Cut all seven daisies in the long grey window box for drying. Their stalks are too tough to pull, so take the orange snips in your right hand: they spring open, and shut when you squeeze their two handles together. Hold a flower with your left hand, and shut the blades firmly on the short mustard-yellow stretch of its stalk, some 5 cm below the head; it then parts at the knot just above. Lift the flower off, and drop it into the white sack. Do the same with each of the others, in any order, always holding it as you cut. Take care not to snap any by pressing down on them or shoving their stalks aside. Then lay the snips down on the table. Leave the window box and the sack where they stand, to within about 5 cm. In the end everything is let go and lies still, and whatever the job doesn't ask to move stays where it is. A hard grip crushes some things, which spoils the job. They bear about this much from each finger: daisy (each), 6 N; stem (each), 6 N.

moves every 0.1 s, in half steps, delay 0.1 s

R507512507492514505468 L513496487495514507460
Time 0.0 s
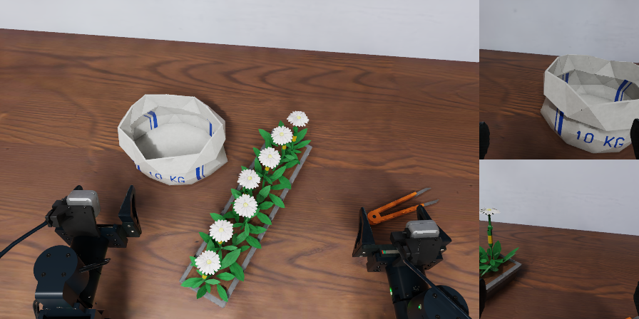C562 R569660315497503600600497503092 L446664326507512599599490494092

R513524515485526511468 L525492472489528511460
R522530520479540516484 L538468460494542517481
R538526519480552518500 L554438457504552518500
R548516516482560518500 L564440454504560520500
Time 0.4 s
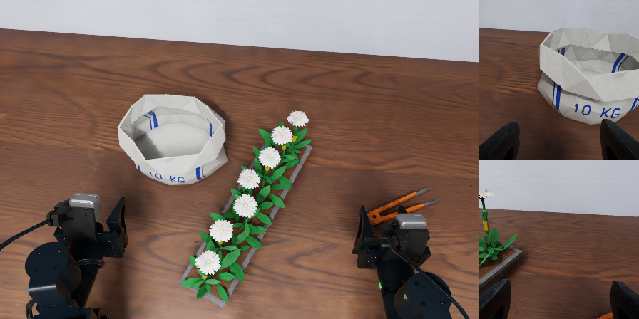C562 R567669318505518598600501494061 L447667321517526595599492485052

R552500515488562519500 L568446452500564520500
R548492518492562519500 L568450452498564522500
R544494518494560521500 L568450452502566522500
R538494521494558521500 L564448452506566524500
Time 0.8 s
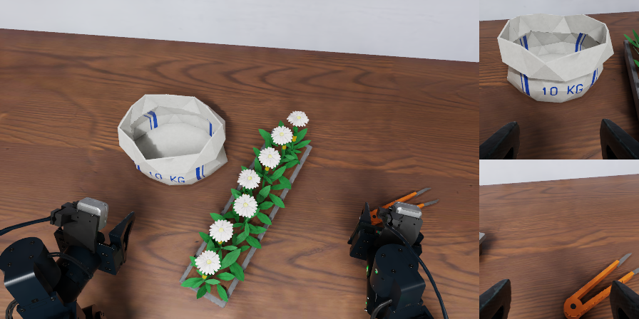C562 R572675320529534589595503468061 L454665313538538584592494461052

R534492521496558520500 L558448454508564523500
R528494523496556522500 L554446457510564525500
R526496524498554522500 L548446459515560527500
R523494526500554522500 L543448462517558527500
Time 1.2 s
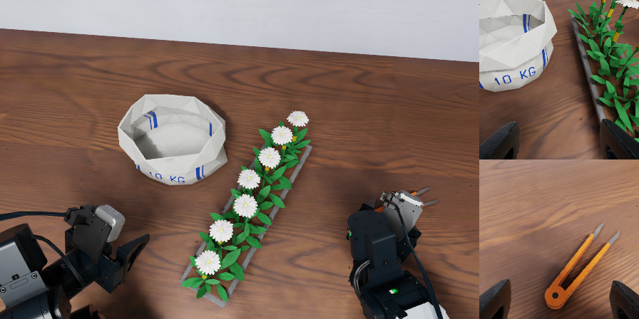C562 R577681322548549572583501444061 L462662305558549565577493437052

R521496528500554522500 L541454462514558525500
R521498532502554522500 L541458464510558523500
R521500534502554520500 L539462464508556523500
R521500532504552518500 L533466467506548522500
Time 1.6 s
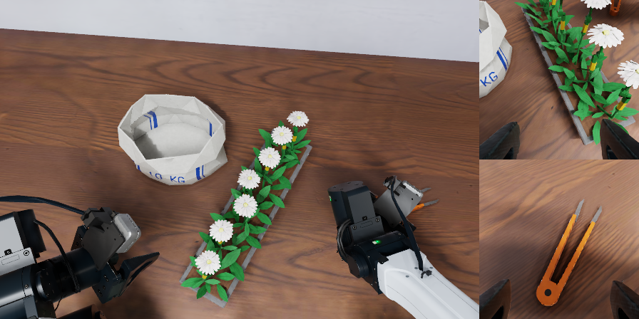C562 R579686325559562552567498426061 L469657297569557545555498417052

R517498531505546516500 L525472472504538518500
R515496529507540513500 L520478476501530514500
R510492525511528509500 L513482487503518510500
R506492524509522509500 L511484489503516508500
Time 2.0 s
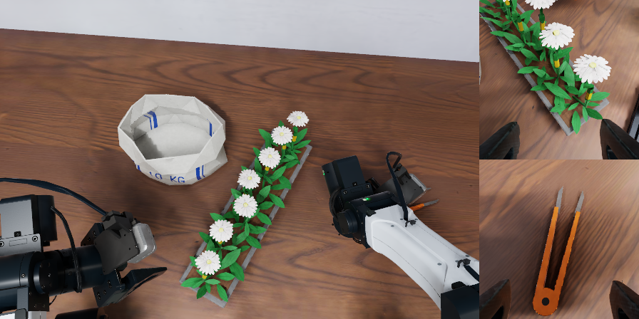C562 R581688327564567538553497415061 L473656293571563531540500408052

R506494520505520508500 L511482489501514506500
R508496521505520508500 L511480487498514504500
R506498522505518506500 L511480487498514504500
R506498520503518506500 L513480489498514504500
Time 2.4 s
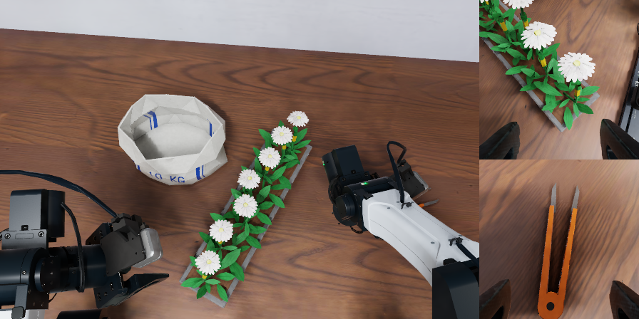C562 R582689328565570530544498410061 L475655290571567523531499405052

R506498520501518506500 L513480489500514504500
R506494520504514504500 L509482493500508502500
R504492518508510503500 L506484497
R503490516508506501500 L504486500
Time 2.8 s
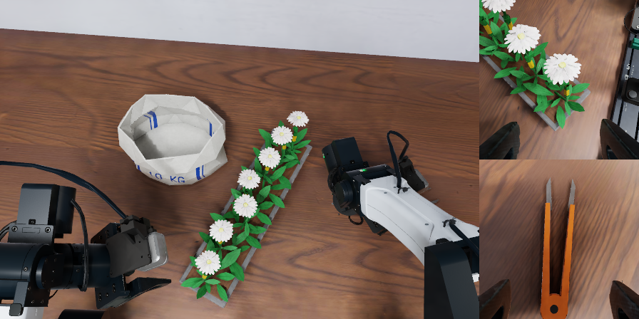C562 R582690329565572525539497408061 L476655289570569518525499403052

R503490514506504499500 L504484500
R505488514506504499500 L504484500
R505488514506504497500 L504484500
R505490510 L504486500
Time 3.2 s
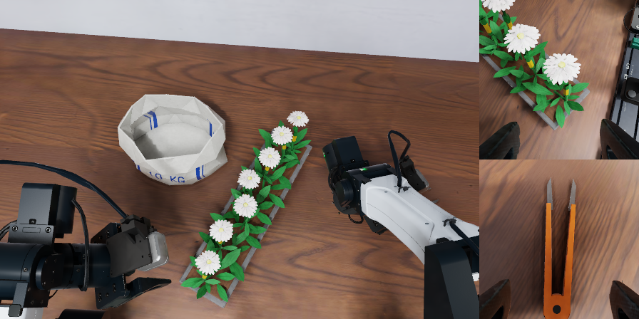C562 R582690330564572525538499407061 L476654289570569518526500403052

R503494506 L502492500
R504496502 L502494500
R504496502 L502496500
R502496502 L502496500
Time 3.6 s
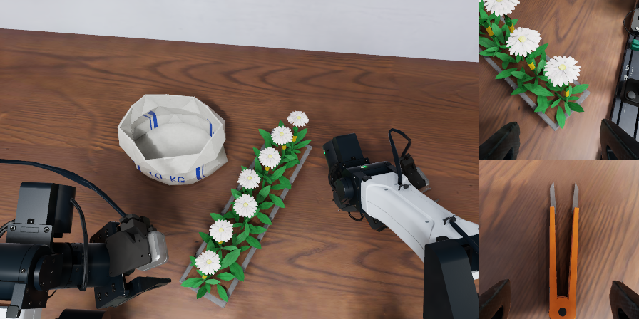C562 R583689331565572525537499407061 L476653289570569518526500403052

hold
hold
hold
hold
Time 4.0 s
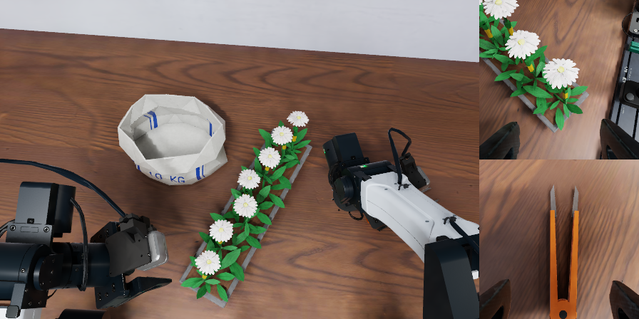C562 R583689331566571526537500407061 L476653289571568518525499403052

hold
R512520503
R525538508
R536556503
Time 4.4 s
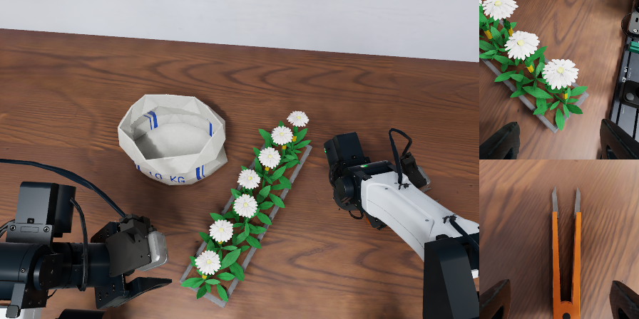C562 R584690334565570528535505406061 L476653289571568518525500403052

R539570486486498499500
R526556479484496499500
R518552480484494501500
R515548487488494501500
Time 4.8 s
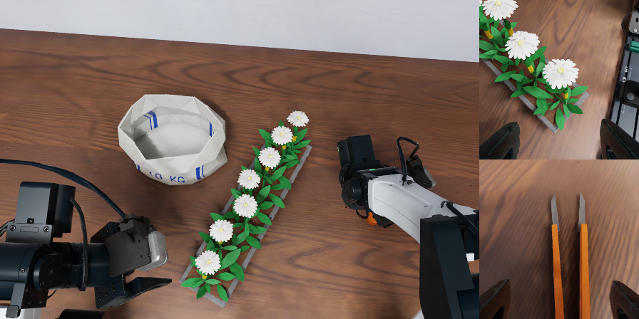C562 R590696335567570526534503406061 L476653289571568518525500403052

R515552485488494503500
R510544481486494503500
R506540479488494503500
R503536484490496503500
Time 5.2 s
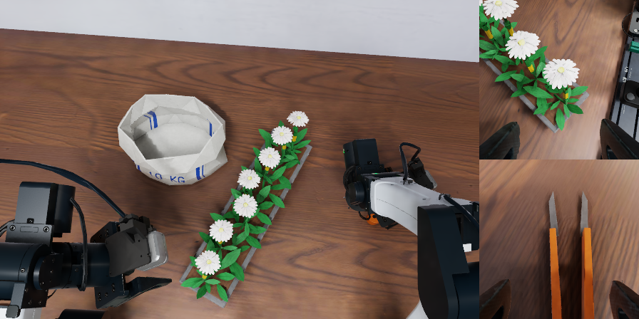C562 R592700336567570526534503406061 L476653289571568518525500403052

R502538482490496503500
R504536482490496503500
R504536482490496503500
R504536482490496503500
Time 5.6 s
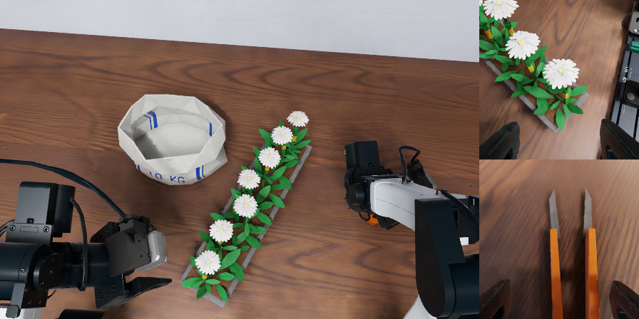C562 R594703336567569526534502406061 L476653289571568518525500403052

R502532480490496503500
R500526478490494503500
R496522480490494505500
R496520480490496505500
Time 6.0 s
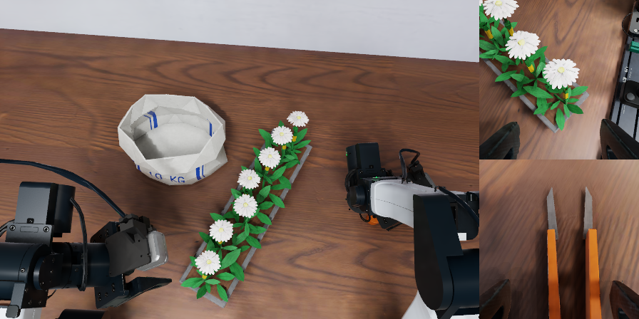C562 R594705336567570526534502406061 L476653289571568518525500403052

R496518480492496505500
R496518482492496503500
R497514484492496503500
R497508492
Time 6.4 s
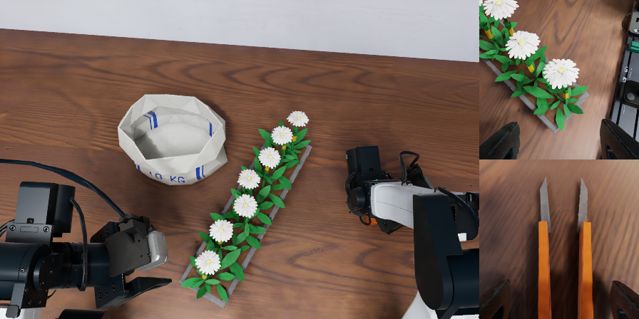C562 R594707334566571524535499406061 L476653289571568518525500403052

R498504496
hold
hold
hold
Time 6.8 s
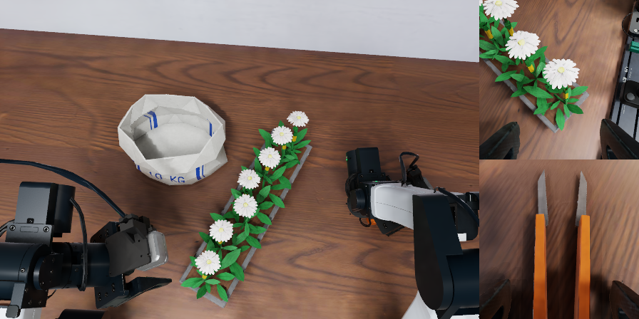C562 R594707334565572524536498407061 L476653289571568518525500403052

R500500500502500500467
R500500500500500500467
R500498500502500500484
hold
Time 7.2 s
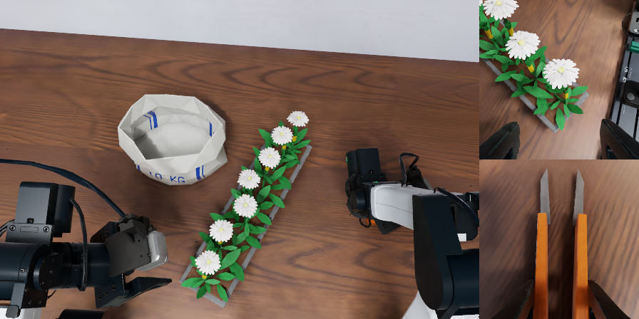C562 R594708334565572524536498407029 L476653289571568518525500403052

hold
hold
R500470500
R498442498
R487416495504490500500
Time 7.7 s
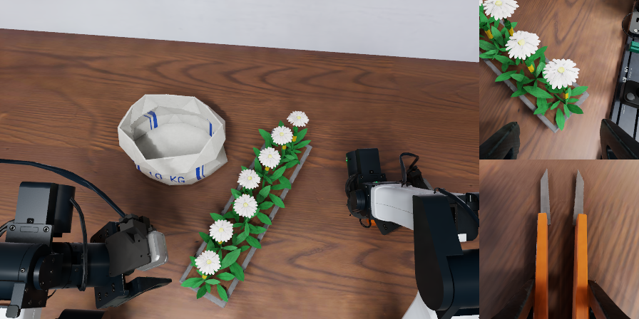C562 R594706331565573521536494407029 L476653289571568518525500403052

R474400504512480501500
R466400499512472501500
R455416486504466500500
R444434477500462500500
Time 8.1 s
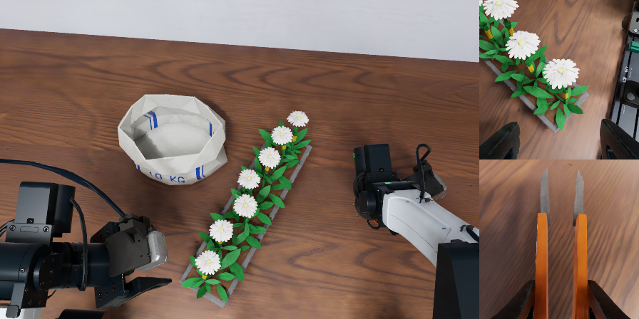C562 R591691329562572531545499411029 L476653289571568518525500403052

R435444474500460500500
R425456471500454500500
R421466471500450500500
R419476467500450500500
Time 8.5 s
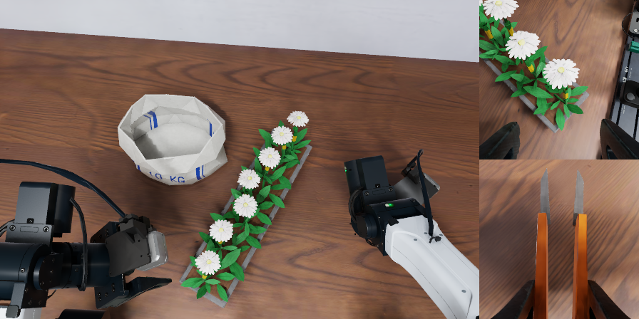C562 R582684324555572542561499421029 L476653289571568518525500403052

R416482466500450500500
R416486464500452500500
R416486464500452500500
R420486463500454500500
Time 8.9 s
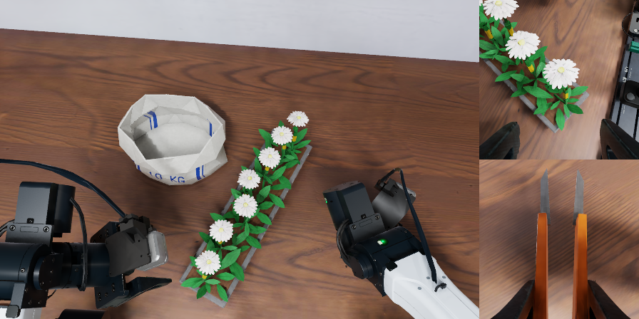C562 R567682317540572557582499443029 L476653289571568518525500403052

R420486461500454500500
R424486457502454500500
R423486453502454502500
R427484451502454502500
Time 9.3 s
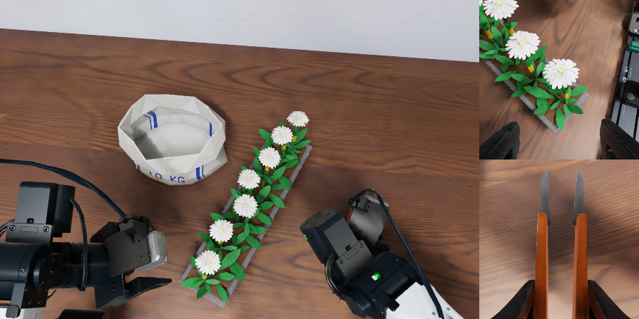C562 R554680310524572565594498467029 L476653289571568518525500403052

R431484450502454502500
R435486448502454502500
R437488446500452502500
R440488443500452502500
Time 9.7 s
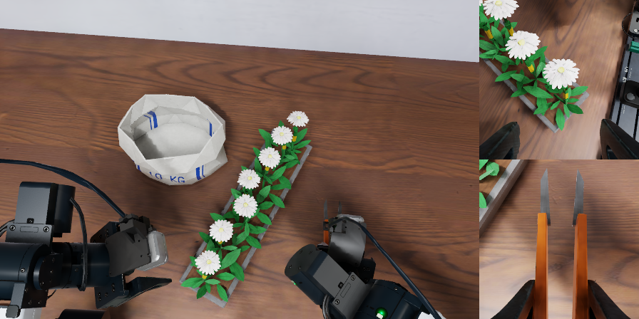C562 R544678301506572569600499493029 L476653289571568518525500403052

R440488441500452502500
R442488439500450502500
R444488437500450502500
R448486435500450502500
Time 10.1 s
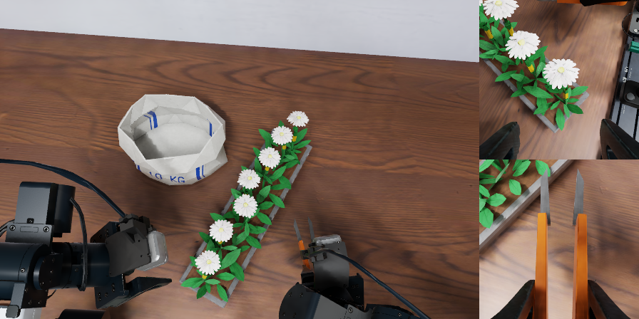C562 R534676291486572568598499522029 L476653289571568518525500403052

R448486433500450500500
R448484433500450502500
R446482433500450502500
R448478441500450504500 L514510503500502500500
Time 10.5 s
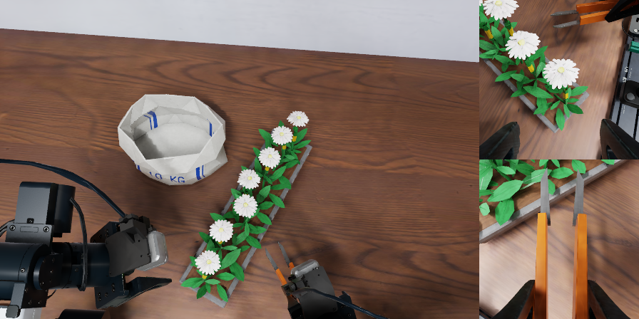C562 R526676280468572561587498548029 L476653289571568518525500403052

R451476448500452504500 L529520507500506500500
R463476465501464506500 L524522502
R464480475500464504500 L522536494488500501500
R462482479500464504500 L522536498490500501500
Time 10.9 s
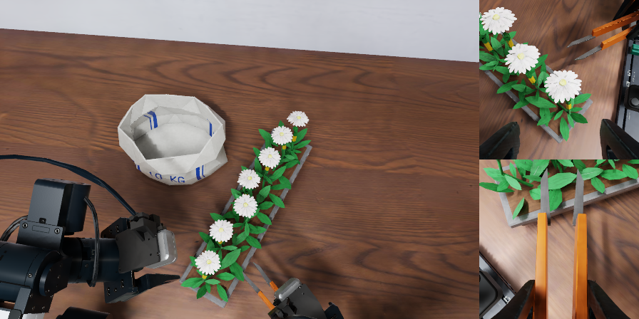C562 R521675274456572554576499565029 L480653291573567517521503402052

R466486481500462500500 L522536498490500503500
R481494486500472496500 L512530497490498503500
R483496492500474496500 L510528497492498503500
R484496496498476500500 L512528499494500503500
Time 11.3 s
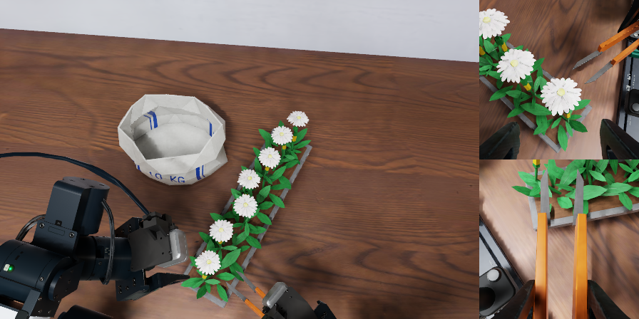C562 R517674273449572547567499575029 L483655291573567515520501402052

R484496497498474500500 L514530499494502503500
R486498495500472500500 L512530499494502503500
R483498494500472498500 L512530499494502505500
R483498492498474498500 L512530499494502505500
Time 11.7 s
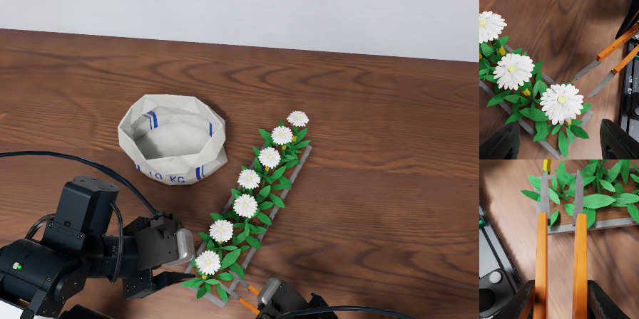C562 R515673274445572542560499580029 L486657291573567514518501402052

R487498489498480500500 L508526497494500505500
R489496489498486502500 L502524496494498503500
R491496491498490502500 L500522496
R493496493498494502500 L500520496
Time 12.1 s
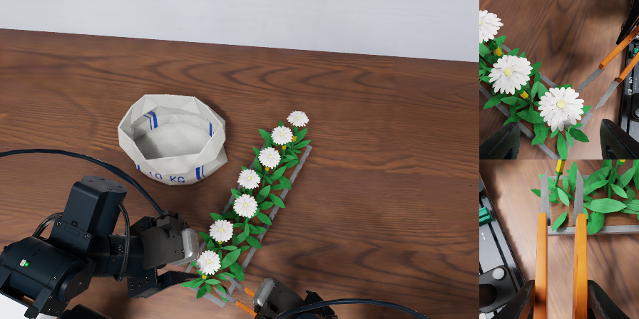C562 R514674274442572538554499584029 L487658292573567513518500402052

R493494495 L502518496
R493494495 L502516496
R496494496 L500514496
R498494498 L500508498
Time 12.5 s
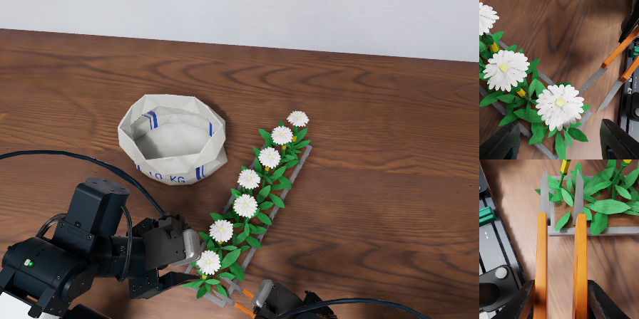C562 R514674273442572537553499585029 L487660291572568512519498402052

R498496498
R498496500
R498496500
R498496500
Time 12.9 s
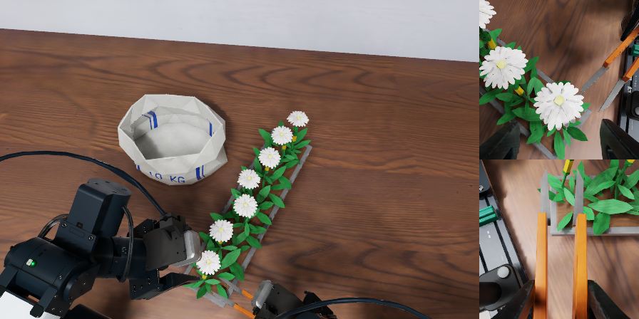C562 R514674273441572537553500585029 L487661291572568512518498402052

R498496500
R498496500
R498496500
R498496500
R500496500
R500496502
hold
R496506502 L514510503
R494516505 L527522506
R496526504 L529530505
R502542504 L523532506492494505500
R506548503499500492500 L517524506492494505500
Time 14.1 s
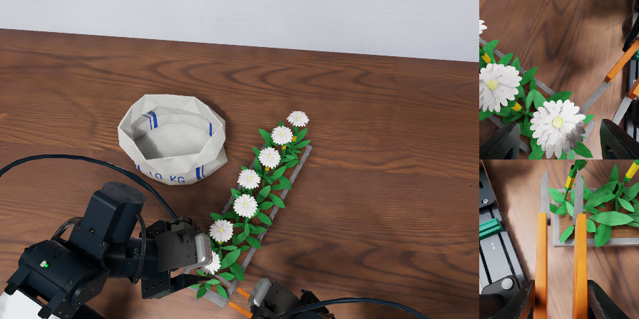C562 R511673274438569538553501585029 L492663292574566512515502401052

R506546501497498492500 L513522507492494505500
R508540501497498492500 L505516506494494505500
R508536499497498490500 L500512504496494504500
R508530497499498492500 L498506502
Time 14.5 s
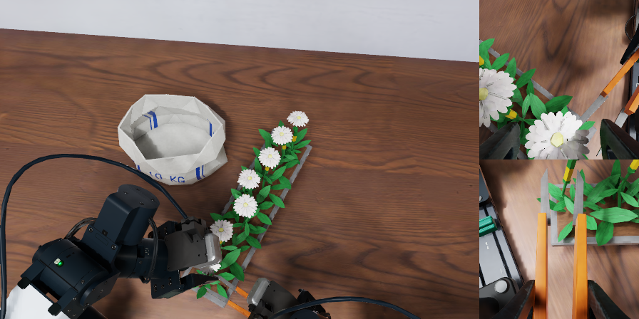C562 R511676275438569538553501585029 L494665292573567512516500401052

R508526497499498492500 L498506502
R502524504499498492500 L498504504
R497524508499498492500 L498504502
R491524511499498492500
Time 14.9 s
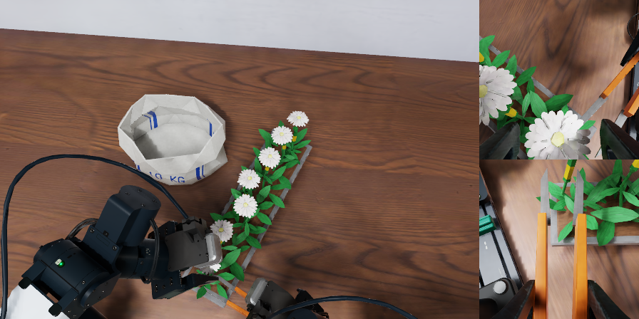C562 R510677276439570538554501584029 L494666292572568513518500402052

R491520511499498494500
R489516511497498494500
R489514513497498494500
R487510511
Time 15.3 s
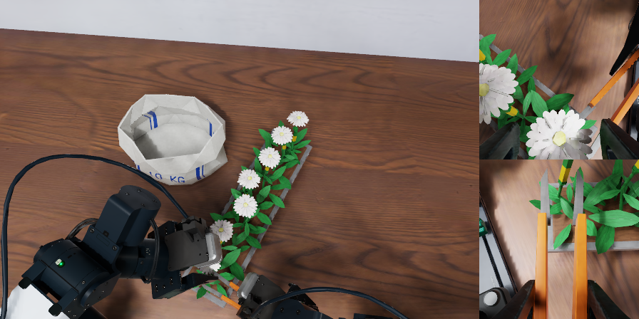C562 R508680278442572538554500584029 L493666293572568513518499402052

R485502509
R485498507
R483494510
R481490510
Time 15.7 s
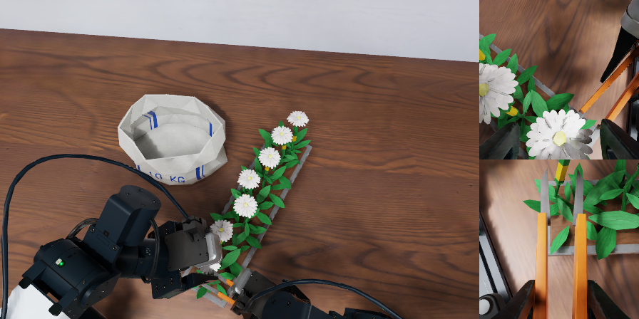C562 R506681280442573537554500584029 L493666293572568513518499402052

R483490510
R488490505
R492492505
R492490503 L500500500500500500477
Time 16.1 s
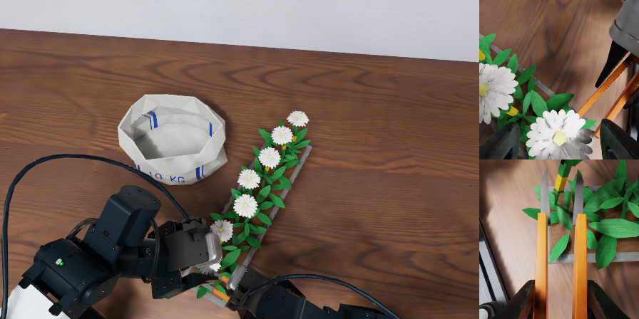C562 R505681281442573537554500584029 L493666293572568513518499402052

R492492503 L500500500500500500477
R494492501 L500500500500500500490
R494492501
R496492500
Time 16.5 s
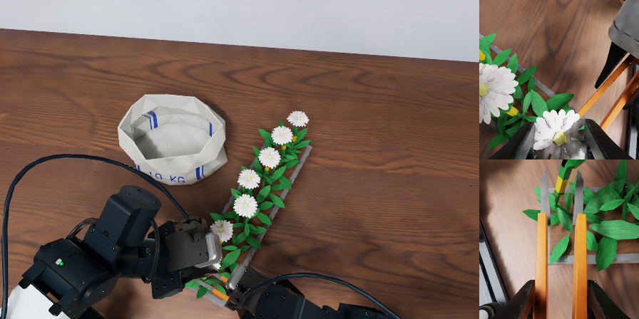C562 R505681281442573537553500585029 L493666293572568513518499402031

R496496500
R498498500
hold
hold
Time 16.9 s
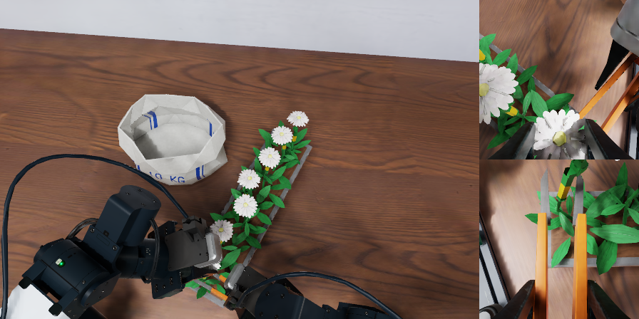C562 R504680281441572536553500585029 L493666293572568513518499402031

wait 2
R502500502 L500498500
R502500504 L500496500
R502500502500500500471 L500496500
R500500500500498500471 L500496502
R502500502502500500480 L500496502
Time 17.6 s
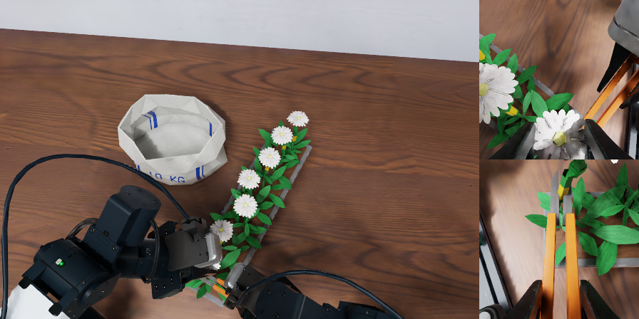C562 R504680281441572536553501585021 L493666293572568513518499402031

R500500502502500500480 L502496502
R502500502502500500507 L502496500
R502500502502500500507 L500496502
R502500502502500500506 L502482502
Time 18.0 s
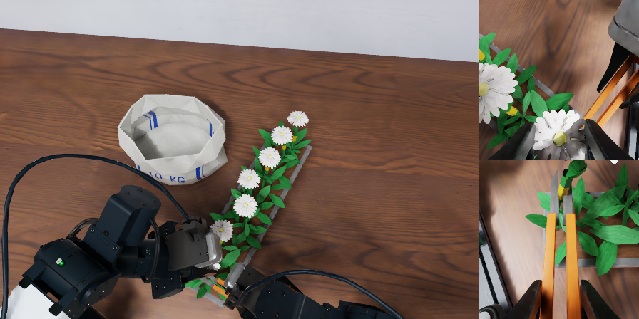C562 R504680281441572536552500585028 L493666293572568513518499402031

L504470502
L506468503
L506464503506502495500
L504466502504502496500
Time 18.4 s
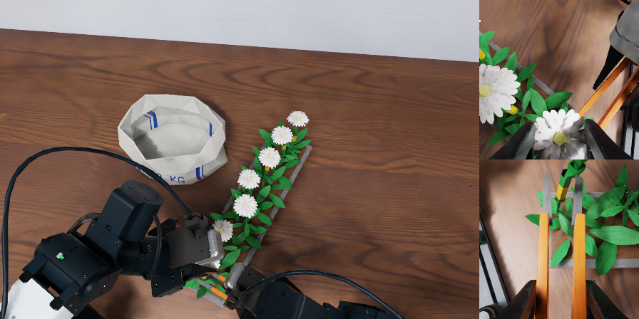C562 R504680281441572536552500585028 L494663293571570512518498402031

L504472500
L504470502504502496500
R502504500 L504470502504502496500
R502504500 L504472500
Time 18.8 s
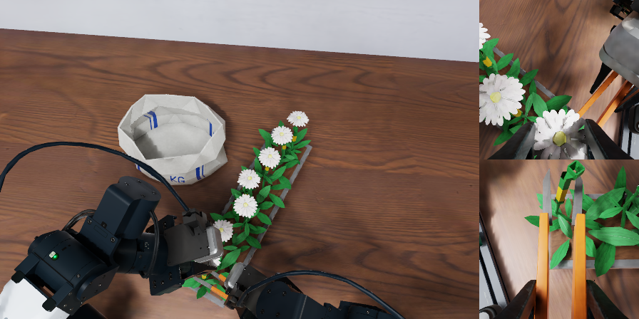C562 R504679281441572536552500585028 L493660293571570512518498402031

R502504500 L504474500504502496500
R502506500 L504482500504502496500
R502504500 L504486500
R502506498 L504488500
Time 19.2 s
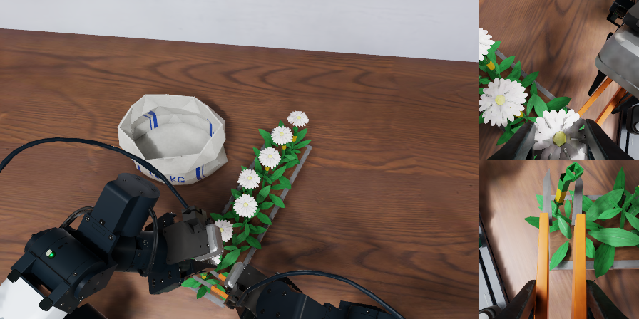C562 R504679281441572537553500585028 L494658293571570512518498402031

R502506498 L504490500
R502506498 L504488500
R502506498 L504490500
R502506498 L504492500
R502506498 L502496500
R502504498
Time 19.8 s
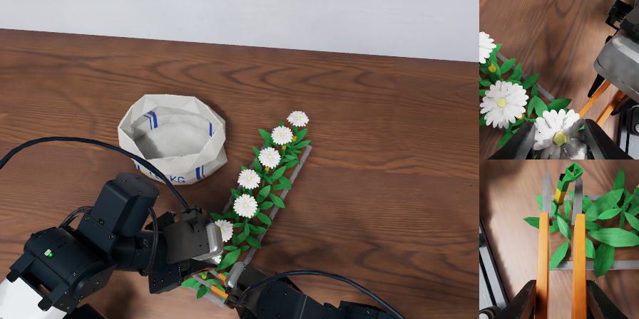C562 R504680281441572537553500585028 L494658293571569512518498402031

hold
hold
hold
L480496522
L460494540
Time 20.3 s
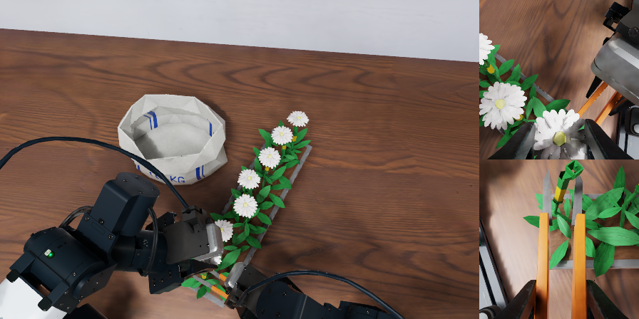C562 R504680281441572537553500585028 L493657293572568512518498402031

L447492555
L451494557504508498500
L464494562508510495500
L474496567510510495500
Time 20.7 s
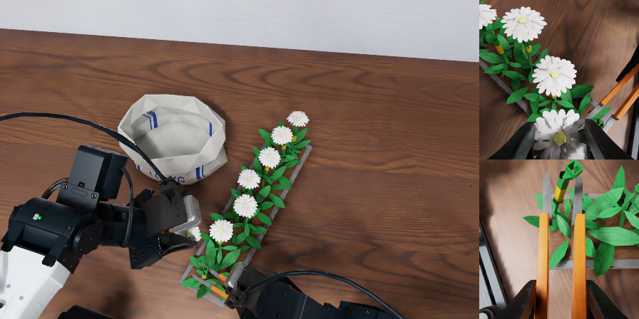C562 R504680281441572537553500585028 L485657303570570514524495403031

L482500570508510495500
L487504574504506498500
L489508575
L489506579
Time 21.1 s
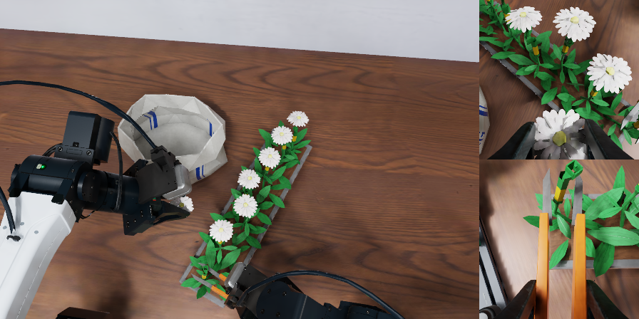C562 R504680281441572537553500585028 L482657318571569513521497402031

L487508582
L487508582502500498500
L486510582
L486510582502498498500
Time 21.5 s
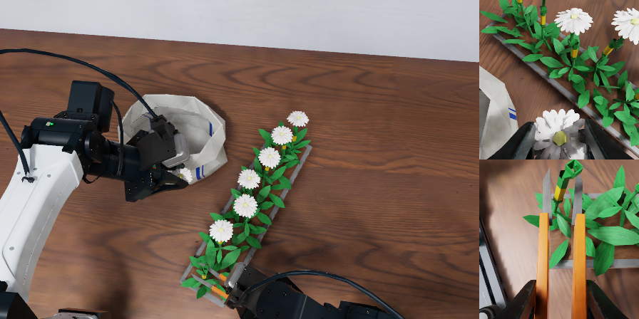C562 R504680281441572537553500585028 L480658332571569513521498402031

L486514582
L485518580500496498500
L483526578
L481534574
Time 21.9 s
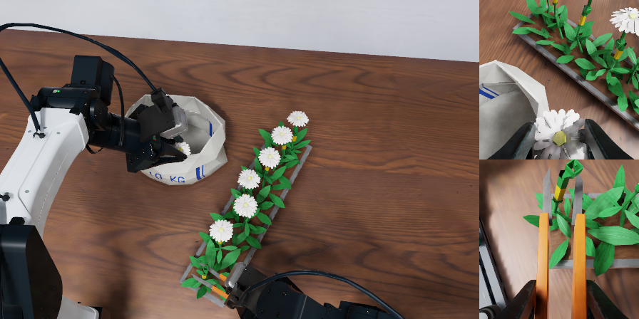C562 R504680281441572537553500585028 L479660346571568515522499402031

L478544570
L476552567
L476556563498498498500
L476558561
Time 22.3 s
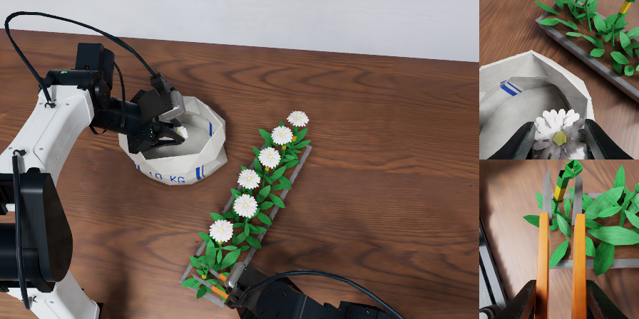C562 R504680281441572537553500585028 L476668358571568516523499403031

L481540538
L488524517
L492508505
L494504505
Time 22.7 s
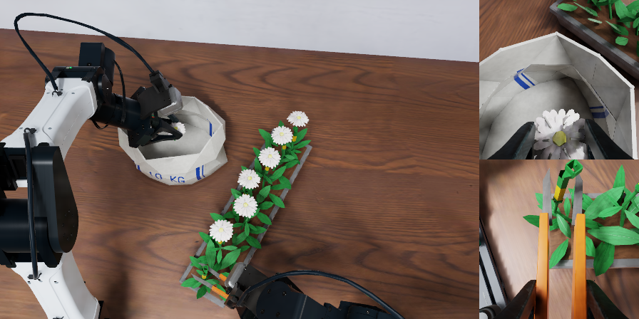C562 R504680281441572537553500585028 L474672362571569515523498403031

L494504503498498498520
L494502503498498498520
L500488478498500498510
L506472451498504498500
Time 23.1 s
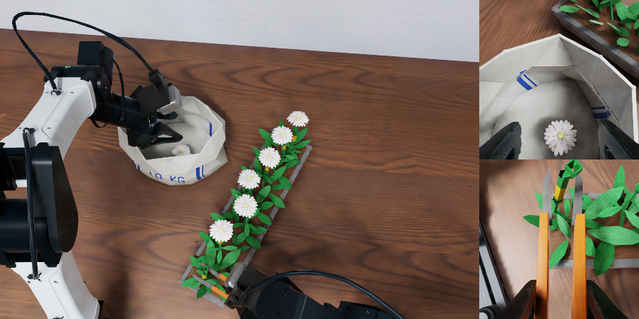C562 R504680281441572537553500585028 L474672363571568516523499403051

L511460427498508500500
L516448412500512500500
L520450408502516500500
L523462403502520500500
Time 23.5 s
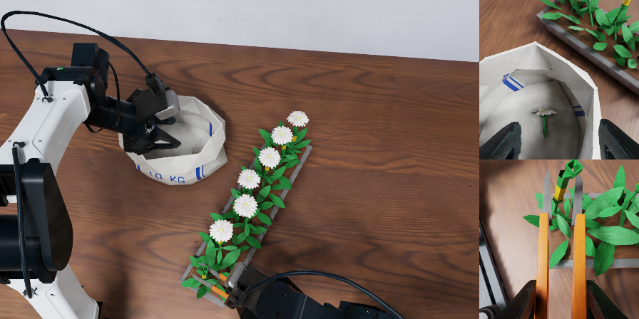C562 R504680281441572537553500585028 L474664353572568513520498402051

L525474399500522500500
L527478397500524500500
R519500488 L527480397502524500500
R536500477 L525480397502524498500
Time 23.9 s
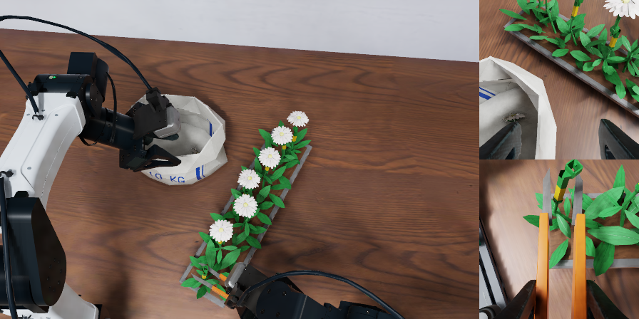C562 R505680281442573536553499585028 L477660340573568506510498401051

R548496471 L524480395500524498500
R548490471503500506500 L525480397500524498500
R544490498501510506500 L527482397502524500500
R540488522501520506500 L525484397500524500500
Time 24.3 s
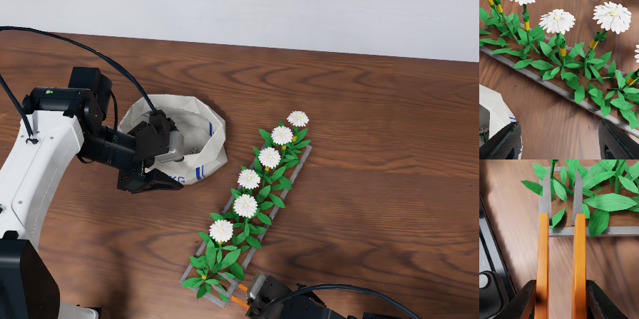C562 R515680277442573537553499584028 L480656326573568498499499400051

R524490524500518504500 L517492424500518500500
R513492529500514502500 L522502434498516500500
R503492532502512502500 L526510435496514500500
R501490534502510502500 L530510431494512501500
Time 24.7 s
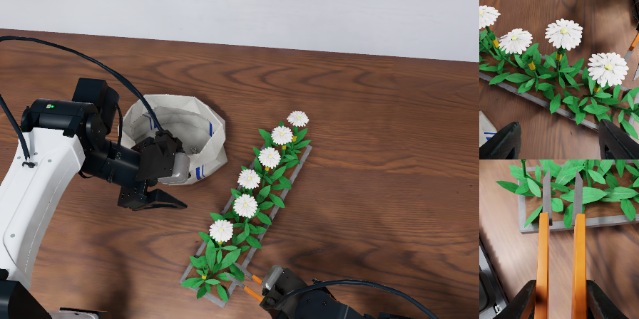C562 R518679282446572543563500578028 L484654317573568493489501401051

R496488520 L517506446494506501500
R487486515 L518512458494504501500
R481484512502496504500 L521518466492502501500
R481484510500494504500 L521520466492502501500
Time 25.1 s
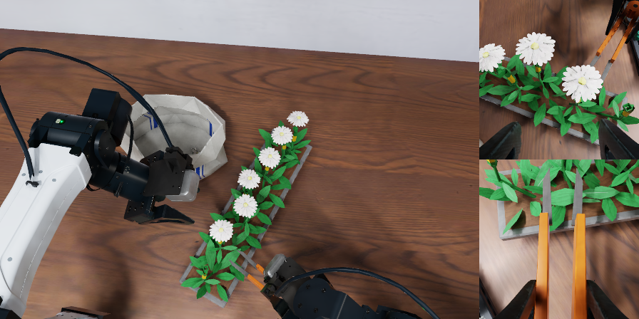C562 R519680285449573545566499576028 L487654312573568491485502401051

R481480510503494506500 L517518466490500501500
R479474510503494508500 L515516468492500501500
R479474510503494508500 L515516468492500503500
R479474510503494508500 L513516469492500503500
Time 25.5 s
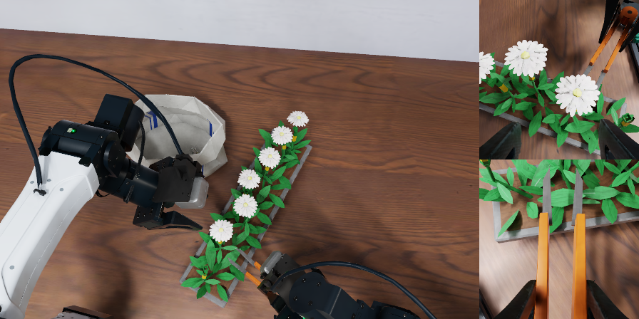C562 R518682286450574544566499575028 L490656310573568489484502401051

R477470510505494508500 L513516469490500503500
R479470508505494508500 L506516473490500503500
R481468508505496508500 L502514476492500503500
R481466508505496510500 L500514480494498503500
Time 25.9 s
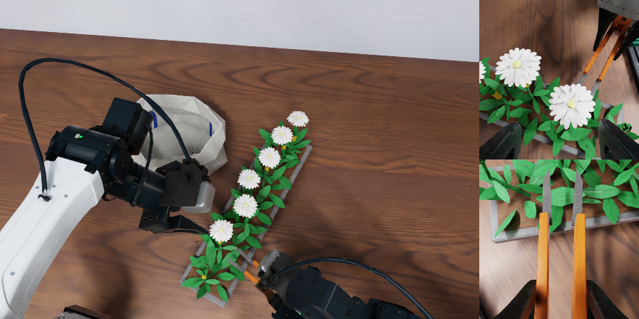C562 R518683287451575544565499576028 L492656309573567488483501401051

R481464508505496510500 L498514480494500503500
R480464506505496510500 L498512478494500503500
R480464506505496510500 L498512478494500503500
R484472503503496508500 L498508482
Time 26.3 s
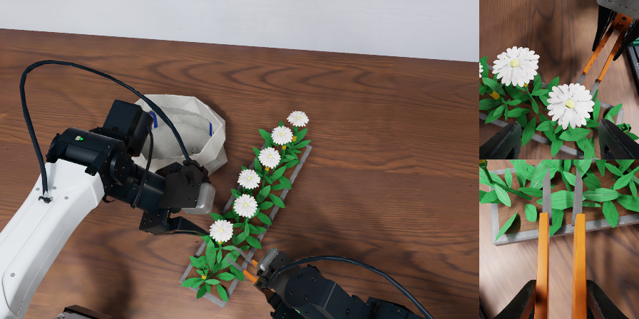C562 R516680287449574545565499576028 L492657307573567488483500401051

R492486501502496504500 L499504490
R496494500 L499504494
L500504496
hold
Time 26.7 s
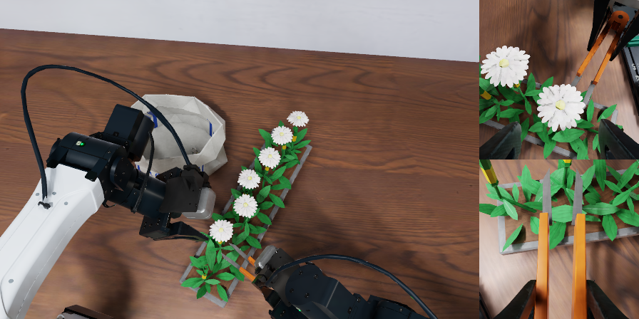C562 R516679288447572545564499577028 L492657306573567487484499401051

hold
hold
R495498507 L510514499
R491498511 L522526498
R493500509 L518522498
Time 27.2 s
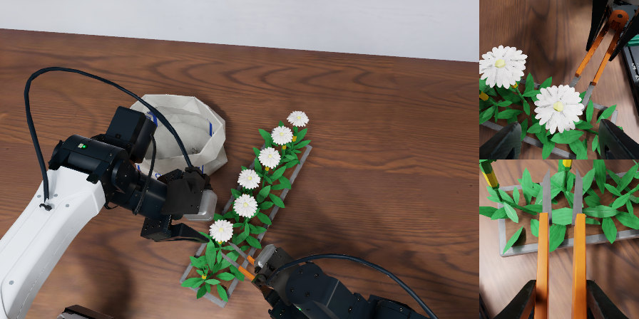C562 R515677289446571545564499577028 L494659306573568487482500402051

R493504509 L518520496
R491504509 L518518500
R493504509 L514516501
R493504509 L510514501
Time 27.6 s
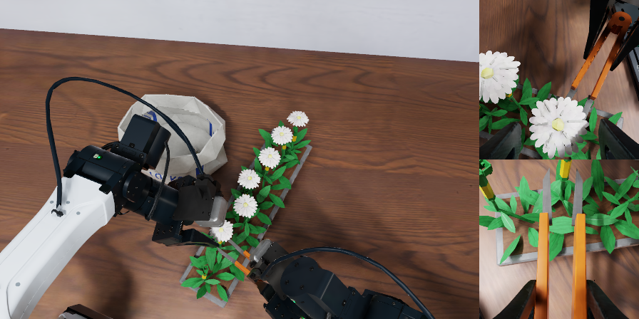C562 R513678290447572545564499577028 L497663305572568486482499402051

R491504511 L512512503
R489504513 L508508501
R489504511 L504504502
R491504507 L500502504
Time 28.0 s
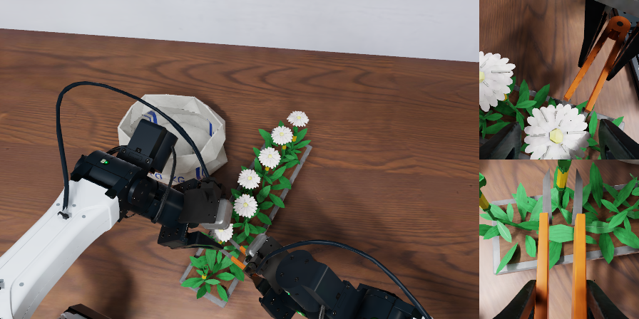C562 R511678293447572545564499577028 L498664305572568486483498401051

R491502507 L500500504
R491502511 L501500506
R493502509 L503500506
R496504504 L500500504
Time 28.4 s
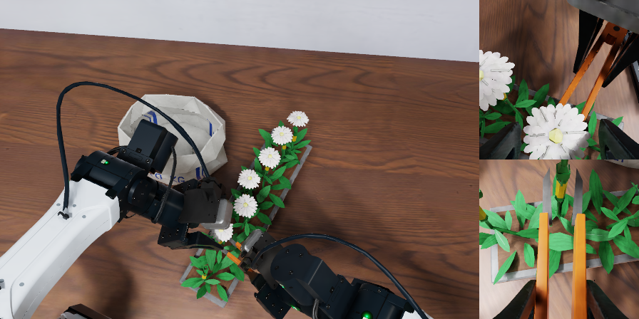C562 R510678294447572545564499577028 L498664305572568487484498401051

R498504500
L500500502500500500479
L500500502500500500479
L500500502500500500490
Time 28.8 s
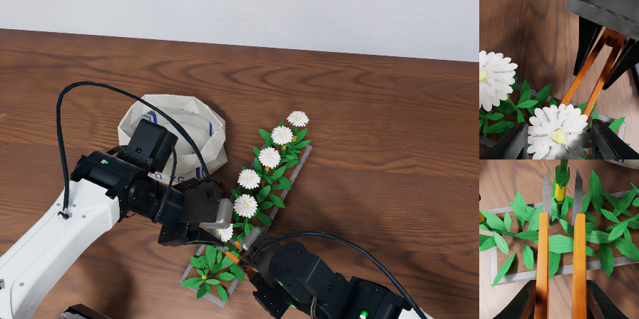C562 R510678294447572545564499577028 L498664305572568487484498401032

hold
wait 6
L500498500
R498500498 L500496500
R498500498500500500472 L502496500
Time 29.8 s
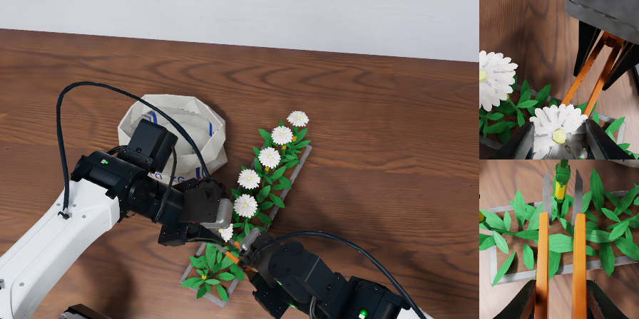C562 R510678294447572545564499577028 L498664305572568487484498401032

R498500498500500500472 L502496500
R500500500500502500480 L500496502
R500500500500502500480 L500496502
R500500500500502500507
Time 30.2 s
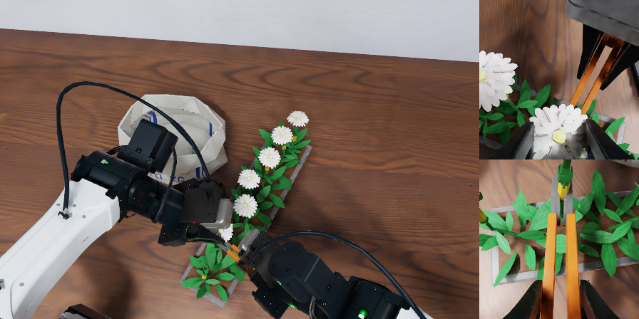C562 R509678294447572544563500577021 L498664305572568487484498401032

R500500500500502500507 L500496502
R500500500500502500506 L500482504
L500472504
L503472506
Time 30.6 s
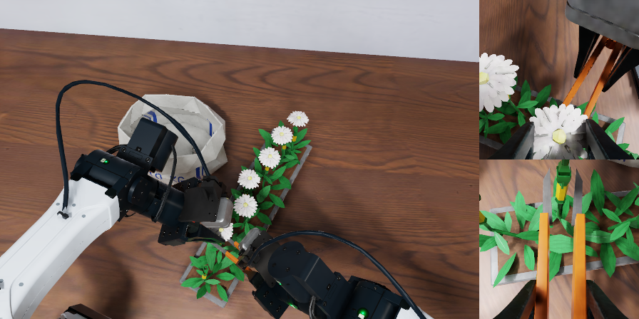C562 R510678295447572545564500577028 L498662305572568487484498401032

L502476504
L500480502
L500480502
L502480502
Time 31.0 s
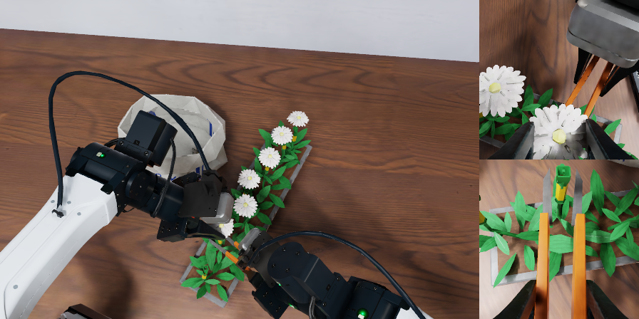C562 R509678294447572545564500577028 L498659305572568487484498401032

L502478502
L500478502
L500482502
L500490502
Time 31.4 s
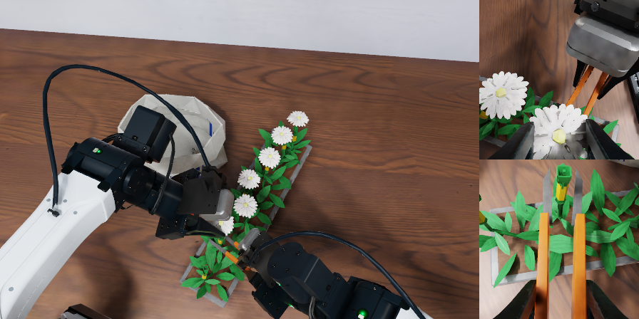C562 R509678294447572545564500577028 L498656305572568487484499401032

L500494502
L500496502
L500496502
L500496502
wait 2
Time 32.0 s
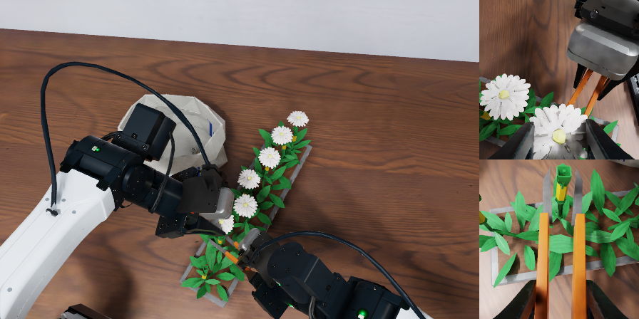C562 R509678294447572545564500577028 L498655306572568487484499401032

hold
hold
L480496520500498500500
L459494538500494500500
L447494557504492498500
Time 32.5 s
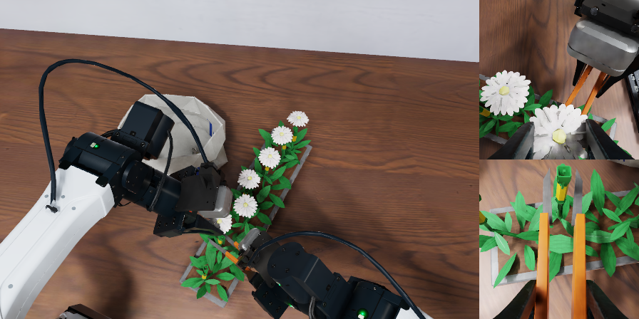C562 R509678294447572545564500577028 L495655308571569487486496401032

L447492561506494495500
L458494564508494495500
L464498570508492495500
L475504573506488495500
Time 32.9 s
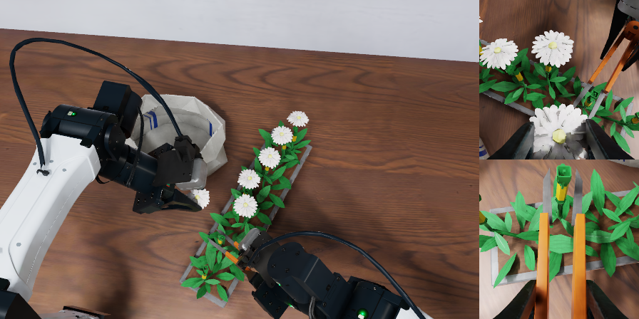C562 R509678294447572545564500577028 L487655319571570493493498400032

L479508576504484496500
L483510576502482496500
L483510580500480496500
L483510580498478496500
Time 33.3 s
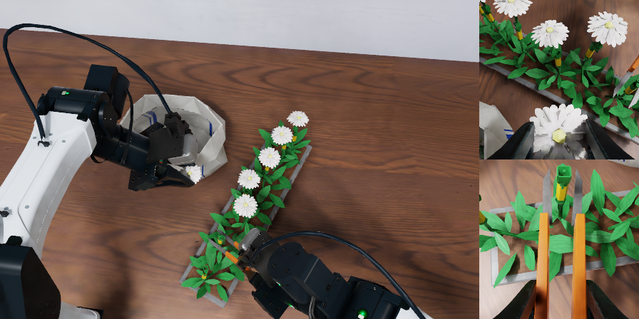C562 R509678294447572545564500577028 L484657330572569499499499400032

L484512582498476496500
L481514580496474496500
L479518578494474497500
L475528575494476497500
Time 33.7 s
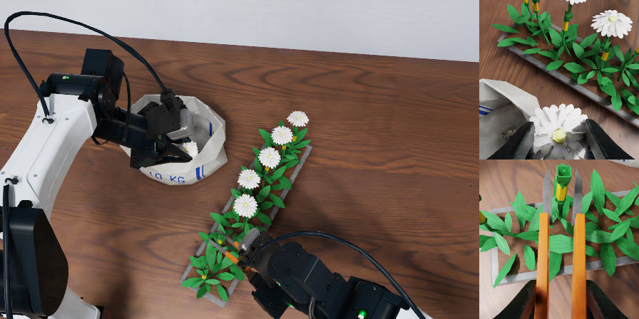C562 R509678294447572545564500577028 L481660345572568508511500401032

L473536573494480499500
L472542569494484499500
L472546567496486498500
L470550563498486500500
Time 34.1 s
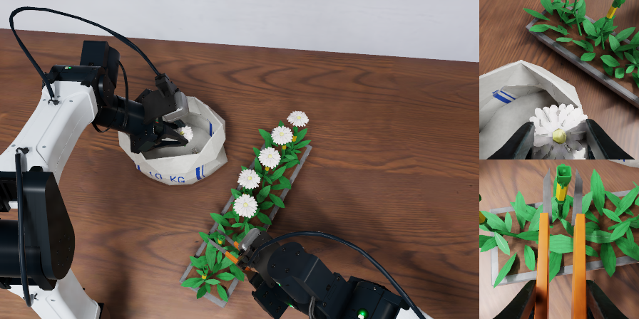C562 R509678294447572545564500577028 L478666356572568512518499402032

L470552561498488500500
L478536542498490500500
L486520523498492500500
L491504511
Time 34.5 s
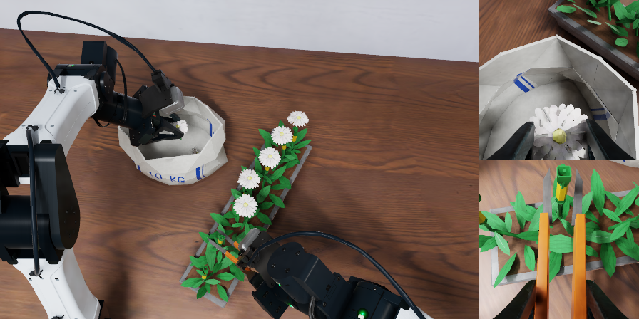C562 R509678294447572545564500577028 L475673363571569514521498402032

L493500509
L493498507500496498520
L493496507500496498520
L505482486500496500510
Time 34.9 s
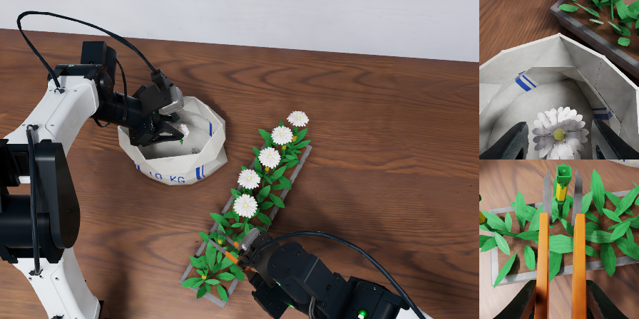C562 R509678294447572545564500577028 L474673363571568515522498403051

L517466462
L528456439
L535446424
L541452418
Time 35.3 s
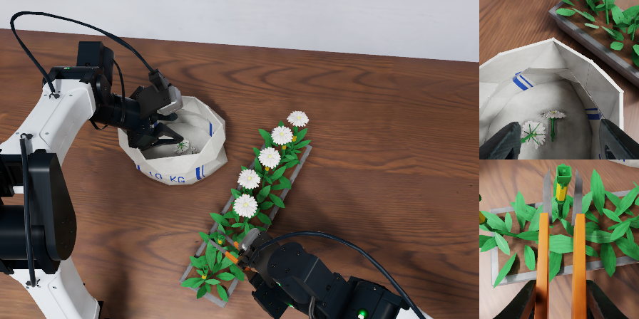C562 R509678294447572545564500577028 L476667358571568517524499403051

L540464416
L538476414
L538480412
R517500486 L538482412
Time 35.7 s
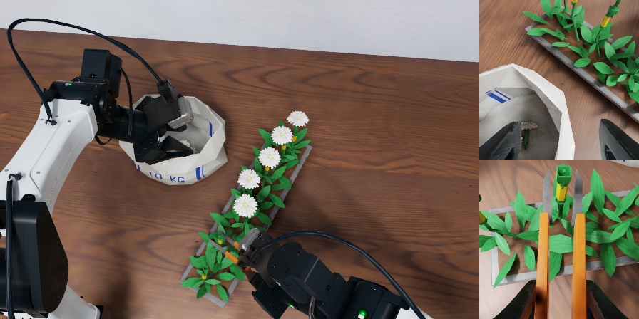C562 R509678294447572545564500577028 L482661346571568517524499403051

R534500473 L538482412
R549500463 L536484412
R557510463 L534488412
R561526486 L534490414
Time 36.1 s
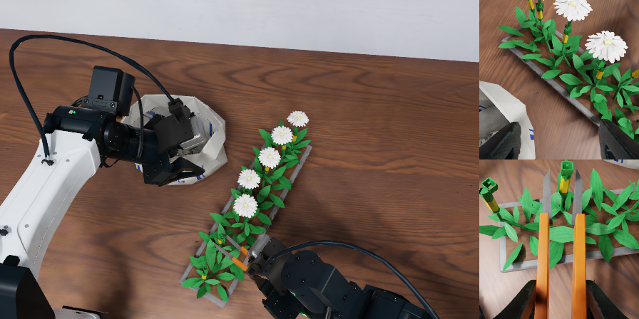C562 R515675289445571545563500577028 L488657334572568517523500403051

R559528513 L536494416496496500500
R544530516496502496500 L523502442494494501500
R535532513495496494500 L523510448492494501500
R529532513495492494500 L526518451492496503500
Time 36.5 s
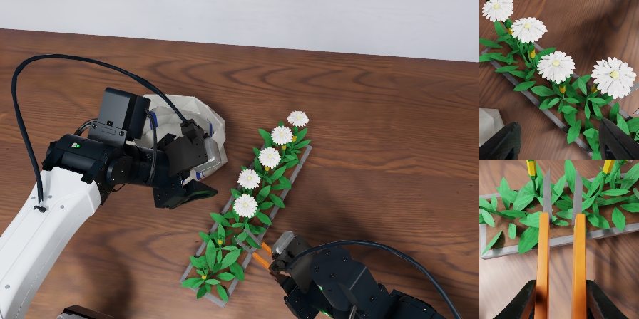C562 R522675293447570548567500574028 L493654325572567518523501403051

R532532517495494494500 L527520447494496503500
R520530504493492495500 L515516462496496502500
R512530499494492497500 L511520471494494503500
R510528499494492497500 L514524475494496505500
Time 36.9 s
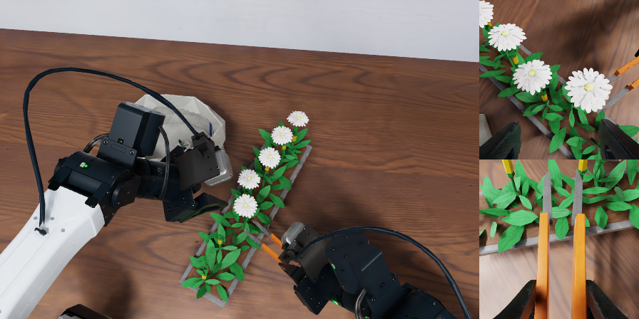C562 R525675297447570548566499575028 L498655320572567518524500403051

R512526503496496498500 L516526472496498504500
R510524503 L512522477
R508522503 L510522479
R510526501494496497500 L508522479
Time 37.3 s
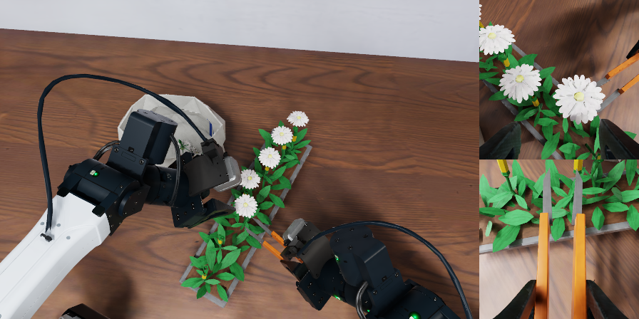C562 R526675298446570548566499575028 L501656318572568517524500403051

R510526501494498497500 L508522477
R510522501 L508520477
R508516499 L504516482
R506514497 L499516484
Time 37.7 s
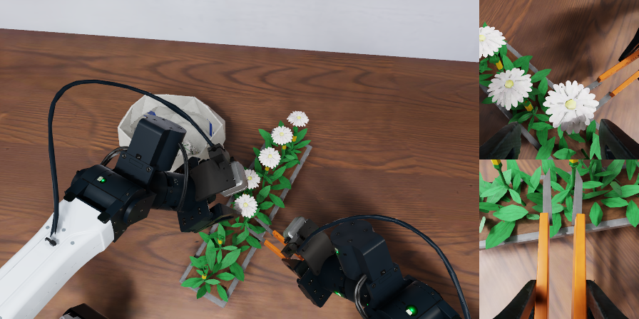C562 R527677299448572546566499576028 L503658316571568517524499403051

R504514498 L497514486
R506514497 L497514486
R506514497 L497512486
R504514496 L497512484
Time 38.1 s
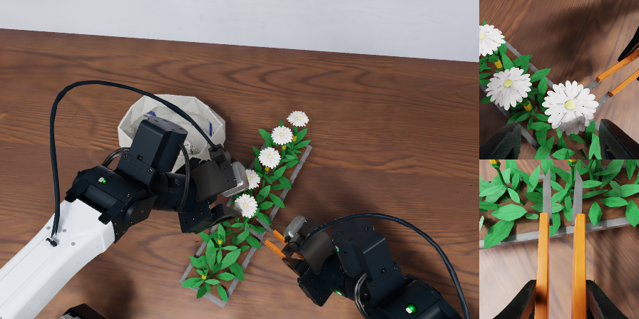C562 R527677299447571546565499576028 L503658316571568517525499403051

R503514494 L497510488
R504512496 L499506494
R502508498
R502504498
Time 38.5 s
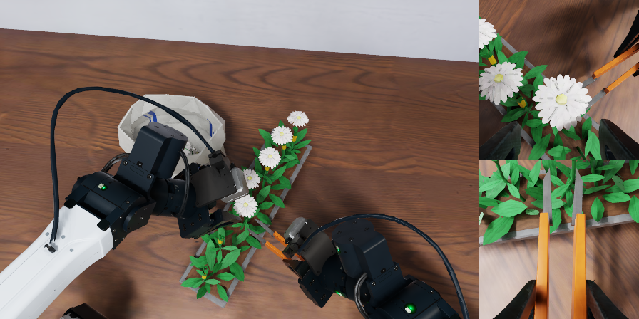C562 R527679299447572545565500576028 L502659315571569517525499403051

hold
hold
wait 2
R504490500 L504488498512510501500
R506482499 L508476495524520504500
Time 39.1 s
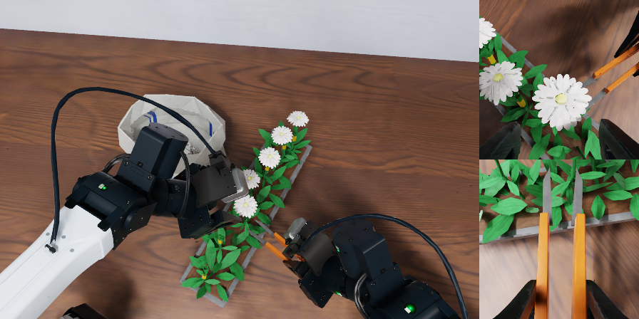C562 R528679299447572545565500576028 L502659315571569517524499403051

R506476499 L518488498522518504500
R500466504 L525500506516512503500
R497462508507498505500 L527508512510506501500
R495462511509498505500 L523522512
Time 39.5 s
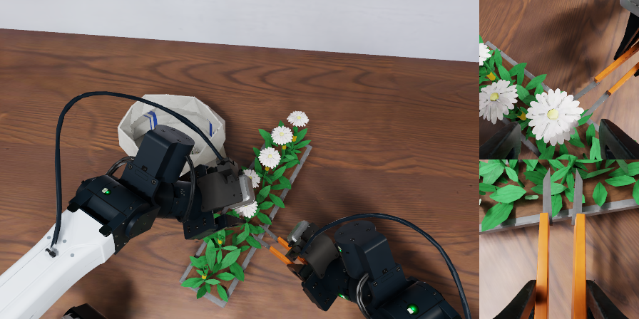C562 R529680297449574543566502576028 L506657314572566519517510402051

R489466515509498505500 L517530508
R482468520506498503500 L511530507497498506500
R478468526506498503500 L505522506496498504500
R477468530506500503500 L503516506496498504500
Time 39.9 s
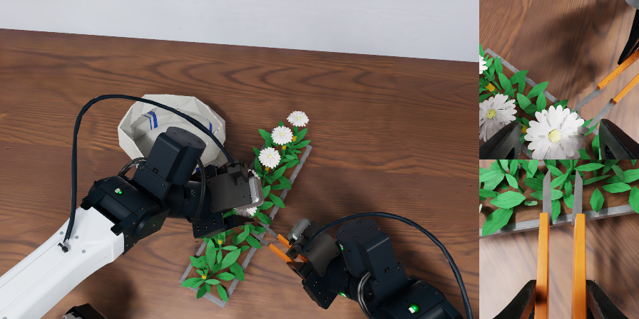C562 R529679299448574543565501576028 L509660315572567519516511402051

R475470528506500503500 L500514504
R474472526506500503500 L500514504
R474470526506500503500 L500512504
R478470526506502503500 L500512502
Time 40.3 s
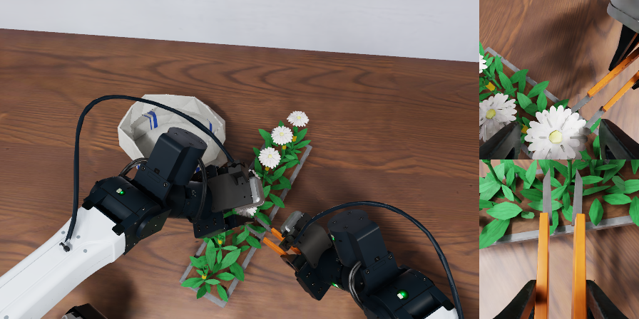C562 R526679302448574542564502576028 L509660315571567519516511402051

R480470524506502503500 L500508502
R480470524506502503500 L500504502
R478470524506502503500
R478470524506502503500
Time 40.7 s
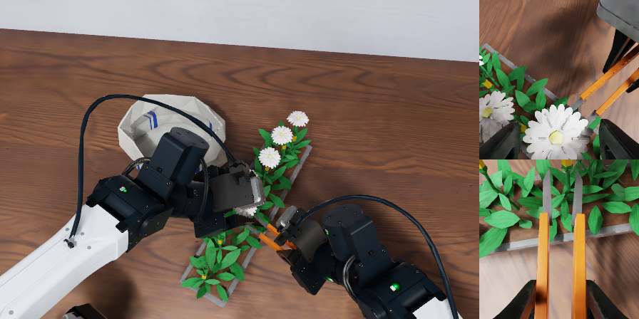C562 R524679304448574542565502576028 L509662316571568518516510402051

R482470520506502503500
R486470517506502501500
R487470515506502501500 L500498500500500500481
R489470513506502503500 L500498500500500500482
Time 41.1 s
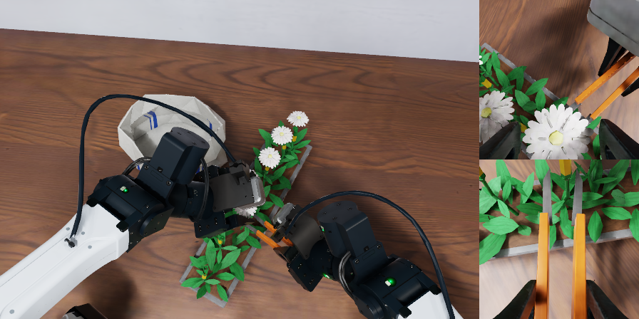C562 R523679305448574542565502576028 L509662316571568518516510402042

R489472513506502503500 L500498500500500500491
R489472511506502503500
R491478511506502501500
R497486506
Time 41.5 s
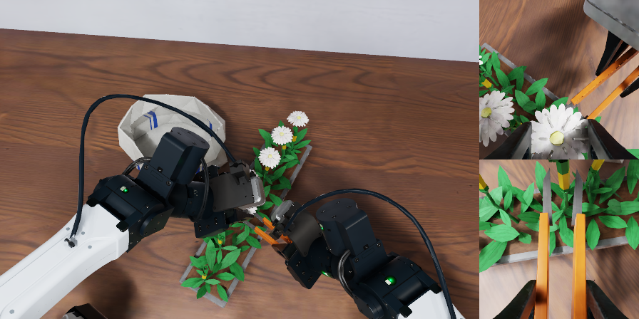C562 R522676306447572544565501576028 L509662316571568518516510402035

R498494504
hold
hold
hold
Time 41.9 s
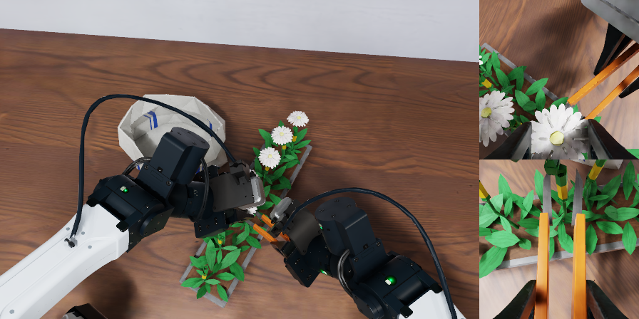C562 R522676306447572545565500576028 L509662316571568518516510402035

hold
R500500500500498500472 L500496500
R500500500500498500472 L500494500
R498500500500498500480 L502494500
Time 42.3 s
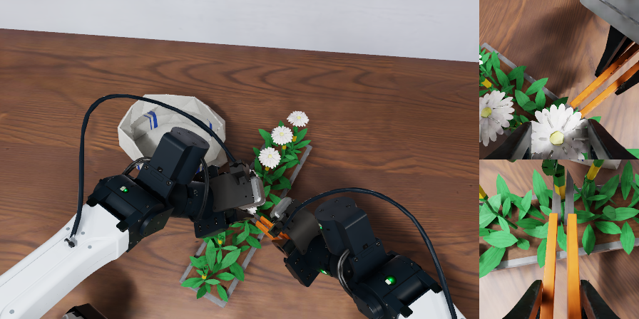C562 R522676306448572545566500576021 L509662316571568518516510402035

R498500500500498500480 L502494500
R500500500500500500507 L502494500
R500500500500500500507 L502494500
R500500500500500502506 L502482498
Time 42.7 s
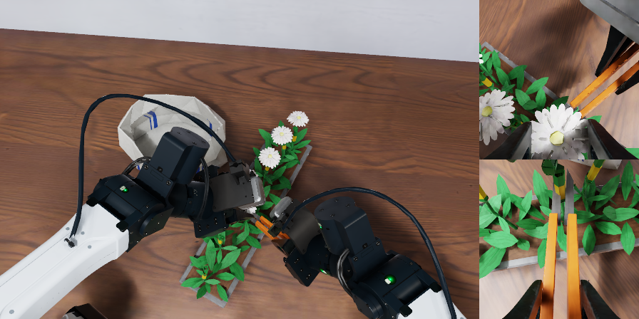C562 R522676306448572545565500576028 L508662316570569518517510402035

L502470496
L504468498
L508460501505502493500
L506464499503502494500
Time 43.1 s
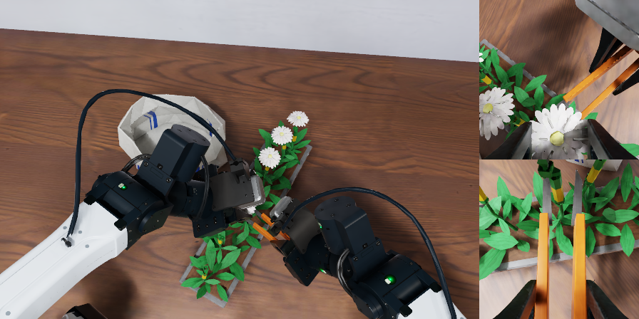C562 R522675307447572545565500576028 L508659315569570518517509402034

R502504498 L504468498
L504466500
R502504498 L504466500504502496500
R502504498 L504466500504502496500
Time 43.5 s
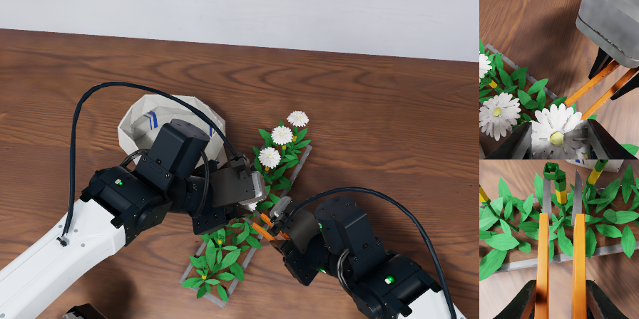C562 R522675306447572545565500576028 L508656315569570518517509402034

R502504498 L504472500
R502504498 L504480500
R502504498 L504486500
R502504498 L502490498
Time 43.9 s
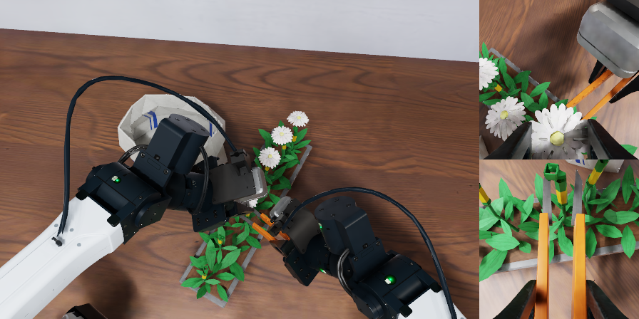C562 R522675306447571545565500576028 L508654315569570518517509402034

R502506498 L502488498
R502506498 L502490498
R502506498 L502490498
R502504498 L502490498
L502490498
L502490500
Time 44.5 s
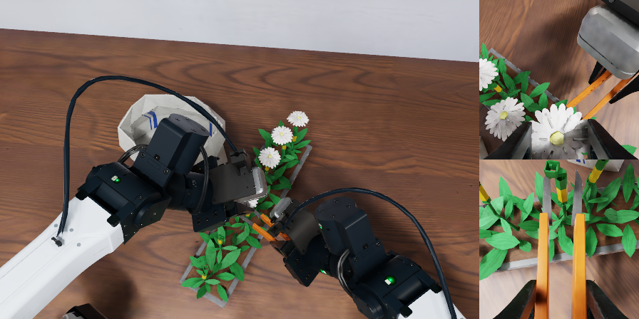C562 R522675306447572545565500576028 L509654315570569518517509402034

L502494500
hold
hold
hold
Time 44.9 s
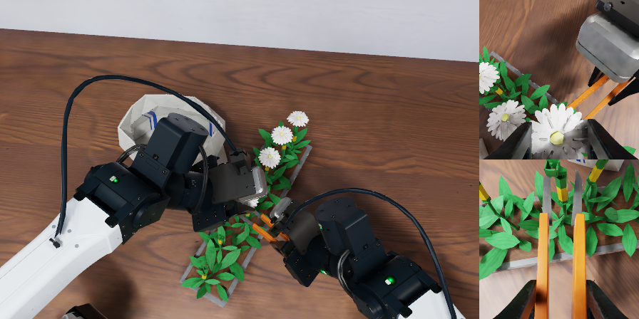C562 R522676306447572545565500576028 L509653315571569518516509402034

L478498518500496498500
L457494534498492498500
L440494548498490498500
L439494552500490500500
L445504557498490500500
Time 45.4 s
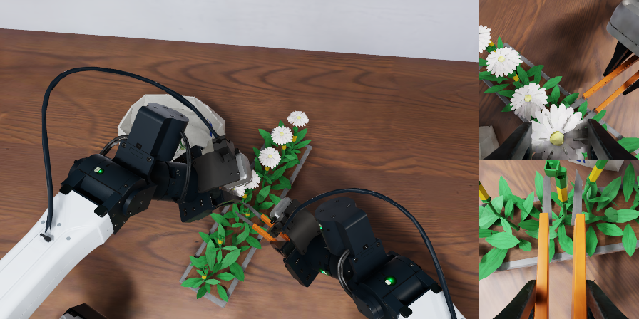C562 R522676306447572545565500576028 L501651321570568523523508403034

L450516563496488500500
L456528566492484499500
L458532568492480499500
L463532574492478499500
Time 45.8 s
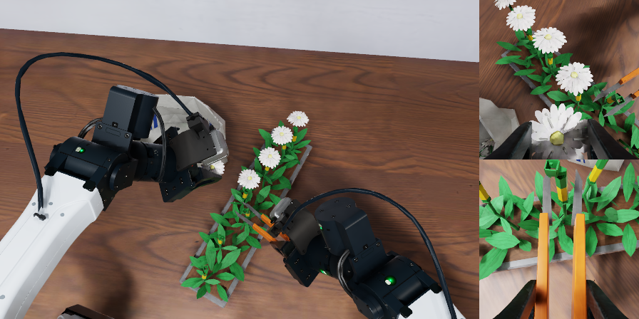C562 R522676306447572545565500576028 L493652331568567528532507406034

L461534576492474499500
L459534576490472499500
L457536576488470497500
L455540577488470499500
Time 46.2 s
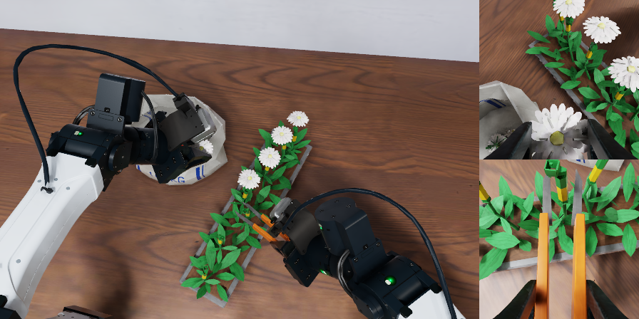C562 R522676306447572545565500576028 L488655343566566535543505410034

L453544577488468499500
L453550573488472501500
L450556571488476501500
L448564567490480501500
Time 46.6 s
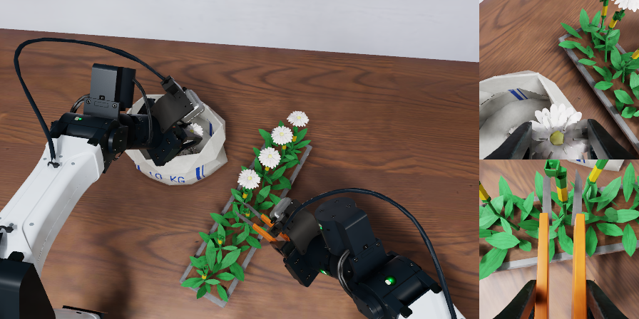C562 R522676306447572545565500576028 L483660354562566541554502416034

L448568563492482501500
L451570559492484501500
L453572555490486501500
L465556535490490501500
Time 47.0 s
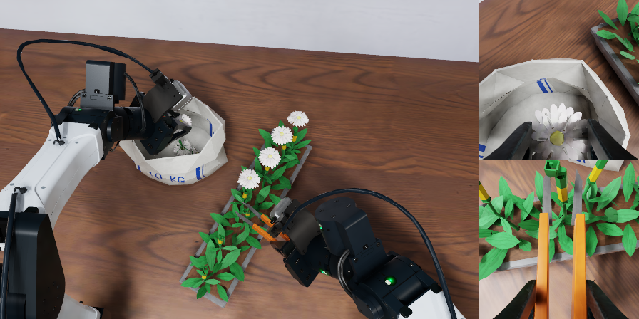C562 R522676306447572545565500576028 L476669364559567545560500420034

L478536520492492501500
L487518511
L489514509
L489514507496496500518
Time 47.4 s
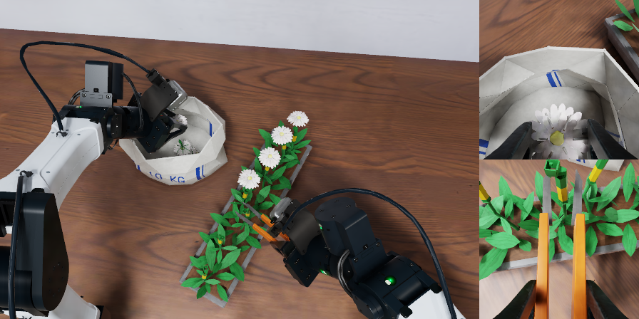C562 R522676306447572545565500576028 L475671365558568545561499421034

L487514507496496500518
L503498488496496500509
L517482466
L531470447
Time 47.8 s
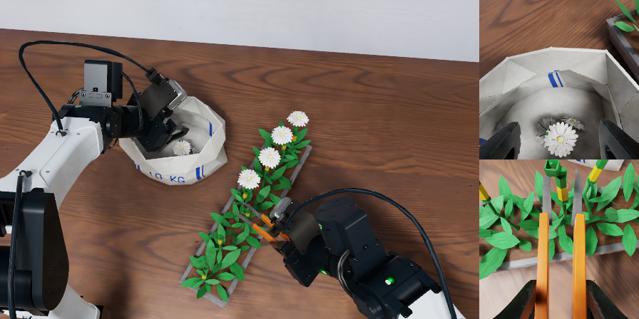C562 R522676306447572545565500576028 L475670365558568545562499421051

L538460434
L539474426496498502500
L537490424492498505500
R517500484 L537500422490496505500
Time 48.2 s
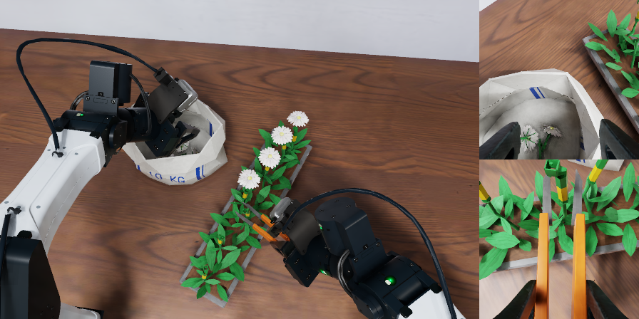C562 R522676306447572545565500576028 L483660356560566546560501420051

R535500469 L535500422492496505500
R549500463 L533502423493494507500
R549498469 L531504425493494507500
R534508497502494500500 L531506427493494507500
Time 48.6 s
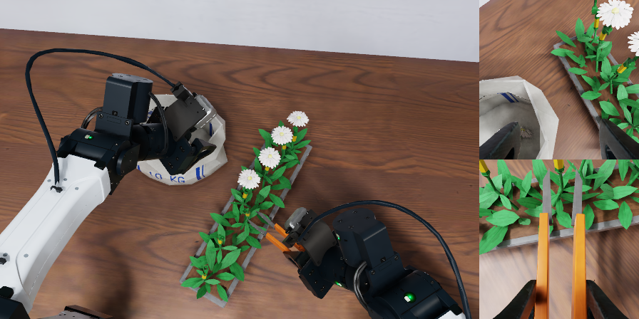C562 R530676301449572546568501574028 L491655344561565545558502418051

R518514524502490500500 L532508429493492507500
R504514522502490500500 L516518452491492507500
R488512519502490500500 L512526461491490507500
R476504520502490500500 L515534462491490509500
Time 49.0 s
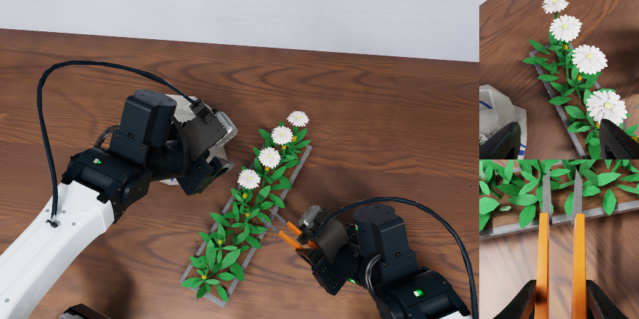C562 R533678304448572546567501574028 L498652336561565545557502418051

R476502524500494500500 L520534458493492509500
R479500516 L505530471495490507500
R479488516504496502500 L500534482495490507500
R478484518506496501500 L503536486497490506500
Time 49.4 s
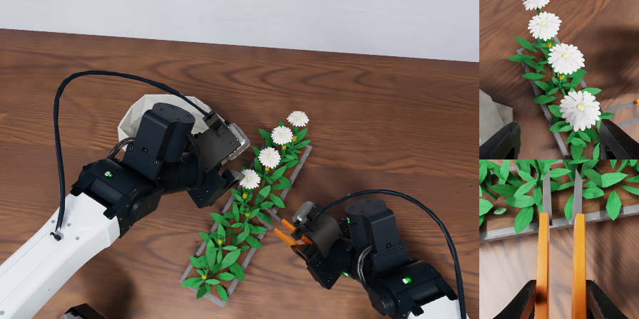C562 R531681306448573544566502575028 L502653331561566543557502418051

R478484520 L507536485497494506500
R482484520 L503536486497494506500
R482480522 L501534488497492506500
R482478524506500501500 L503534488497494506500
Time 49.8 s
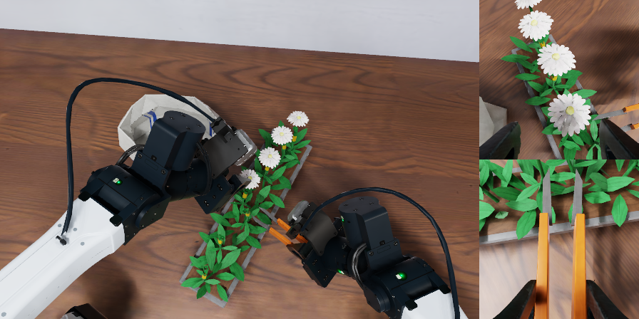C562 R530682307447574542565502576028 L505655329561566544557502418051

R482476526506500501500 L501532488497494506500
R482474526508500501500 L499534490497494506500
R484472524508500501500 L495534492497494506500
R486472519508500501500 L491532495497494506500
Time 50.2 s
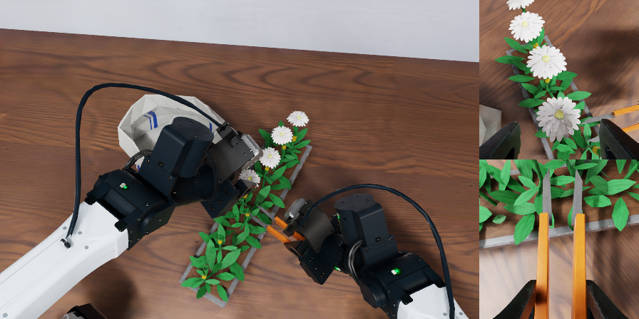C562 R529682308448574542565502576028 L507655327561566544558502418051

R488474519508502501500 L489530495497494506500
R488474519508500501500 L489530495497494506500
R488474519508500503500 L489528495497496508500
R491480515 L489528495497496506500
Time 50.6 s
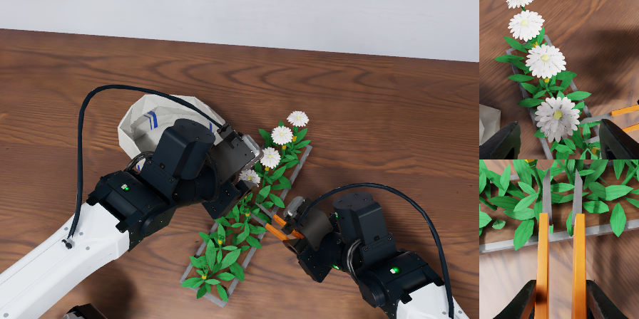C562 R528680309447573544565501576028 L507656327560567544558502419051

R495490507 L492522497497496506500
R496496502 L494516497
L498506500
L498504498
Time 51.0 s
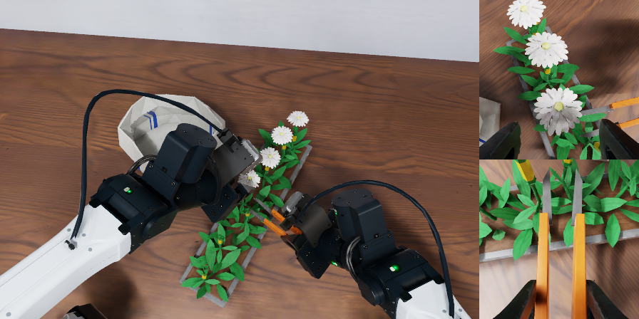C562 R527679310447572545565500576028 L506658327558568545560502420051

L498504498
L500504498
hold
hold
hold
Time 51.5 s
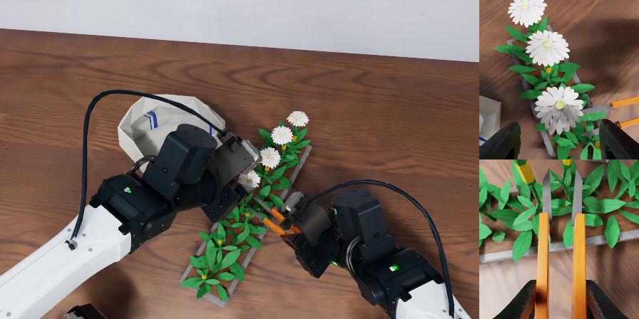C562 R527679310447572545565500576028 L506659327557569545560502420051

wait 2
R496500504 L511514507
R491500509 L520524516
R493500509 L518524516
R493500509 L515528515
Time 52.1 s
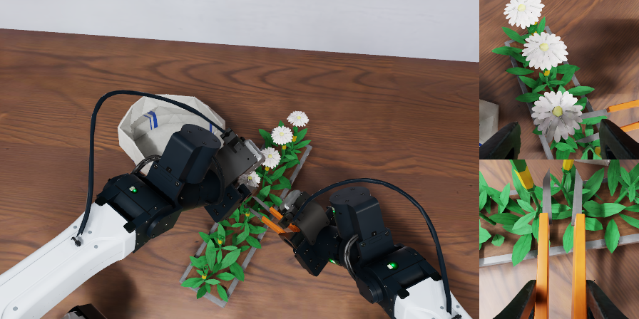C562 R526679311446572545564500577028 L508661328557569544559502420051

R493500511 L518522516
R493500509 L513518515
R493502511 L509520513
R491502511 L511516511
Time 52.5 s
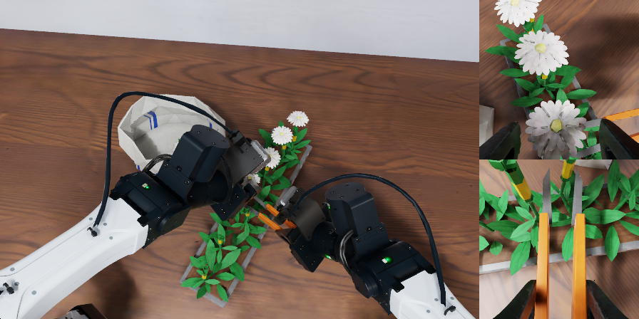C562 R524679313446571545564500577028 L510664330557569544559502420051

R489502513 L509512509
R489502513 L505508508
R493502511 L503504508
R495502511 L503502508
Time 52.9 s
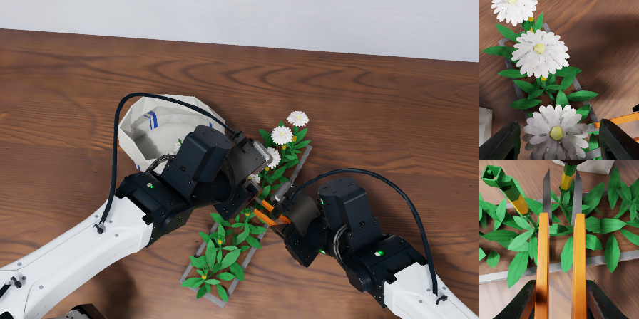C562 R522679315446572545564500577028 L510665330557569544559502420051

R493500511 L503502508
R493500509 L503502508
R496502504 L503502506
hold
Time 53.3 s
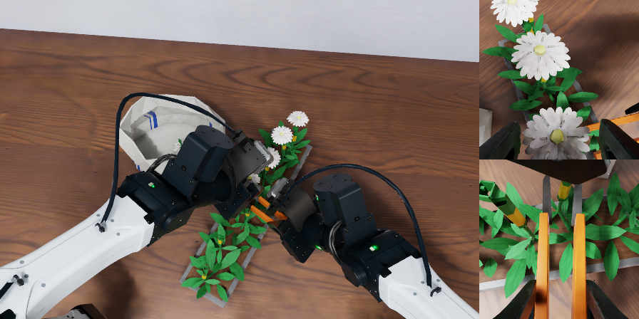C562 R521679317446571545564500577028 L511665331557569544560502420051

L500500502500500500478
L500500500500500500478
L500500500500500500490
hold
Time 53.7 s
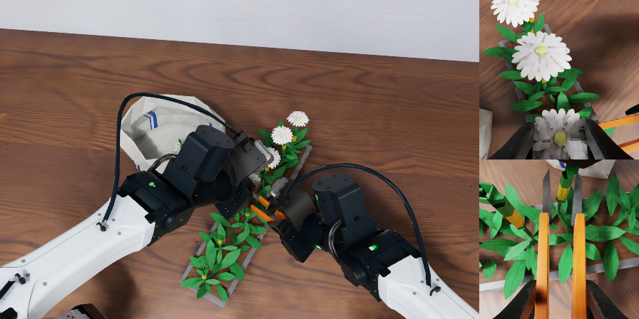C562 R521679317447572545565500576028 L511665331557569544560502420032

hold
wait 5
R500500500498500498472 L500496500
R500500500498500498472 L500494500
R500500500500500500480 L502494500
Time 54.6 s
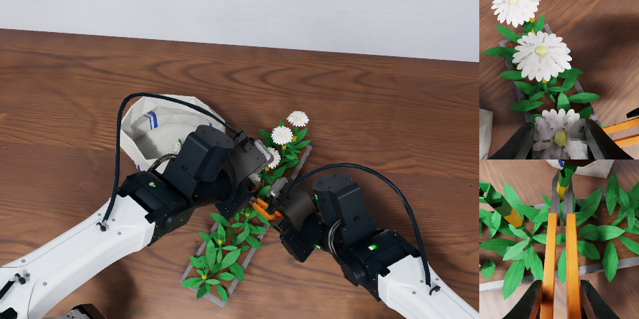C562 R521679317447572545565500576021 L511665331557569544560502420032

R500500500500500500480 L502494500
R500500500500500500507 L502494500
R500500500500500500507 L502494500
R500500500500500500506 L504480500
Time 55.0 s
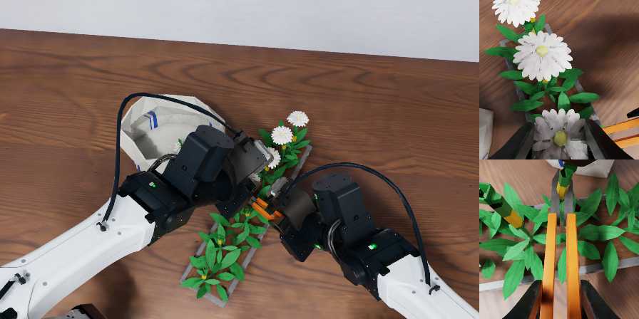C562 R521679317447572545565500576028 L511665331557569544560502420032

L504470500
L506468501
L509458505506500495500
L509456505506500495500
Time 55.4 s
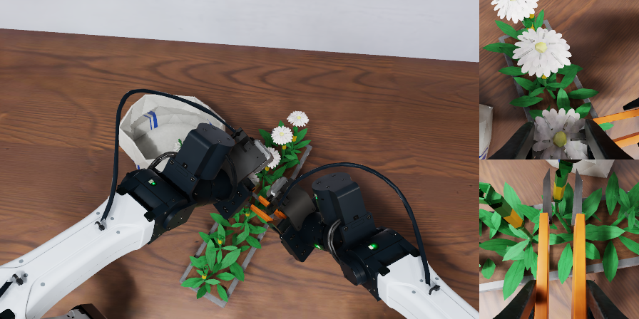C562 R521679317447572545565500576028 L511664331556570544560502420032

L506460501
L504460502504502496500
L504458504506502495500
L506456503506502495500
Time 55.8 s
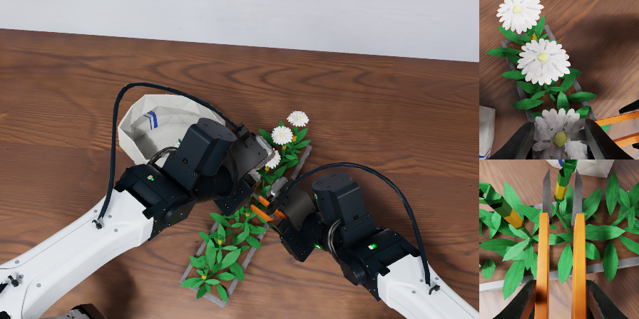C562 R521679317447572545565500576028 L511662331556571543560501420032

L506458501506502495500
L506464501506502495500
L504470502506502495500
L504472502506502495500
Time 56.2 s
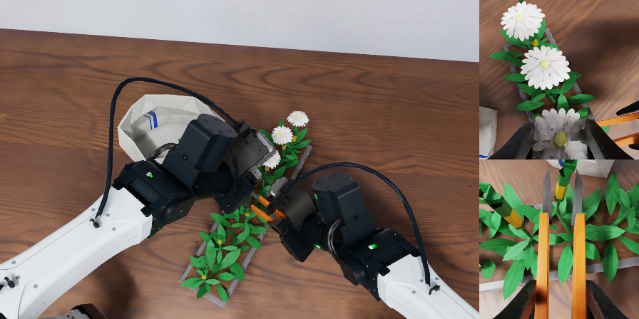C562 R521679317447572545565500576028 L511660331556571543560502420032

L504472502506502495500
L504474500504502496500
L502482498
L502486498
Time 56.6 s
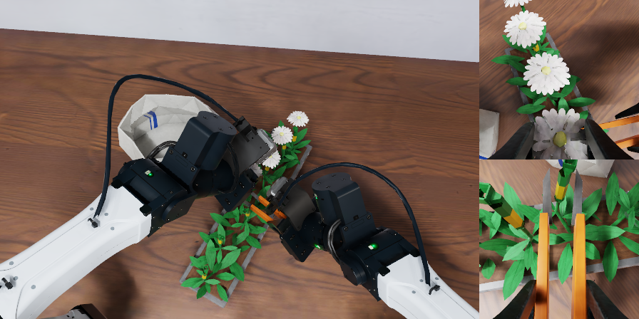C562 R521679317447572545565500576028 L511657331557570544560502420032

L502492498
L502496498
hold
hold
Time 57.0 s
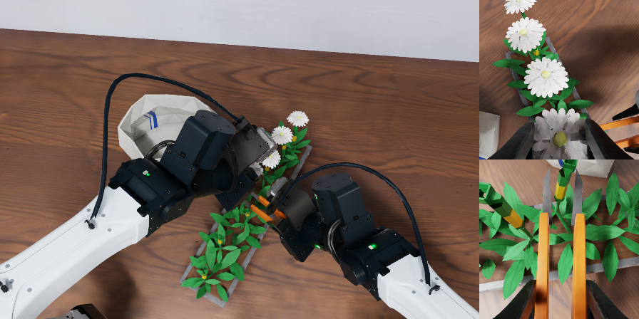C562 R521679317447572545565500576028 L511656331558569544559502420032

hold
hold
L477498516
L453494533
L432494548
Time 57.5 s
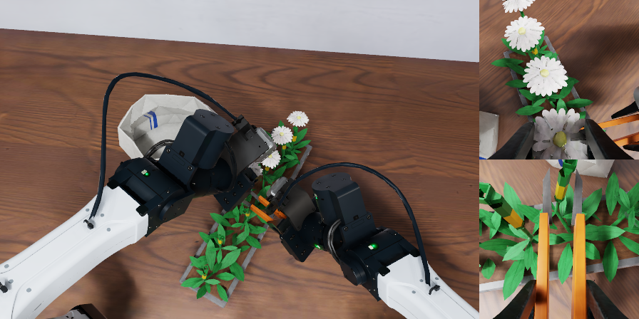C562 R521679317447572545565500576028 L509657332557570543560501420032

L431492553502500498500
L439498552
L443506554
L447522557498504500500
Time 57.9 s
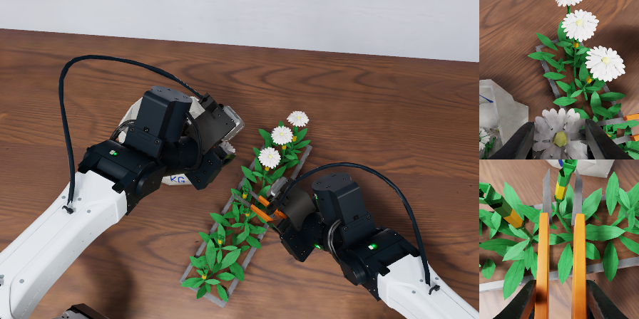C562 R521679317447572545565500576028 L497653342557567547562502422032

L447538559494504501500
L449544559494502501500
L449542561
L451546559498502498500
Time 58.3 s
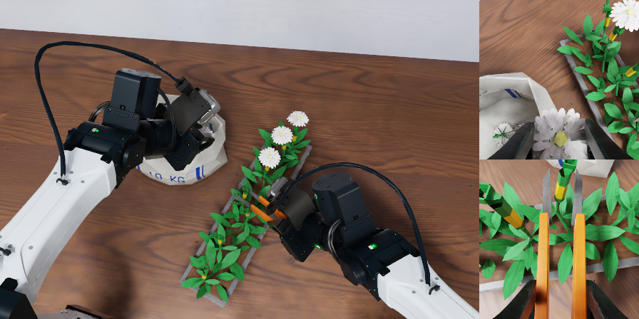C562 R521679317447572545565500576028 L488658351556569546563500423032

L449550561
L449558555
L451562553
L452566549
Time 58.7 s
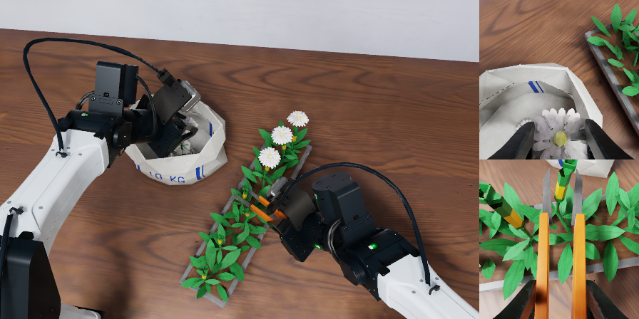C562 R521679317447572545565500576028 L479665360556568546564500423032

L452568549498504498500
L467552533
L482534518
L495516509
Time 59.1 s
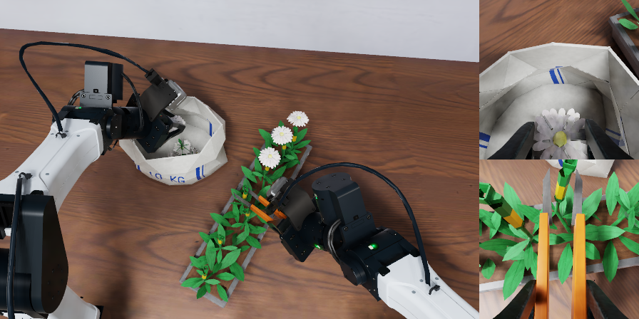C562 R521679317447572545565500576028 L474672365557569545563499422032

L495512509
L494514505496498498520
L494510503496498500520
L517488488498504500510
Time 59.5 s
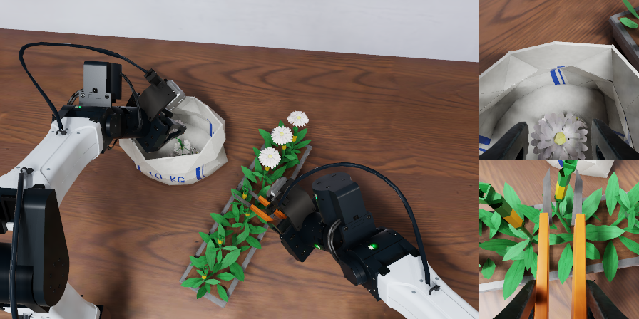C562 R521679317447572545565500576028 L474673366558568545562499422051

L536470475500508500500
L555458463502514502500
L566446456504516502500
R515500487 L568434455510522501500
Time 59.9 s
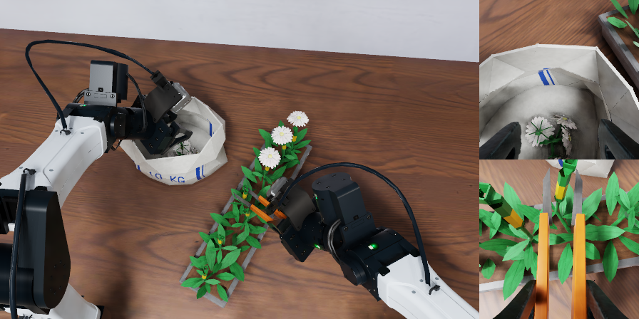C562 R521679317447572545565500576028 L479671362560569540558497418051

R532500473 L566434454510528501500
R545500464 L566442452510534503500
R552508457 L570446449512540503500
R554518473 L573446447516544501500
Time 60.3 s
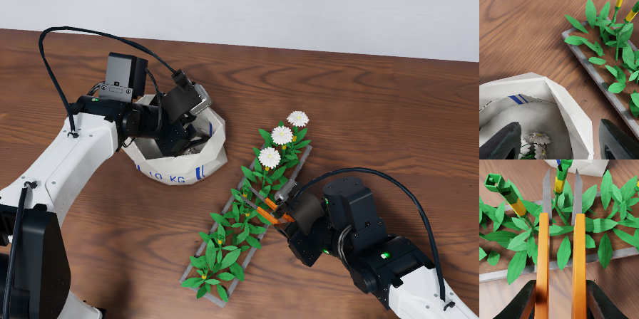C562 R526676313447571547566500575028 L489664356565569531545499411051

R554518493 L573446445516546501500
R547516514496494498500 L573450443514548501500
R540514522496492498500 L573452445516550501500
R529506529498490500500 L570468449514542501500
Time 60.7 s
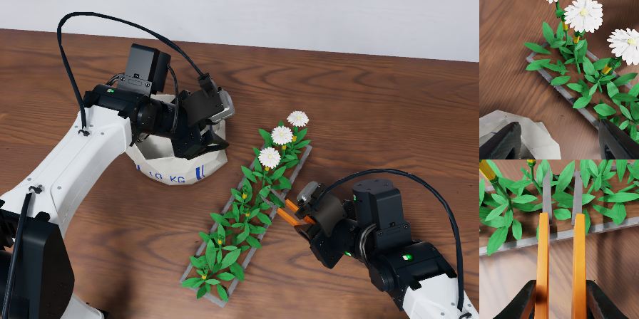C562 R535679315450573545568501573028 L500656349570568520523505403051

R519492534504490502500 L562488454508532501500
R513490529504490504500 L550504457502522502500
R506492522504492504500 L539512464498516502500
R502492518504494504500 L533514471498510502500
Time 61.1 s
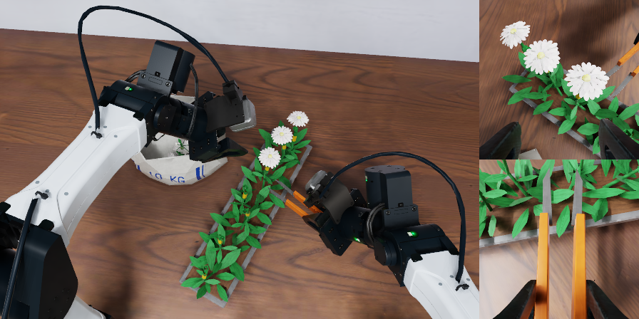C562 R538679320449573545567501575028 L508654344573567513509510401051

R497492516504494504500 L528516475498508502500
R499492516 L524520476496506502500
R501494516 L520524476494504505500
R501494514 L518528476492504505500
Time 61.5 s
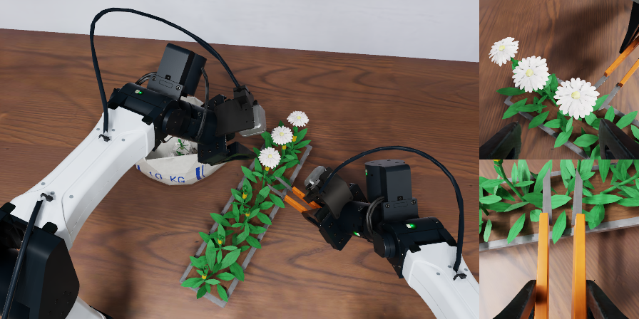C562 R538679322448573544565501576028 L511654343574566512505512401051

R501494514 L516532474492502505500
R501494514 L514534477492502505500
R501494510 L508534477491500507500
R503494508 L504530480491500507500
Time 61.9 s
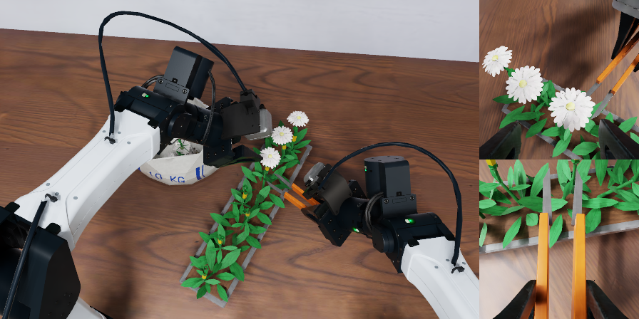C562 R537679323448573544565501576028 L514654342575565511503513401051

R503494506 L502528482491498507500
R503494506 L501528484491498507500
R502496504 L501528484491498507500
R502496504 L501528484491498507500
R502496504 L499526486493498507500
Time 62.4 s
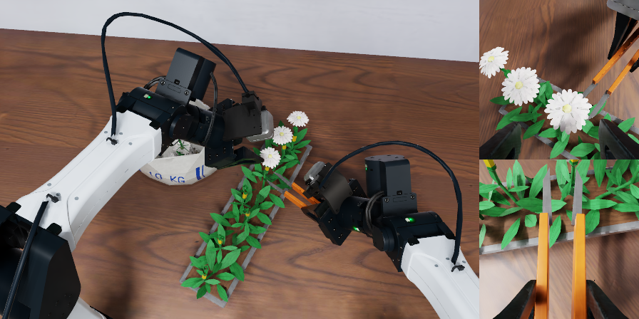C562 R538678324447572545565501576028 L514655341574566510502512401051

L499518490494498505500
L497510494
L500504498
hold
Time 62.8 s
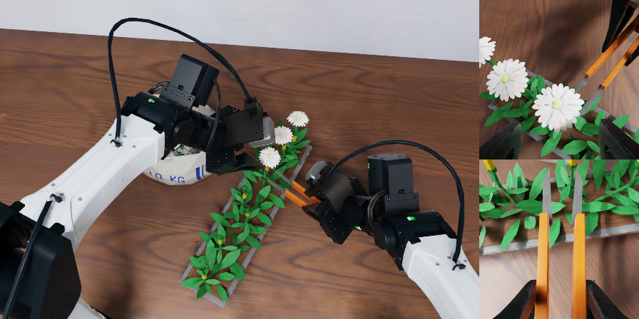C562 R538678324446572544564501577028 L514658340573568509503510401051

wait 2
R500504504 L512510501
R499506510 L524522504
R495506514 L531530505
R489504515 L527532506
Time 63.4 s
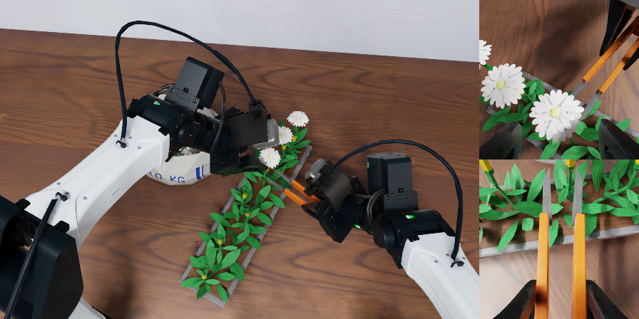C562 R537679325446572545564501577028 L517660339573568508502510401051

R491502509 L515520507
R489502509 L511512507
R483502512 L511510507
R479502514 L509508505
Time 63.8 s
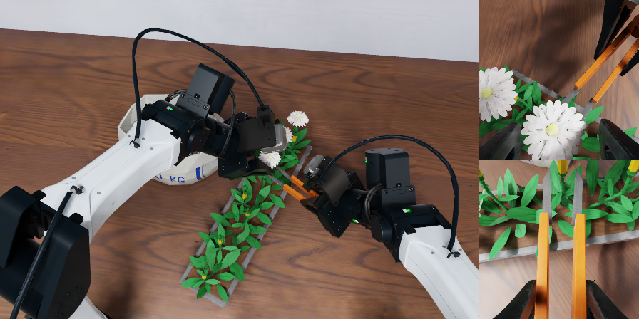C562 R537678328446571545564500577028 L520663340573568508503509400051

R481502512 L504506504
R485504507 L503502506
R487504509 L503498506
R485504509
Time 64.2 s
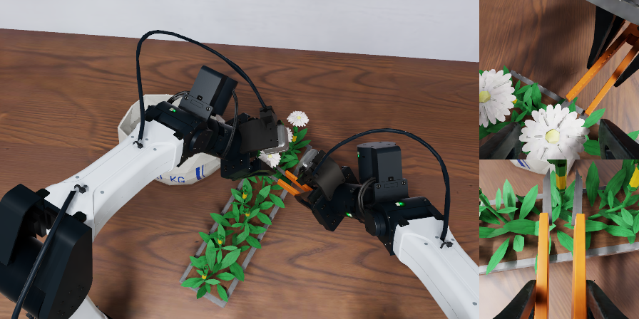C562 R534678330445571545564500577028 L520664340573568508503509400051

R485504509
R488504505
R494504501
R496504498 L500498502502500500482
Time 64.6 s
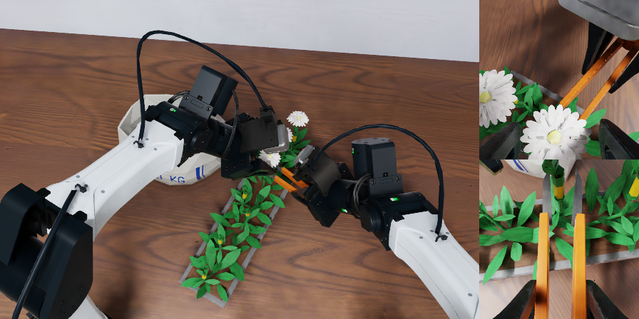C562 R533678332446571545564501577028 L520664340573568509503509400051

R496504498 L500498500502500500482
R496504498 L500500500500500500491
R496504498
R496504498
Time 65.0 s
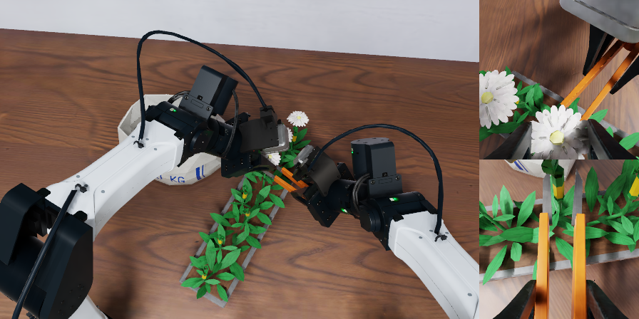C562 R533678332446571545564501577028 L520664340573568509503510401034

hold
hold
hold
hold
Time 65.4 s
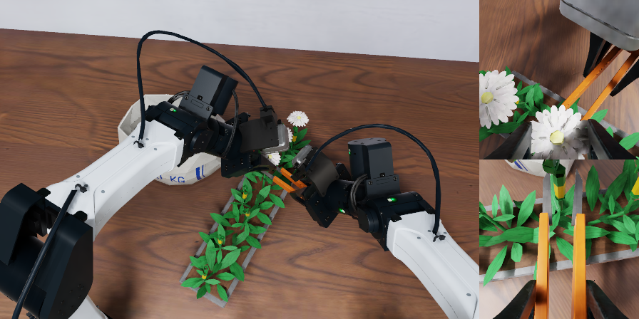C562 R533679332447572545565501576028 L520664340573568509503510401034

hold
R498500496 L500496498
R496500496 L500496498
R498500496498500500472 L502496498
R500500498500500500472 L502496498
R498500496500500500480 L500496498
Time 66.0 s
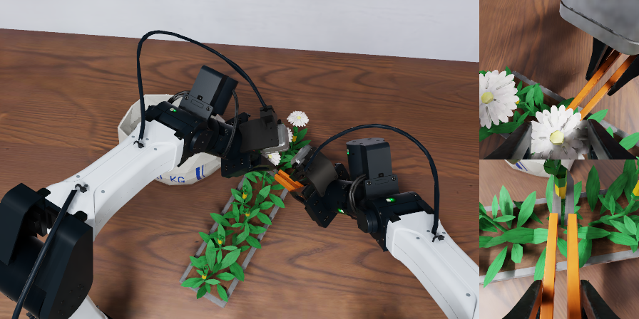C562 R532679332447572545565500576021 L520664340573568509503510401034

R498500496498500500480 L500494498
R498500496498500500507 L500496498
R500500496498500500507 L502494498
R500500496500500500506 L502482496
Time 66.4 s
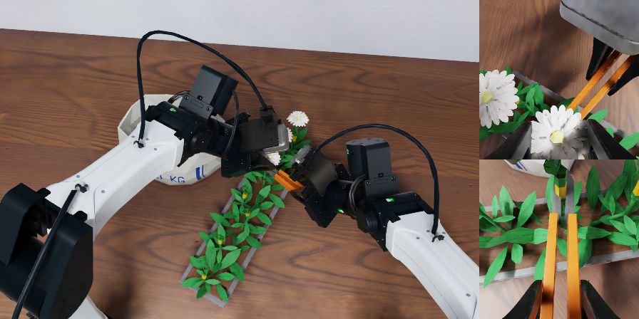C562 R532679331447572545565501576028 L520664340573568509503510401034

L504470496
L504466500
L504460502506500495500
L506454503506500495500
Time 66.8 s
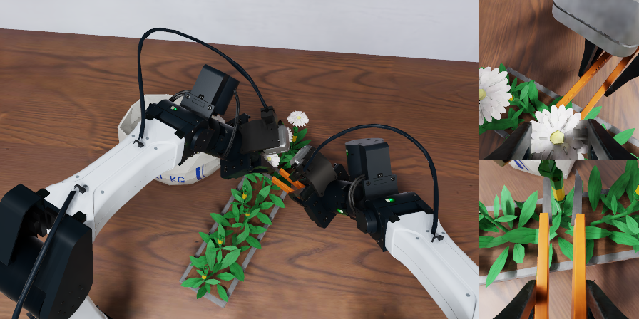C562 R532679331447572545565501576028 L520664339571570507503507400034

L507450505507500493500
L509444507509502493500
L509442505509502491500
L506446503507502493500
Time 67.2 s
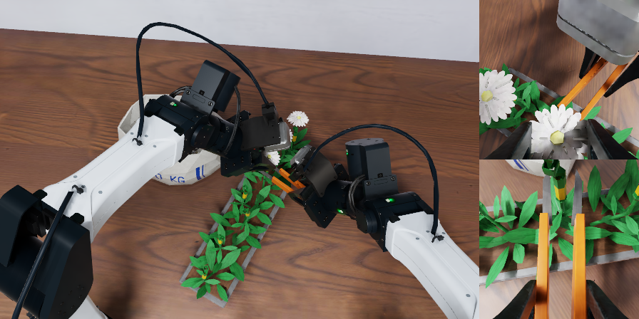C562 R532678331447572545565500576028 L520661340570571508504507400034

L506452501507502493500
L506456503507502491500
R502504498 L506462503507502491500
R500504498 L506464501507502493500
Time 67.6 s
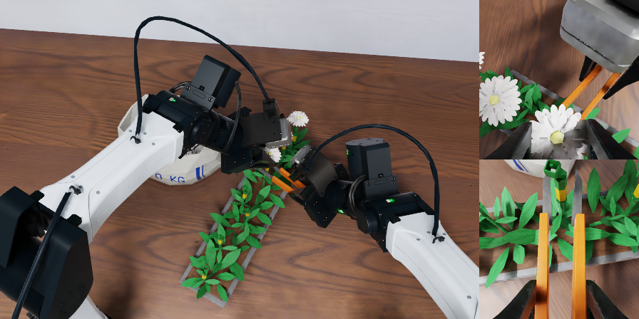C562 R532678331447572545565500576028 L520660340570571507504507400034

L504464502507502493500
L504464502507502493500
L504468502505502493500
L502474500506502495500
L500484500
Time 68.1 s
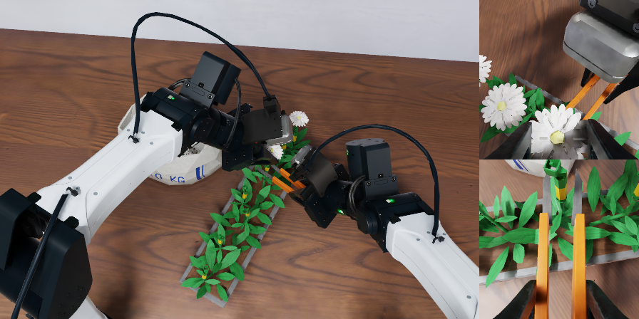C562 R532679331447572545565500576028 L521656340572569508503509400034

L500494498
hold
hold
hold
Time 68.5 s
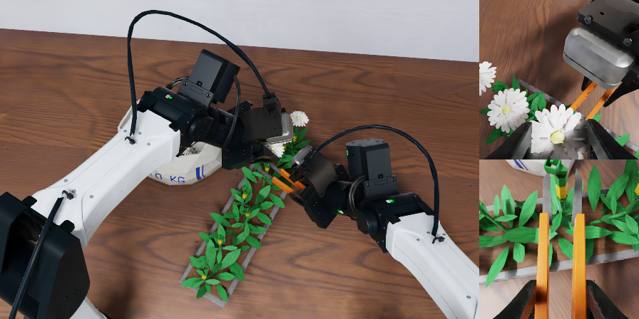C562 R532679331447572545565500576028 L521655340573568509503510401034

L475500514500494500500
L452496529498490500500
L435496538498488498500
L426494547500486498500
L428498545500482498500
L430500543500476498500
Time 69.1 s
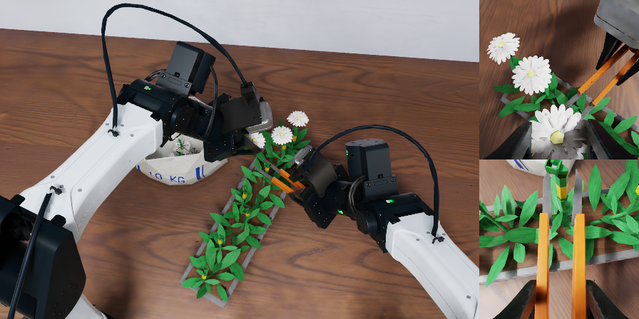C562 R532679331447572545565500576028 L510655346572568514512507401034

L429508541498468496500
L427522539494462497500
L423540535486454497500
L421550535482450500500
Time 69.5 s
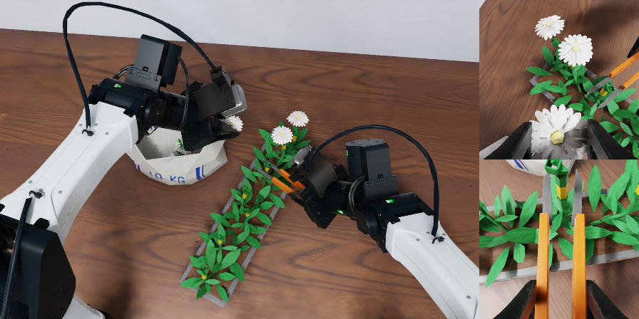C562 R532679331447572545565500576028 L500653353571565526527509404034

L419554536480448500500
L417556538482446500500
L419562536484456501500
L421566533484464501500
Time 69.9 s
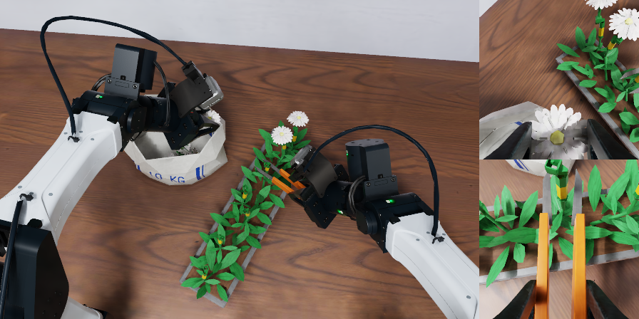C562 R532679331447572545565500576028 L490658359565565539549503413034

L425572531486472503500
L427582531488478503500
L430596529484480503500
L430604527482482504500
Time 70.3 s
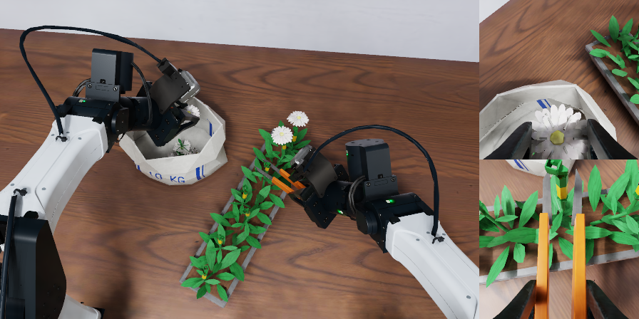C562 R532679331447572545565500576028 L479662365561565546559503419034

L451586515484488501500
L470566505488494501500
L486550497490498501500
L487548495490498501500
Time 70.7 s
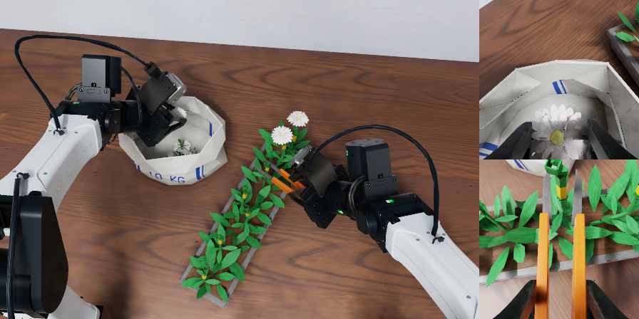C562 R532679331447572545565500576028 L475667367559566547562501421034

L487546495490498503517
L487544495490498503517
L511522489490498503509
L535500483492498503500
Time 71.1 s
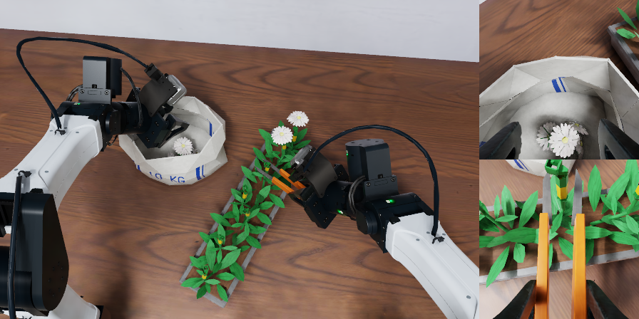C562 R532679331447572545565500576028 L475669367559566546562500421051

L554486477492496503500
L566468474496496502500
L564456478500492502500
L563452482500492502500
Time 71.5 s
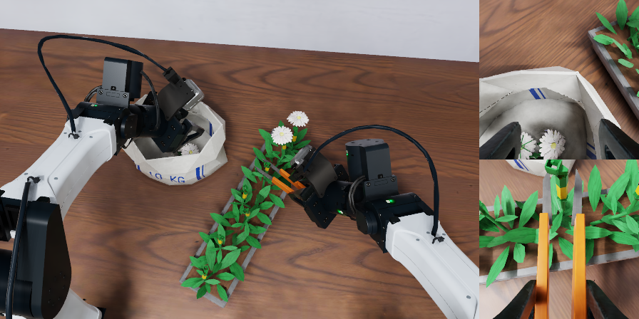C562 R532679331447572545565500576028 L486667362560568542559498420051

R519500486 L565454486500490502500
R535500471 L565456488502490502500
R551498461 L565456486502488500500
R557492467 L565456486502488500500
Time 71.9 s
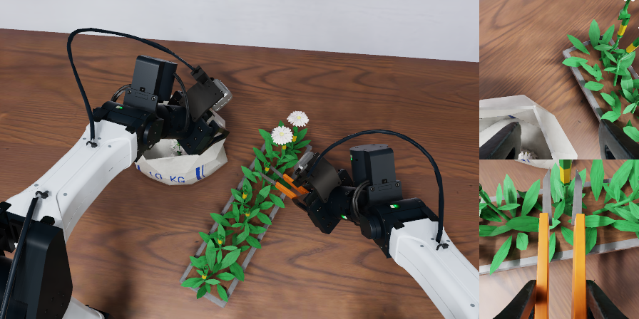C562 R536680327448573545566501575028 L498662358560569541559498419051

R554492495504494502500 L565456486502488502500
R550492519504492502500 L567456486502488502500
R530494521504492502500 L540466496502488502500
R521486536506492501500 L534478497502488502500
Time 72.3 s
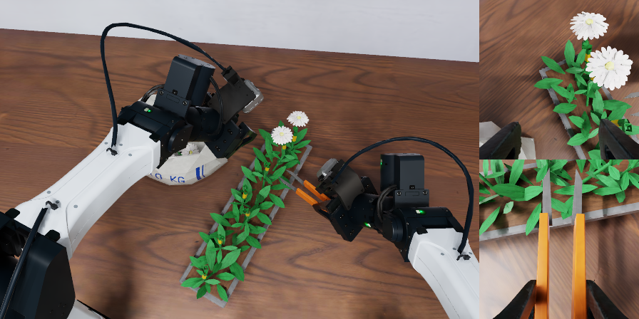C562 R545681326449574544567502574028 L511657353560569541558498419051

R516476545508492503500 L534490495502488502500
R519478548506494503500 L539494490502490502500
R513480535504496504500 L528492497502490502500
R507482530504496504500 L520496504504490500500
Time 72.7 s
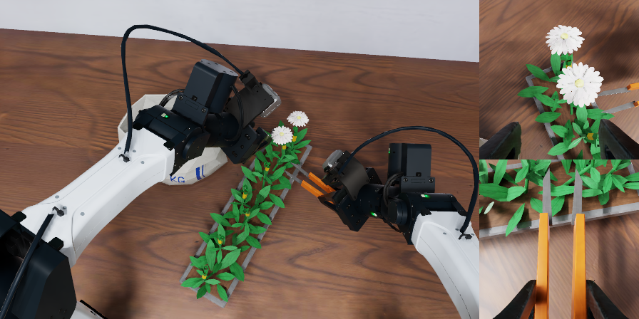C562 R547681330448574544566502575028 L515657350559569541559497419051

R503480528504496504500 L519498506504490500500
R503482530 L520504502502492502500
R503482528 L516510501500492502500
R500484526 L514512503502492502500
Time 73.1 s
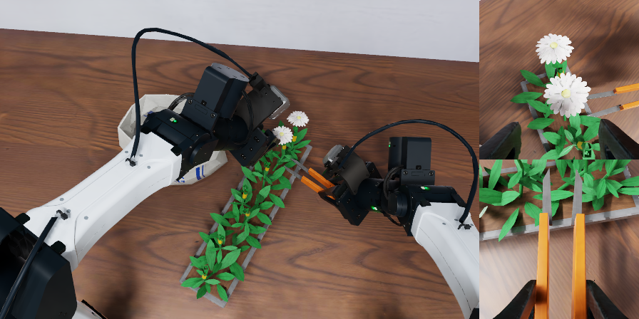C562 R547681333448574543565502576028 L519656349559568543560498420051

R500482526 L514514503502492502500
R501482528 L512522499498494504500
R501482530506500501500 L510526499499494506500
R502482526506500501500 L504526502499492506500
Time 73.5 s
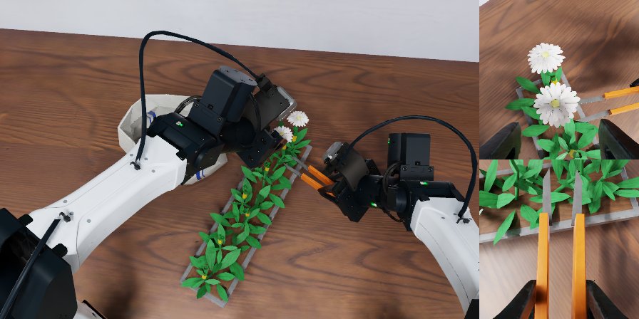C562 R547681334448574543565502576028 L521655348560567544560498420051

R502482522 L502526504499492506500
R502484520 L499528506496492504500
R502484520 L499528506496494504500
R502484518 L499528506496494504500
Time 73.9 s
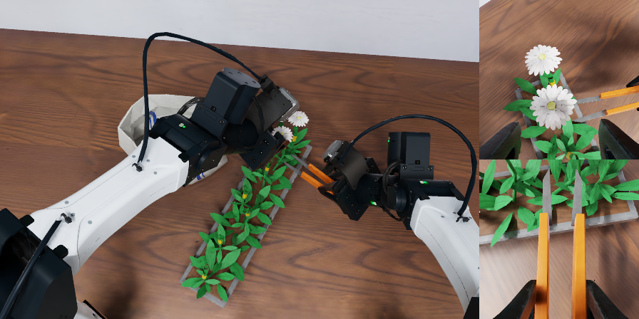C562 R547680335448573544565502576028 L522655348560567544561499420051

R501488514 L496528504497494506500
R501492508 L496526502497496506500
R500496504 L498520500
L498510500
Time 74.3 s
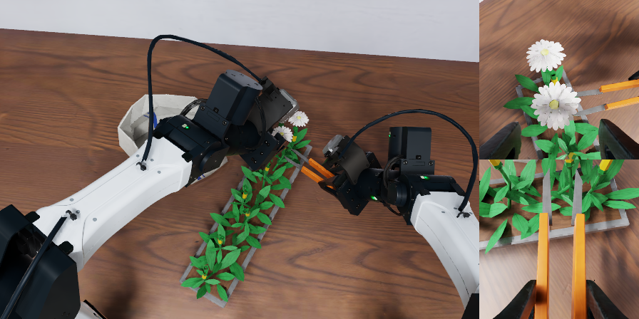C562 R547679337448573545565500576028 L522657349557569545562499422051

L500504500
hold
hold
hold
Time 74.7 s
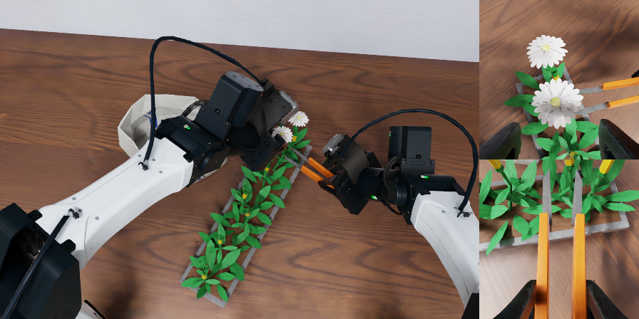C562 R547678337447572545565501576028 L522658349557569545563499422051

R496502504 L511512509
R491502509 L520522516
R493500509 L517520514
R489500509 L515514515
R485500509 L518504518
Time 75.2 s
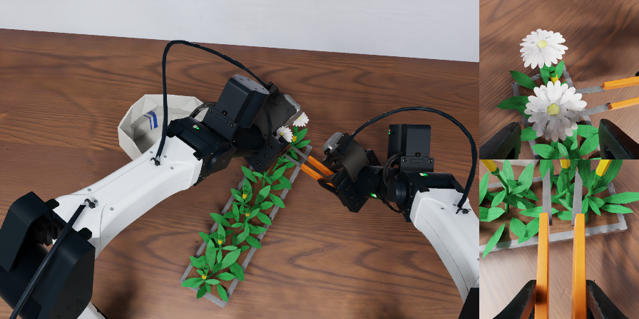C562 R546678339447572545565501576028 L524663351556570544562499422051

R487502509 L516500517
R487502509 L515498515
R487502511 L515488515504500496500
R485502513 L515484515506500495500
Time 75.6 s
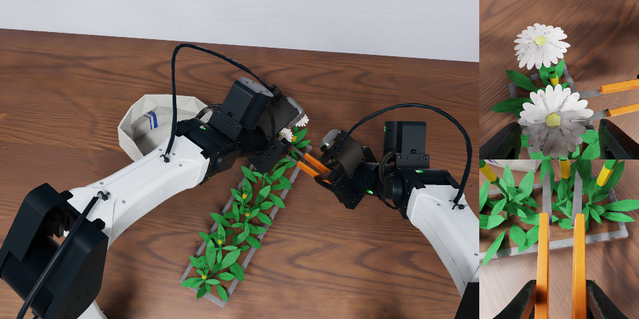C562 R544678340446571545564501576028 L525667352556571543562499422051

R485502515 L513480513506500495500
R489504511 L511474511506500495500
R489504511 L509474511506500495500
R489504511 L509472511506500495500
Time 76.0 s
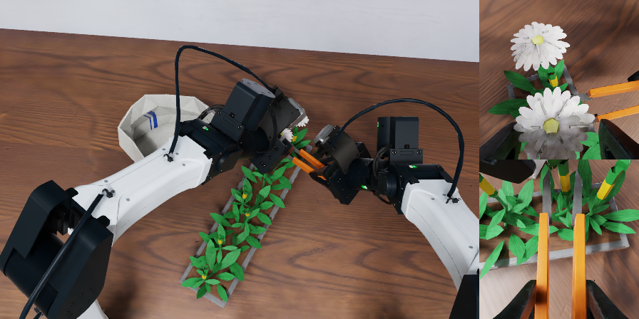C562 R542678342446571544564501577028 L526668352556571543562499422051

R491504511 L509474511506500495500
R495504507 L507476509506500495500
R498504502 L505486506
R498502502 L502492502502500498482
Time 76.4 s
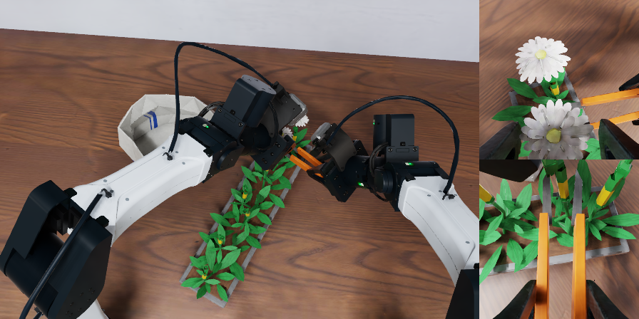C562 R542678343446571544565502576028 L527665353557569544562499422051

R498502502 L500494502500500498482
L500494502500500498491
L502494500
L502494500
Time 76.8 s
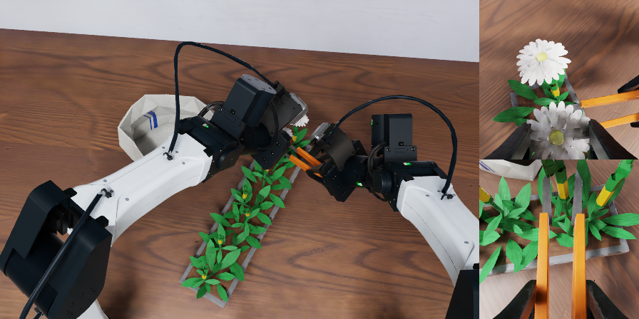C562 R541678343447572545565501576028 L527665353557569544562499422034

L502494500
L500496500
L502494500
L502496500
L502496500
L502494500
L502496500
L502496500
L502496500
L502496498
L502496500
L502496500
L502496500
L502496500
L502496500
L502496500
L502496500
L500496500
L500496500
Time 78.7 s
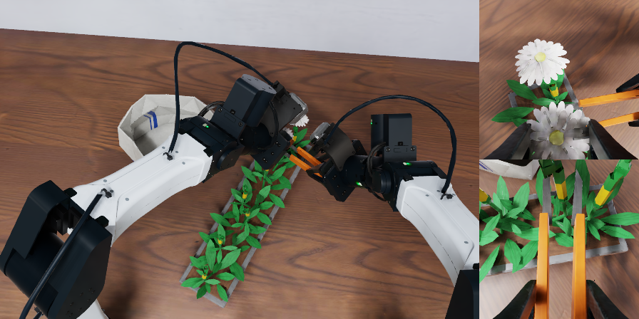C562 R541679343447572545565501576028 L527665353557569544562499422034

L500496500
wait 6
R498500498
R496500496
R498500496500500500472
R498500498498500500472
R498500496498500502480
R496500496498498502480 L494512497
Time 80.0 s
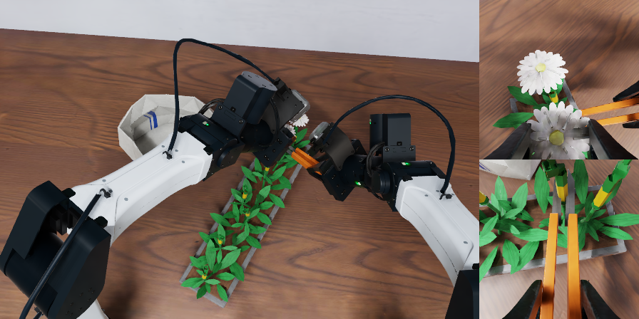C562 R541679344448572545566499576022 L528662354559567545562499421034

R495500494498498502507 L491516495
R497500494498498502507 L491516495
R497500494498498502506 L491502495
R500502496 L489492493
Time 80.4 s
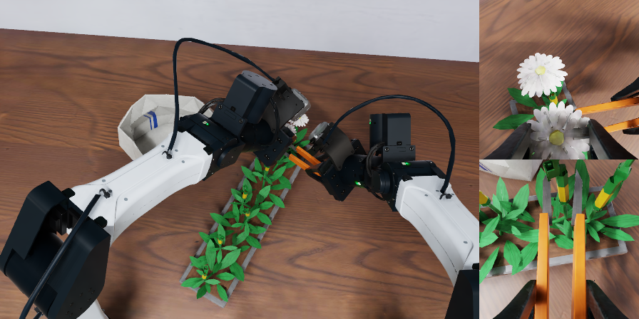C562 R541678344447572545565500576028 L528662354559567545562498421034

L489488493
L494480497
L498474502
L498470504
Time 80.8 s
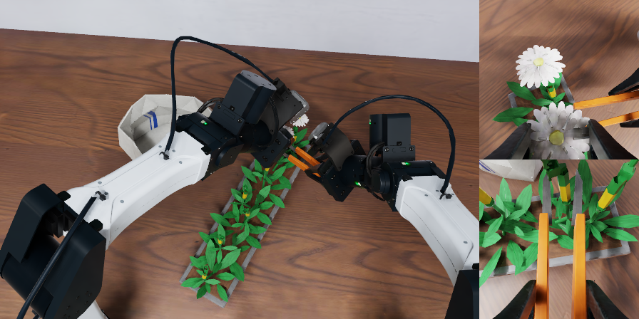C562 R541678343447572544565501576028 L527661352558569543562498421034

L498470504
L498472502
L498472502
L498476502
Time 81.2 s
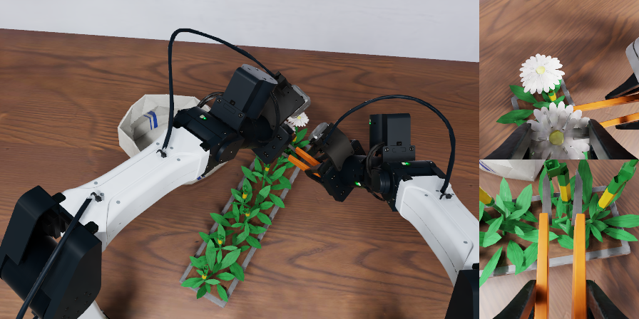C562 R541678343447572544565501576028 L527658352558569543562498421034

L498482502
L496488502
L496492502
L496492502
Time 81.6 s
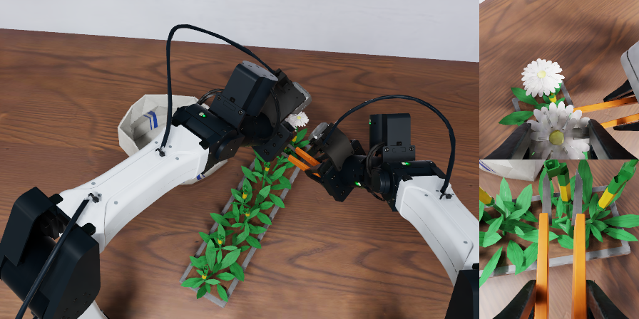C562 R541678343447572544565501576028 L527657352558569544562498421034

L498492502
L498494502
L496496502
hold
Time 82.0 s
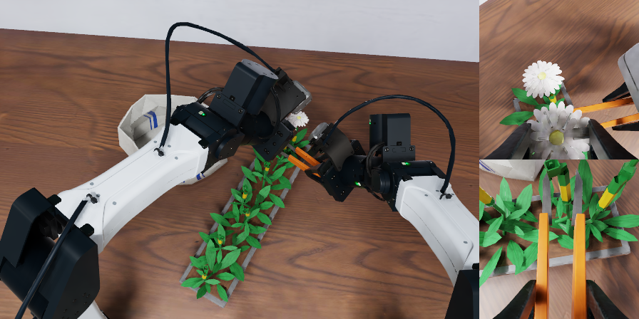C562 R541678343447572544565501576028 L527656352558569544562498421034

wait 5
L473498515
L450496525
L433494532
L430496527
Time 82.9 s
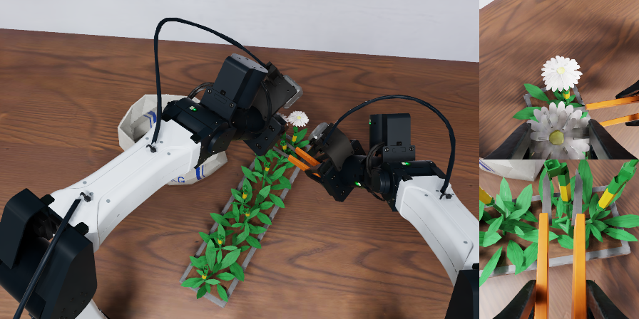C562 R541678343447572544565501576028 L520654357556569547565499424034

L433506516500508500500
L435516510498508500500
L432532502496510500500
L429546495492510503500
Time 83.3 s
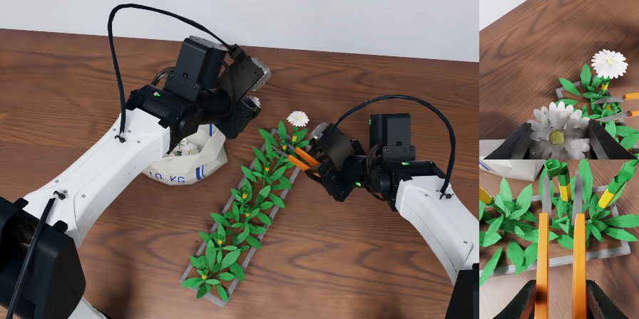C562 R541678343447572544565501576028 L507652362556567549566501425034

L429552493492510503500
L433548490494510501500
L435550490494510501500
L437550492494510499500
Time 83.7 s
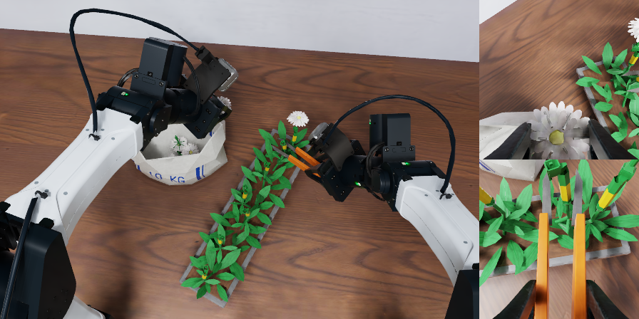C562 R541678343447572544565501576028 L494656364554568549566501425034

L439556494496512498500
L441560495496512498500
L447566497496512498500
L452570498496512496500
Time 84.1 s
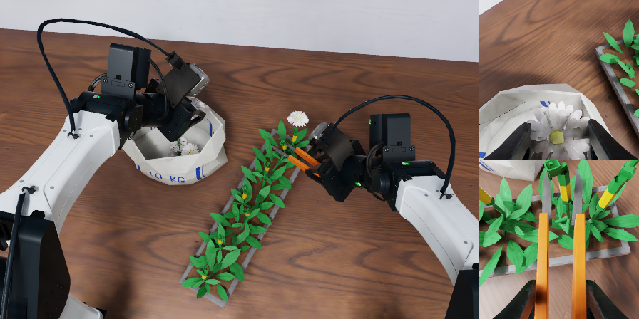C562 R541678343447572544565501576028 L482661366554568549566501425034

L452582498494510497500
L452594498492510497500
L471586493488510497500
L493568487488510497500
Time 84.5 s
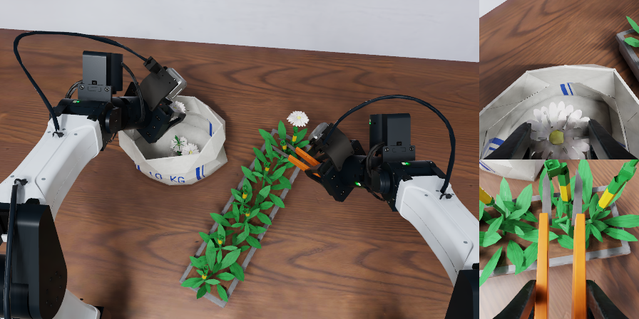C562 R541678343447572544565501576028 L472667368554567550566503425034

L509550485490510497500
L509546485489508495500
L507544485489506495517
L507542485487506495517
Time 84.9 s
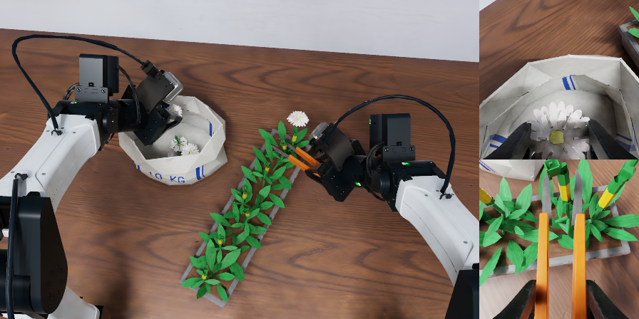C562 R541678343447572544565501576028 L473668368556567549564503424042

L529522487490508497509
L549500491492508497500
L570484494492510499500
L580470499494510499500
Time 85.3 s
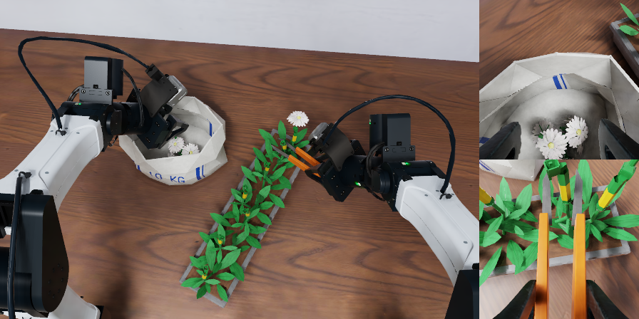C562 R541678343447572544565501576028 L478668366558568545561500421051

L581470505496510498500
L579480505494510499500
L581490505492512501500
L583494502492512501500
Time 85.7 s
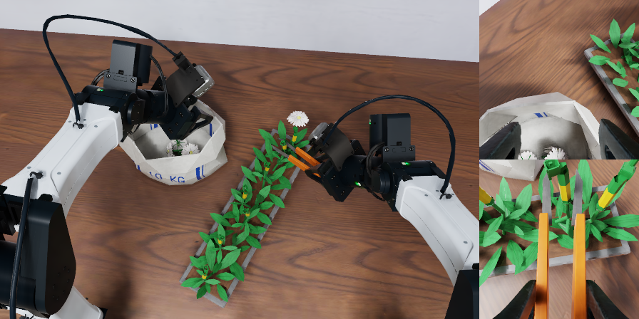C562 R541678343447572544565501576028 L490661366562567541555500416051

L583494504494512501500
L583494502494512501500
R515500487 L583496502494512501500
R530500473 L585496502494514501500
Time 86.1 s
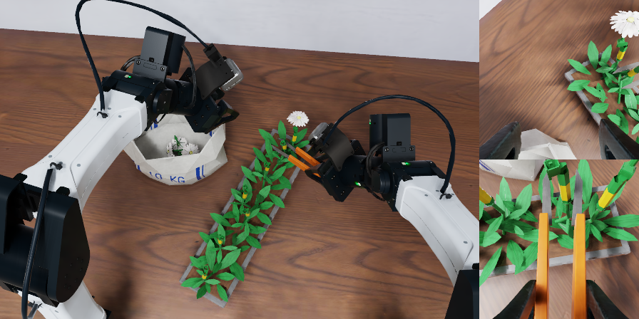C562 R541679343447573544565501576028 L503657366565567535547500412051

R543498462 L587498502492514501500
R545486462506498501500 L586500500494516501500
R524476476510496503500 L560508500494510501500
R520480496510494503500 L556514495494508503500
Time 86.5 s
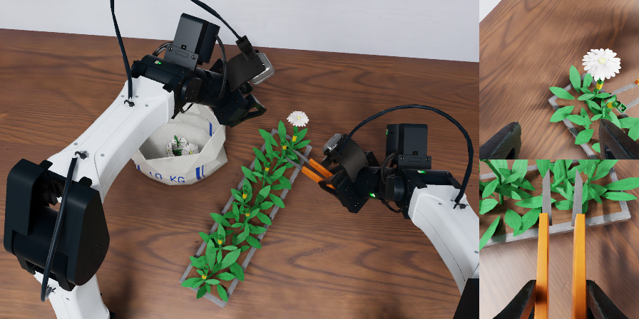C562 R549681337449575543567502574028 L516654366568567529539500408051

R519486506509494505500 L555520489492506503500
R523488514507494505500 L555522491494506503500
R513490513504494504500 L541524490494504503500
R502484520506494503500 L533526493494502503500
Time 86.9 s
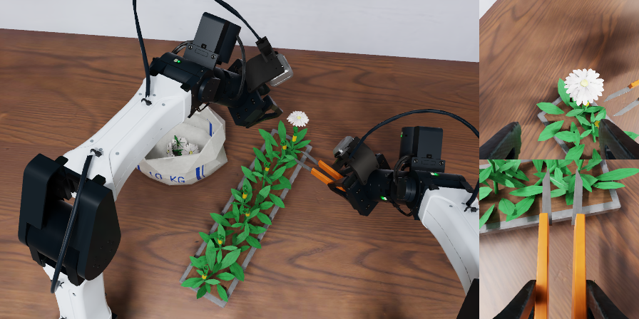C562 R553682337448575542566503575028 L523654364569568526536500407051

R499476528510494503500 L531526493
R497474530510496503500 L530528493
R499476528508498503500 L531530493
R499476528508498503500 L527534491494500503500
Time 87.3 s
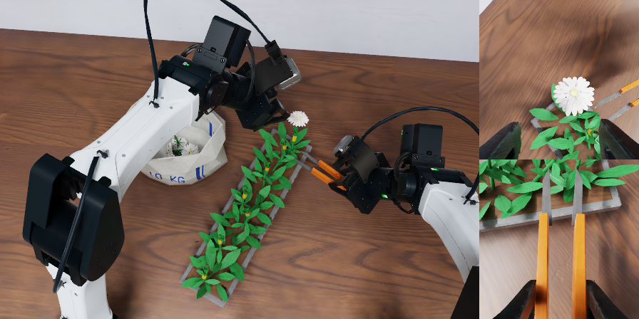C562 R553682338448575542565503576028 L526654363569567526535500406051

R499476528508498503500 L525538492492500503500
R497478528508498503500 L523542490492500503500
R496478526508498503500 L521544490490500503500
R496476524508498503500 L517546490490500505500
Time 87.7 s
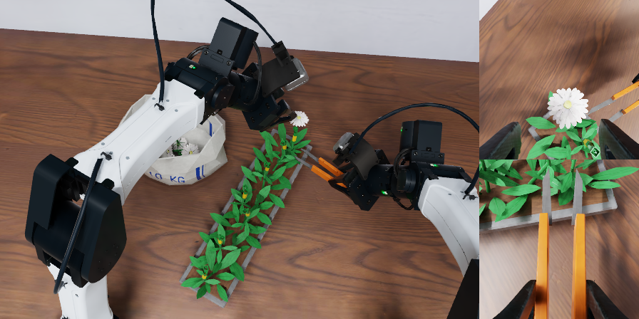C562 R553683340448575541565503576028 L528653363570566527535501406051

R498476522510498503500 L511548491490500505500
R498476520510498503500 L509546493490500505500
R496476518508498503500 L507546493490500505500
R496478518508498503500 L507544493490500505500
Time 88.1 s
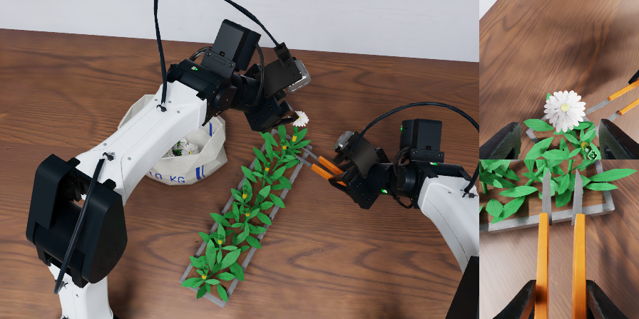C562 R553682341448574542565503576028 L529653362570566526534501406051

R496480516506498503500 L507544493490500505500
R497488508 L507538493490500505500
R498494502 L506522497494500503500
L502508498
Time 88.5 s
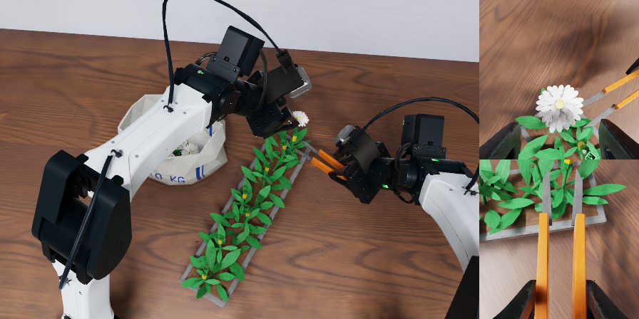C562 R552680343447572544564501577028 L530659362569569523534498406051

hold
hold
L500496500
L500496502
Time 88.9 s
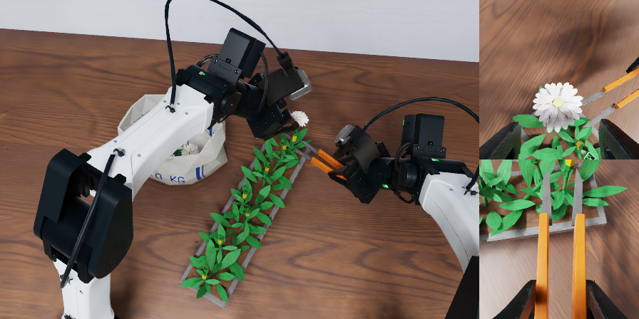C562 R552679343446572544564501577028 L530660361569569523534497406051

R496500504 L513506505
R491500511 L523518510
R493502509 L521520508
R489504511 L521524510
R485502511 L519516512
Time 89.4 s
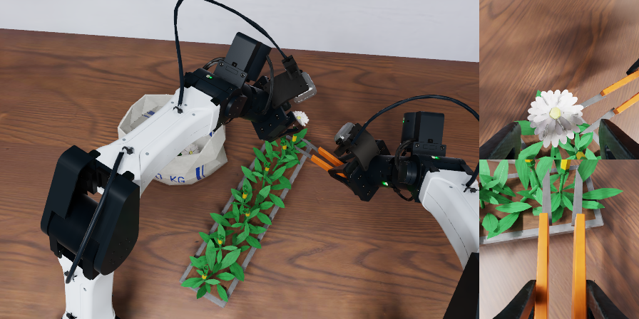C562 R552679344446572544564501576028 L532663362569569523534497406051

R487502509 L517508512
R487504511 L517506510504498500500
R485504513 L515500513
R481504516 L513498509
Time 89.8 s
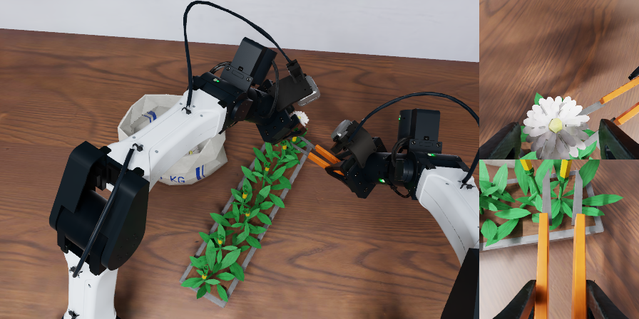C562 R551679346445571544564501577028 L535665363569569524534498406051

R483504516 L507500507
R489504513 L505498508
R489506511 L505496508
R487506511 L505494506
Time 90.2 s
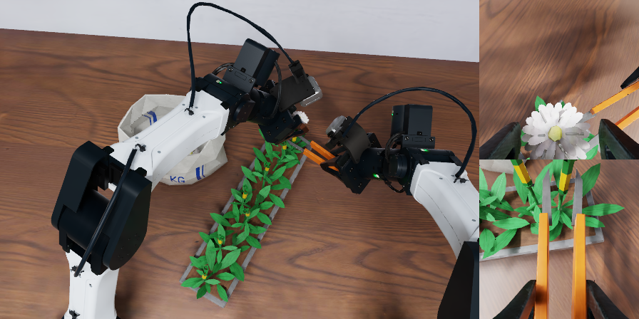C562 R549679347445571544564502577028 L535666363568569524535498406051

R487504511 L505494506
R493504509 L505492506
R496504504 L505490506
R496504502 L505490506502500500479
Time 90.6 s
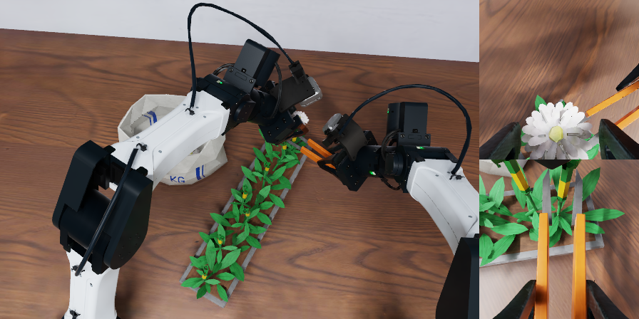C562 R548679349445571544564502577028 L535667363568569524535498406051

R496504502 L502490504502500500479
R496504502 L500496502500500500490
R498504502
hold
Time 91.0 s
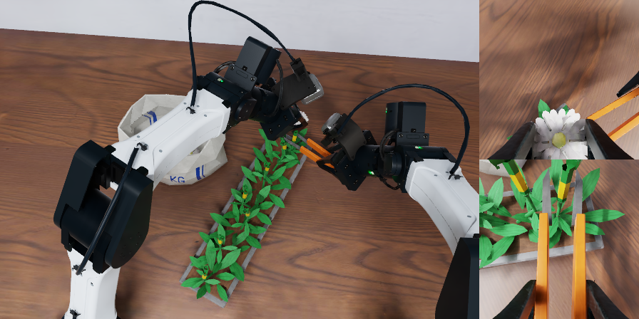C562 R547680349446572544564501577028 L536665364568569525535499406032

hold
hold
hold
hold
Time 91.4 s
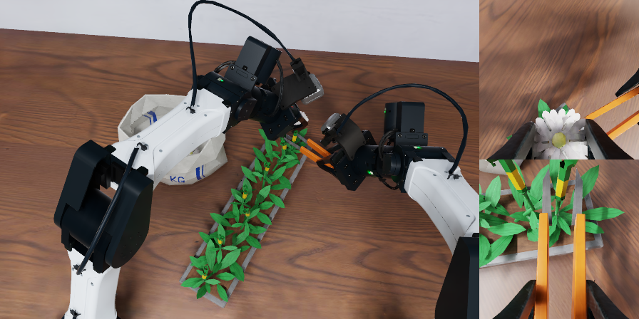C562 R547680349447572544565501576028 L536665364568569524535498406032

hold
R498498500 L500498498
R498496500 L500496498
R498496500502500500472 L500496498
R500496500500500500472 L502496498
R502498500500500500479 L502496498
R500498500500500500480 L502496498
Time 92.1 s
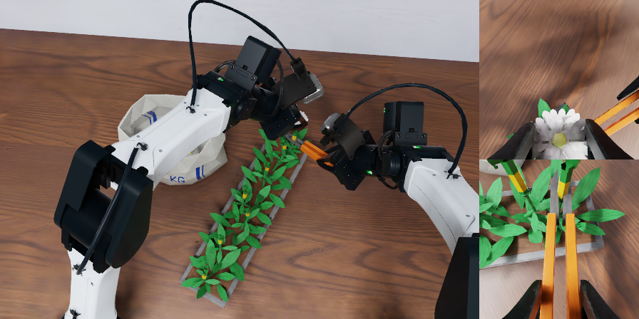C562 R547680349447572544564501576022 L536665364568569524535498406032

R500496500500500500507 L500496500
R502498500500500500507
R502496500502500500506 L500484500
L500476498
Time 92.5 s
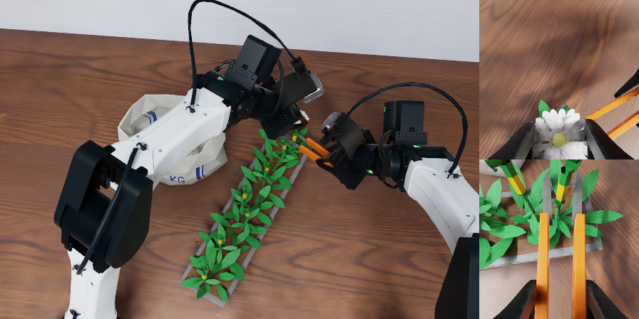C562 R547679349447572544564501576028 L536665364568569524535498406032

L502476500
L502476500
L500480500
L500478500
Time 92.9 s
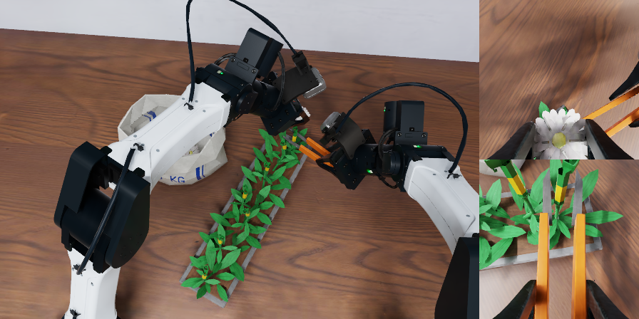C562 R547679349447572544564501576028 L536661364568569524535498406032

L502478500
L500480500
L500482500
L500486500
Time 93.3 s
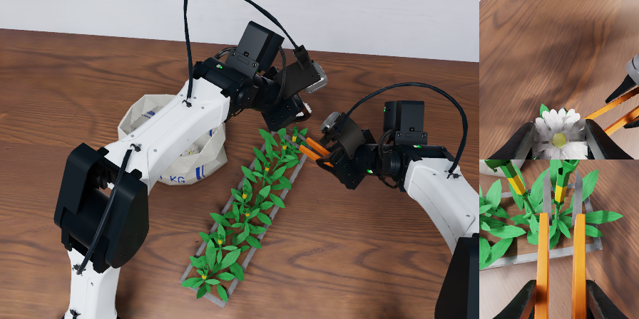C562 R547679349447572544564501576028 L536657364568569524535498406032

L500492500
hold
hold
hold
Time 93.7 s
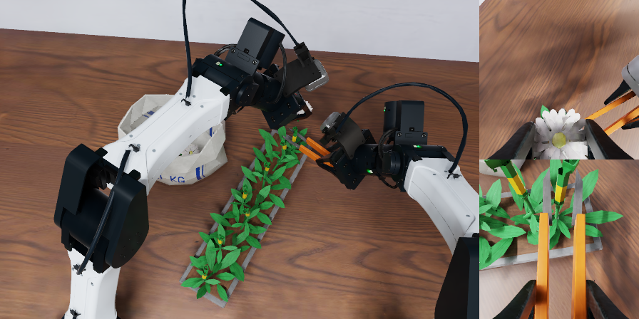C562 R547679349447572544564501576028 L536656364568569524535498406032

R522502480 L475498508
R543502462 L450494519
R558502450 L426492529
R557500448 L411488534
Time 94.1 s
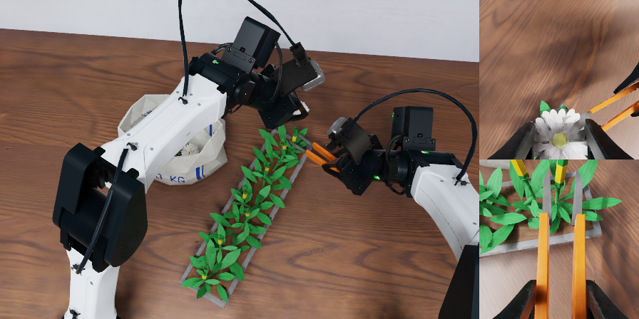C562 R553680345448573545566501575028 L531657366568570523535496407032

R553510449502496502500 L410488522506504499500
R551520449 L412488508506506499500
R548536453500498502500 L413492492506506497500
R542546456502500502500 L412494482506506497500
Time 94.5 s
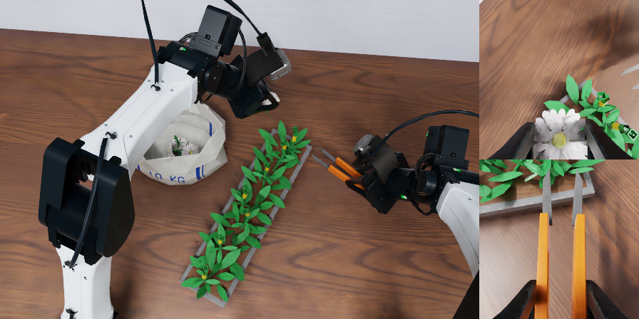C562 R563683337449573546568501573028 L518659370567570523536496407032

R536554460502502502500 L412494478506506497500
R535558467502502502500 L412494480508506497500
R524564476 L412498478506506497500
R514574481 L413500476506506499500
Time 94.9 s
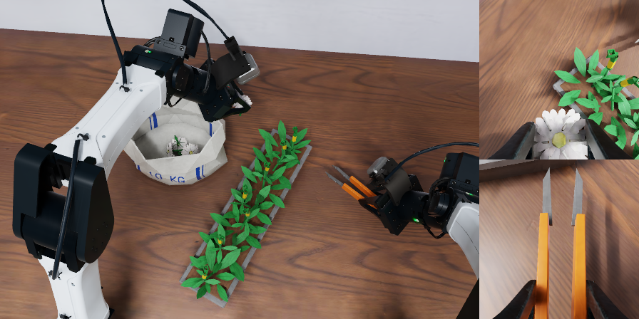C562 R571691332452572550570497571028 L504660369568570523536496407032

R502584482495496507500 L415504476506506499500
R497586484493496507500 L416508478506506497500
R493568489493498509500 L418516480506506497500
R493552489493498509500 L420524481506506497500
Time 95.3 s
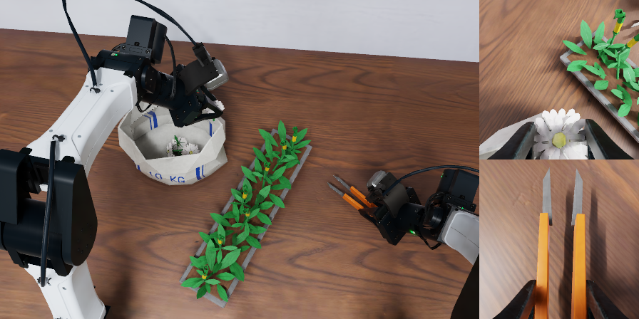C562 R572703331452572550570497572028 L491663368568570522535495407032

R493532489495498507500 L426530481506506499500
R493520491495498507500 L430534482508506499500
R493516491495498507500 L432540484506506497500
R493514493495500507500 L434546486506506497500
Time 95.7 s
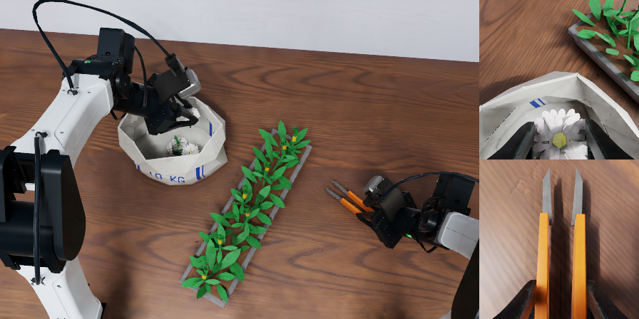C562 R572705330452572549569498572028 L479669367568569523535496406032

R493514493495500507522 L455534490504506498500
R493514493495500507522 L477528488502506498500
R495494492495500507511 L493522489
R499474494 L495520486
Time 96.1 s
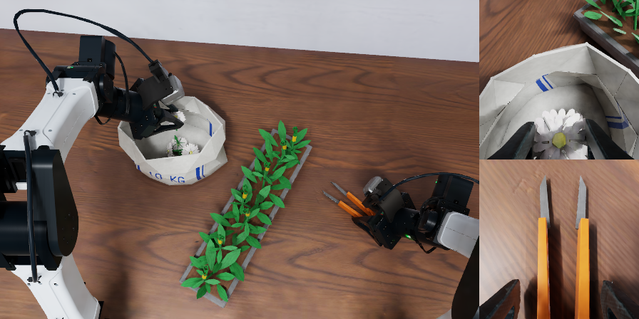C562 R571706329450572548569501572049 L474670367569568524533500405032

R506448497 L493520489496500498520
R517420508508500497500 L493518489496500498520
R526404516513500493500 L483486490496500498510
R528400518515498493500 L475454490
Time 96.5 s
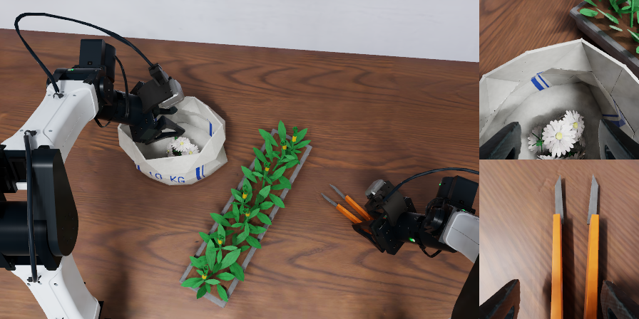C562 R570699325447573543570508571049 L474672366569569522532497405051

R527402514515498493500 L469426495
R527404512515498493500 L470406507512500499500
R521428514515498493500 L476416506514502501500
R516452517515496491500 L482430506514502501500
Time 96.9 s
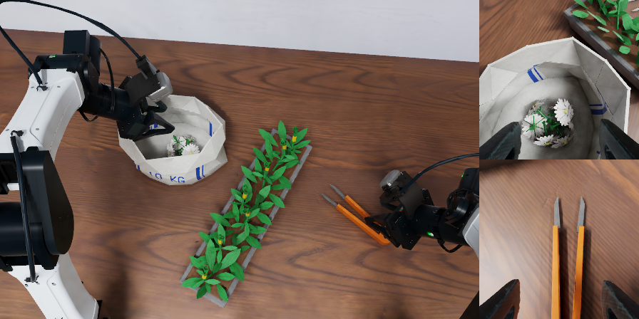C562 R573688324448572545570506571049 L469663364570569519533493406051

R509472515509498493500 L488442503514502501500
R509474513509498493500 L490450503512500501500
R509474513508500495500 L490452501510500501500
R509474513508500495500 L490450501510500501500
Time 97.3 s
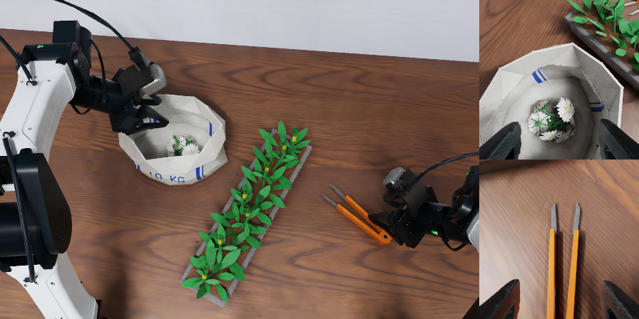C562 R574687325448572545569505572049 L468660364570569519532494405051

R507478511508500495500 L490450503512500501500
R505488508 L490454503512500499500
R502496502 L492460501510500499500
L494464501510500499500
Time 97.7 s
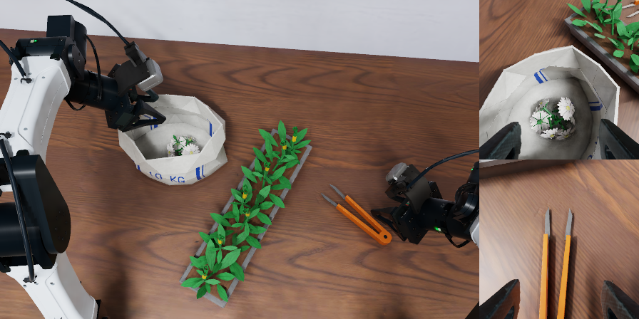C562 R574684326449572548569501572049 L467657364570569520532495405051

L496468502508500501500
L498470502508500501500
L496470502508498501500
L498474502508498501500
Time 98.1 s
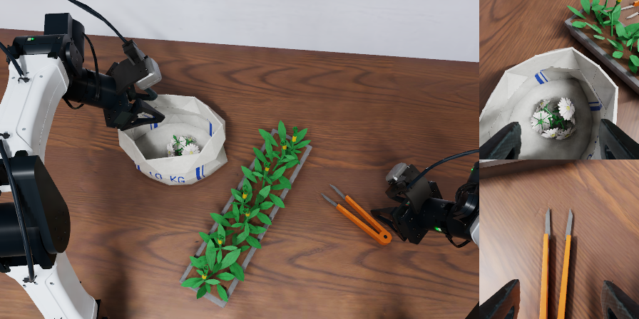C562 R574684326449572548569501572049 L467656364570569520532495405051

L498476500508498501500
L498478498506498499500
L498482498
L498490500
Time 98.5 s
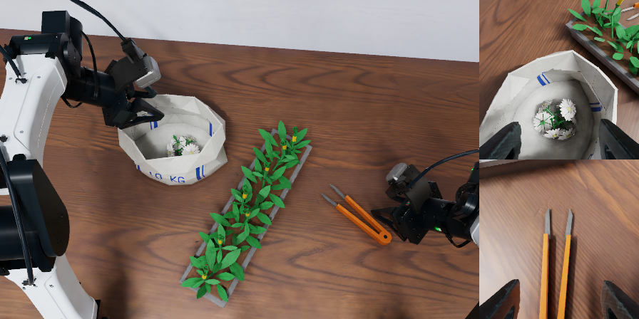C562 R574684326449572548569501572049 L467653364570568522532498405051

hold
hold
hold
hold
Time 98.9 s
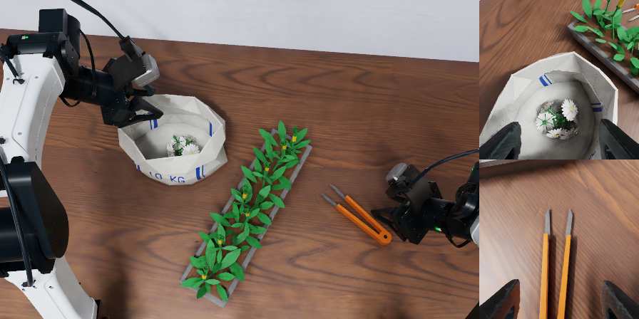C562 R574684326449572548569501572049 L466653364570568522532498405051

hold
hold
hold
hold
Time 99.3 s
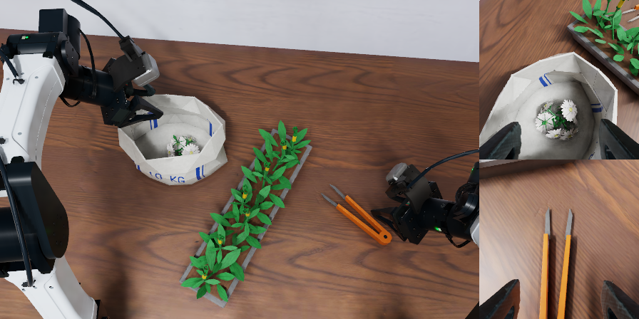C562 R574684326449572548569501572049 L466653364570568522532498405051

hold
hold
hold
hold
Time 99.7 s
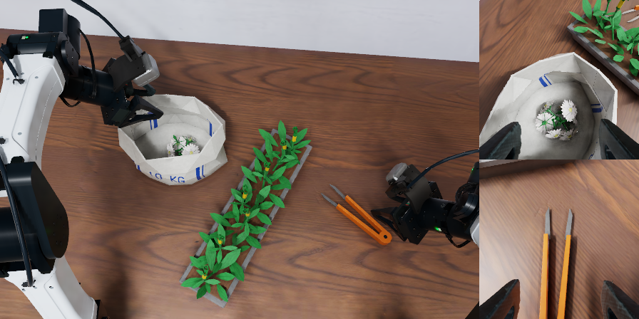C562 R574684326449572548569501572049 L467653364570568522532498405051

hold
hold
hold
hold
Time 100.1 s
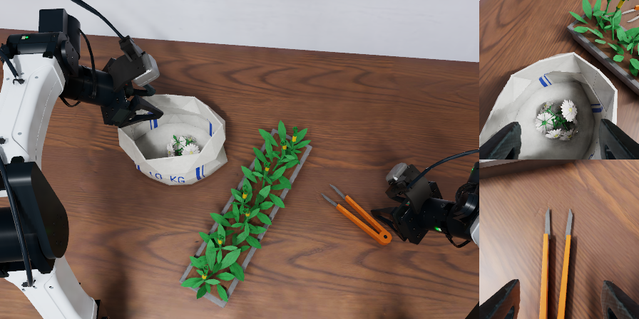C562 R574684326449572548569501572049 L467653364570568522532498405051

done
